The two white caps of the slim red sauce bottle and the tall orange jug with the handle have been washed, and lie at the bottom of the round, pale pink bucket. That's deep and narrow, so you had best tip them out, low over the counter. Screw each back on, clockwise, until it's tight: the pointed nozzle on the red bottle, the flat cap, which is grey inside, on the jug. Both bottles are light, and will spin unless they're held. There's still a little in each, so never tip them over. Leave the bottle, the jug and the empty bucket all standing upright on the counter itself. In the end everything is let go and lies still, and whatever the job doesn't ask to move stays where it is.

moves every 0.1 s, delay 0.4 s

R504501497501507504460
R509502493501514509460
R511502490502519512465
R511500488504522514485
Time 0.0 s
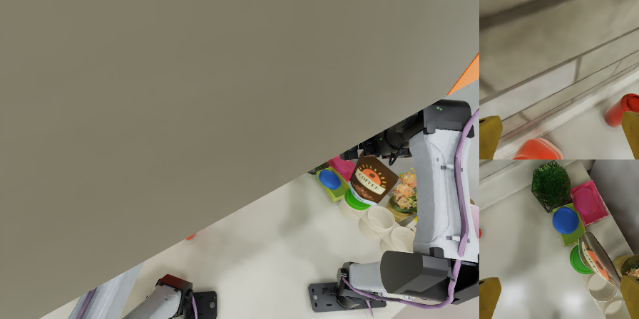C551 R572624354496588547600501506094 L458626351495556583600501505094

R508498488505522515492
R508498489505522516500
R508498491505523517500
R508499491505522517500
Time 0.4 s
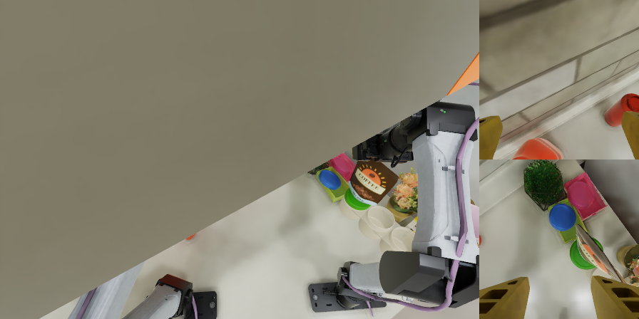C551 R576626352497589546599509490041 L458626351495556583600501505094

R508499491505522517500
R508499491505522516500
R507498491505522516500
R507499491505522516500
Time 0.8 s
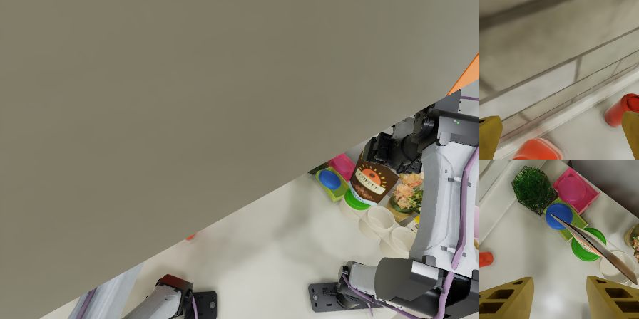C551 R580627348497587549591523466041 L458626351495556583600501505094

R508499491506523516500
R508499491506523516500
R508498491506522516500
R508498491505522516500
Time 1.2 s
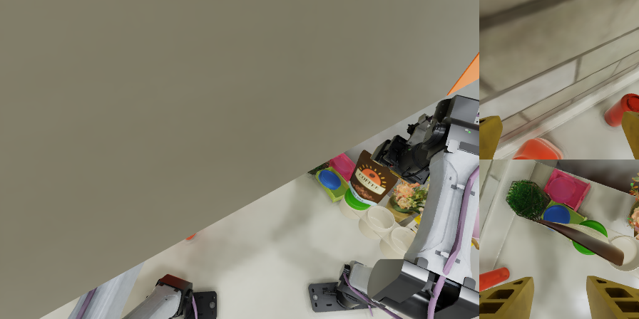C551 R584628345496586552579534449041 L458626351495556583600501505094

R508499491505522516500
R507499491505522516500
R507499491505522516500
R507499491505522516500
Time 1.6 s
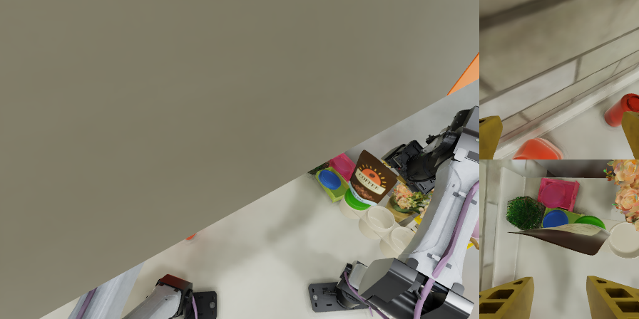C551 R589629342498584555558546432041 L458626351495556583600501505094

R508500491505522516500
R508500491505522516500
R508499491505522516500
R507499491505522515500
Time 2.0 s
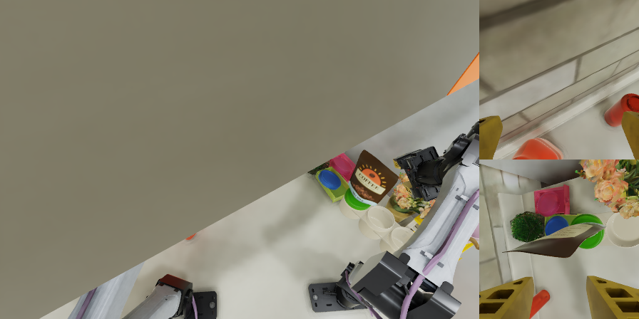C551 R594629338500582557529555422041 L458626351495556583600501505094

R507500491505522516500
R507501491505522516500
R508500490505522516500
R508500491505522516500
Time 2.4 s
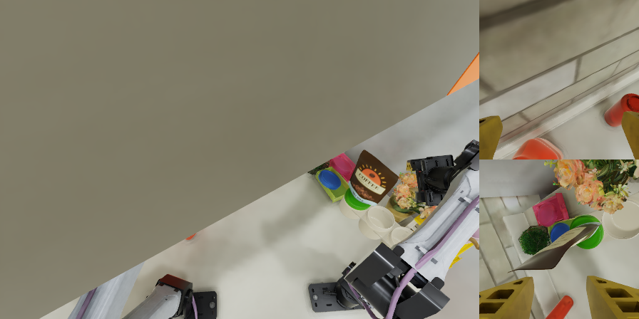C551 R598630335502581559501559419041 L458626351495556583600501505094

R508501491504522516500
R507503491504522517500
R508504491504522517500
R509504491504523518500
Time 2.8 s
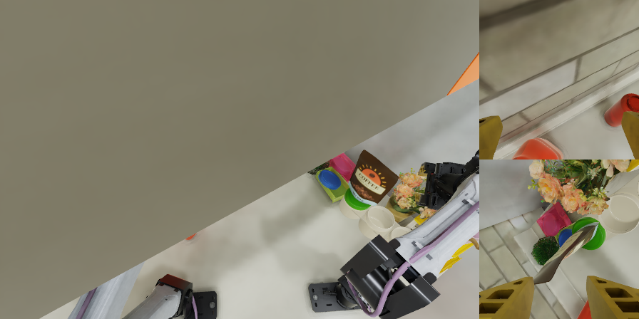C551 R603631332506579560474560424041 L458626351495556583600501505094

R509504491504523518500
R509504491504523518500
R509504491504523518500
R509504491504523518500
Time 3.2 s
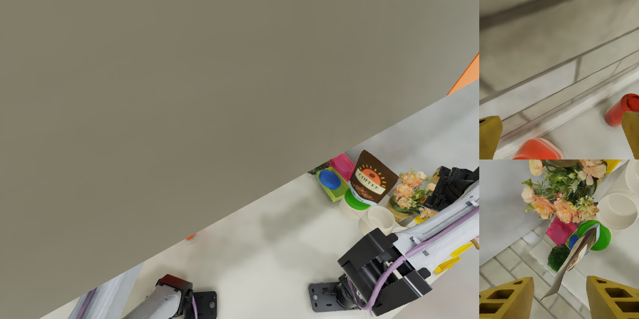C551 R607631329509579561449556435041 L458626351495556583600501505094

R509504491504523518500
R509503490504523517500
R509502490504523517500
R509502490504523517500
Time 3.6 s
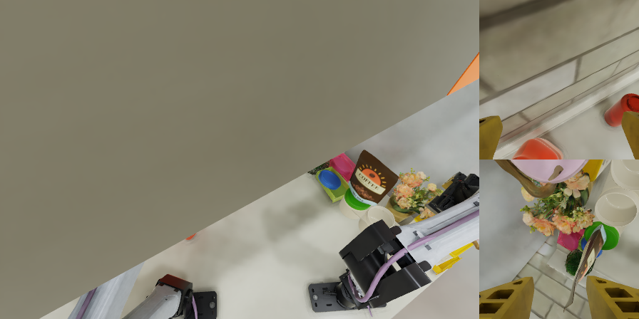C551 R611633325512579560427548451041 L458626351495556583600501505094

R508501492504522516500
R507499493504520514500
R506498494504517512500
R503496496503512508500
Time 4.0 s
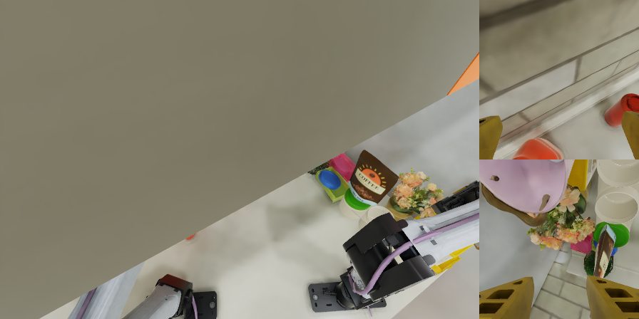C551 R615634322514580558413538468041 L458626351495556583600501505094

R503496496503510508500
R503496496503510508500
R505497495502512509500
R503498496502512509500
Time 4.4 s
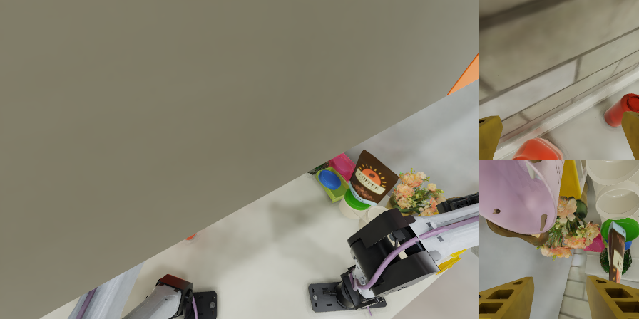C551 R618636320515581557405527486041 L458626351495556583600501505094

R500497497502508507500
R499496497501506504500
R498496498501503503500
R497496499
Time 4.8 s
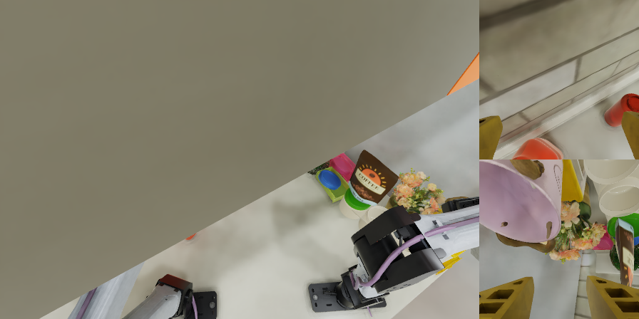C551 R621636319515581556402520498041 L458626351495556583600501505094

R497496499
R497496499
R497497500
R497499500
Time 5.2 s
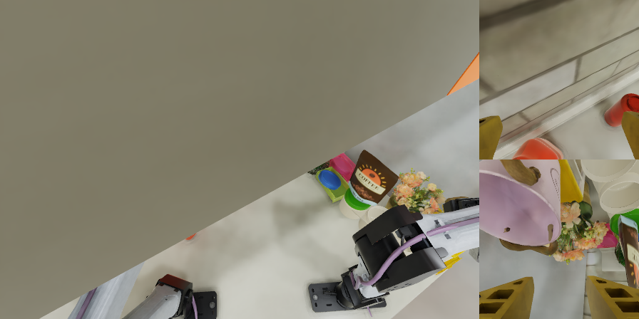C551 R621636318516581556402518502041 L458626351495556583600501505094

R498500500
hold
hold
hold
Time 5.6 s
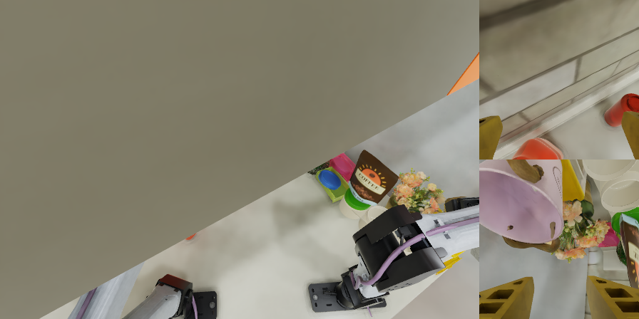C551 R621635318516581556402518503041 L458626351495556583600501505094

hold
R503510500500496499500
R506520499500493499500
R505520499500494500500
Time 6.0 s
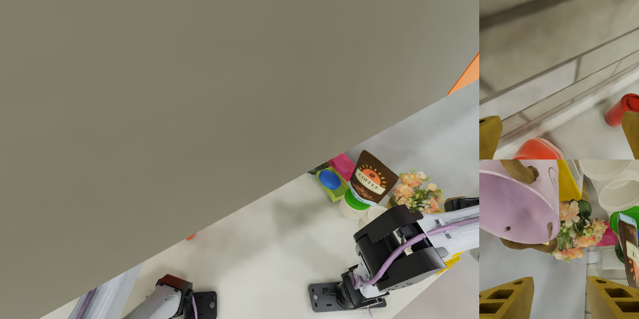C551 R621635318515581557401516503041 L458626351495556583600501505094

R505524501499494500500
R505522503500494498500
R505523503500495498500
R504518503500496498500
R504515503500497497500
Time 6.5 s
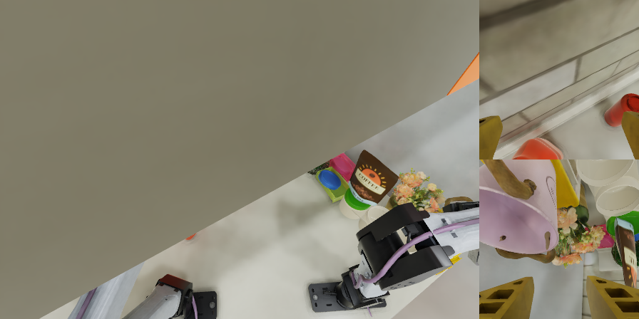C551 R621639317512581557401514500041 L458626351495556583600501505094

R503514504500497497500
R502515504500498498500
R502513503
R501512504
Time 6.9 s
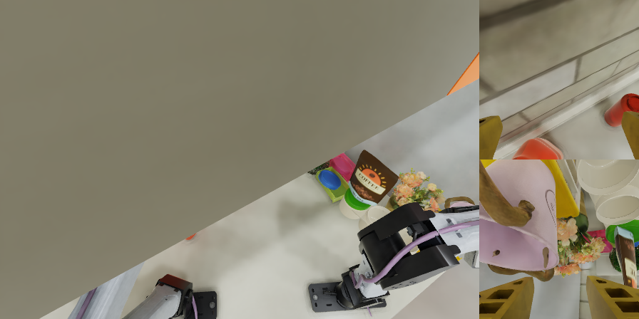C551 R622644318510581557401514498041 L458626351495556583600501505094

R500512504
R499511504
R499507503
R499504502
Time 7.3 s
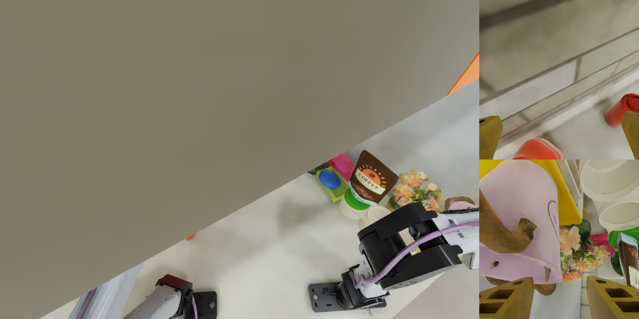C551 R623648318510581557401515497041 L458626351495556583600501505094

R499503502
R498503502
R498502502
hold
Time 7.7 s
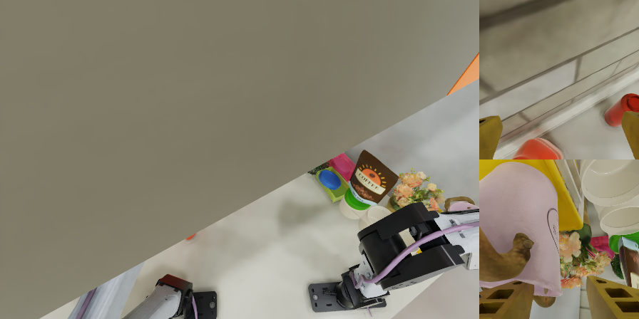C551 R623650319510581558401515497041 L458626351495556583600501505094

hold
hold
hold
hold
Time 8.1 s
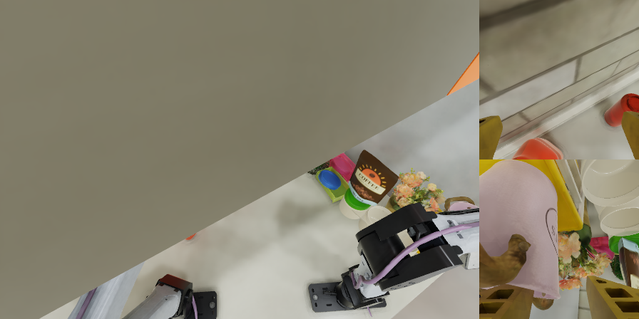C551 R623651319511581558401516496041 L458626351495556583600501505094

R500501499499500500460
R500500499499500500460
R500500499499500500481
hold
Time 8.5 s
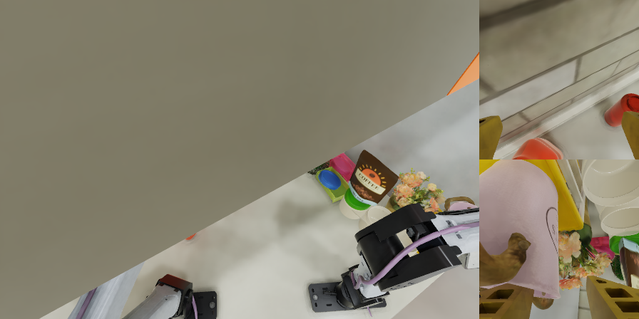C551 R623651319511581558401516496041 L458626351495556583600501505094

hold
hold
hold
hold
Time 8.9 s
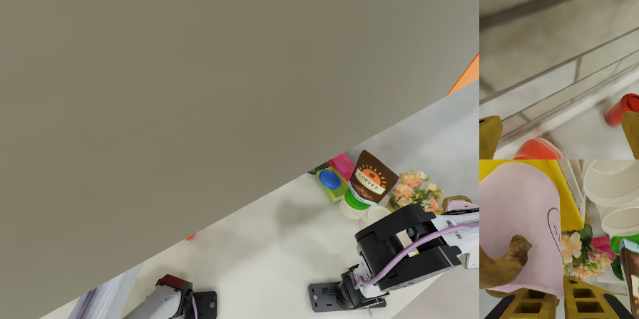C551 R623651319511581558401517496004 L458626351495556583600501505094

hold
hold
R500488499
R500477499
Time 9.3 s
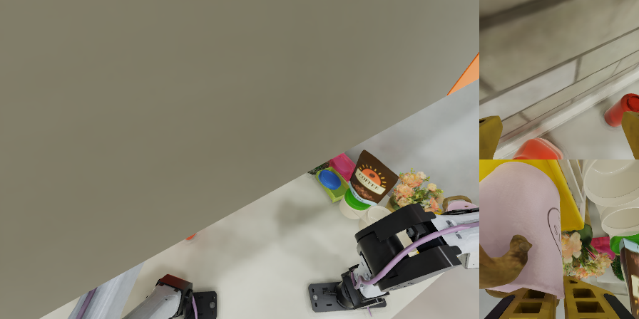C551 R623651319511581558401517496004 L458626351495556583600501505094

R499467497
R498464496
R497477496
R496490498501499503496
R496499499501499503496
hold
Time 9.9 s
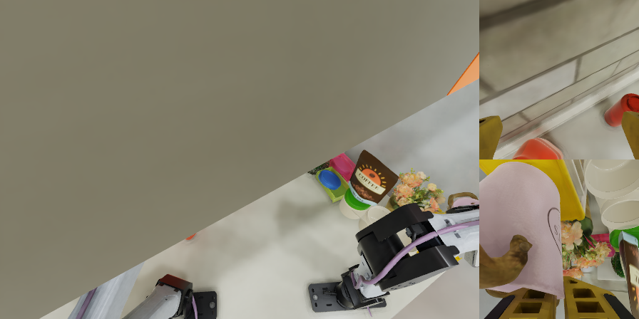C551 R623642319514581557402519496004 L458626351495556583600501505094

R501498500
R503498500
R503498501
R503497502
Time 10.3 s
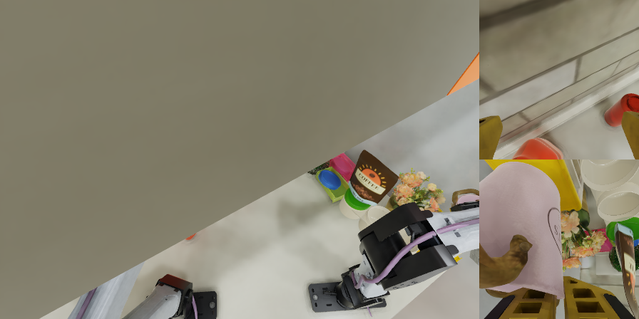C551 R622640318511582556401516496004 L458626351495556583600501505094

R502496502
R501497502
hold
hold
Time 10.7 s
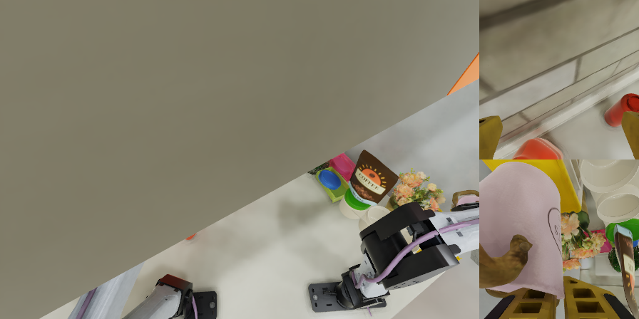C551 R622640317511582556401516496004 L458626351495556583600501505094

hold
hold
hold
R485501496498494496496
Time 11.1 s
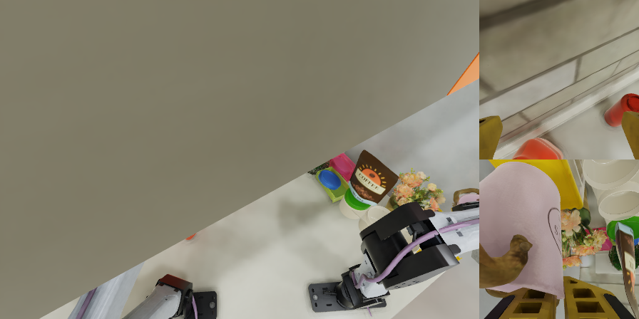C551 R622639318511581557402517495004 L458626351495556583600501505094

R471502492496489492496
R470502491495489492496
R462502489494486490496
R460504488492484489496
R468508489492487491496
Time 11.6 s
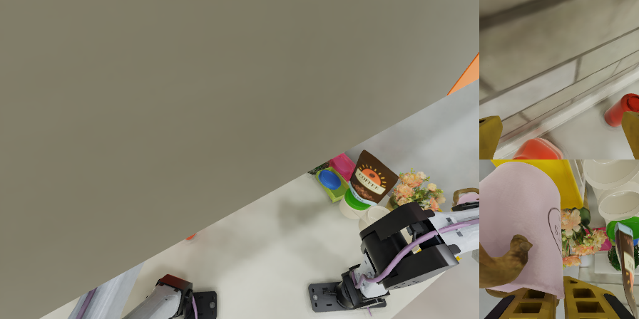C551 R621639317512581557402520492004 L458626351495556583600501505094

R465509490492485491496
R463511491491482490496
R459515494491479489496
R458515496491477488496
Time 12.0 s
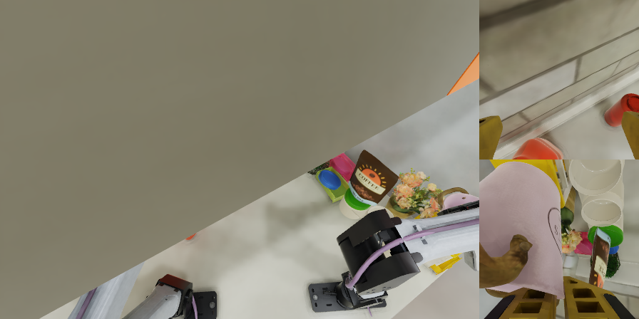C551 R609638315513582556407530478004 L458626351495556583600501505094

R459517499492475489496
R462518501492475490496
R464519503493474491496
R466520504494475492496
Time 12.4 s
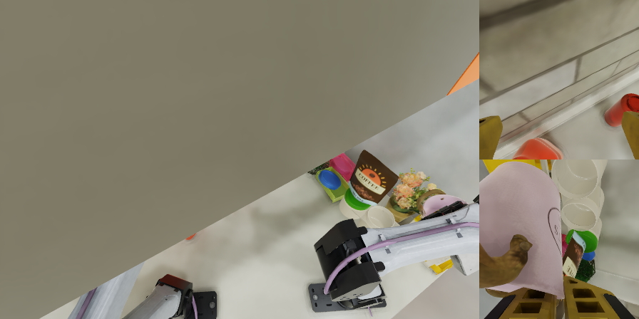C551 R600640313514583555415538463004 L458626351495556583600501505094

R469520504495475492496
R471520505496476492496
R474520506496476491496
R476519508497477491496
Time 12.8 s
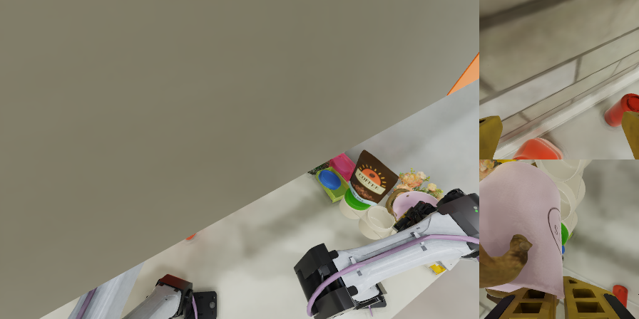C551 R585644314507584554436546438004 L458626351495556583600501505094

R480518509498480490496
R484517511499482490496
R486516513499484490496
R488516515499485489496
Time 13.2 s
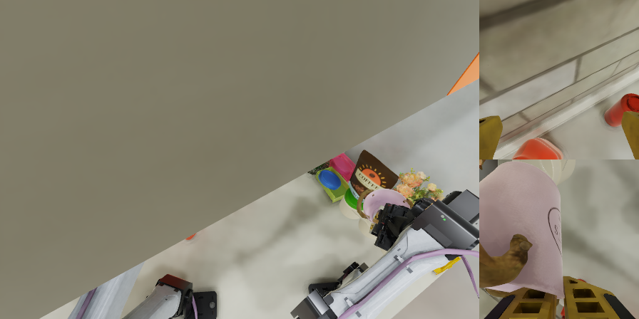C551 R572650316495585553463547420004 L458626351495556583600501505094

R489514517500486489496
R490513519500487489496
R491511521500487488496
R490512522499486488496
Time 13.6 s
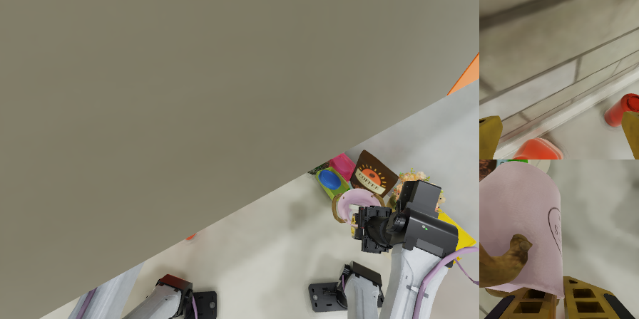C551 R563654317486587548489547412004 L458626351495556583600501505094

R489512523498485487496
R489512523498485487496
R489511524498484486496
R488509524499483486496
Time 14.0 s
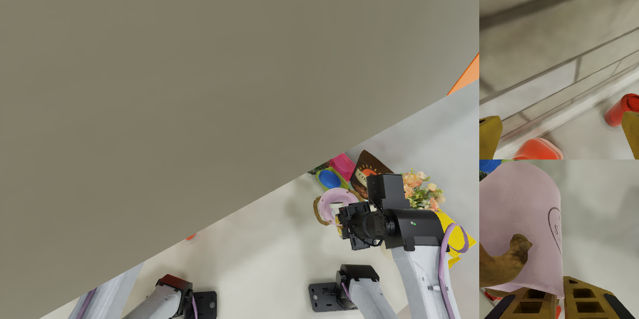C551 R556658320481589541515544411004 L458626351495556583600501505094

R488506526501481486496
R488503529503480487496
R489504531505479487496
R489505532506478487496
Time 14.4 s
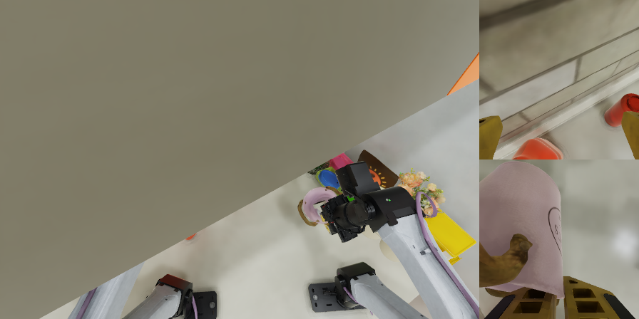C551 R549663324483594528538533413004 L458626351495556583600501505094

R489508534507476487496
R490509537507476487496
R493511542509475487496
R495512546510475487496
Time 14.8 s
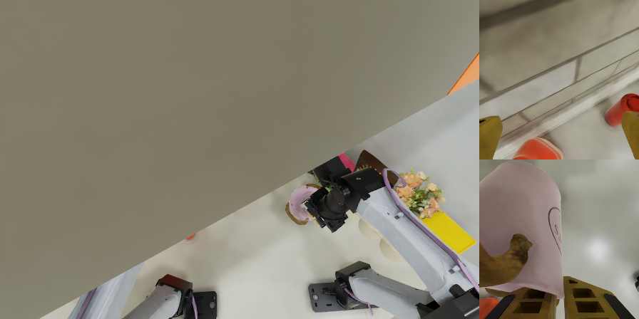C551 R543668330488598518562522425004 L458626351495556583600501505094

R497514548512474487496
R498515550514474487496
R499514540519480486496
R498512529524485484496
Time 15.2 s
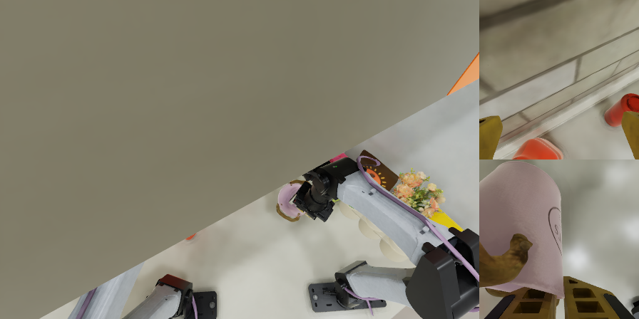C551 R539673339493598516580515442004 L458626351495556583600501505094

R499513514527492483496
R499511506528497483496
R501505508532501485496
R502503510533505486496
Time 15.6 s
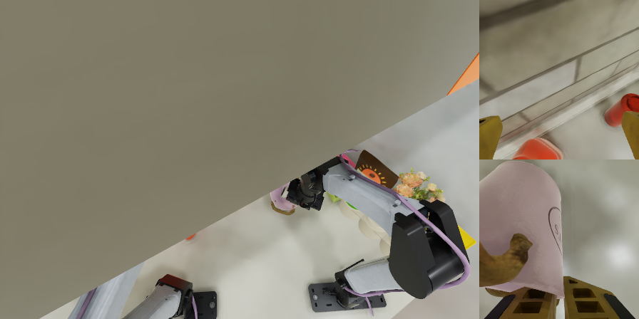C551 R537680349498597526593511464004 L458626351495556583600501505094

R504500509534506486496
R505498508533507487496
R506495507533508487496
R506492506534508488496
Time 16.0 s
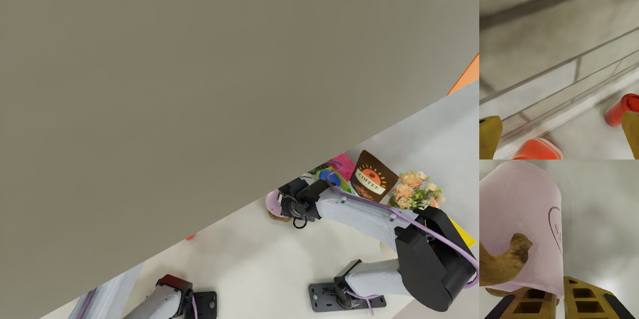C551 R535686346508588547597504476004 L458626351495556583600501505094

R508493504531508488496
R510493502529508489496
R511494500526507489496
R511494497525506488496
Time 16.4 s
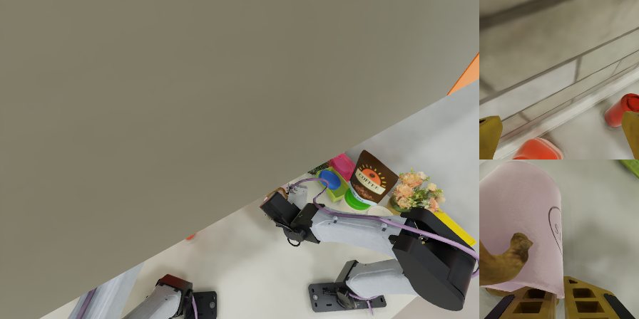C551 R532688345516571569598499478004 L458626351495556583600501505094

R511495496524506488496
R511495495523505488496
R511496494523505489496
R510496493523504489496
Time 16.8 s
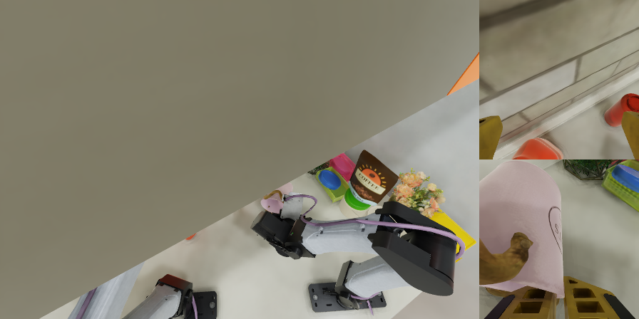C551 R531687345522551583597497476004 L458626351495556583600501505094

R510496493523504489496
R509496492523503489496
R510495493517502492496
R510494494511502494496
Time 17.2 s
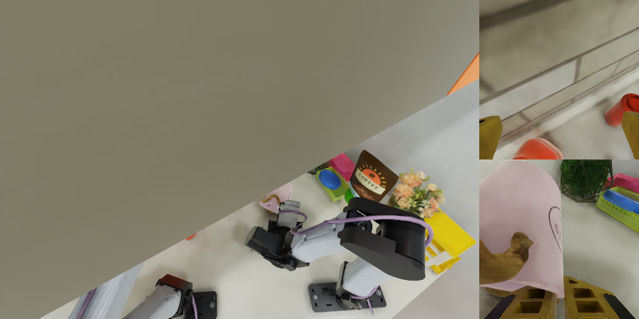C551 R530688344527531591596493473004 L458626351495556583600501505094

R510494496507502496496
R509494497506502496496
R508494497505501496496
R508494497505501496496
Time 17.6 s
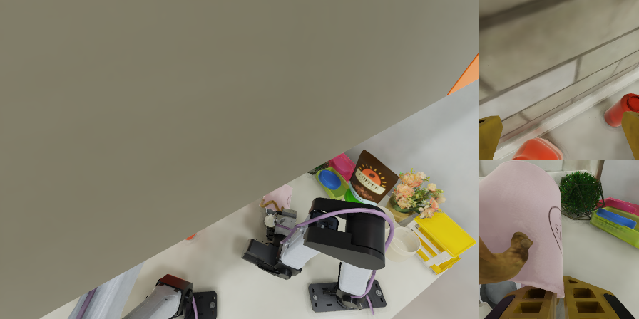C551 R530688343530516594595492471004 L458626351495556583600501505094

R508494497505501496496
R505494498505501497496
R502494499504501498496
R501496500
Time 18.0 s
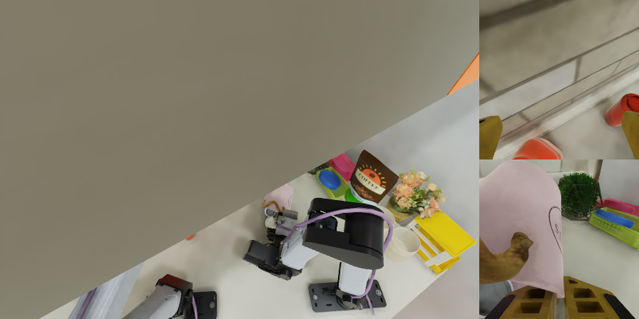C551 R531688343530515594595492471004 L458626351495556583600501505094

R500497500
hold
hold
hold
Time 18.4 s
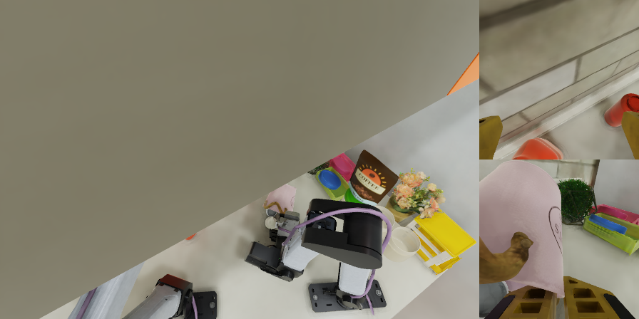C551 R533687342531511594595489470004 L458626351495556583600501505094

hold
hold
hold
hold
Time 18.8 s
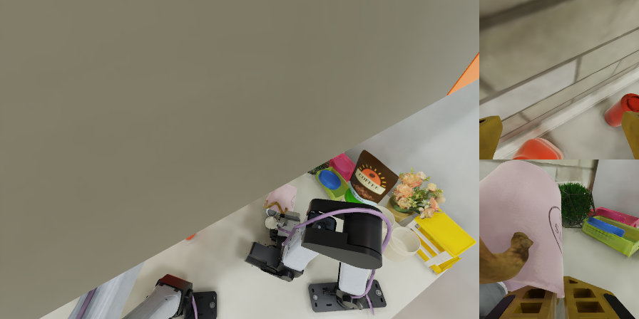C551 R533687342532510594595490469004 L458626351495556583600501505094

hold
hold
hold
R503498507
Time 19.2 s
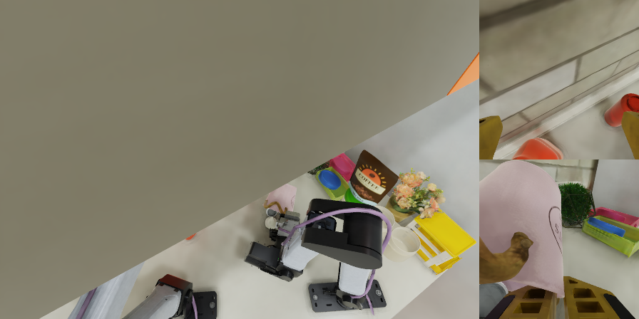C551 R533687342532510594595490469004 L458626351495556583600501505094

R507496514
R511492521
R508487529500498503496
R504475533494497509496
R505465534488496514496
R502466528486496519496
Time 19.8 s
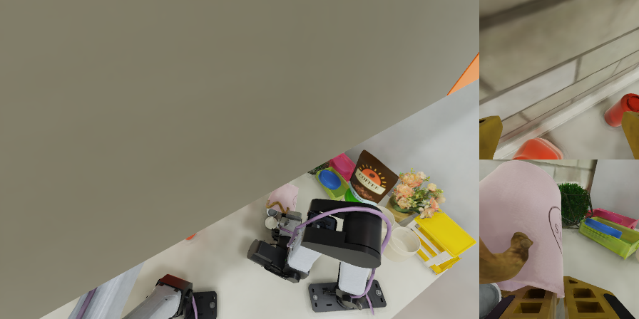C551 R536688344534509594593485468004 L458626351495556583600501505094

R495482517482496518496
R494510507477497515496
R499522500476500516496
R503519497479503520496
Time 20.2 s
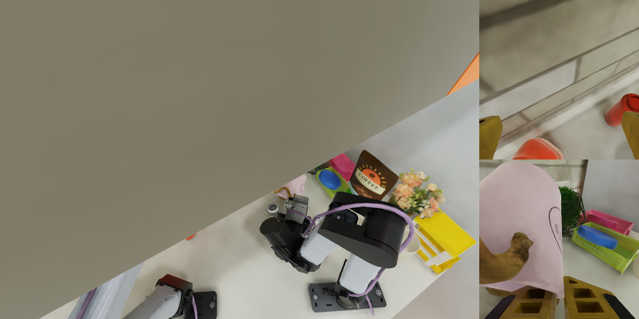C551 R540675354537517591593500462004 L458626351495556583600501505094

R502512496483505524496
R498506498486507526496
R496503499487508527496
R496503500487508528496
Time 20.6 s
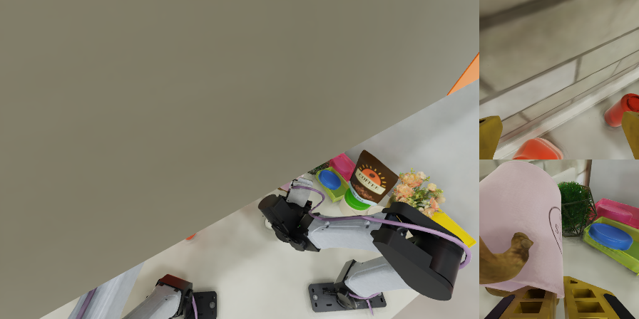C551 R539676357534538586592504461004 L458626351495556583600501505094

R496502500487508528496
R495501499488508528496
R493499500488508529496
R491497500489508529496
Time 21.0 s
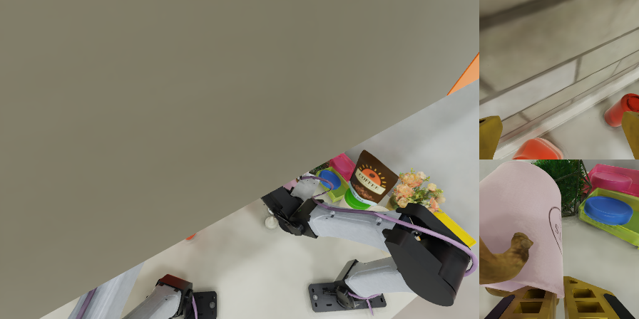C551 R540676357533554578586516452004 L458626351495556583600501505094

R491496501489508529496
R490496500490508529496
R489496500489507529496
R489496501489507529496
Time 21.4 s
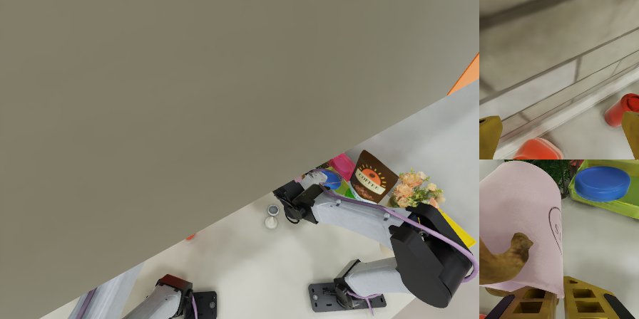C551 R541677358528570566575527440004 L458626351495556583600501505094

R488495502489507529496
R487495502490507529496
R486497501489506529496
R486496501489506529496
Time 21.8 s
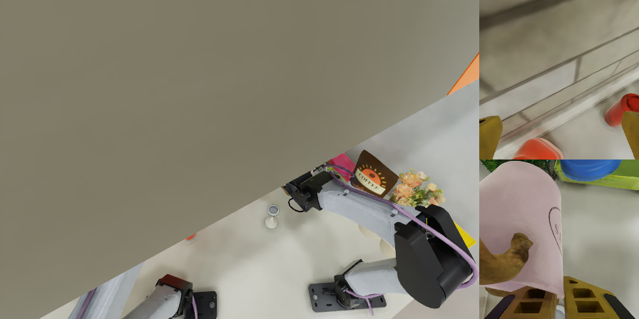C551 R541677358517582554560535428004 L458626351495556583600501505094

R485495502490506529496
R485493503490506529496
R484492503491506529496
R485491504491507529496
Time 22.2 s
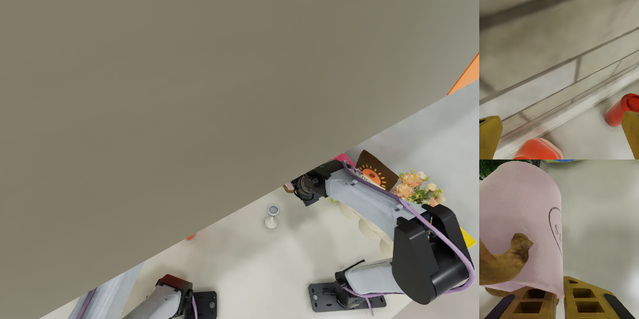C551 R542676359503590543542538417004 L458626351495556583600501505094

R485490504491507530496
R485489504491507530496
R485488504492506530496
R484487504492506530496
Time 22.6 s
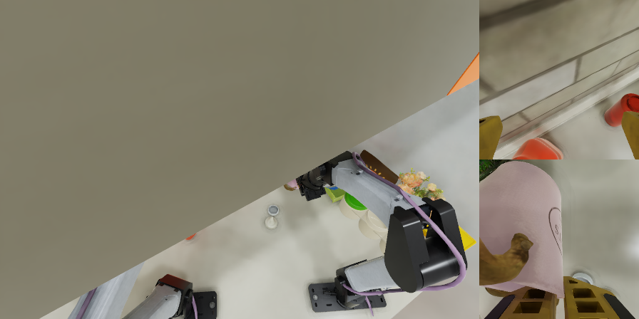C551 R542676360485594531521534408004 L458626351495556583600501505094

R484486504492506530496
R485493504494505527496
R485499504496504523496
R486503503498502520496
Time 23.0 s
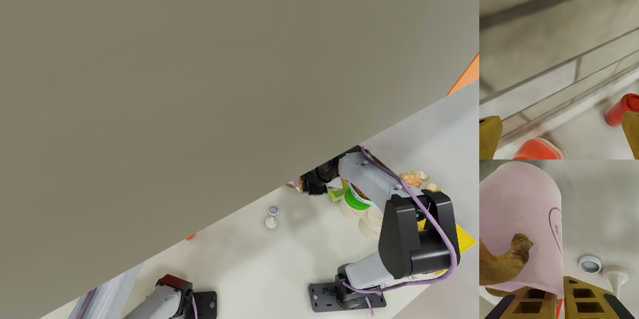C551 R542676361468592523503526403004 L458626351495556583600501505094

R488502503500500516496
R490502502501499512496
R491501503503499510496
R491502502503498509496
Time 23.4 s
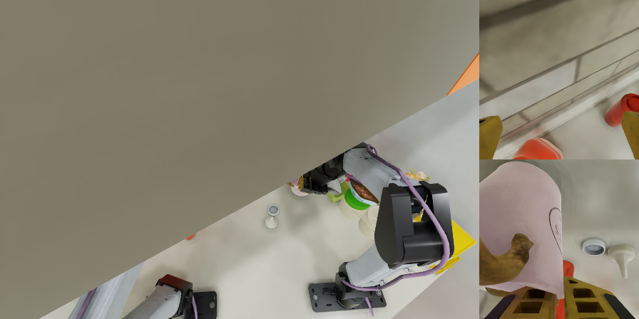C551 R540677362454587519491517402004 L458626351495556583600501505094

R492504501503498508496
R492504502503498508496
R493503502503498507496
R494503500502498507496
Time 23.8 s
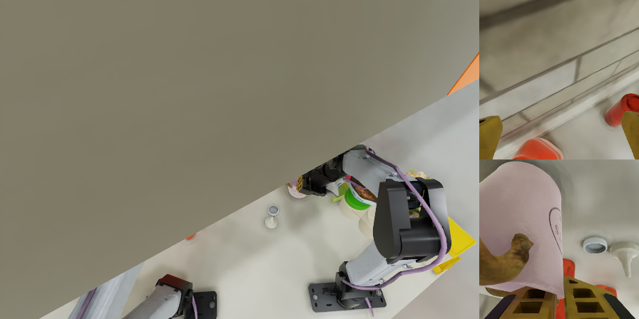C551 R540679362451585518489515402004 L458626351495556583600501505094

R494502499501499506496
R495502498500499506496
R495502497500499505496
R495502497500498505496
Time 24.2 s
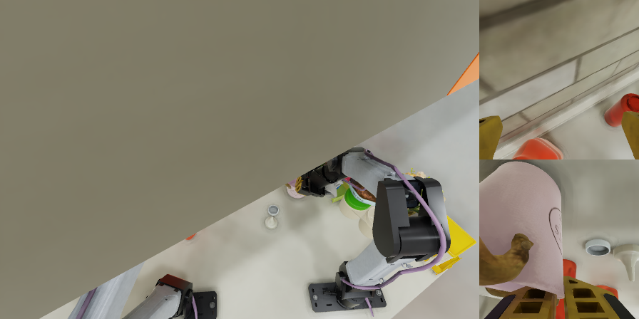C551 R539681363449584520489517402004 L458626351495556583600501505094

R495502497500498505496
R496501497500498505496
R497501497499499504496
R497500497
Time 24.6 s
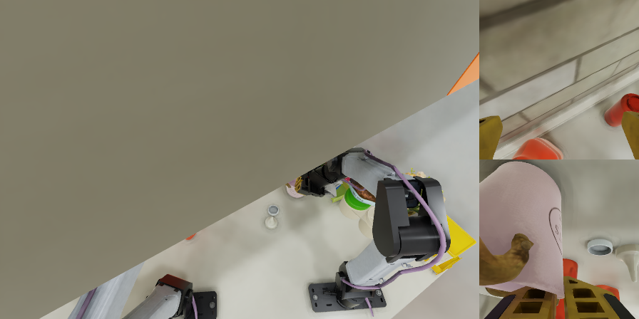C551 R539681363448583521489517402004 L458626351495556583600501505094

R498500498
R499500498
hold
hold
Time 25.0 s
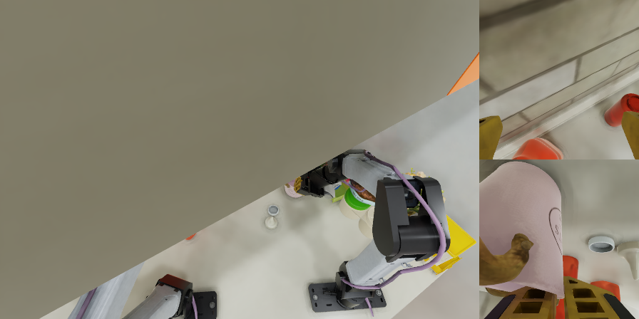C551 R538681363445581521488517402004 L458626351495556583600501505094

R500500499500499500540 L500500500500500500478
R500500499500500499540 L500500500500500500478
R500500499500500500540 L500500500500500500488
R500498501501500500537
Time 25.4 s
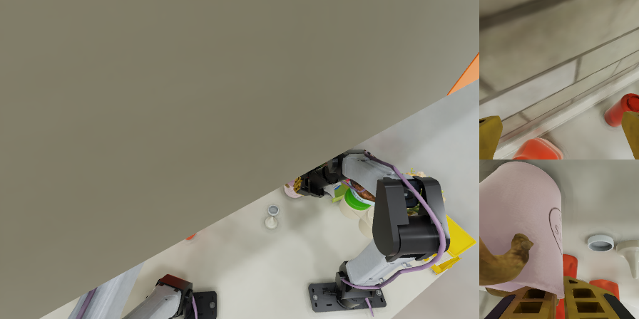C551 R538681363445581520489517402004 L458626351495556583600501505094

R500498502501500500530
R500498502501500500513
R500498502
R500498502
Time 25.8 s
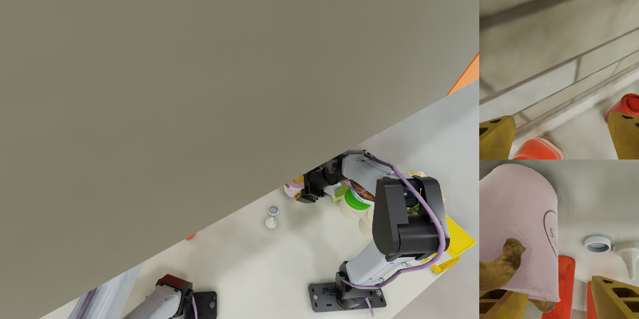C551 R538682362445581519489516402067 L458626351495556583600501505072

R500498502
R500498502
R500498501
R503483500501500499500 L512508497495500500500
R506469498502499498500 L524515494491500500500
R509455496503499498500 L533522491487499500500
R509462497504499498500 L520515492490497500500
R509475490505497495500 L515518492489494500500
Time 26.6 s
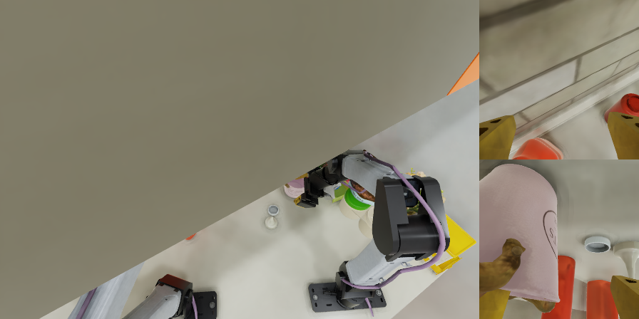C551 R538682362445581519489515402079 L459626351496556583600501505072

R508490483505494492500 L516520491488494500500
R509494481506492489500 L524522490487495500500
R510496480508491487500 L527529491485496501500
R510500480509491486500 L524531490484495501500
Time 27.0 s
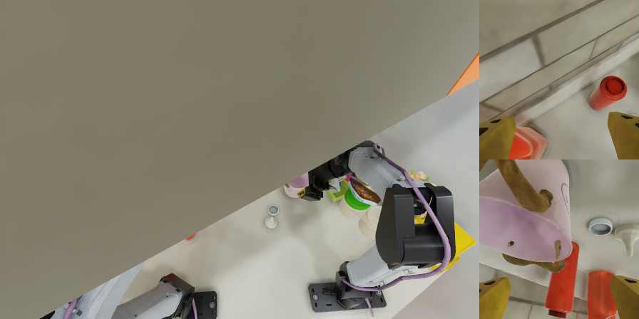C551 R540670362445581522491520402079 L470633350499566575600501501072

R511503481509491486500 L523529491485495501500
R510503482509490486500 L525529491485495501500
R511503484510490485500 L527531490484496500500
R511503485510490485500 L527532490483497499500
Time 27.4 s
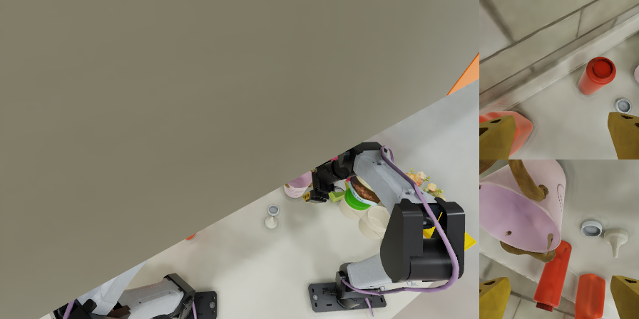C551 R542668357451583525500529404079 L480642348499577564600501501072

R511503485510490485500 L527534489483497499500
R512503486510490485500 L528534489483498499500
R512504487510490485500 L528534489483499499500
R513504487510490484500 L528534489482499499500
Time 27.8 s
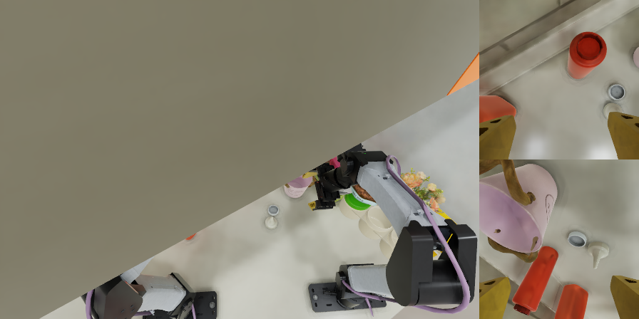C551 R544668351458586528513536408079 L489652347497585552600502503072

R513504488510490484500 L528535489482499499500
R513504489510490484500 L529535490482499499500
R514504489509491484500 L528537490482499500500
R515505490509491483500 L527537491483499500500
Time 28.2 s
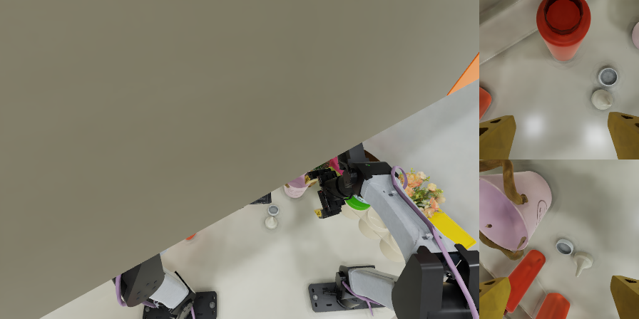C551 R547669346465588532527542413079 L498663345497593537600502504072

R515505490509491483500 L526537490483499500500
R515506490509491483500 L524538491483499499500
R515505492509491484500 L522537492484499499500
R514504494508492485500 L518534492485499500500
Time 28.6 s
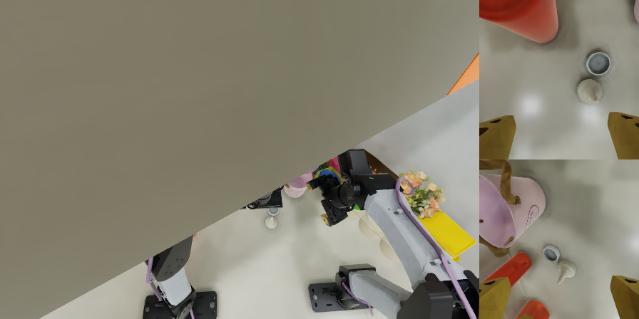C551 R550670342473589537541546421079 L506675344498598522600502504072

R512503496507494487500 L514528493487499500500
R514504495508493485500 L508516493490499500500
R515505494508492484500 L503508493493499501500
R515505494508492484500 L499503494495499502500
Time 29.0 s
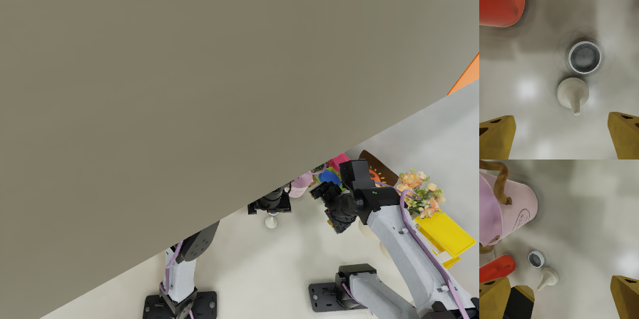C551 R553671338481589542553545429079 L514687344499600508600501504072

R512502499507495487500 L498503494496499502500
R511502500506496488500 L496504494496499503500
R511502500505496489500 L495505494496499503500
R511503499506496489500 L495505494496499504500
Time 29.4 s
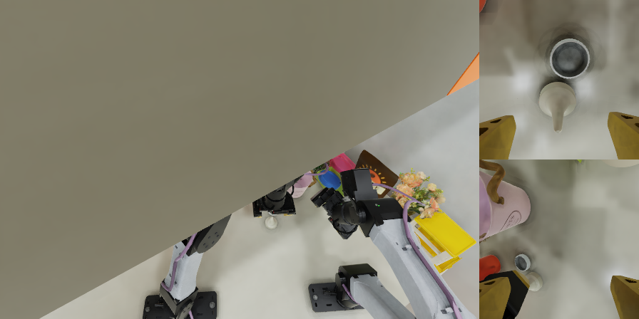C551 R556673335487588546564543436079 L517690344502600503600498504072

R511503499506496489500 L495503495497500503500
R511503499506496488500 L497501497
R510501502505497490500 L498499498
R508499504505498493500
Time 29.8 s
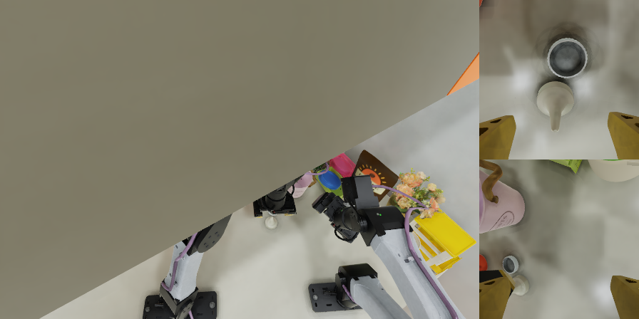C551 R558674333492587549571539441079 L517691343501600501600499505072

R506498505504500495500
R505499505503501496500
R505499505503501497500
R504498505503501497500
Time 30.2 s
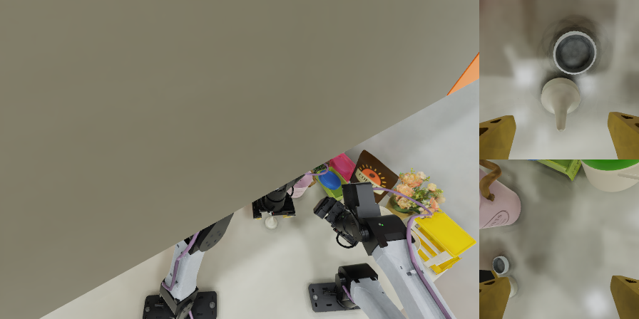C551 R559674332496585552576537446079 L516691342499600499600501505072

R503498505503501498500
R502498504503501499500
R501499503
hold
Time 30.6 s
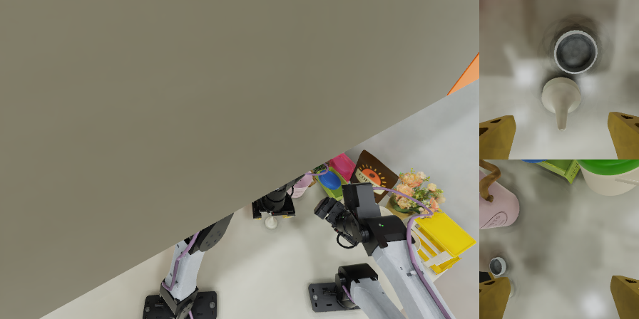C551 R560675332497585552577535447079 L516691342499600499600501505072

hold
hold
hold
hold
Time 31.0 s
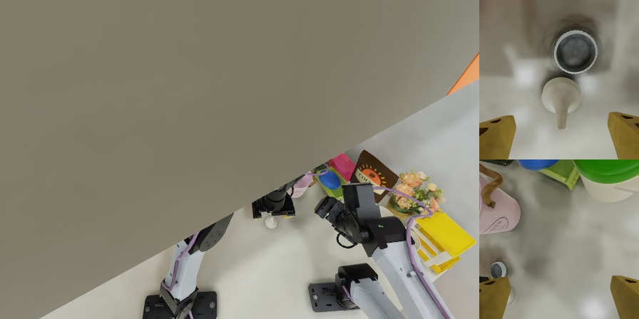C551 R561674333499584554577536447079 L516691342499600499600501505072

L500506499
L500513497
L500513497
L498517496
L500517496
L499519496
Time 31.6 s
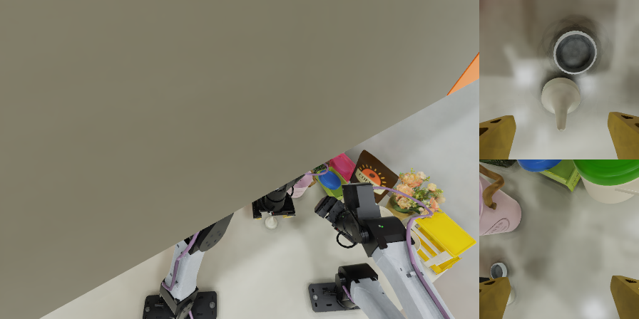C551 R561674333499584555577536447079 L516691343500600500600500505072

L499517495
L499517496
L498518496
L497520495
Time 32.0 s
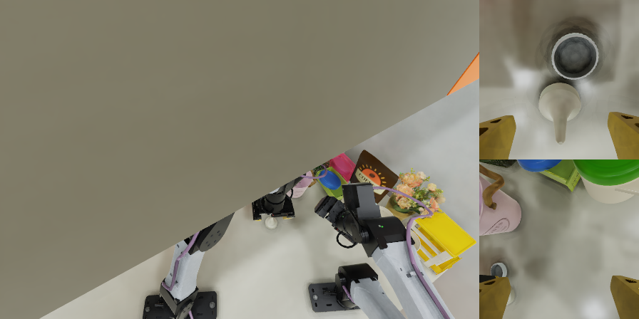C551 R561674333499584555577536447079 L516694342501600501600499505072

L496521495498500502500
L497520495498500502500
L497517495
L497514495
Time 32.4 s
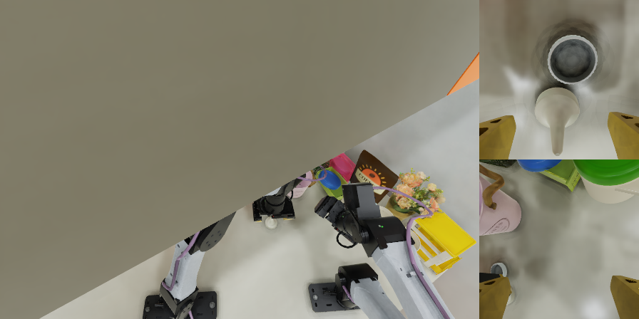C551 R561674333499584555577536447079 L517696343501600501600498505072

L497513495498500502500
L497512495498500503500
L496512495498500503500
L496510495498500503500
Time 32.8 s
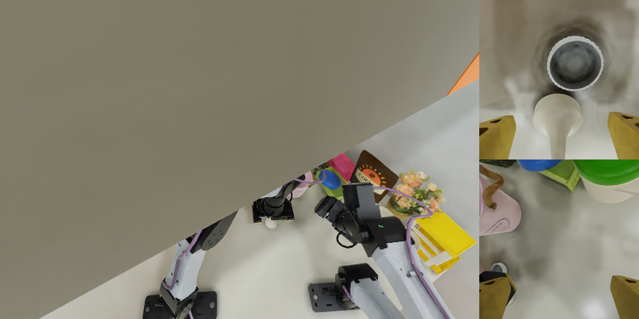C551 R561674333499584555577536447079 L517699343502600502600498505072

L497505497
hold
hold
hold
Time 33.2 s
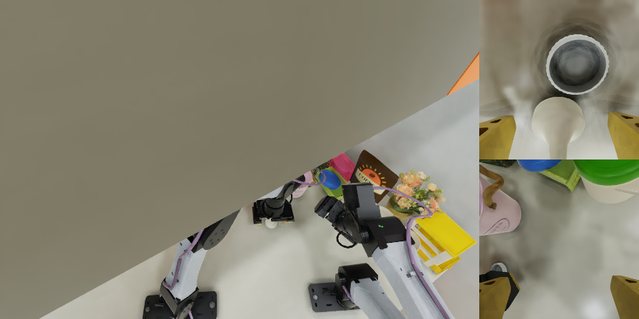C551 R561674333499584555577536447079 L516701341500600500600500504072

L500500500500499500460
L500500500500499500460
L500500500500500500460
L499500500500500500462
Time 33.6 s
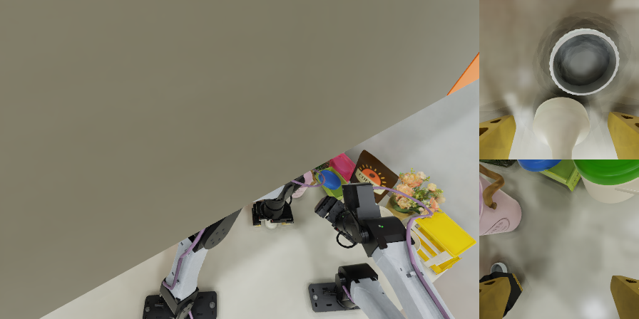C551 R561674333499584555577536447079 L516701341499600500600501505072

L499500500500500500463
L499500500500500500463
R506494488498498492500
R512488477497496484500
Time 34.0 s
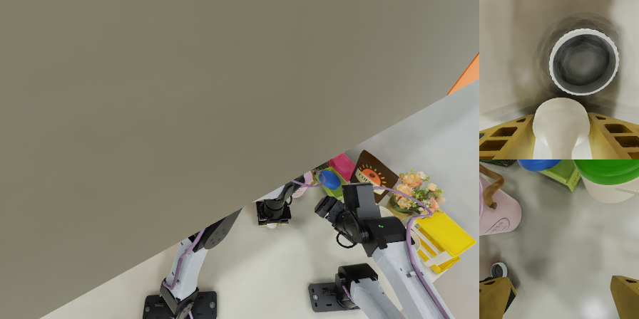C551 R561674333499584555577536447079 L516701341500600500600500505038

R514484473497496480500 L500485499500498500490
R517479476499496479500 L501470499500497500490
R519480479499498479500 L502455498500495500490
R518487484498501484500 L504457500502496498490
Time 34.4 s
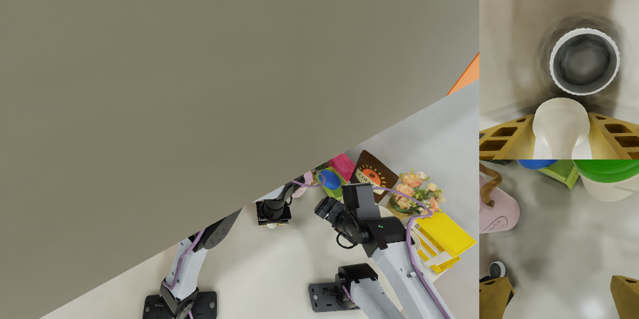C551 R561675330501585552579531448079 L516702341499600499600501505038

R512485489499499482500 L504455498502489498490
R508481493501497479500 L502457494502482499490
R495483501505492477500 L500455495501476499490
R489488508508492477500 L497453497502473498490
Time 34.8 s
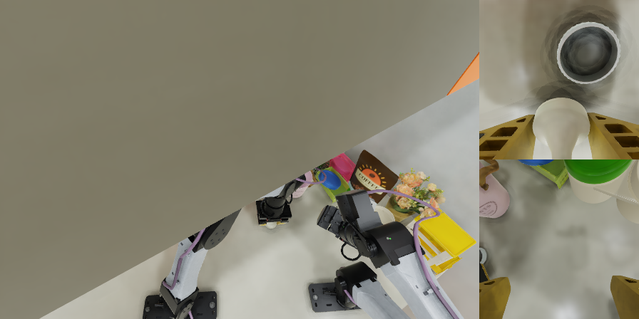C551 R563671324510584553588517455079 L516696341498600498600502508038

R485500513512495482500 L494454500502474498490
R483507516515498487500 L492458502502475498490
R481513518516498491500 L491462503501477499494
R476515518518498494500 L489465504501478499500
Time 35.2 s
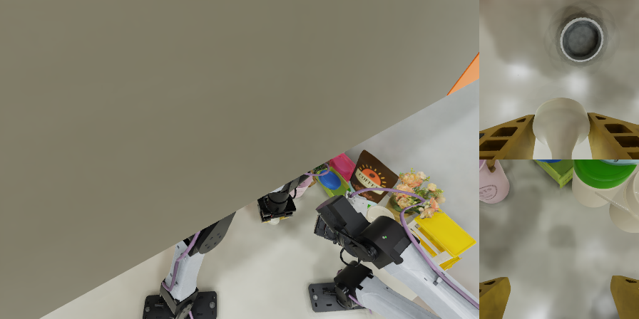C551 R558669322517582555596500471079 L517687339498600498596503526038

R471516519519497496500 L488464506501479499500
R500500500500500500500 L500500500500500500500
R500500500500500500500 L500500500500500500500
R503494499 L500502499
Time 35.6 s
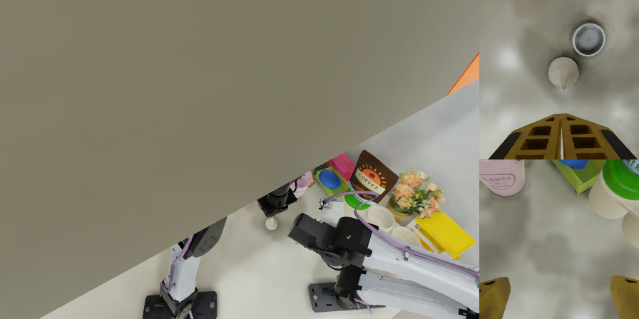C551 R551675325523574563597488479079 L515679339498600498589503546000

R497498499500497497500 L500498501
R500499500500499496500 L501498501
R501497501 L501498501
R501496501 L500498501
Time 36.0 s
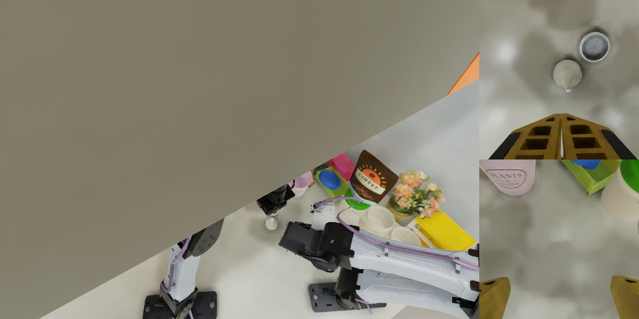C551 R548678325520572566598491480079 L514678340497600498586503551000

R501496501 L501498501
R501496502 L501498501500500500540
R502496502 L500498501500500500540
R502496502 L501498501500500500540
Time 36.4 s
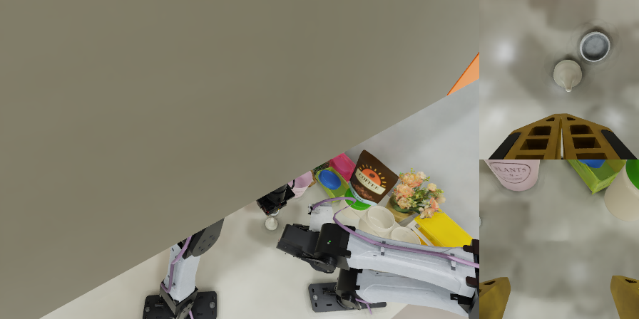C551 R548679325522573565597487481079 L514678340497600498586503551000

R502496502 L501498501500500500532
R501496502 L500498501500500500525
R501497501 L500499500500500500509
hold
hold
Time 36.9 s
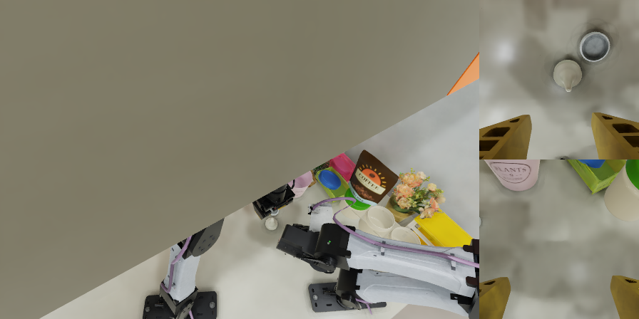C551 R548679325522573565597487481079 L514678340497600498586503551055

hold
hold
hold
L502511501501508499500
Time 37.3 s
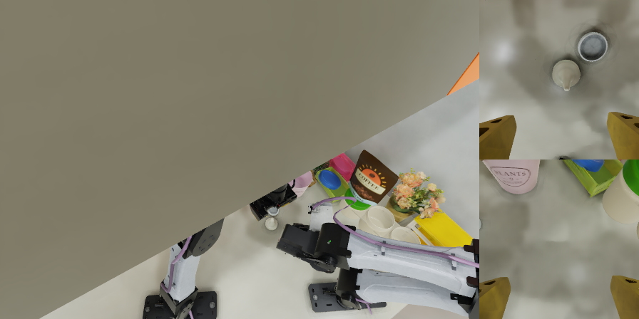C551 R548678325523572566597486481079 L514677340498600498586503551071

L504522501501517499500
L505535501501522498500
L506542501501524498500
L507533502502519498500
L508527503503513497500
L508523503503508496500
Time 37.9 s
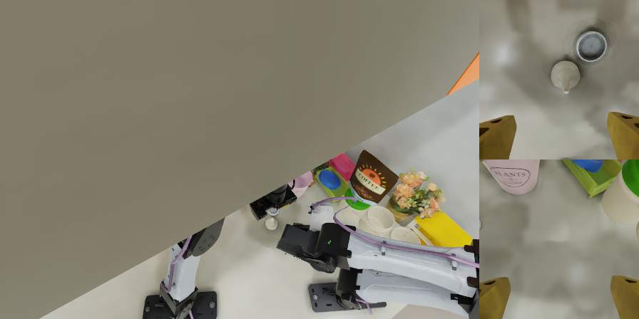C551 R548678325523572566597486481079 L514681340498600498590503543071

L505524502502505497500
L504523501501504498500
L504517501501503499500
L503514500
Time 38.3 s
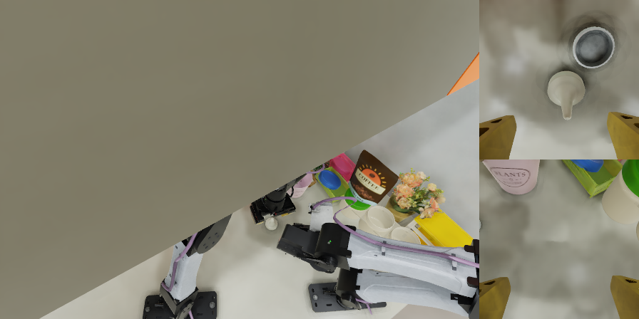C551 R548678325523572566597486481079 L515690340498600498595502530071

L502513499
L501514498
L500515498
L500515498
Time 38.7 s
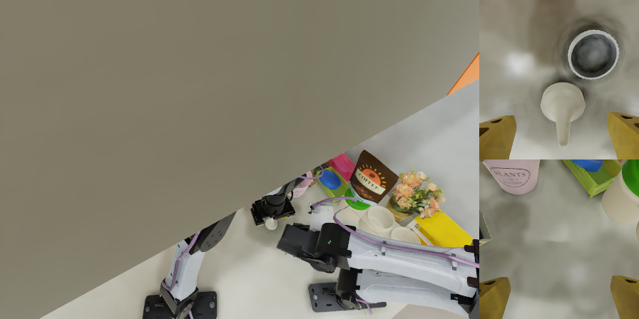C551 R548678325523572566597486481079 L516695341499600499596501527071

L500514498
L500511498
L500508498
L500506498
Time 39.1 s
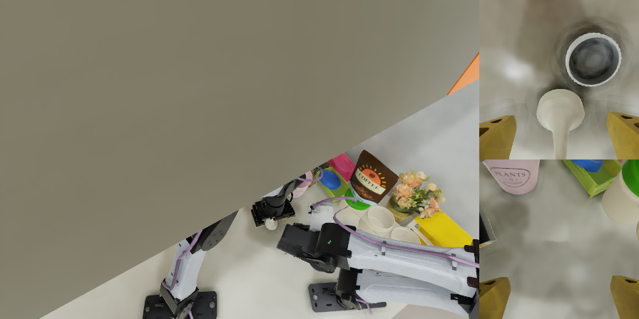C551 R548678325523572566597486481079 L516698341499600499596501527071

L499505497
L499506497
L499506497
L500504498
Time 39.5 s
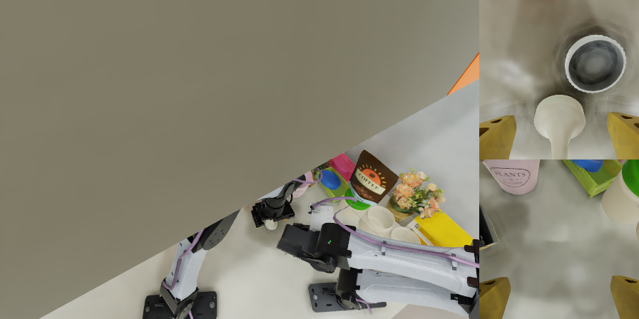C551 R548678325523572566597486481079 L516699341500600500596500527071

L501502499
hold
hold
hold
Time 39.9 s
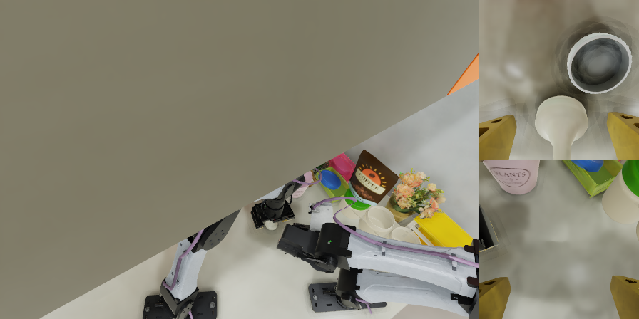C551 R548678325523572566597486481079 L516700341499600500597501526071

hold
L499500500500500500460
L499500500500500500460
L499500500500500500460
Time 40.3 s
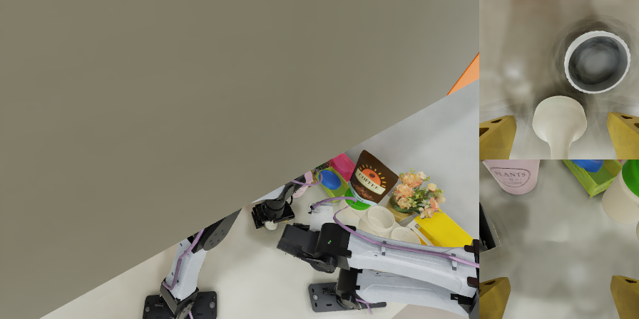C551 R548678325523572566597486481079 L516700341500600500597500526071

L500499500500500500462
L500499501500500500462
L500499500500500500462
hold
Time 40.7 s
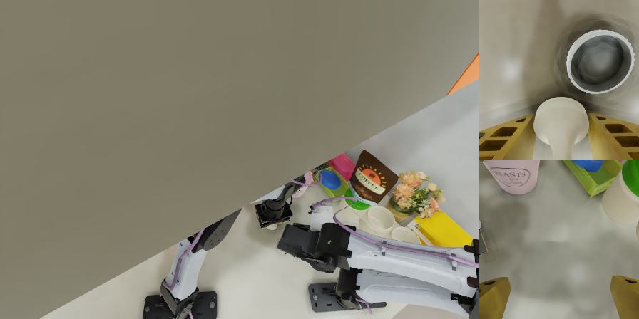C551 R548678325523572566597486481079 L516701340499600500597501526039

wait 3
R485504496501496501500 L501485500500499500490
R471507491502491501500 L501470499500497500490
R461510488503489502500 L502456499501496499490
R458510489505491503500 L504452498502492498490
R456508492507492506500 L502452496502487498490
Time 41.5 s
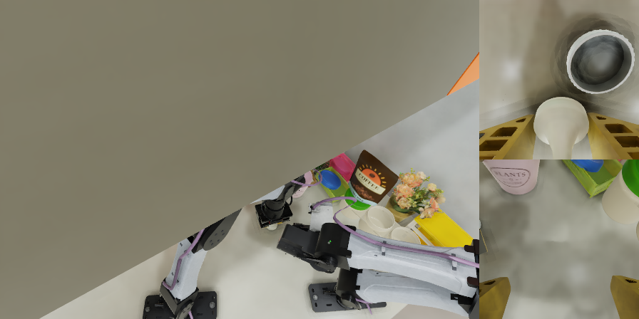C551 R548678325522572566597486482079 L516701340499600500597501526039

R453506494508492509500 L501456494501484499490
R452508497509493510500 L498460496501482499490
R450509500510494510500 L495462497501481499490
R449510502510494509500 L493461499501480499490
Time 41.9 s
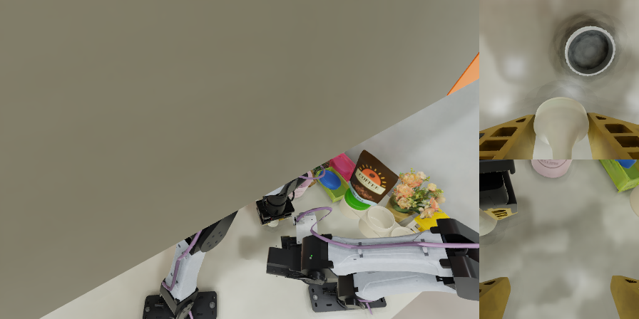C551 R536683319514571569598482499079 L517691340499600499595501530039

R448510506510495510500 L492460502501479499490
R448509509510497510500 L490459505501479499490
R449510512511497510500 L487460505501479499490
R453507521513500508500 L483460507501479499490
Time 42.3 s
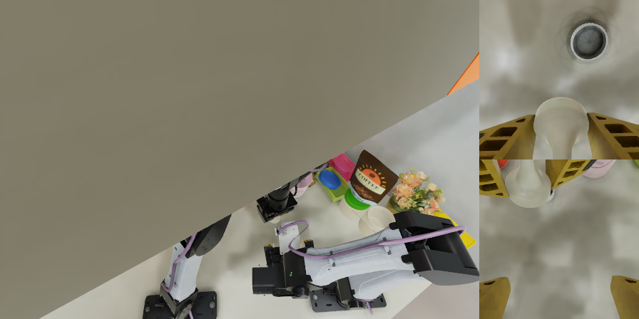C551 R523687317505566575599485507079 L516683339498600499589502545039

R458504530514502506500 L482460508502479499490
R462500535515504505500 L482460508502480499490
R469497541518505503500 L478459512502479499490
R474495543520505502500 L473458515501478499490
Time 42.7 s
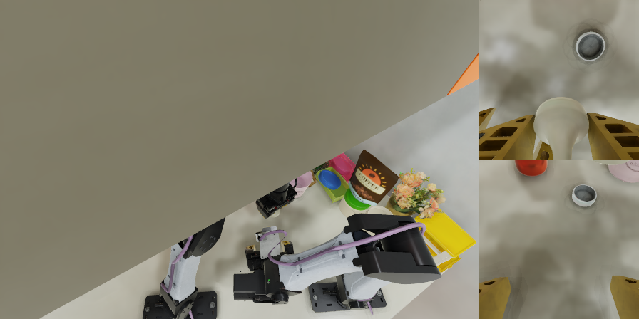C551 R510691319499561579599490509079 L515676340498600499581502558039

R481494540519505501500 L472461515501480499490
R486493541519506501500 L479471508501486500490
R489491540519507501500 L488482499500492500490
R492492538518507500500 L494487495500496500490
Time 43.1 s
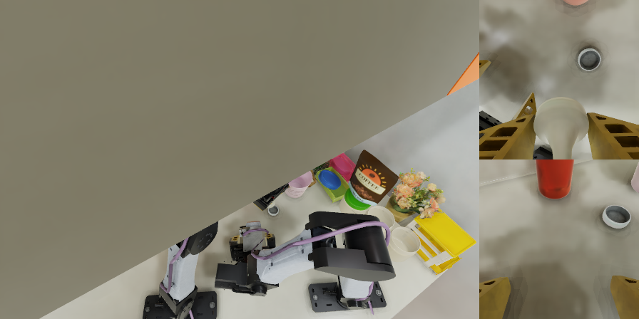C551 R499693329500551586600493503079 L511667344499600499569502572039

R493492526514505501500 L496488497
R495492521512504501500 L498488498
R496493518511504501500 L498488499502498498490
R499495519510505501500 L499489499502499498490
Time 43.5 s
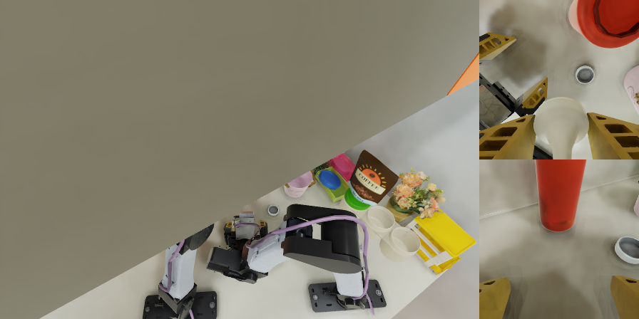C551 R496694341507536593600492496079 L505661348498600499559502581039

R500497517509505501500 L499492499
R499496515508504501500 L499494500
R499497513507503501500
R500497512506503501500
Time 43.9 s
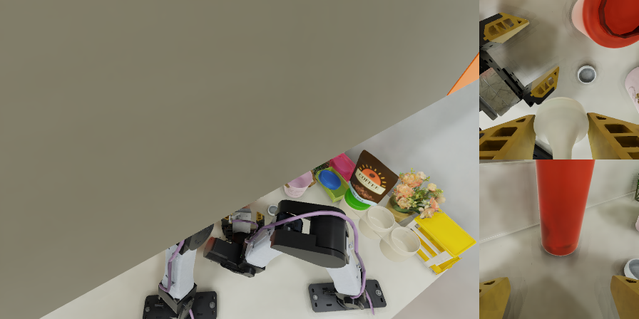C551 R495692348511526596599493490079 L505660347498600499558502582039

R501498511506503501500
R501499510505503501500
R501501507504503501500
R501501504503502501500
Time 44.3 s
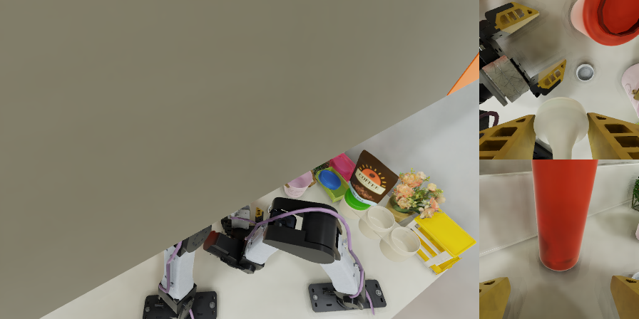C551 R495691352514520597599494487079 L504658347499600500558501582039

R501501503
R501501502
R501502502
R502503502
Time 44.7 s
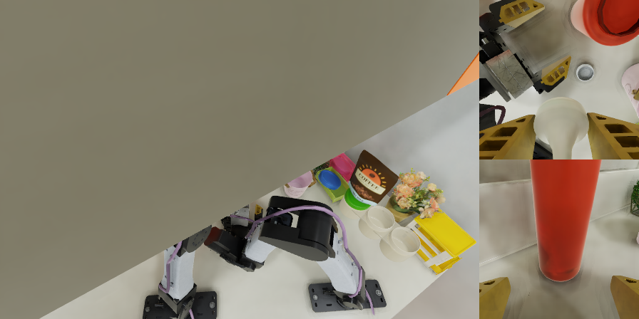C551 R495691354515517597599494485079 L504658347499600500558501582039

R502503502
R501502501
hold
hold
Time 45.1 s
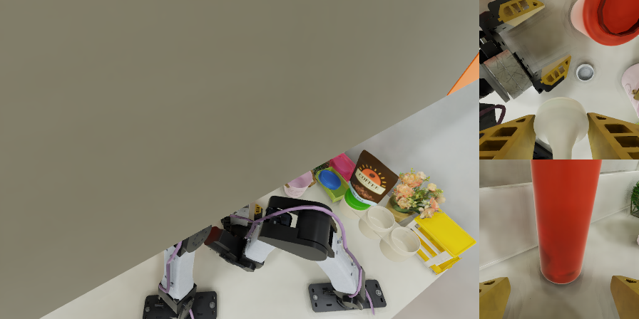C551 R494691354516516597599495485079 L504658347499600500558501582039

hold
R503502511
R506502520
R507503525
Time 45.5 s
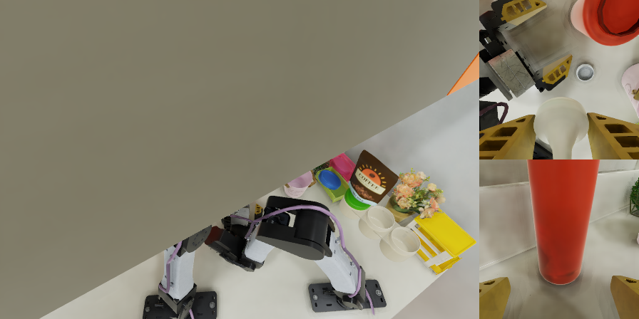C551 R495691354516516597599496484079 L504658347499600500558501582039

R503502517
R497503513499496500500
R496503511499495500500
R496505512498495500500
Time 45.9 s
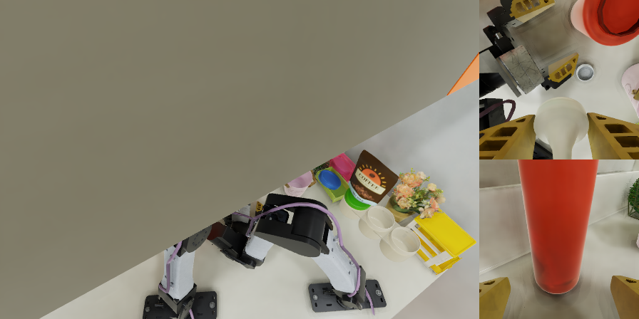C551 R497692359520515597598495480079 L504658347499600500558501582039

R497504512498496501500
R496503511499496502500
R494503510499496502500
R494503510499496502500
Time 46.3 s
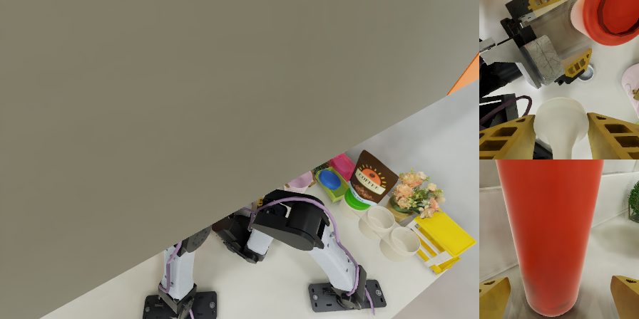C551 R498692363520514597598494481079 L504658347499600500558501582039

R493502511499496502500
R493501508499496502500
R492501505499496502500
R492500503499496502500
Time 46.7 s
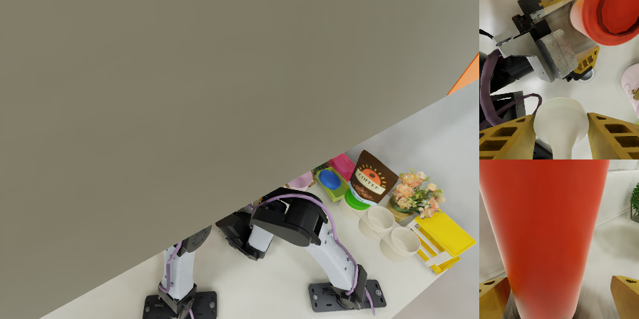C551 R499694366520515597598493481079 L504658347499600500558500582039

R492500502500496502500
R492500502500496502500
R493500502500496502500
R494500502499497502500
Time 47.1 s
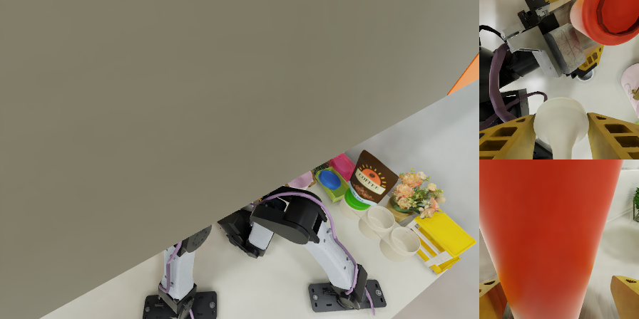C551 R499694368520515597598494481079 L504658347499600500558500582039

R496500501
R497499501
hold
hold
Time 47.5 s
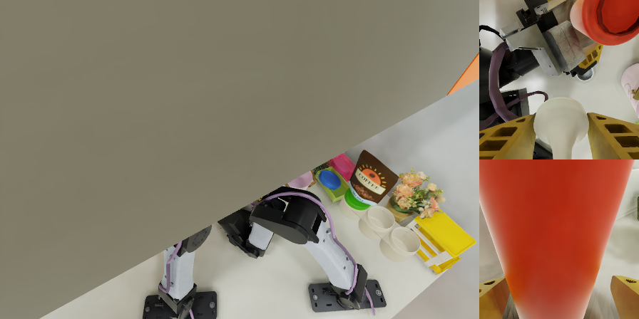C551 R498694368517516597598495483079 L504658347500600500558500582039

hold
hold
R501498500
R501497500
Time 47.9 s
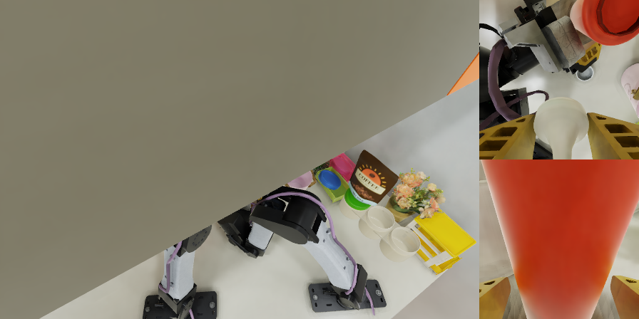C551 R497694368516516597599495485079 L504658347500600500558500582039

R500497500
R500497500
R500497500501500500460
R500497500501500500460
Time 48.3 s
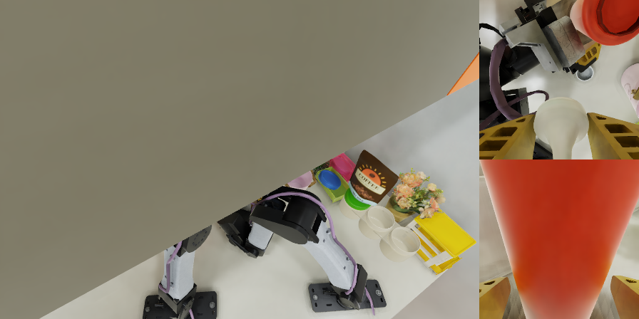C551 R497695368516517597599494485079 L504658347500600500558500582039

R500497500501500500460
R500497500501500501460
R500497500501500501460
R500497500501500500460
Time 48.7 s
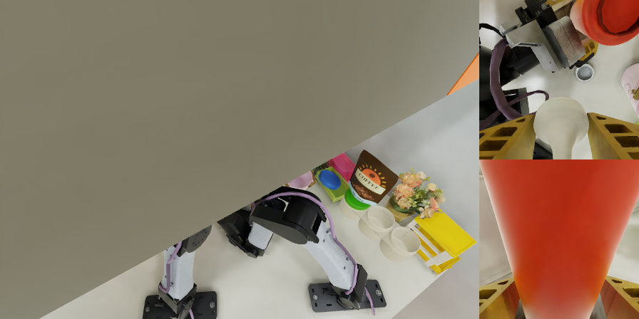C551 R497695368516517597599494485051 L504658347500600500558500582039

R500498500
hold
hold
hold
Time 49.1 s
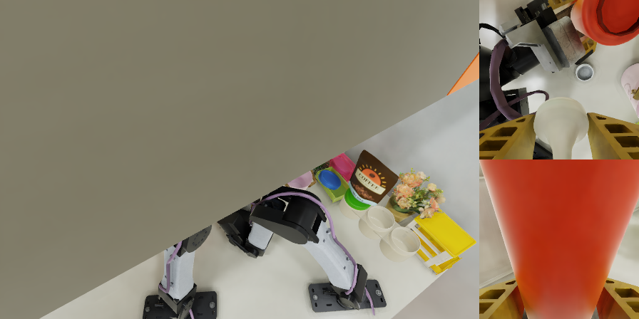C551 R497694368516517597599495485051 L504658347500600500558500582039

R504495488
R505489476
R507489467
R505494465
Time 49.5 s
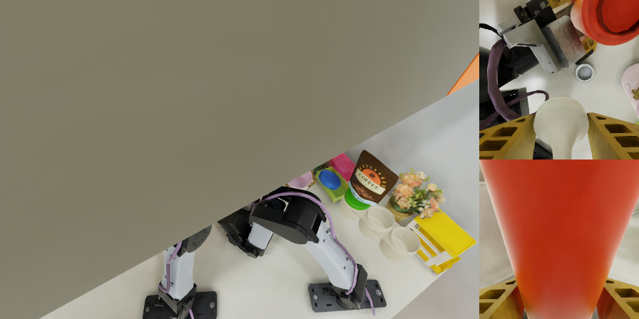C551 R497694368516516597599495485051 L504658347500600500558500582039

R507503468
R510508477499503498490
R510510482499503498490
R510508484500504499490 L500501502
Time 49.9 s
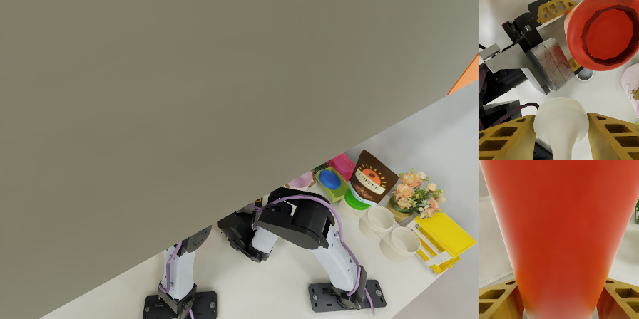C551 R498689361514515598599497486051 L504658347500600500558500582039

R508508485500503499490 L499501502
R508508486500503498490 L499501501
R508508487500502497490 L498501501
R508507488500502497490
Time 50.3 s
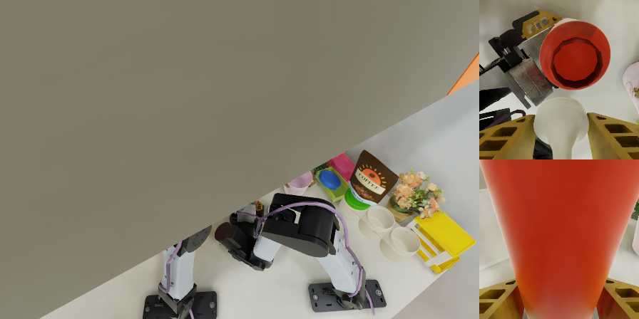C551 R499691355514516598599496486051 L505658347500600499558501582039

R508507488500502497490
R507506489500502497490
R506504492501502497490
R506502495501502498490
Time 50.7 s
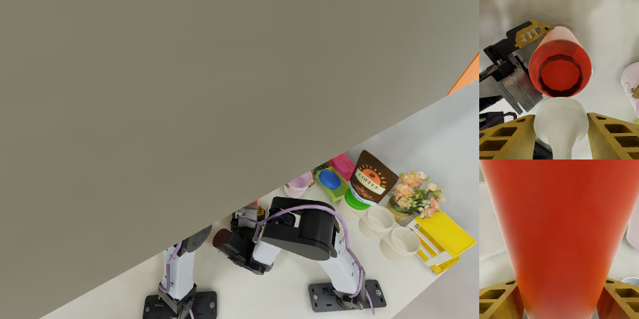C551 R500692352515517597599497485051 L505658347500600500558500582039

R505501497501502498490
R505502497501502497490
R504501497501501497490
R503501497
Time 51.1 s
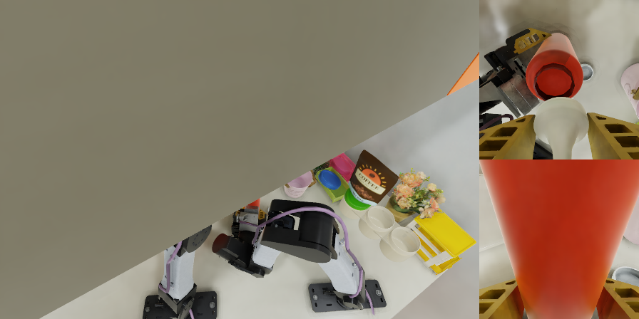C551 R501693350515517597599497485051 L505658347500600500558500582039

R502501498
R502502499
R502502499
R501502500
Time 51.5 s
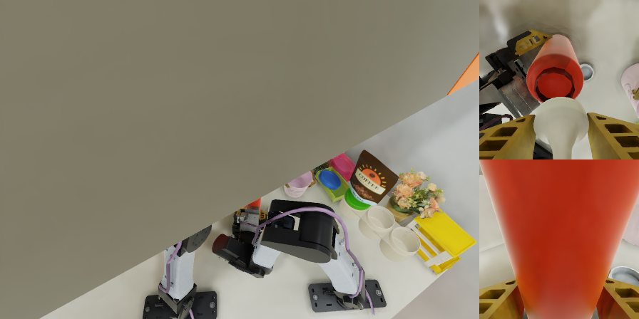C551 R501693349516516597599497484051 L505658347500600500558500582039

R501502500
R500502500
hold
hold
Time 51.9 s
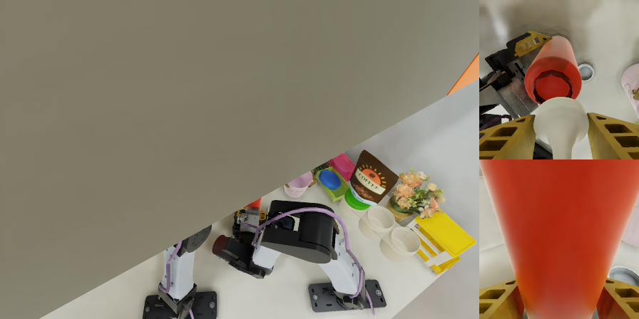C551 R502693349517515597599496484051 L505658347500600500558500582039

hold
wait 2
R500502500
hold
hold
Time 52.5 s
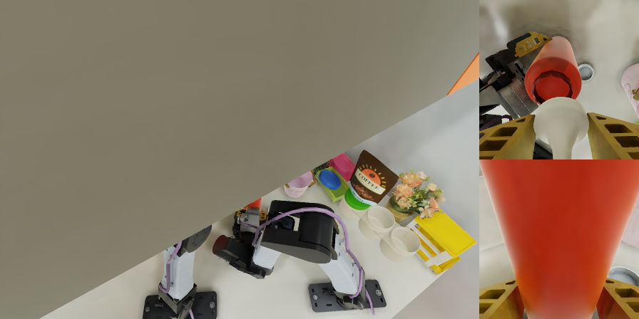C551 R502693349517515597599496484051 L505658347500600500558500582039

hold
hold
L495500501500498501490
L490500502500497501490
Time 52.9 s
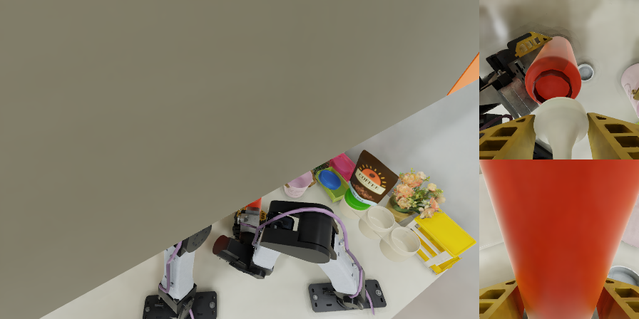C551 R502693349517515597599495484051 L504658347499600500558501582039

L488503502501497501490
L488505503501497500490
L493503503503498499490
L498500504504499498490
L501501503503499498490
L501503502
L501505501
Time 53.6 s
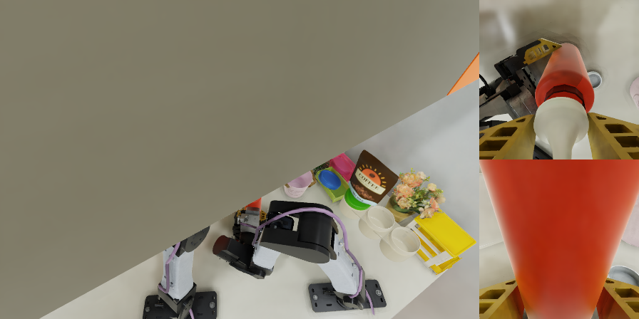C551 R502694349517515597599495484051 L501661347497600498555504583039

L501506499
L502503499
L502506499
L502508499
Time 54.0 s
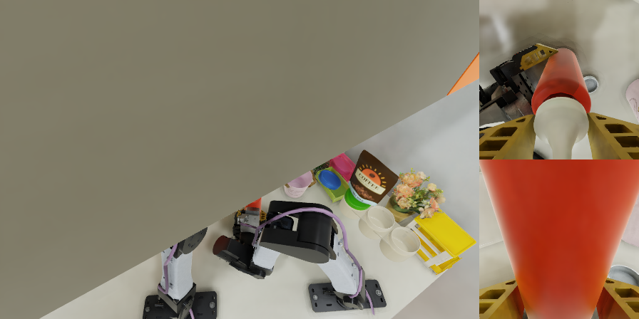C551 R502694349516516597599495484051 L500663348497600500555502583039

R500498500 L502510499
R501497500 L502509498
R501496500 L502508498
R501496501 L502507498498519500490
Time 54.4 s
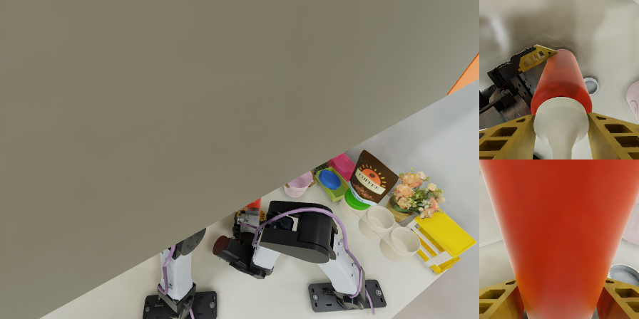C551 R502694349516517597599495485051 L500664348498600501555500584039

R501496501 L502507498498538501490
R501496501 L502507498497554501490
R500496501 L501507498497562501490
R501496501 L501507498497567501490
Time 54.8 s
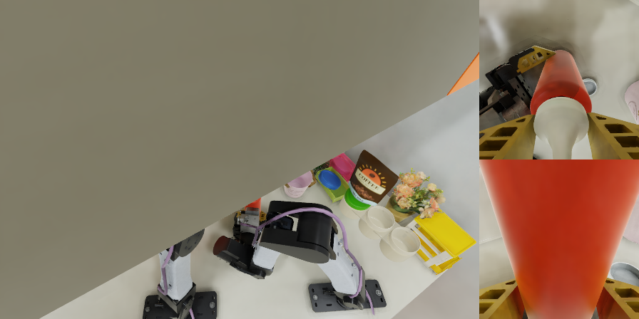C551 R502695349515517597599494485051 L500664348499600502557499582039

R501496500 L501507498497569501490
R501496500 L501507497497570501490
R500497500 L502507498497570501490
L502506498498569501490
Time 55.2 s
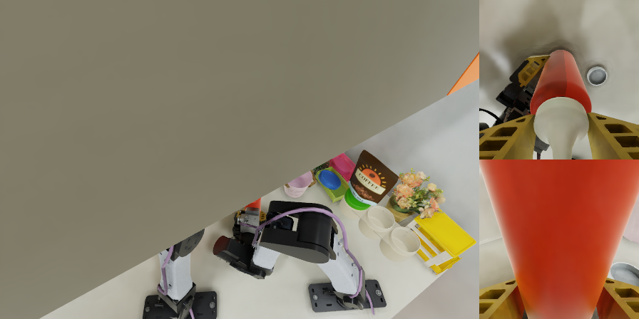C551 R502695349515517597599495485051 L500664349499600503590500543039

L501506499498569502490
L501506499498570502490
L501506499498570502490
L500506500498570502490
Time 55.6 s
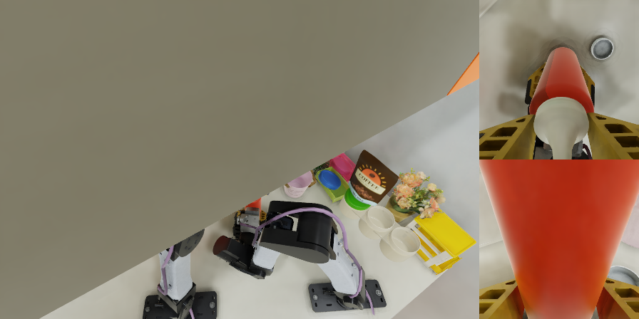C551 R502694349517515597598493484051 L500664349500600502598500478039

L500506500498570502490
L500506500498571502490
L500506499498571503490
L500506500498571503490
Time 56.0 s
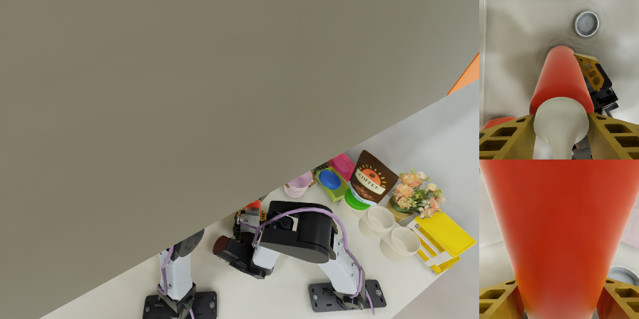C551 R502694349517515597598494484051 L501664349501600501570500429039

L499506499498571503490
L499506499498572503490
R498501500 L500500500500500500490
R496501500498498502490 L500500500500500500490
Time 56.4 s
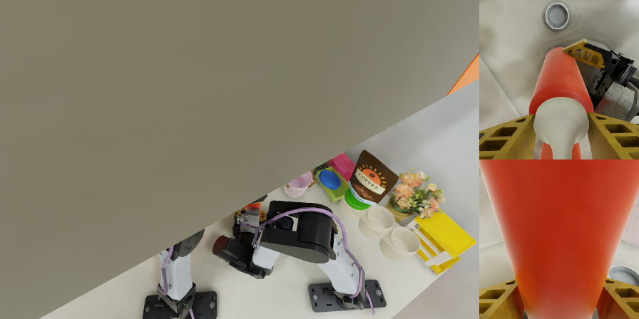C551 R502694349517515597599495484051 L502665349501600501505501400039

R496502500498498502490 L500500499500496500490
R497502501
R498502501 L502500499
R498502501 L502500499
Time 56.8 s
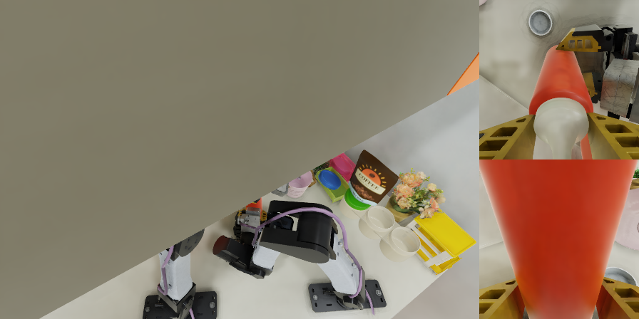C551 R503693349518514597598494483051 L501664349501600501481501402038

L502500499499482499490
L502500499499464498490
L502496500500466498490
L504492501500475498490
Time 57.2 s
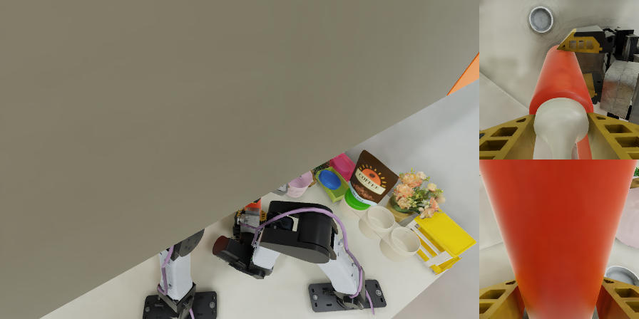C551 R502693349517515597598495483051 L501664349501600501482501402038

L504492501500485498490
R502501500 L504492501500491498490
R503502500 L505493501500502498490
R503502500 L505494501500511498490
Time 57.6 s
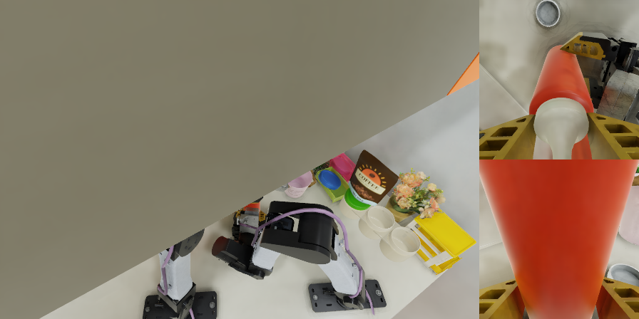C551 R501693349516516597599496485051 L501664349500600501503501400038

R503502500 L505494501500519498490
R503502500 L505494501500525498490
R503502500 L505494501500528498490
R502502500 L505494501500529498490
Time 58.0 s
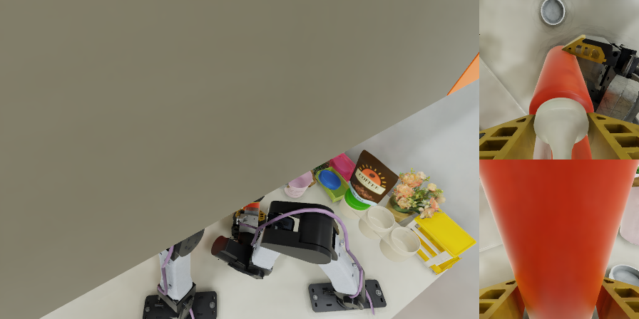C551 R501693349516516598599497485051 L500664349499600501508501400038

R502502499 L505494501500530498490
R501502499 L505494501500531498490
R501503499 L504494501500532499490
R498503498 L500500500500500500490
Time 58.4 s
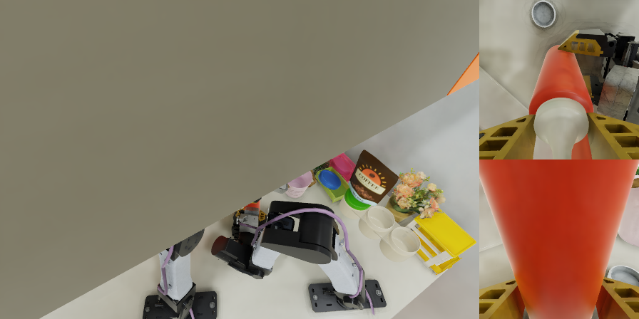C551 R501693349516515597599496484051 L501664349499600501485501401038

R495504498498497501490 L500500500500500500490
R495505498498497501490
R497503499
R498503499 L501498500
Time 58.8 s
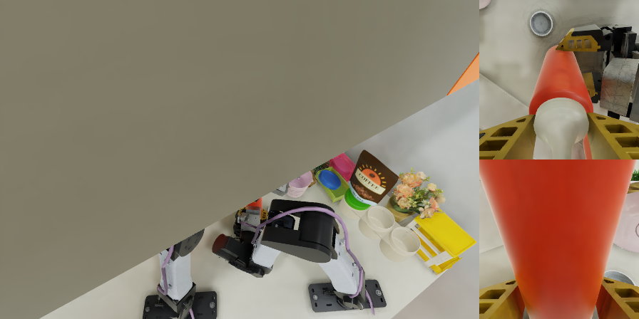C551 R503692350520513597598494480051 L502663350502600502475502403038

R499503499 L501498501
R499502499 L501498500500502499539
R499502499 L502498501500502499539
R500502500 L502498500500502499533
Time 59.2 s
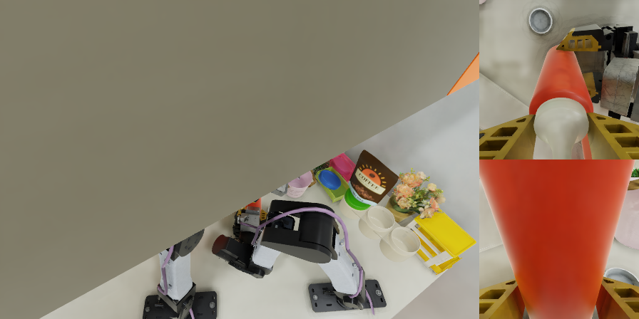C551 R502693349518514597598495482050 L501664349501600501477502403038

R504498500 L502498501
R505497501502503498490 L502498501
R505497501502503498490 L502498501
R505497501503503499490 L502498501
R504496501503502499490 L502484501501498498500
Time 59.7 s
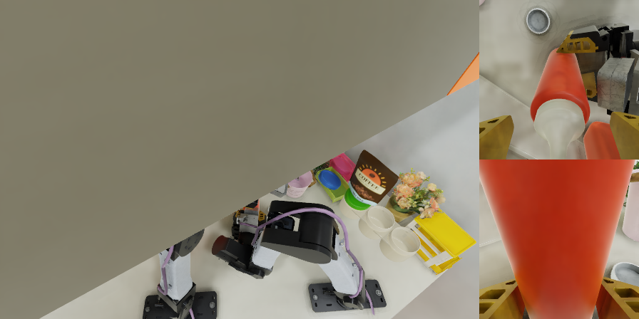C551 R500694349514518597599496486051 L501664349501600501473501404076

R503497501 L502469501502498498500
R502497500 L502458500502498498500
R501498500 L499469497
L495477492496494496500
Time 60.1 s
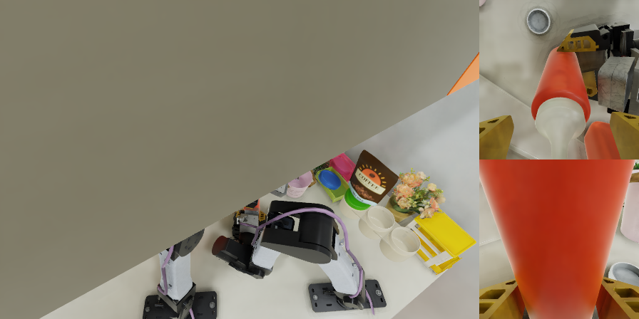C551 R501694349516517597599495485051 L501663349501600502473502404076

L492481489493490492500
L493482488492486486500
L493480489493482482500
L495480487493481479500
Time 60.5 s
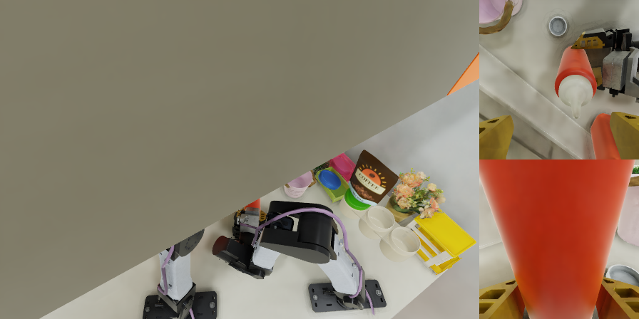C551 R502693349516515597599495484051 L503649351506599508475509404076

L497484486492481478500
R497496502 L499487488491482478500
R495492503499499500490 L502488491491482477500
R485492511499496500490 L503487492492483476500
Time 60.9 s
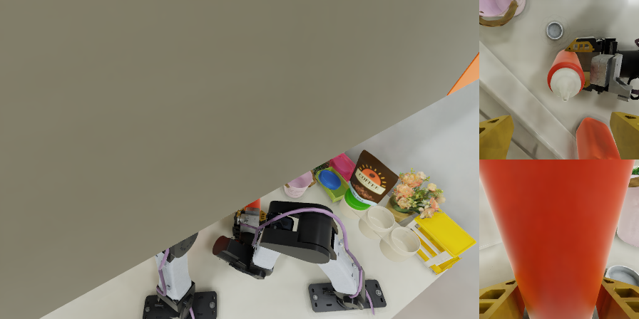C551 R502693349516515597599495484051 L499643348519598504491505401076

R476491518499492501490 L503485492492483475500
R468494523500490503490 L503483492493484474500
R463498525500488503490 L503482492493484473500
R467501518500489504490 L503482492493485473500
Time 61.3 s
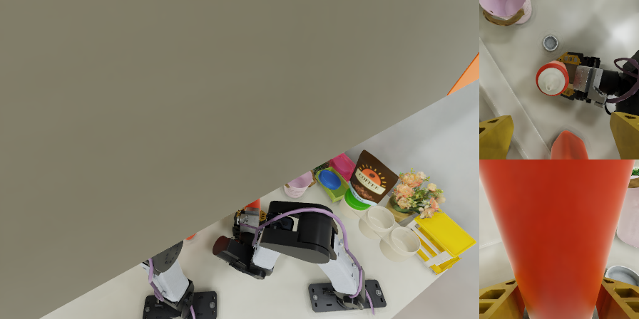C551 R502693349516515598599493485051 L496640345534594502508499400076

R474500513500491504490 L503481493493485473500
R481498507500493504490 L503480494494486472500
R486498505500495504490 L502479494494487472500
R488498504499496504490 L501478494494488471500
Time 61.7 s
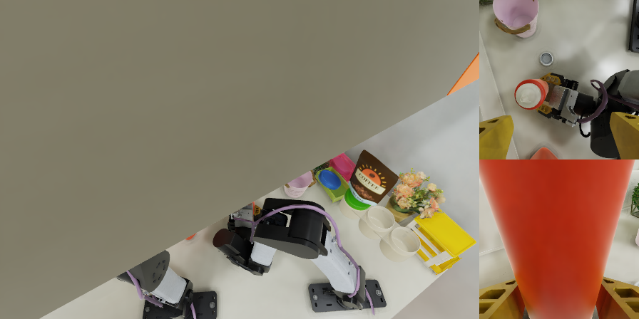C551 R496694354512515598599491490051 L494636342554584504525489404076

R489498504499496504490 L501476494495490470500
R490498504499496504490 L501477494496491471500
R490498504499497503490 L501478495497493473500
R491498503500497503490 L502480496498496477500
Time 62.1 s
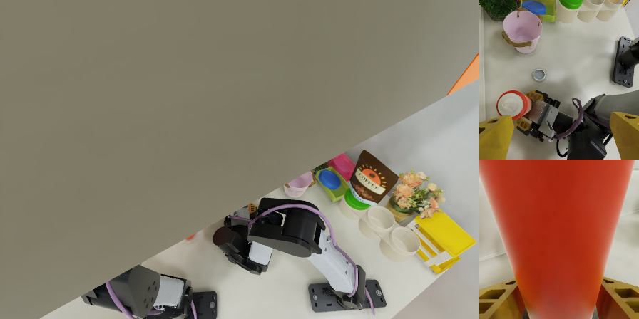C551 R493694356508515599599492493051 L491630339573568512538474411076

R494498502500498502490 L502482497499497480500
R498500501 L502485498499498482500
L501487497499499484500
L500487497500499484500
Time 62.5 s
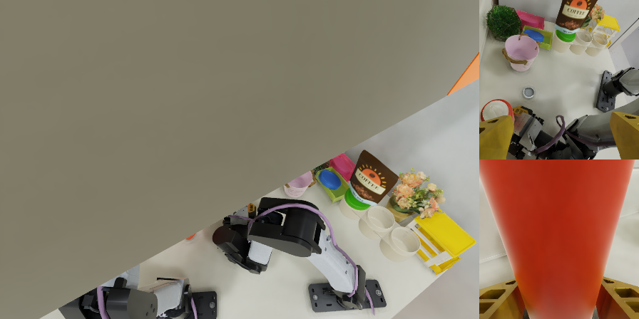C551 R491694356505516599600494496051 L489625337585550519541462417076

L499488497500499485500
L500491498500500489500
L502492499501501492500
L502495500502501494500
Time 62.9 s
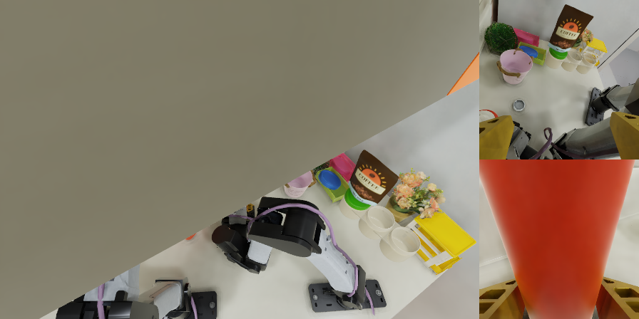C551 R490694356504516599600495497051 L488622336590538521538454420076

L502497501502501496500
L502498500502501497500
L501498501502501497500
L501499500501501497500
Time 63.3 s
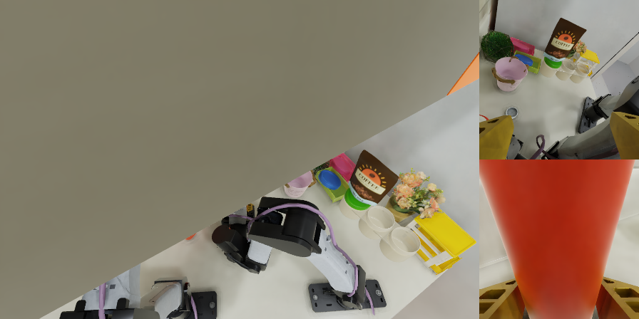C551 R490694356504516599600495497051 L488621336592532522536451421076

hold
hold
hold
hold
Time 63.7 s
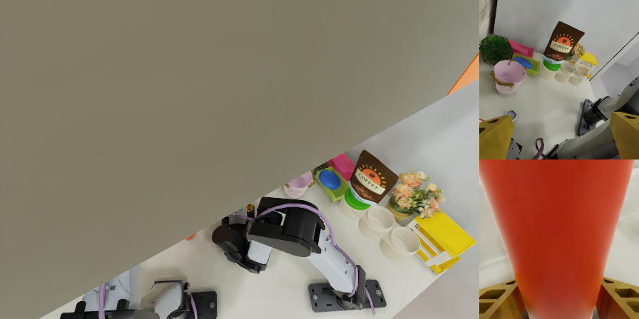C551 R490694356504516599600495497051 L489620336593530522535451420076

hold
hold
R501499500500501500530
R501499500500501500530
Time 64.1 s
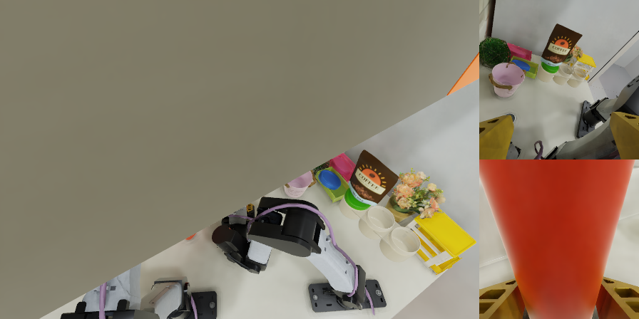C551 R490694356504516599600495497051 L489620336593528522534451420076

R500500500500500500526
hold
hold
hold
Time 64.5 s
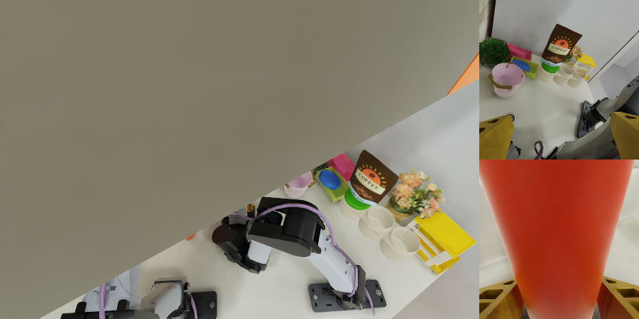C551 R491694356504516599600495497066 L489620336593528522534451420076

hold
hold
R499497485
R498493471
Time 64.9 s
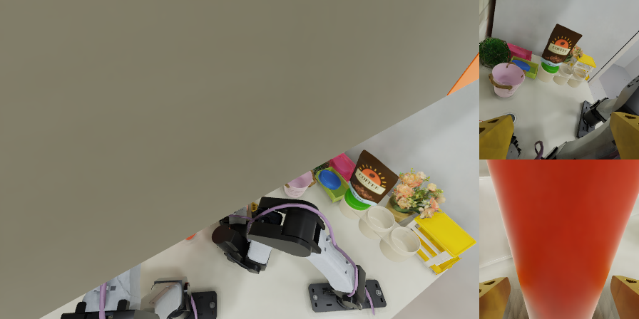C551 R491694357505516599600495496079 L489620336593528522534451420076

R499489459
R499487465
R507488472498497496500
R514493475495492490500
R518495480493488486500
R512495484491483485500
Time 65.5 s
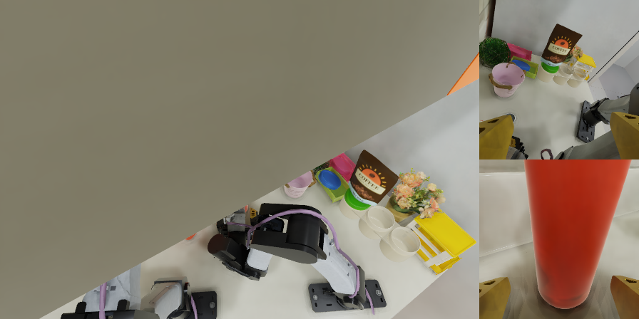C551 R489693349502516599600495499079 L489620336593528522534451420076

R506498490489480484500
R504500493489478483500
R503500494489477483500
R504500496489477483500
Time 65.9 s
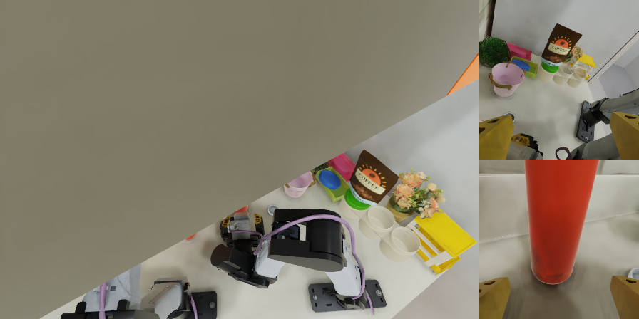C551 R494690342496521598599485507079 L489620336593528522534451420076

R503500496489476483500
R502501495488475482500
R504504494488474481500
R505507493488474480500
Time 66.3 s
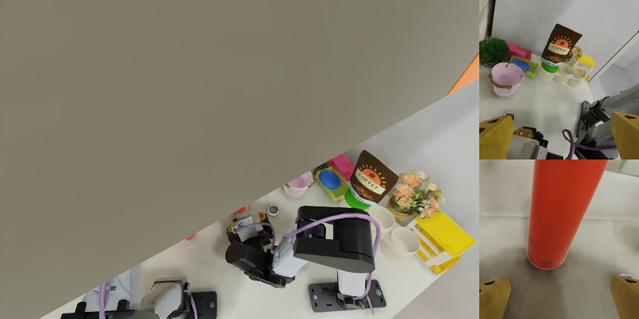C551 R498689341483533593592471527079 L489620336593528522534451420076

R506509492488475481500 L505507488499500496500
R505510490488476481500 L510515476498500491500
R504510489489479484500 L512514472499500488500
R504510489490479485500 L513506471501503486500
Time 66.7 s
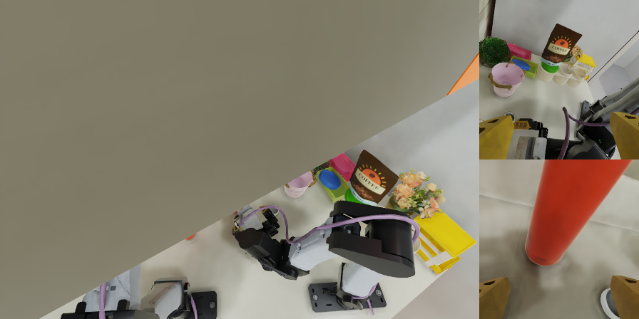C551 R500687342471544585580462547079 L489620336593528522534451420076

R503508491490480486500 L513502474501504485500
R502504493491481488500 L511503477500505486500
R500500494491481489500 L510506474500507487500
R499498494491480489500 L509506473501508487500
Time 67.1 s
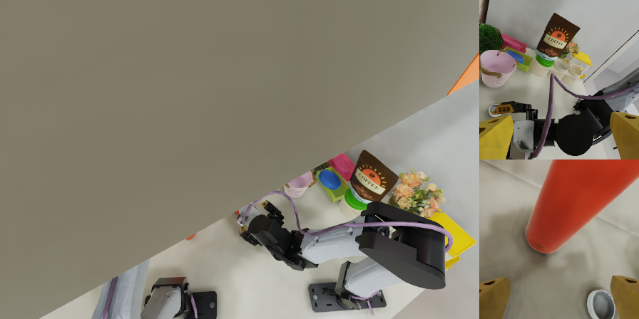C551 R503689342466557575564456563079 L491629326595522523532445423076

R499498494492481490500 L508507474500509489500
R500498493492481490500 L506510473500509490500
R502499493491480489500 L505510472501510491500
R501498494492481490500 L504510472501509493500
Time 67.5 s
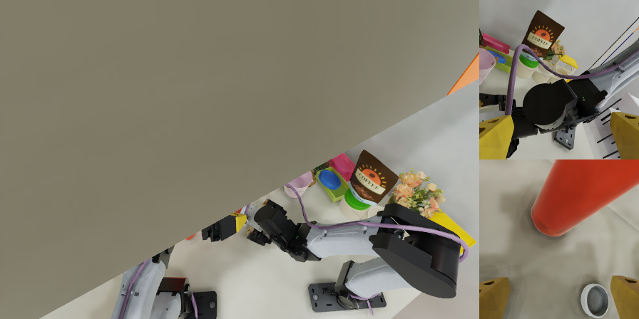C551 R506690342464567565549454574079 L494635317598511519521439423076

R502496495491479489500 L503501481502507495500
R504497494490477488500 L502491491504504497500
R506498495488476486500 L501490497504502498500
R507502493487475484500 L501492498503502499500
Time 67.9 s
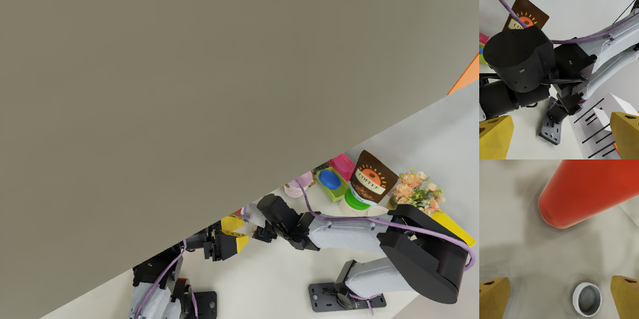C551 R508690344465576555533455583079 L496644309599503510510435425076

R508505491486474483500 L501494498503502499500
R510506489485474483500 L501495498503501499500
R512505490485474483500 L501495499
R512504490485474484500 L501497500
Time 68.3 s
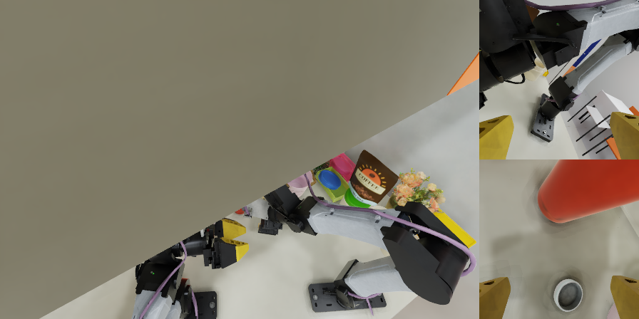C551 R510688347467584543513458590079 L496643307600500508506435424076

R512503490484474484500
R513503490484474484500
R513502491484476485500
R513502490485478486500
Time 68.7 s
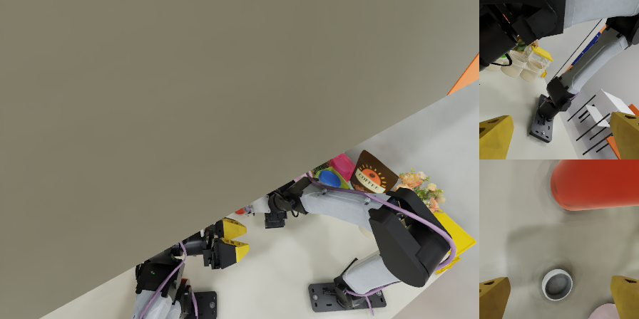C551 R513688349476593529487468594079 L497642306600500506505437423076

R512501490486481488500
R509501487489486492500
R510501488490488492500
R510501489490489492500
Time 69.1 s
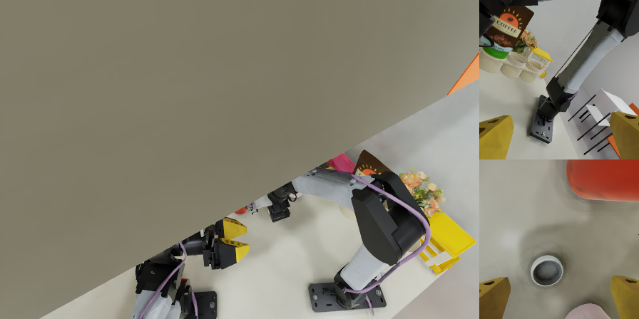C551 R515688352485597517467479592079 L497642306600499506504437422076

R510500494490489491500
R510499495490488491500
R509499491491491493500
R508500488492494495500
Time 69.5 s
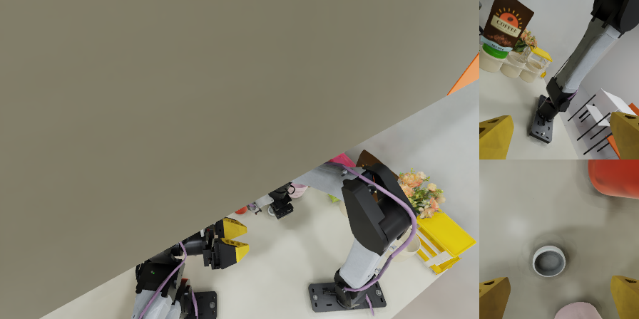C551 R517688353492599509453488588079 L497642306600499506504437422076

R507500486493496497500
R505500487494497498500
R504500488494498498500
R503500488494498499500
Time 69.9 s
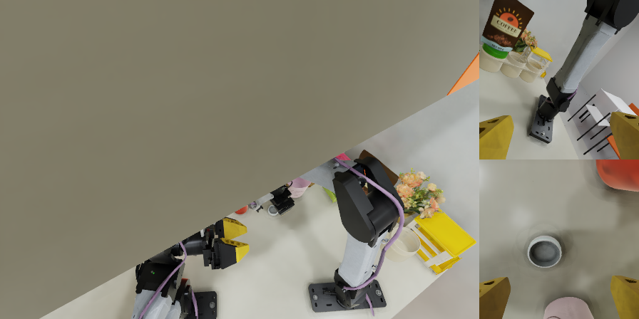C551 R519688355498600505445495583079 L497642306600499506505437422076

R502500490495499499500
R501500493496499500500
R499500496
R498500498
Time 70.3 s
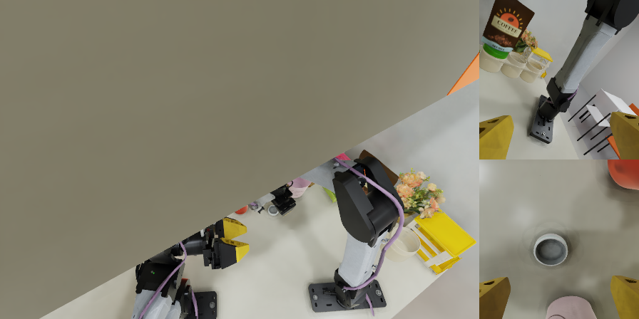C551 R520688354500600503444498583079 L497642306600499507505437422076

hold
hold
hold
hold
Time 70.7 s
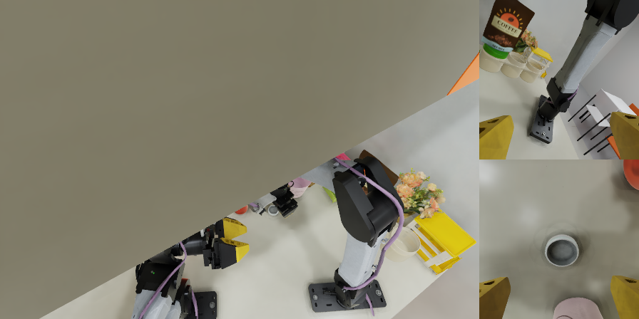C551 R520688352501600500443501582079 L497642306600499507505437422076

hold
R500507502501502500488
R499515503501503500488
R499514503501503500493
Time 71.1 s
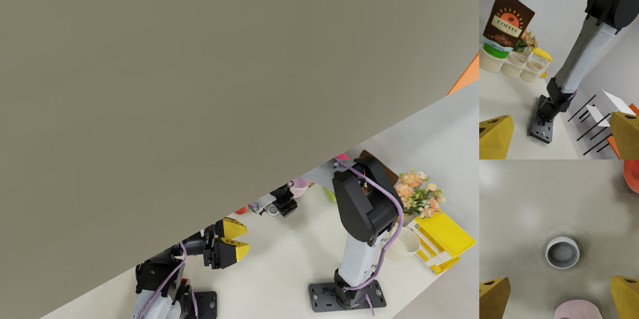C551 R520688352500600499443501582079 L497642306600499507505437423076

R500518501501503500500
R501518500501503500500
R501519500501503500500
R501515501501503500500
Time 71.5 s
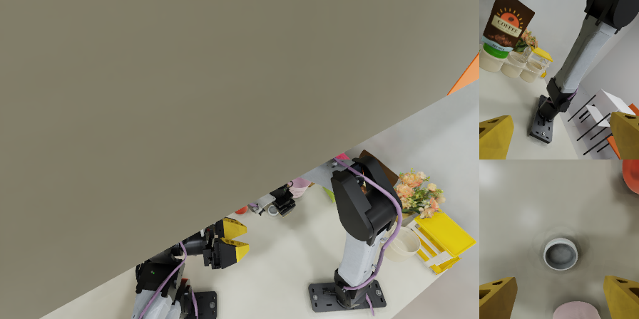C551 R519690352500600499443501582068 L497642306600499507505437423076

R501513501
R501512500
R501513499
R502515499
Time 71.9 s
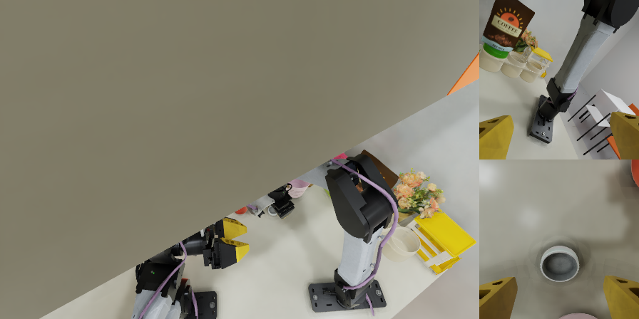C551 R520694352500600499444501583068 L497642306600499507505437423076

R502515499
R502512499
R502508499
R502506499
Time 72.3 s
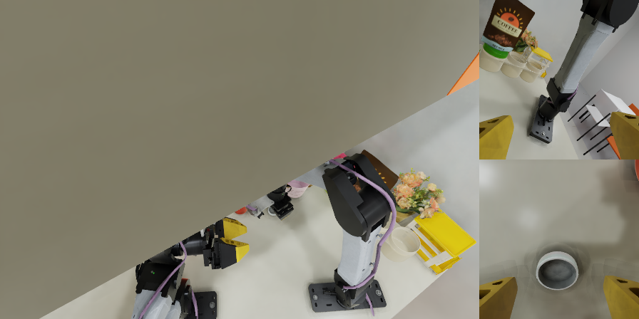C551 R519696353500600500444500583068 L497642306600499507505437423076

R502505499
R502505498
R502505498
R502504498
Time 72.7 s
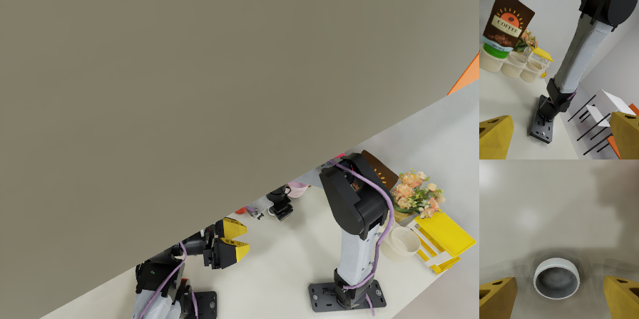C551 R519698353500600500444500583068 L497642306600499507505437423076

R502503499
hold
hold
hold
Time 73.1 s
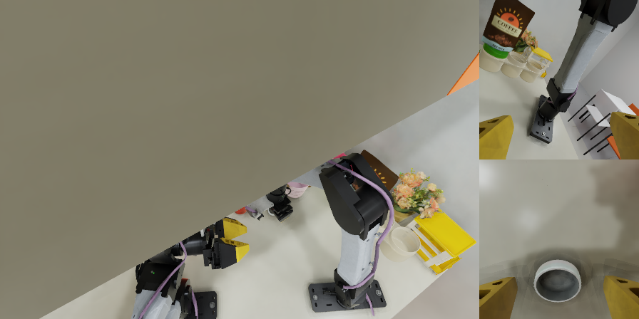C551 R520699352500600500445500584068 L497642306600499507505437423076

hold
R501499500500500499460
R501499500500500499460
R500499500500500499460
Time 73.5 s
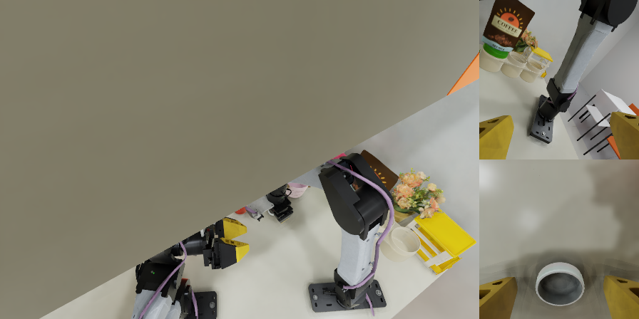C551 R520700352500600500446500584068 L497642306600499507505437423076

R500499500499500500465
R500499500499500500466
R500499500499500500466
hold
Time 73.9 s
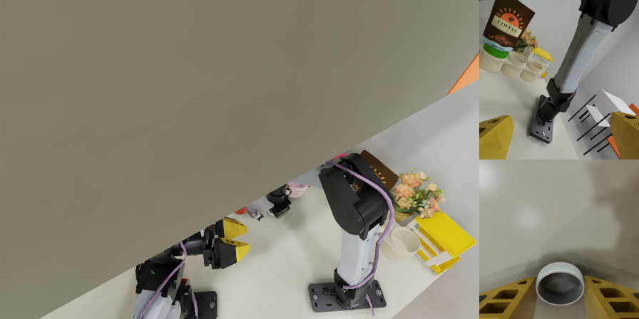C551 R520700353500600500446500584035 L497642306600499507505437423076

hold
hold
hold
hold
hold
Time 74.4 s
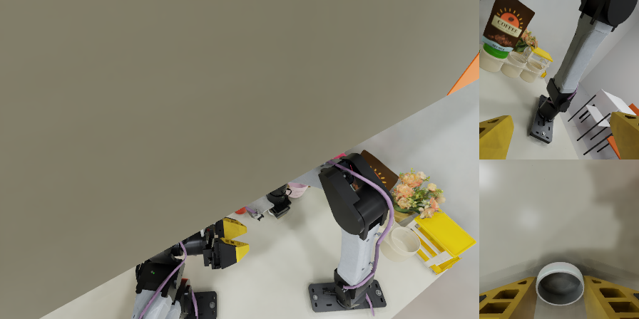C551 R520700352501600500446500584035 L497642306600499507505437423076

hold
R497478496501499503490
R496456491501499506490
R493449479503497514490
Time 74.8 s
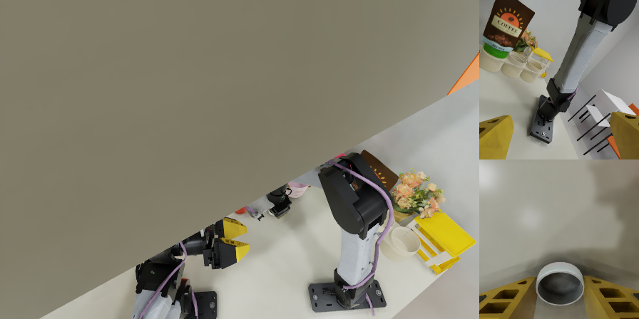C551 R520700352501600499446501584035 L497642306600499507505437423076

R490449469505496521490
R490460461504495525490
R490472457502494525490
R487476463503494527490
R483475467504493528490
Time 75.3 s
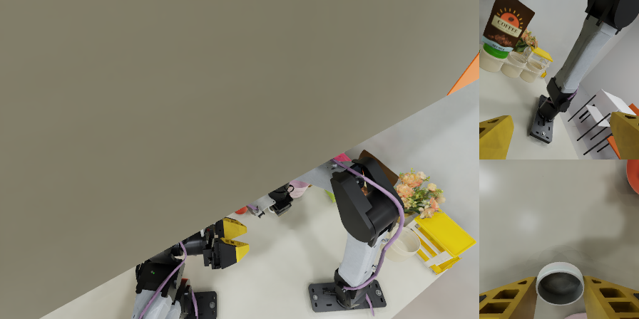C551 R519687349490599503446492584035 L497642306600499507505437423076

R481472471506493530490
R480471473506493530490
R481470474506493531490
R480469474507493531490
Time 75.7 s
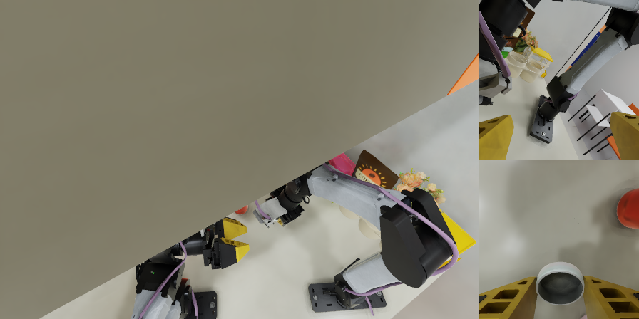C551 R519679335468595502446480582035 L497642306600499507505437423076

R480469475507493531490
R481469474507493531490
R481468476506493531490
R482467477505493531490
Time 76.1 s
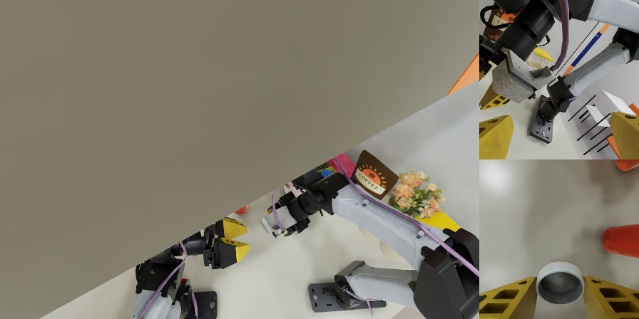C551 R516673327447585503450466579035 L497642306600499507505437423076

R482466478505493531490
R483465478505494532490
R483464479506494532490
R484462480506494532490
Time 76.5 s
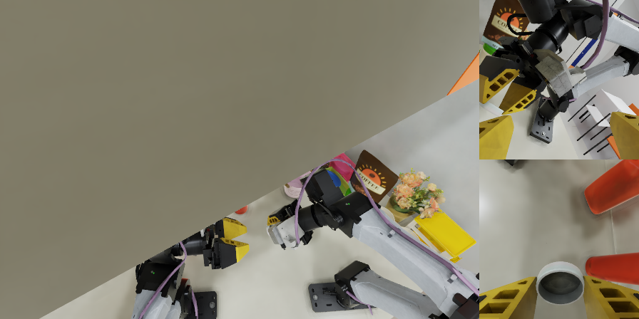C551 R513664318423564503459447574035 L497642306600499507505437423076

R484461482506493532490
R485459483507493532490
R485459485507493531490
R487455487508493532490
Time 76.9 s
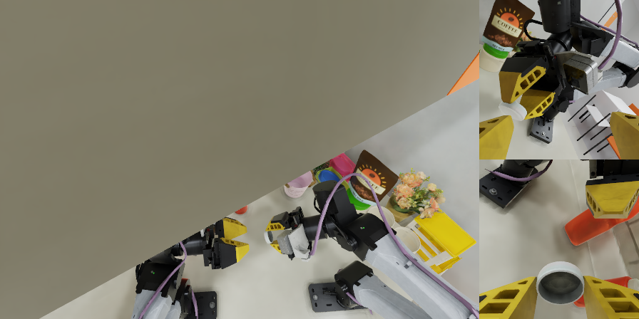C551 R510657312409540503474435572035 L497642306600499507505437423076

R491461491508495525490
R496467495508497518490
R499473496508499512490
R500482496507499508490
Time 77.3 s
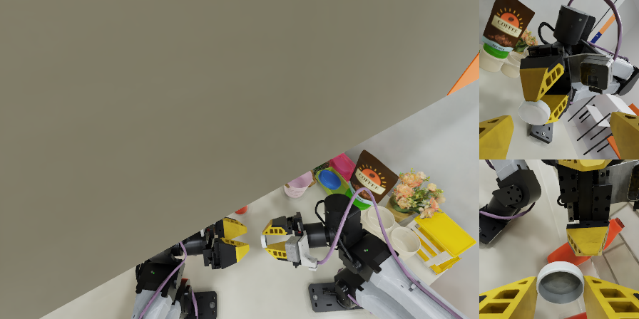C551 R506651307401515498488430570035 L497642306600499507505437423076

R500488496505499506490
R500490496505499505490
R500493497504499504490
R500495498504500503490
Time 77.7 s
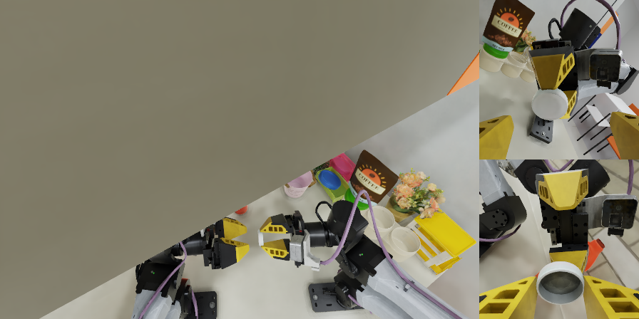C551 R505645307400504496495427568035 L497642306600499507505437423076

R500497499503500502490
hold
hold
hold
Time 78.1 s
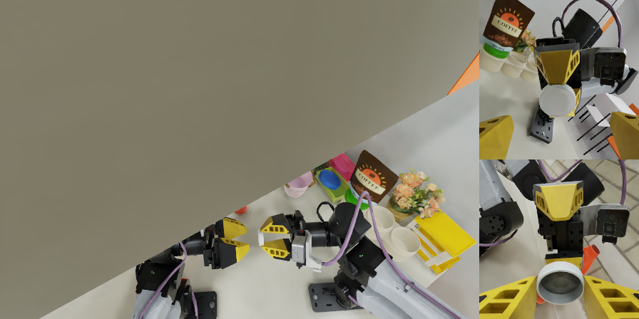C551 R505643306400500495497425566035 L497642306600499507505437423076

R500502501
R500502501
hold
hold
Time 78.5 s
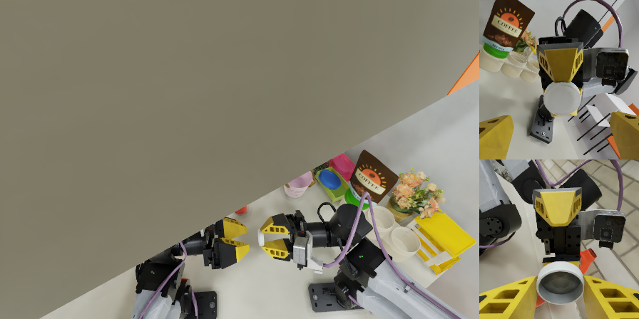C551 R505642305400499495498424565035 L497642306600499507505437423076

hold
L505500499
L511499499500501501500
L514499500
L513499504
L510497506502496500500
L506495506502496500500
L505494506503496500500
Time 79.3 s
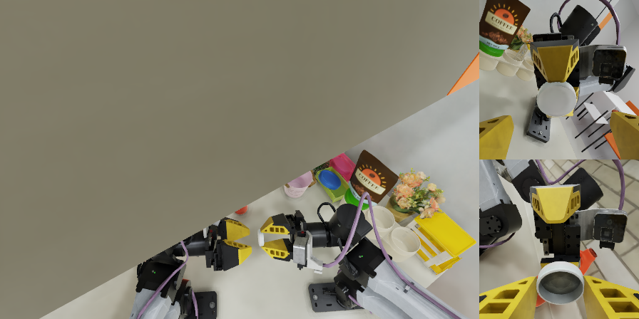C551 R505642305400499495498424565035 L500643304600500502502436423076

L506494506503497499500
L508494504503498499500
L508494504503498499500
L505493504503497499500
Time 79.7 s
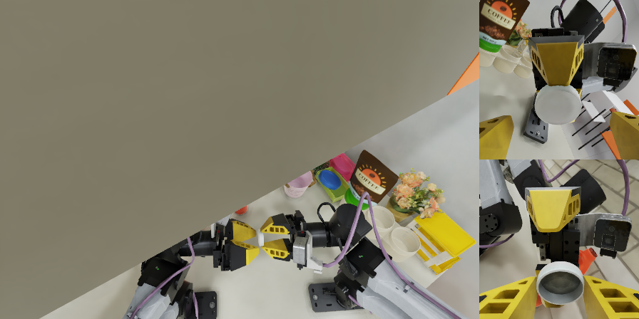C551 R505642305400499495498424565035 L502643305600501503503435424076

L502492504504497498500
L500492504504497498500
L500492503504498498500
L500492502503499498500
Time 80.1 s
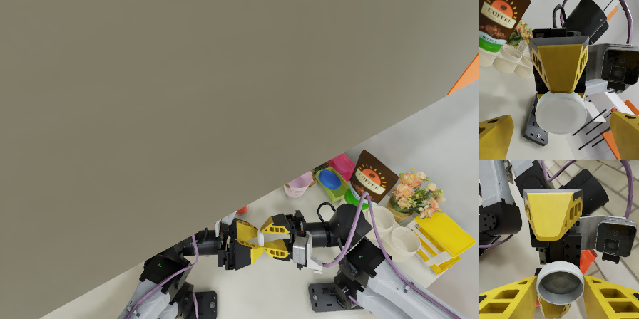C551 R505642305400499495498424565035 L505644305600502503504434425076

L500493501503499498500
L499493501503500499500
L499495500
L500496500
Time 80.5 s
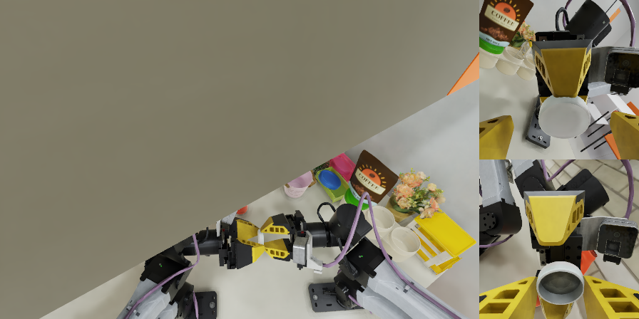C551 R505642305400499495498424565035 L505644306600502505505435424076

hold
hold
hold
L500501500500500500460
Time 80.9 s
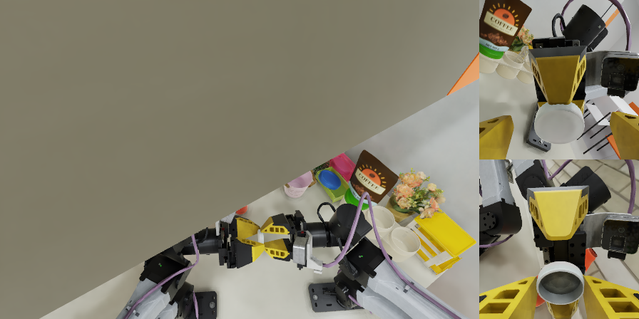C551 R505642305400499495498424565035 L505642306600501505505437422076

L500501500499500500460
L500501500499500500460
L500500499500500500463
L500500499500500500466
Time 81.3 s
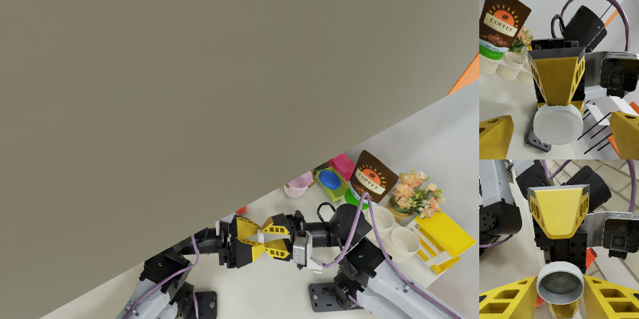C551 R505642305400499495498424565035 L505642306600501505505438422067

L499500499500500500466
L499500500500500500466
hold
hold
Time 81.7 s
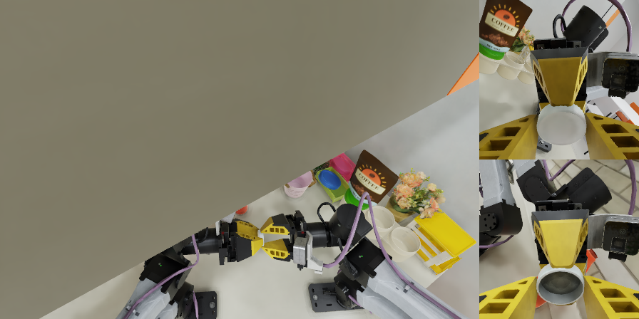C551 R505642305400499494497424565035 L505642306600501506505437422035

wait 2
R500500501499501499540
R500501501499501499540
R500500500499500500540
R500496500502500501522
R500495499502500501518
R500495499502500501508
R500495499
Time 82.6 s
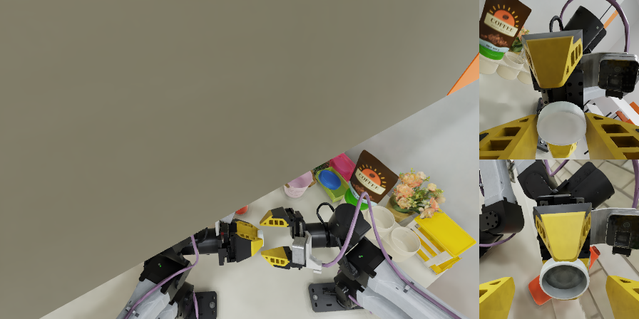C551 R505644305400501495496426567076 L505642306600501505505438422035

R501495499
R500495499
R500496500
R500497500
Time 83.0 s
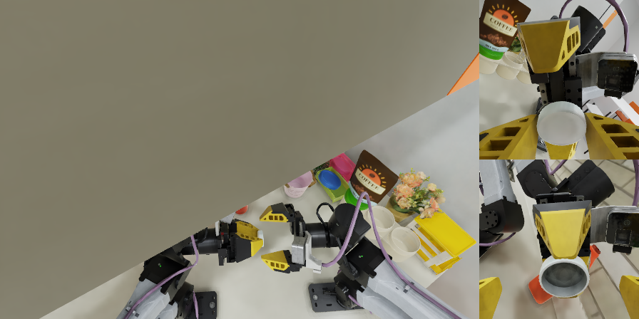C551 R505644306400501496497425567093 L505642306600501505504438422035

R500497500 L486500502495495501490
R500497500 L472499504492491502490
L470498504487486502490
L478498499482487503490
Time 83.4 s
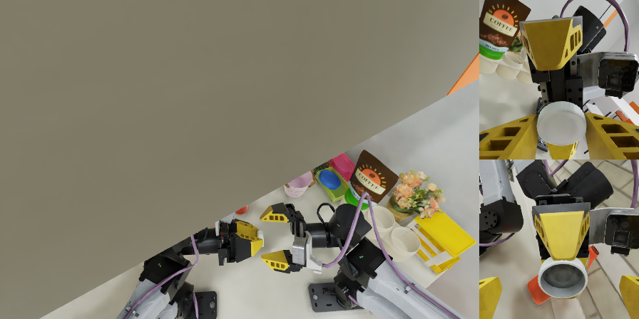C551 R505643305400500496497425566093 L505642306600501505504437422035

L486503497477488503490
L485506501474485504490
L483507505474482504490
L482508507475480504490
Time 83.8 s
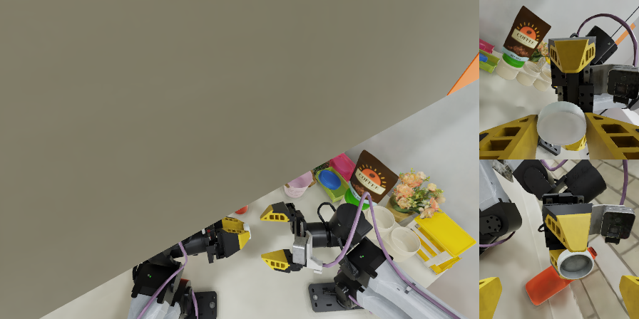C551 R505642305400500496498424565093 L496639310598501521517436425035

R511505503497502501500 L483509507475480504490
R521509507493505501500 L482509506476480503490
R507518511487508501500 L482508506476479503490
R486529510480508501500 L482509507476479503490
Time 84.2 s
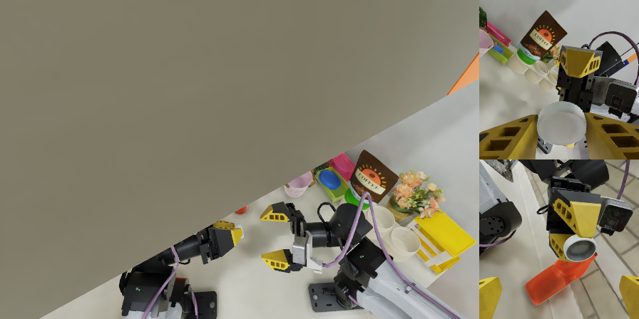C551 R505642305400500496497424565093 L491637310593510537530422445035

R479528507481505500500 L487511505480485503490
R477524518483513501500 L486510506481485503490
R477516527485519503500 L484509507480483503490
R481512521489516504500 L487507505484485502490
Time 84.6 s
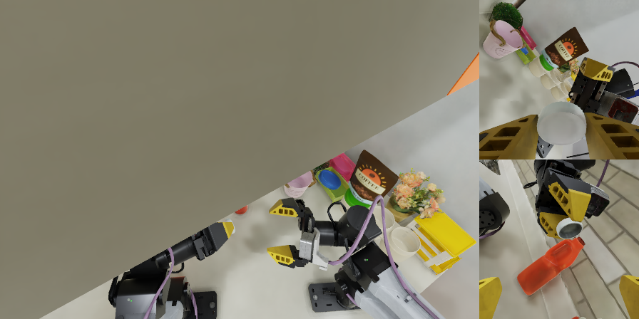C551 R507644308400498501502429570093 L485636312583520552541415467035

R480513523488518505500 L486507505484484502490
R479509526488521507500 L483507506482482503490
R483501519492516508500 L486505505485485502490
R482503522490518508500 L485505506484484503490
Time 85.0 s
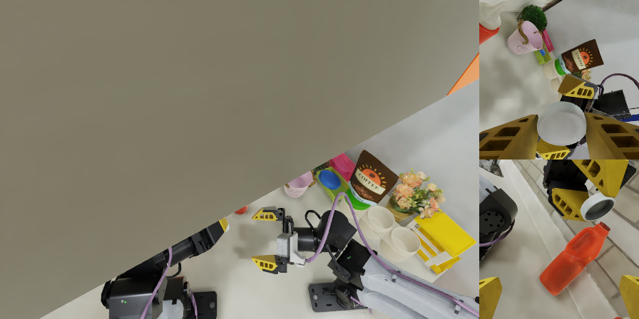C551 R497655309400506506502444583093 L481637314575530560546412486035

R480495525490520512500 L484508505483483503490
R482491520493516512500 L486506504485485502490
R479491521491516512500 L482505506485482503490
R478487523490518514500 L480506507483480503490
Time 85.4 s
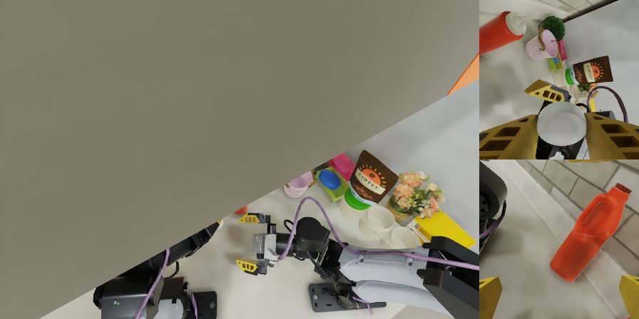C551 R490664314403513520512455588093 L478637315565539565548413503035

R480487519492515512500 L484505505486484503490
R479497518489515510500 L482505506485482503490
R479502520487517510500 L480506506484480503490
R482503517488514508500 L483505504486483503490
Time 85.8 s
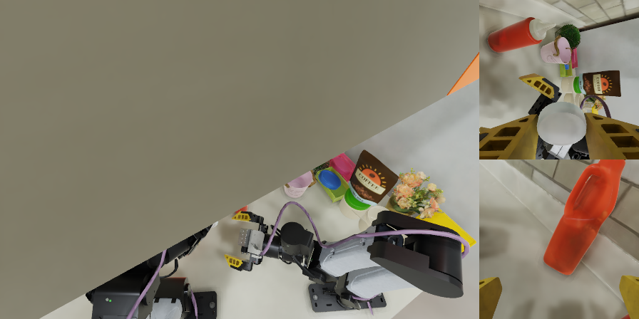C551 R483669318406515530523464590093 L474636316557547567549415519035

R481507517486515507500 L482505505485482503490
R480507519485516508500 L480506504484480504490
R483510515487513506500 L483505503487483503490
R482518515485514503500 L482506502486482504490
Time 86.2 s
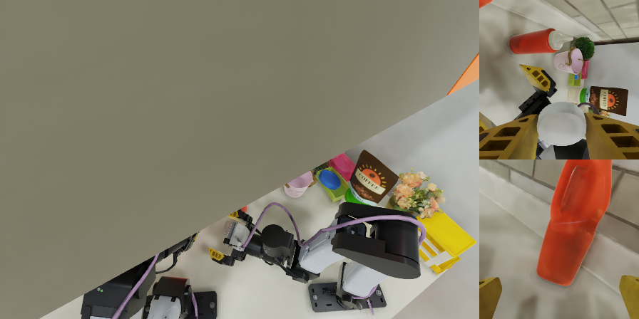C551 R474671322410516541536475590093 L471635317547557568546419536035

R483521515484514503500 L480506501485481504490
R483518513486512503500 L483504501487484504490
R493515508490509501500 L481505502485482504490
R503511504494506500500 L479506501483480505490
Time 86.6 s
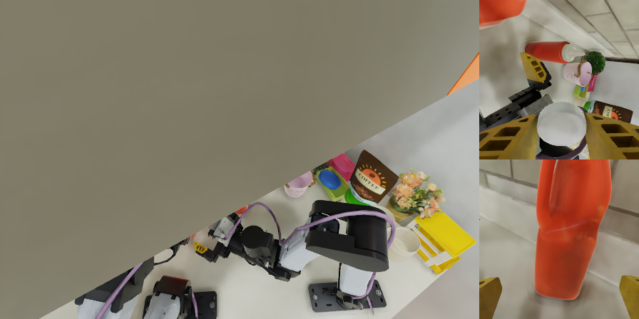C551 R465673327416518551549488586093 L466635319535567566540426554035

R505507502496504500500 L476504501481478505490
R503504501498502501500 L475505500480477506490
R502502500 L475506498480477506490
R502501500 L477506495482480506490
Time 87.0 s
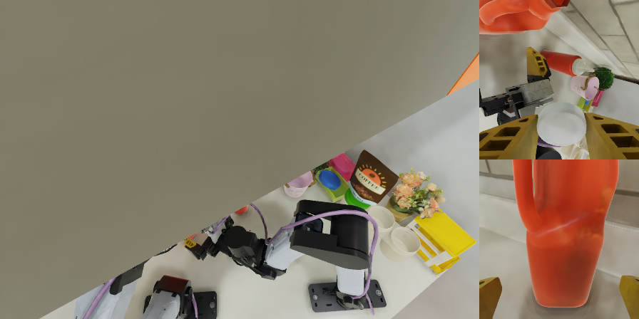C551 R460677330420522556557497582093 L463634320524576561533435568035

R502501500 L479506493484482505490
R502501500 L483506491489487504490
R501501499 L485505491489488504490
L486504492489488504490
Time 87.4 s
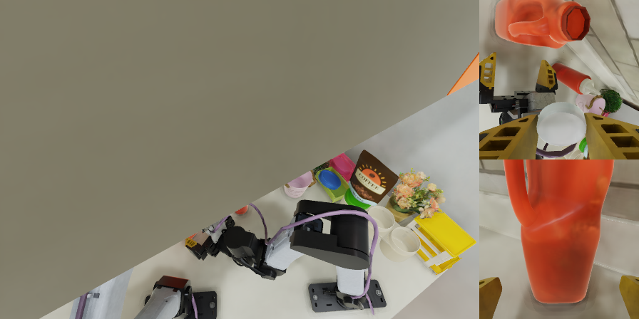C551 R460678330421523557558498582093 L458633323511586550520448583035

L485503494488487505490
L484505494487487505490
R502501499 L486505492490490505490
L489504490493493504490
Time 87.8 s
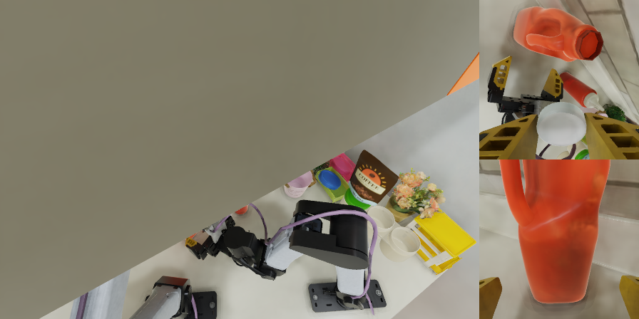C551 R460678330421523557558499581093 L455633323505590544511456589035

L492504489495495504490
L493503489496496503490
L493503490497497503490
L493502490497497503490
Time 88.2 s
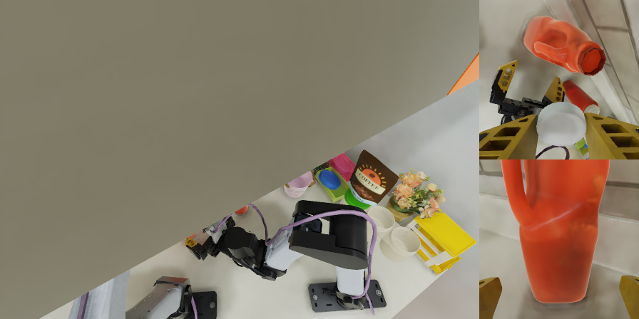C551 R461678330421522557558499581093 L453633325501593536505464593035

L494502492497498503490
L496502494498498502490
L498502497
hold
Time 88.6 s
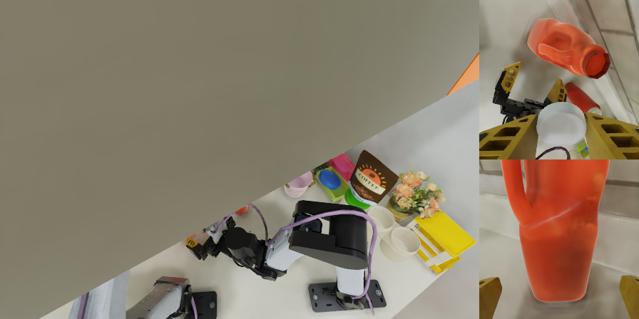C551 R461678330421523557558499581093 L452634324499594535503465594035

hold
hold
hold
R490499507501500501500
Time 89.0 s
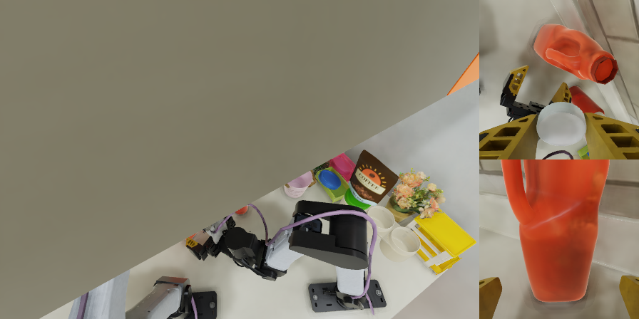C551 R461678330421523557558499581093 L451634322497594533502467594035

R480497514501500502500
R481496513
R478494514502500503500
R481497515
R479500517
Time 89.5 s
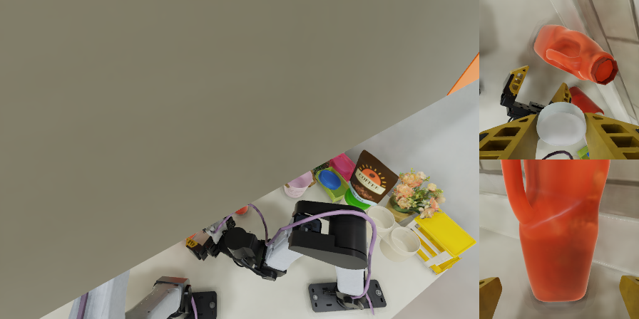C551 R459679330421523557558499581093 L451634322497594533502467594035

R485499513
R488500511
R489502509
R488503510
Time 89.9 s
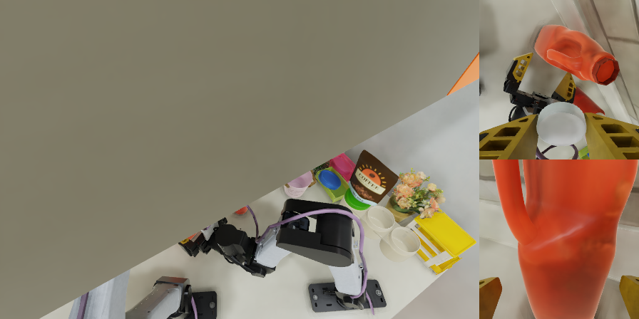C551 R453678334421520558559500581093 L451634322497594533502467595035

R489503510
R489503509
R490504509
R490505509
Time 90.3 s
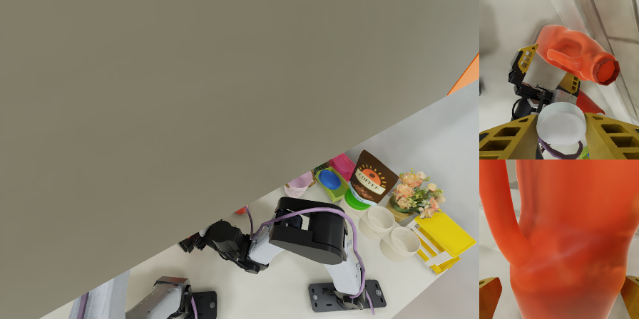C551 R450678336421519558559501581093 L451634322497594533502467595035

R492505508
R494504506
R496503505
R497502504
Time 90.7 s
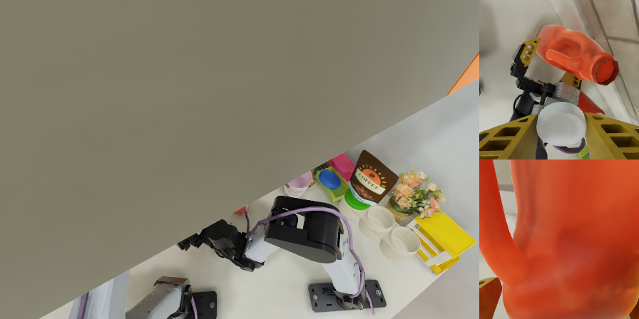C551 R447678337421518558559501581093 L451634322497594533502467594035

R496502504
R497502504
R497502504
R499502502
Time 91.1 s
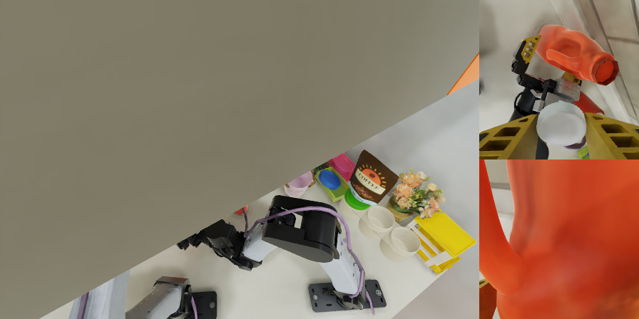C551 R447679338421519558559501581093 L451634322497594533502467594035

R499502501
hold
hold
hold
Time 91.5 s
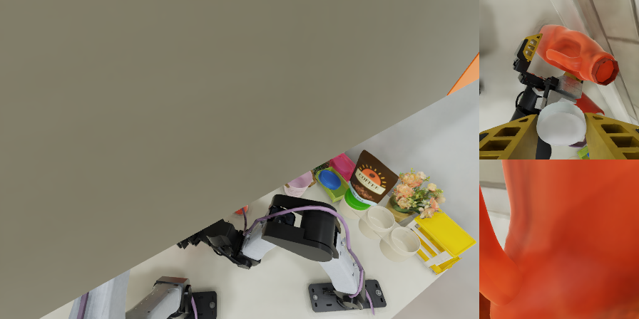C551 R446679339421519558559500581093 L451634322497594533502467594035

hold
hold
hold
R500499500500500501460
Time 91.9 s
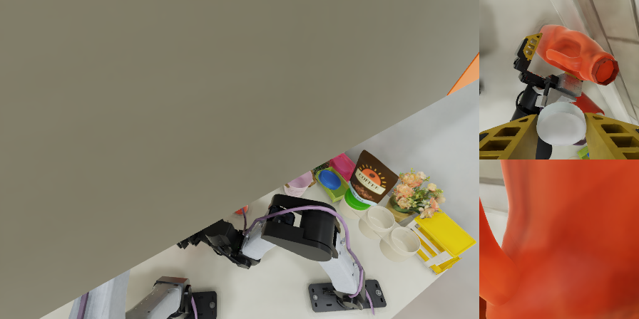C551 R446680339420520557558499581093 L451634322497594533502467594035

R500499500500500501460
R500499500500500501460
R500499500500500501460
R500499500500500501460
R500499500500500501460
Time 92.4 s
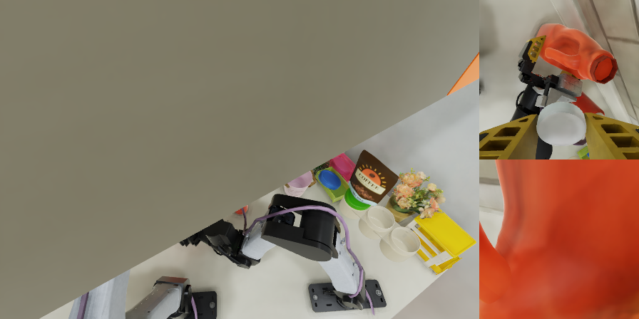C551 R446680339420520557558499581072 L451634322497594533502467594035

hold
hold
hold
hold
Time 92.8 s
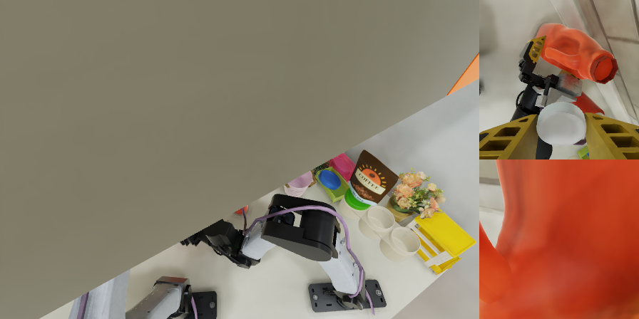C551 R446680339420520557558500581072 L451634322497594533502467594035

R500497497504500500490
R501496493509500500490
R501494490512500501490
R503493490514501501490
R503494490511501500490
R503494491511501500490
R503494491512501500490
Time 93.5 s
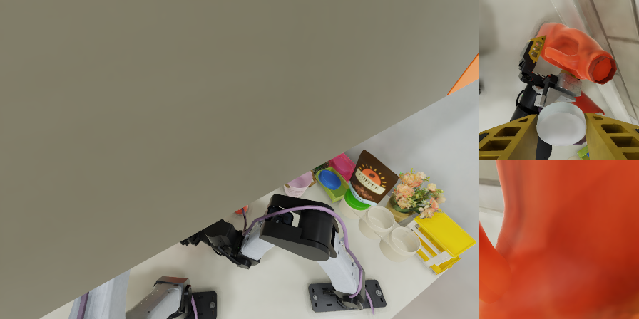C551 R445679339420517558558497581072 L451634322497594533502467594035

R503495492511501500490
R503494490512501500490
R504494490512501500490
R504494491511501500490
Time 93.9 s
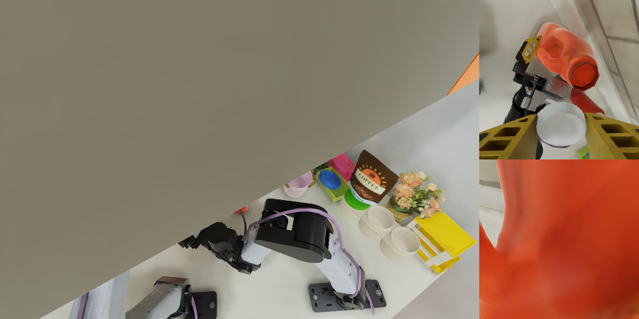C551 R445678337420510559558488581072 L451634322497594533502467594035

R504495493507501501490
R504495496505501501490
R504496497503501501490
R503497497
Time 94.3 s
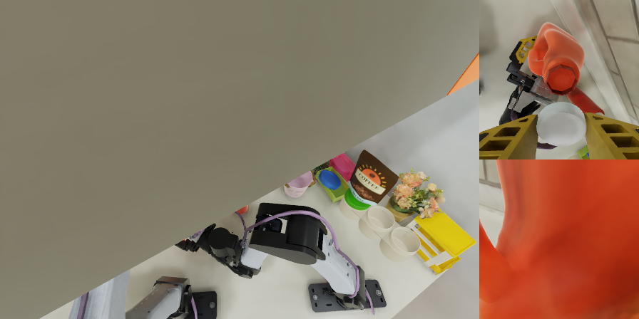C551 R445678334419503559557480579072 L451634322497594533502467594035

R503498497
R502499497
R501499497
R501499499
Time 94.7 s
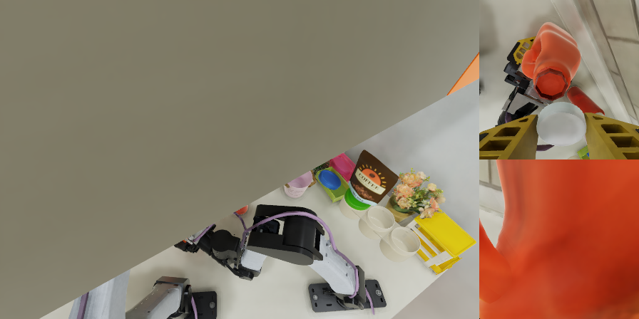C551 R446677334419501559558478579072 L451634322497594533502467594035

R500499500
hold
hold
L496504497498497499490
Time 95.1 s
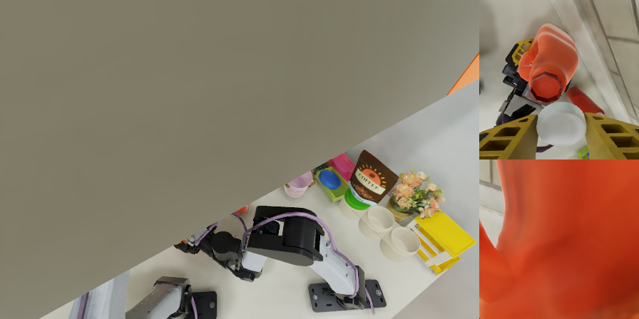C551 R446677333420500560558477578072 L451634322497594533502467594035

L491508495496493498490
L490512495496492498490
L492515496496494498490
L497510497498497499490
L499506501
L500504503
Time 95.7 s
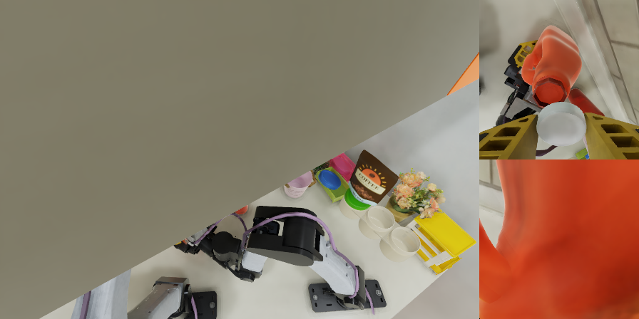C551 R446677333420500560558477578072 L448636321496595530495470595035

L500505503
L500506503
L500507504
L500509503
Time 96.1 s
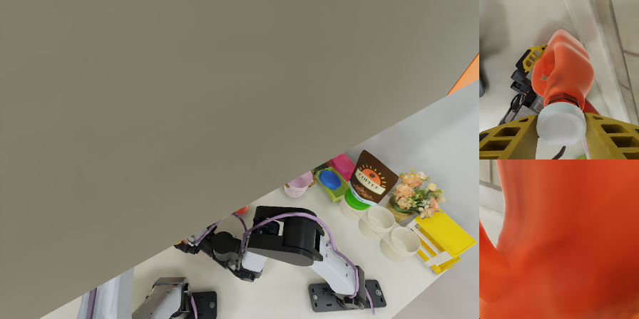C551 R446677333420500560558477578072 L448639320496596528493472596035

R499497499 L500509503
R499496499 L501510503
R499497499 L502510503
R499497499 L502511503
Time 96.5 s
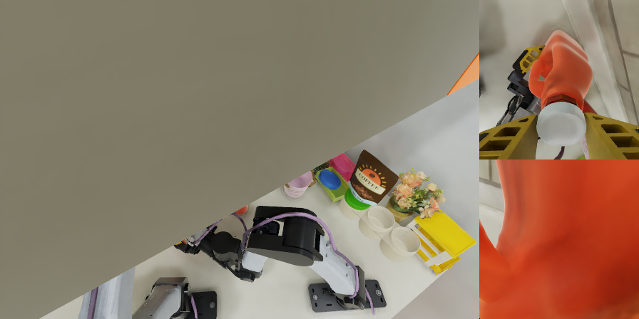C551 R446678334420501560559477578072 L447641321495595530493470595035

R499497499 L502510502497501498490
R499497499 L501509501496501499490
R499497499 L502509501496519505490
R499497499 L502509501495537511490
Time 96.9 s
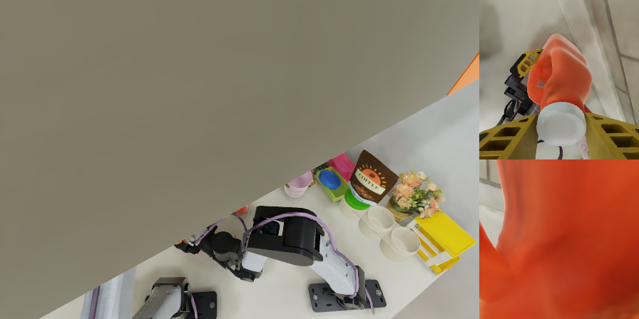C551 R447678334421501561559477577072 L447642321495594532493467594035

R499497499 L501509501495552516490
R499497499 L501509501495560519490
R499497499 L501509501495564520490
R499497499 L501509500495566521490
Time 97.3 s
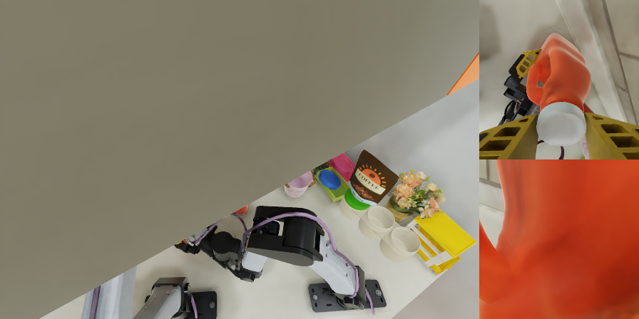C551 R447678334421501561559477577072 L447642321495594533500467594035

R499497499 L501509500495566521490
R500497500 L502507500495566521490
R500497500 L502506500495567521490
R500497500 L501506500496567522490
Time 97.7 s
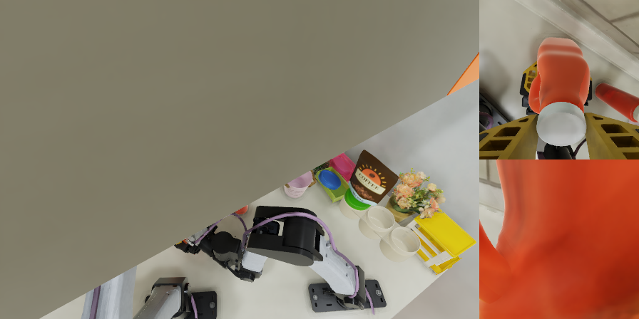C551 R447678334420501560559476578072 L447642322495594533560476576035

R500497500 L500506500496567522490
R500497500 L500506501496567522490
R500498500 L500506501496567522490
R500498500 L501506501496568522490
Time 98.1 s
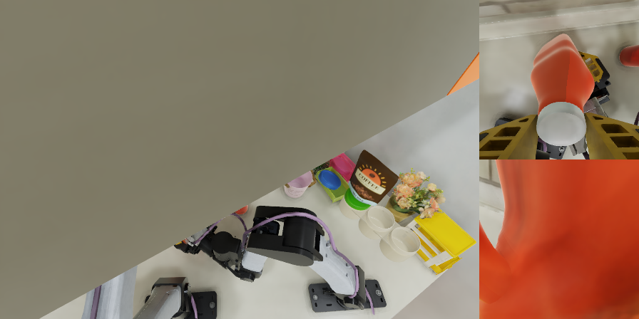C551 R446678333420501560558476578072 L447642322496594533594492534035

R500498500 L500506501496568522490
R500498500 L500506501496569523490
R500498499 L500505501497569523490
R499498499 L499505502497569523490
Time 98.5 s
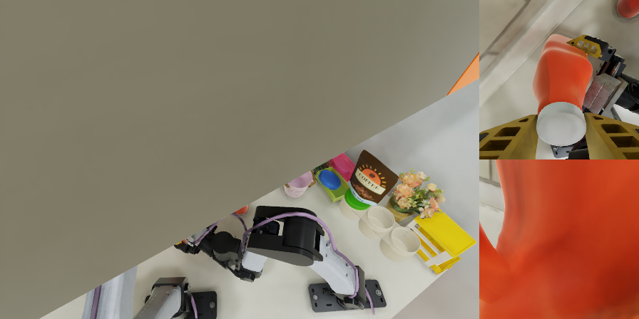C551 R446678334420501560558476578072 L447642323498594533593514466035

R498499497 L500500500500500500490
R494499493499494500490 L500500500500500500490
R494499493499494500490 L499500500500496499490
R498498498 L501501504
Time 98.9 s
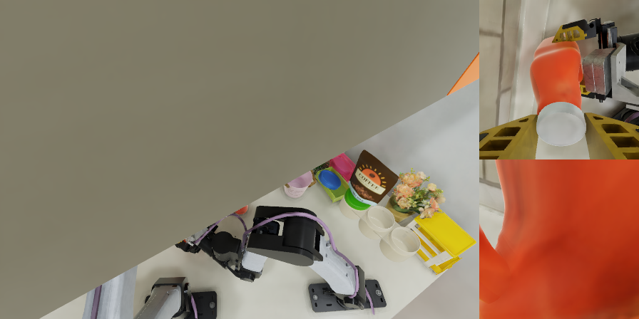C551 R448677335424501565562475574071 L449642324501594534561526425035

L502500504
L502500505
L502500505501485494490
L502500505501468488490
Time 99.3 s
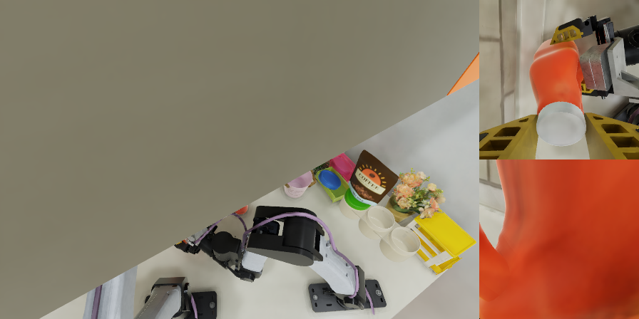C551 R447677334420501560559477578071 L448642323500594533562526426035

R501498501 L502496504501470488490
R502499502 L503492504501478491490
R502499503 L503492504502488494490
R502499503 L503493504502493496490
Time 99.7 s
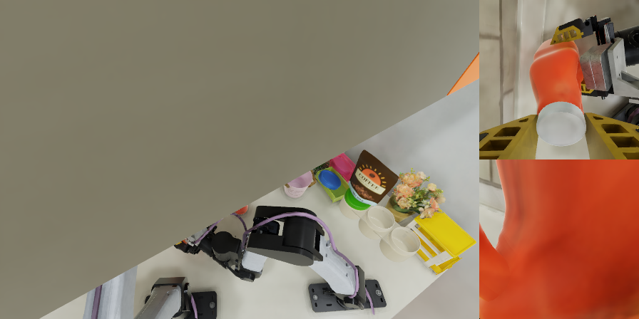C551 R446678333419501559557477579071 L448642322499595533569525431035

R502500503 L503494504502503499490
R502500503 L503494504502512502490
R502501502 L503494504502519505490
R502501502 L503495504502524506490
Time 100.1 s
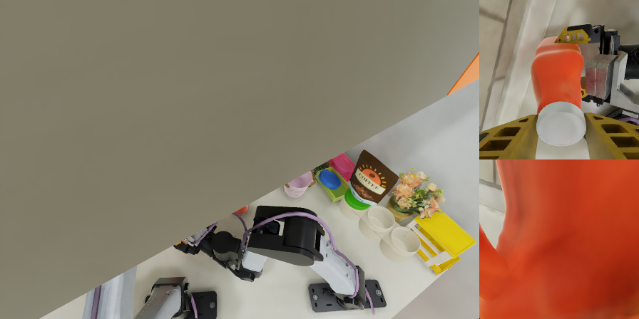C551 R446677333419501559557477579071 L448642322499595532580520444035

R501502502 L503495504502526507490
R501502502 L503495504502527508490
R501502501 L503495503502528508490
R500502500 L502496503502529509490
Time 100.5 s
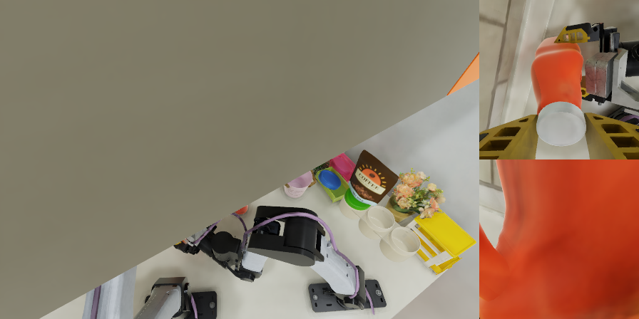C551 R446677333420501560558477578071 L448642322499595533574523437035

R499503499 L500500500500500500490
R496503496499496500490 L500500500500500500490
R495503495499495500490
R497502496500497500490
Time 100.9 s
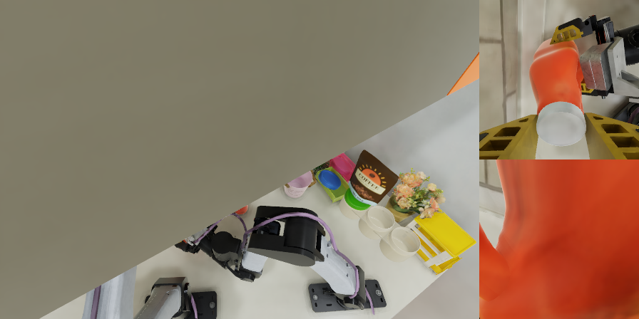C551 R447676335423500563562476575071 L449641323501594534558527423035

R498502497
R498502497
R498502498
R498502498 L501500501500503501526
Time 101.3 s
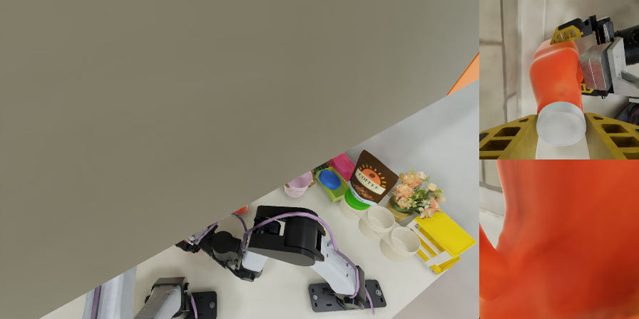C551 R447677334421501562560477576071 L448641323500594533560526424035

R499502498 L501500501500503501526
R499501498 L501500501500502500524
R503504504500503499490
R506506509499506498490
R506507509499506497490 L500499500501497499500
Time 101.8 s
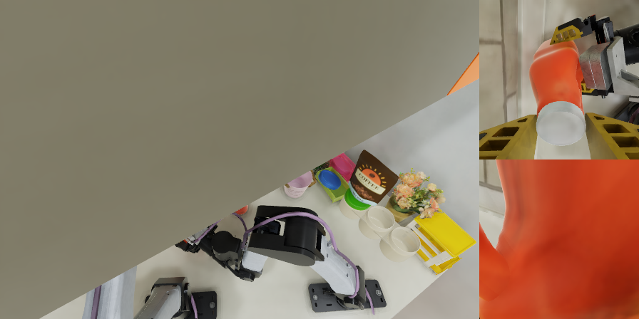C551 R446676332419500558557477579071 L448641323500594533557527422059

R506507509499506497490 L500485496504497499500
R505507507499505497490 L500471491507497499500
R503507505499503498490 L501457488512498499500
R501506502 L501454486515499499500
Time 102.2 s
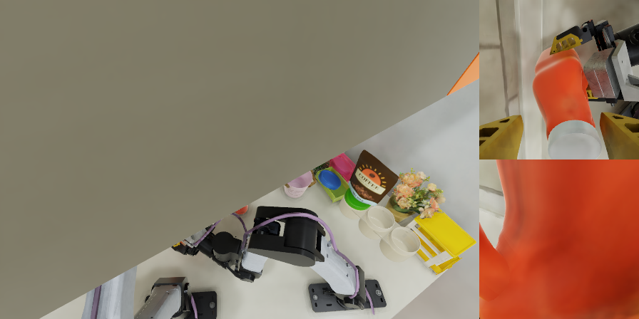C551 R445675331417498556555478580071 L448642323500595532556526421060

R500505501 L500468487510499499500
R500506502496500498490 L500475488509499499500
R500506504494500498490 L500478491509499499500
R500505505492499499490 L500478494510499499500
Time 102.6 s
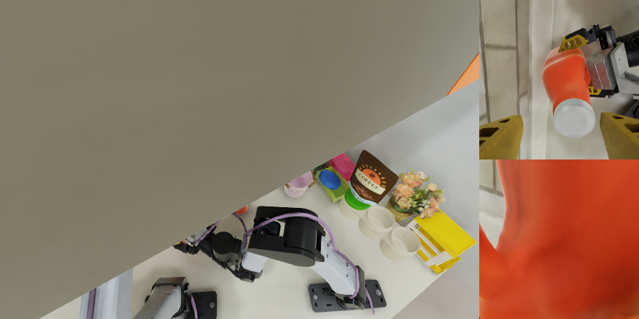C551 R446675333420499560558478578071 L449631322500590543557535426060

R500500505493500501490 L500481495509499499500
R500501506491499500490 L500487496506499499500
R500502507488499500490 L500492498503499499500
R500503508486498499490 L500494499
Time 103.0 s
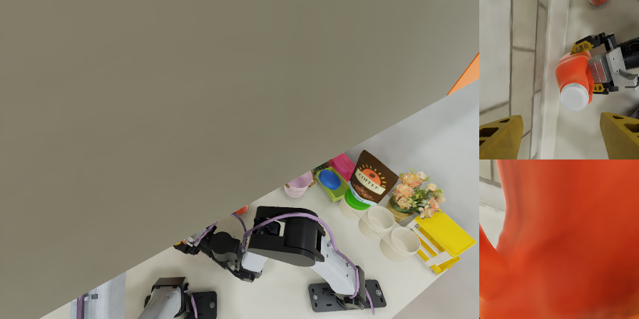C551 R446678333420503560558479578071 L449624319500585553557543430060

R500505508486498499490 L500494499
R500505506488498499490 L500494499
R499505505488498499490 L500494499
R500506505487498499490 L501495499
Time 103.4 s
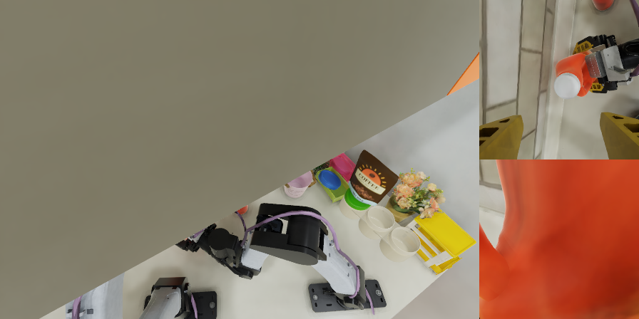C551 R446678335421506561559485579071 L449623319500583555557545431060

R500506504488498498490 L501497499
R501506501491498498490
R500505499494498498490
R501504497495498498490
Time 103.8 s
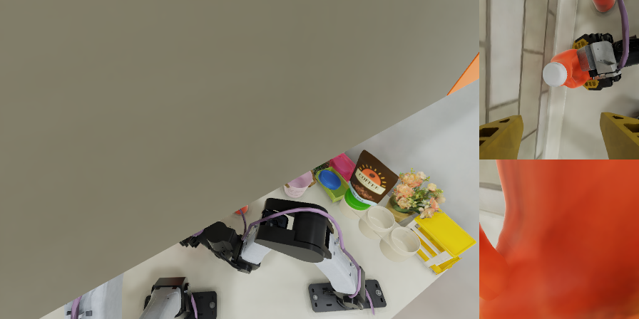C551 R446679338421513560560493580071 L449621319501583556557546432060

R500504497496497498490
R501504497497497498490
R501504497497497498490
R501503497498498498490
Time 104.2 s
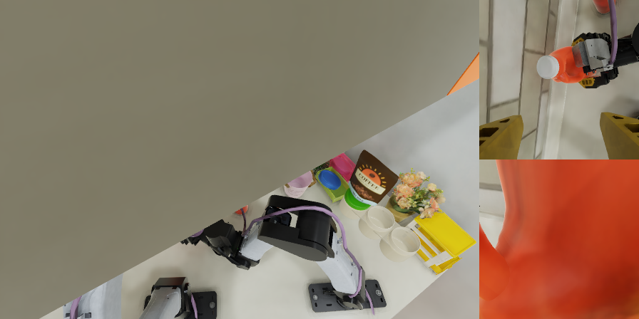C551 R446679340422516560560498580071 L449621318501582557558546433060

R501503497
R501503498
R501503498
R502503499
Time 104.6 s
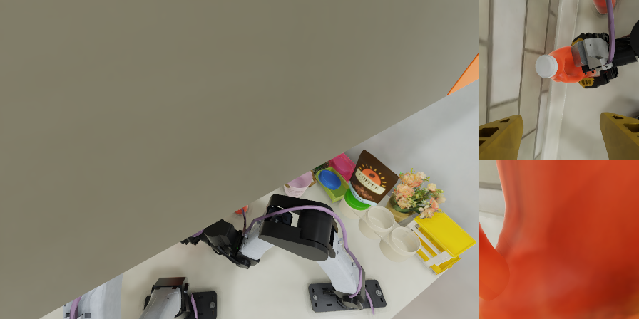C551 R445679340421518558559499581071 L449621318501582557558546433060

R502502499
R502503499
R501502499
R501502500
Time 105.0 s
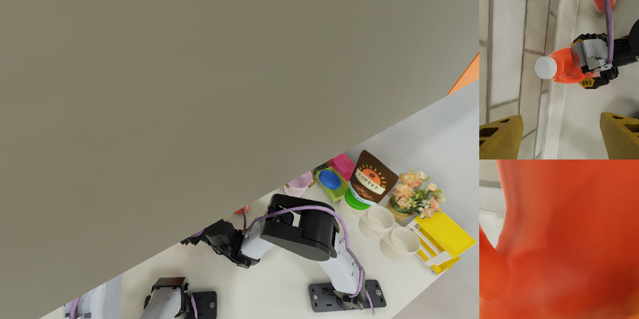C551 R445679339420519558559500581071 L449621318501582557558546432060

R501502500
R501502500
R501502500
R501502500
R501502500
R500502500
R500502500
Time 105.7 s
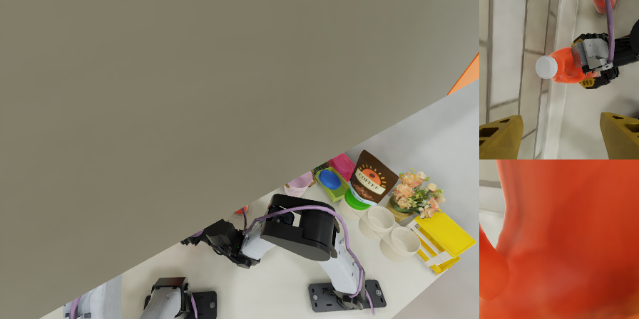C551 R446679339420519557558500581071 L449621318501582557558546432060

R500502500
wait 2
R500502500499500500523
R500502500499500500523
R500502500500500500520
R498495501
R497492501501500503500
R497492501501500503500
R497493501501500503500
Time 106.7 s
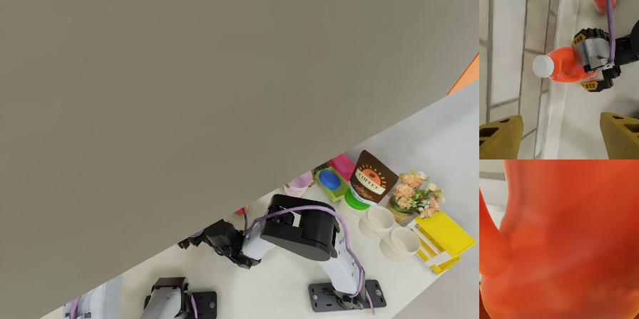C551 R447682339421522557558499581093 L449621318500582557558546433060

R497493501501500503500
R509490492501500503500
R521487483
R527488481
R529478478501501503500
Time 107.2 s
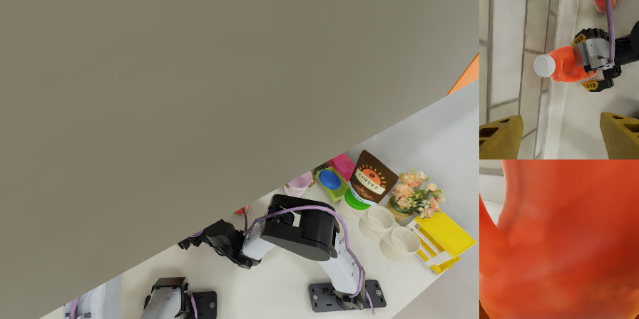C551 R447682339421522557558499581093 L449621318500582557558546433060

R527472480502501505500
R527475481502502505500
R519482489501502504500
R523478486501503503500
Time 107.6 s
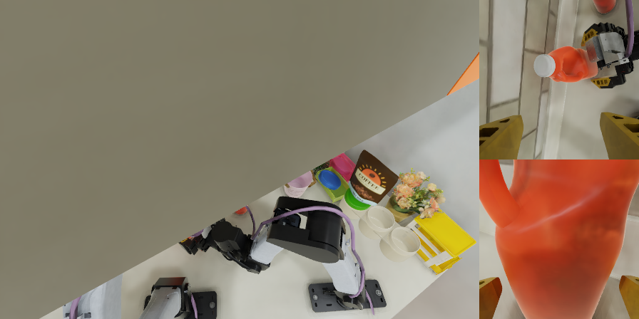C551 R454682334421524556557498582093 L449621318500582557558546433060

R530471481500503502500
R526474484500502502500
R516484493
R508503501499503498500
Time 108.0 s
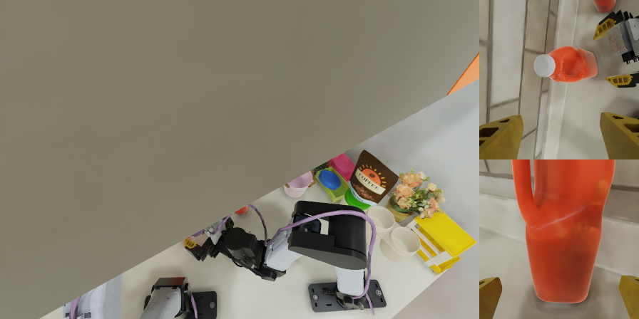C551 R461677329420521556557498582093 L449621318500582557558546433060

R507513501498503495500
R506512501498503496500
R506511502498502496500
R505509501499502497500
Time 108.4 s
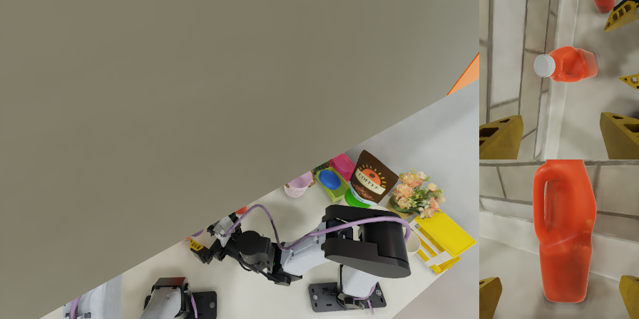C551 R465667324418515556556500583093 L449621318500582557558546433060

R503506500
R501502500
hold
hold
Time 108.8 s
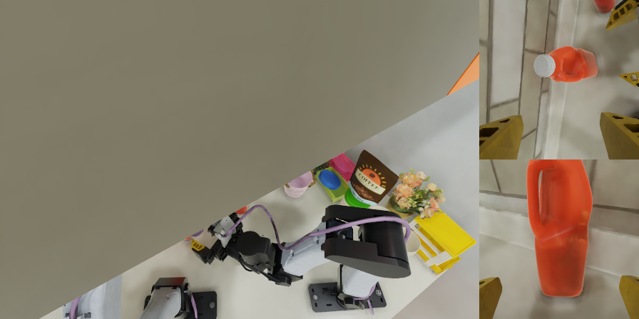C551 R467669324420518557558500581093 L449621318500582557558546433060

hold
hold
hold
hold
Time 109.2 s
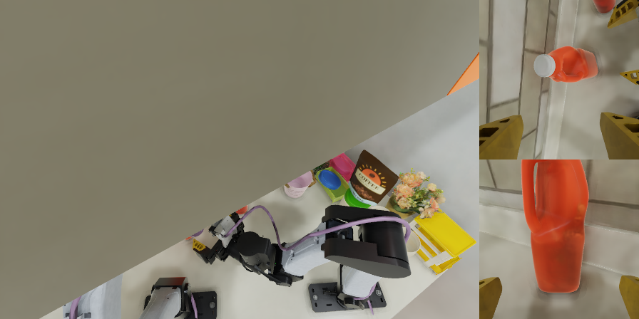C551 R467670325421519558559499581093 L449621318500582557558546433060

hold
hold
hold
hold
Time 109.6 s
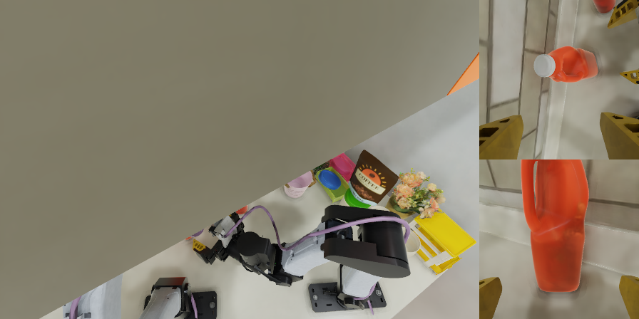C551 R467670325421519558559499581093 L449621318500582557558546433060

hold
hold
hold
hold
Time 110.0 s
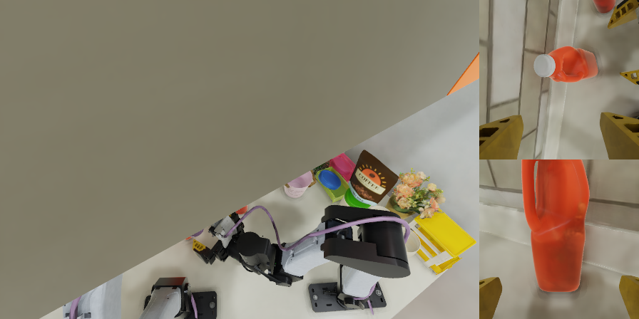C551 R467670325421519558559499581093 L449621318500582557558546433060

done
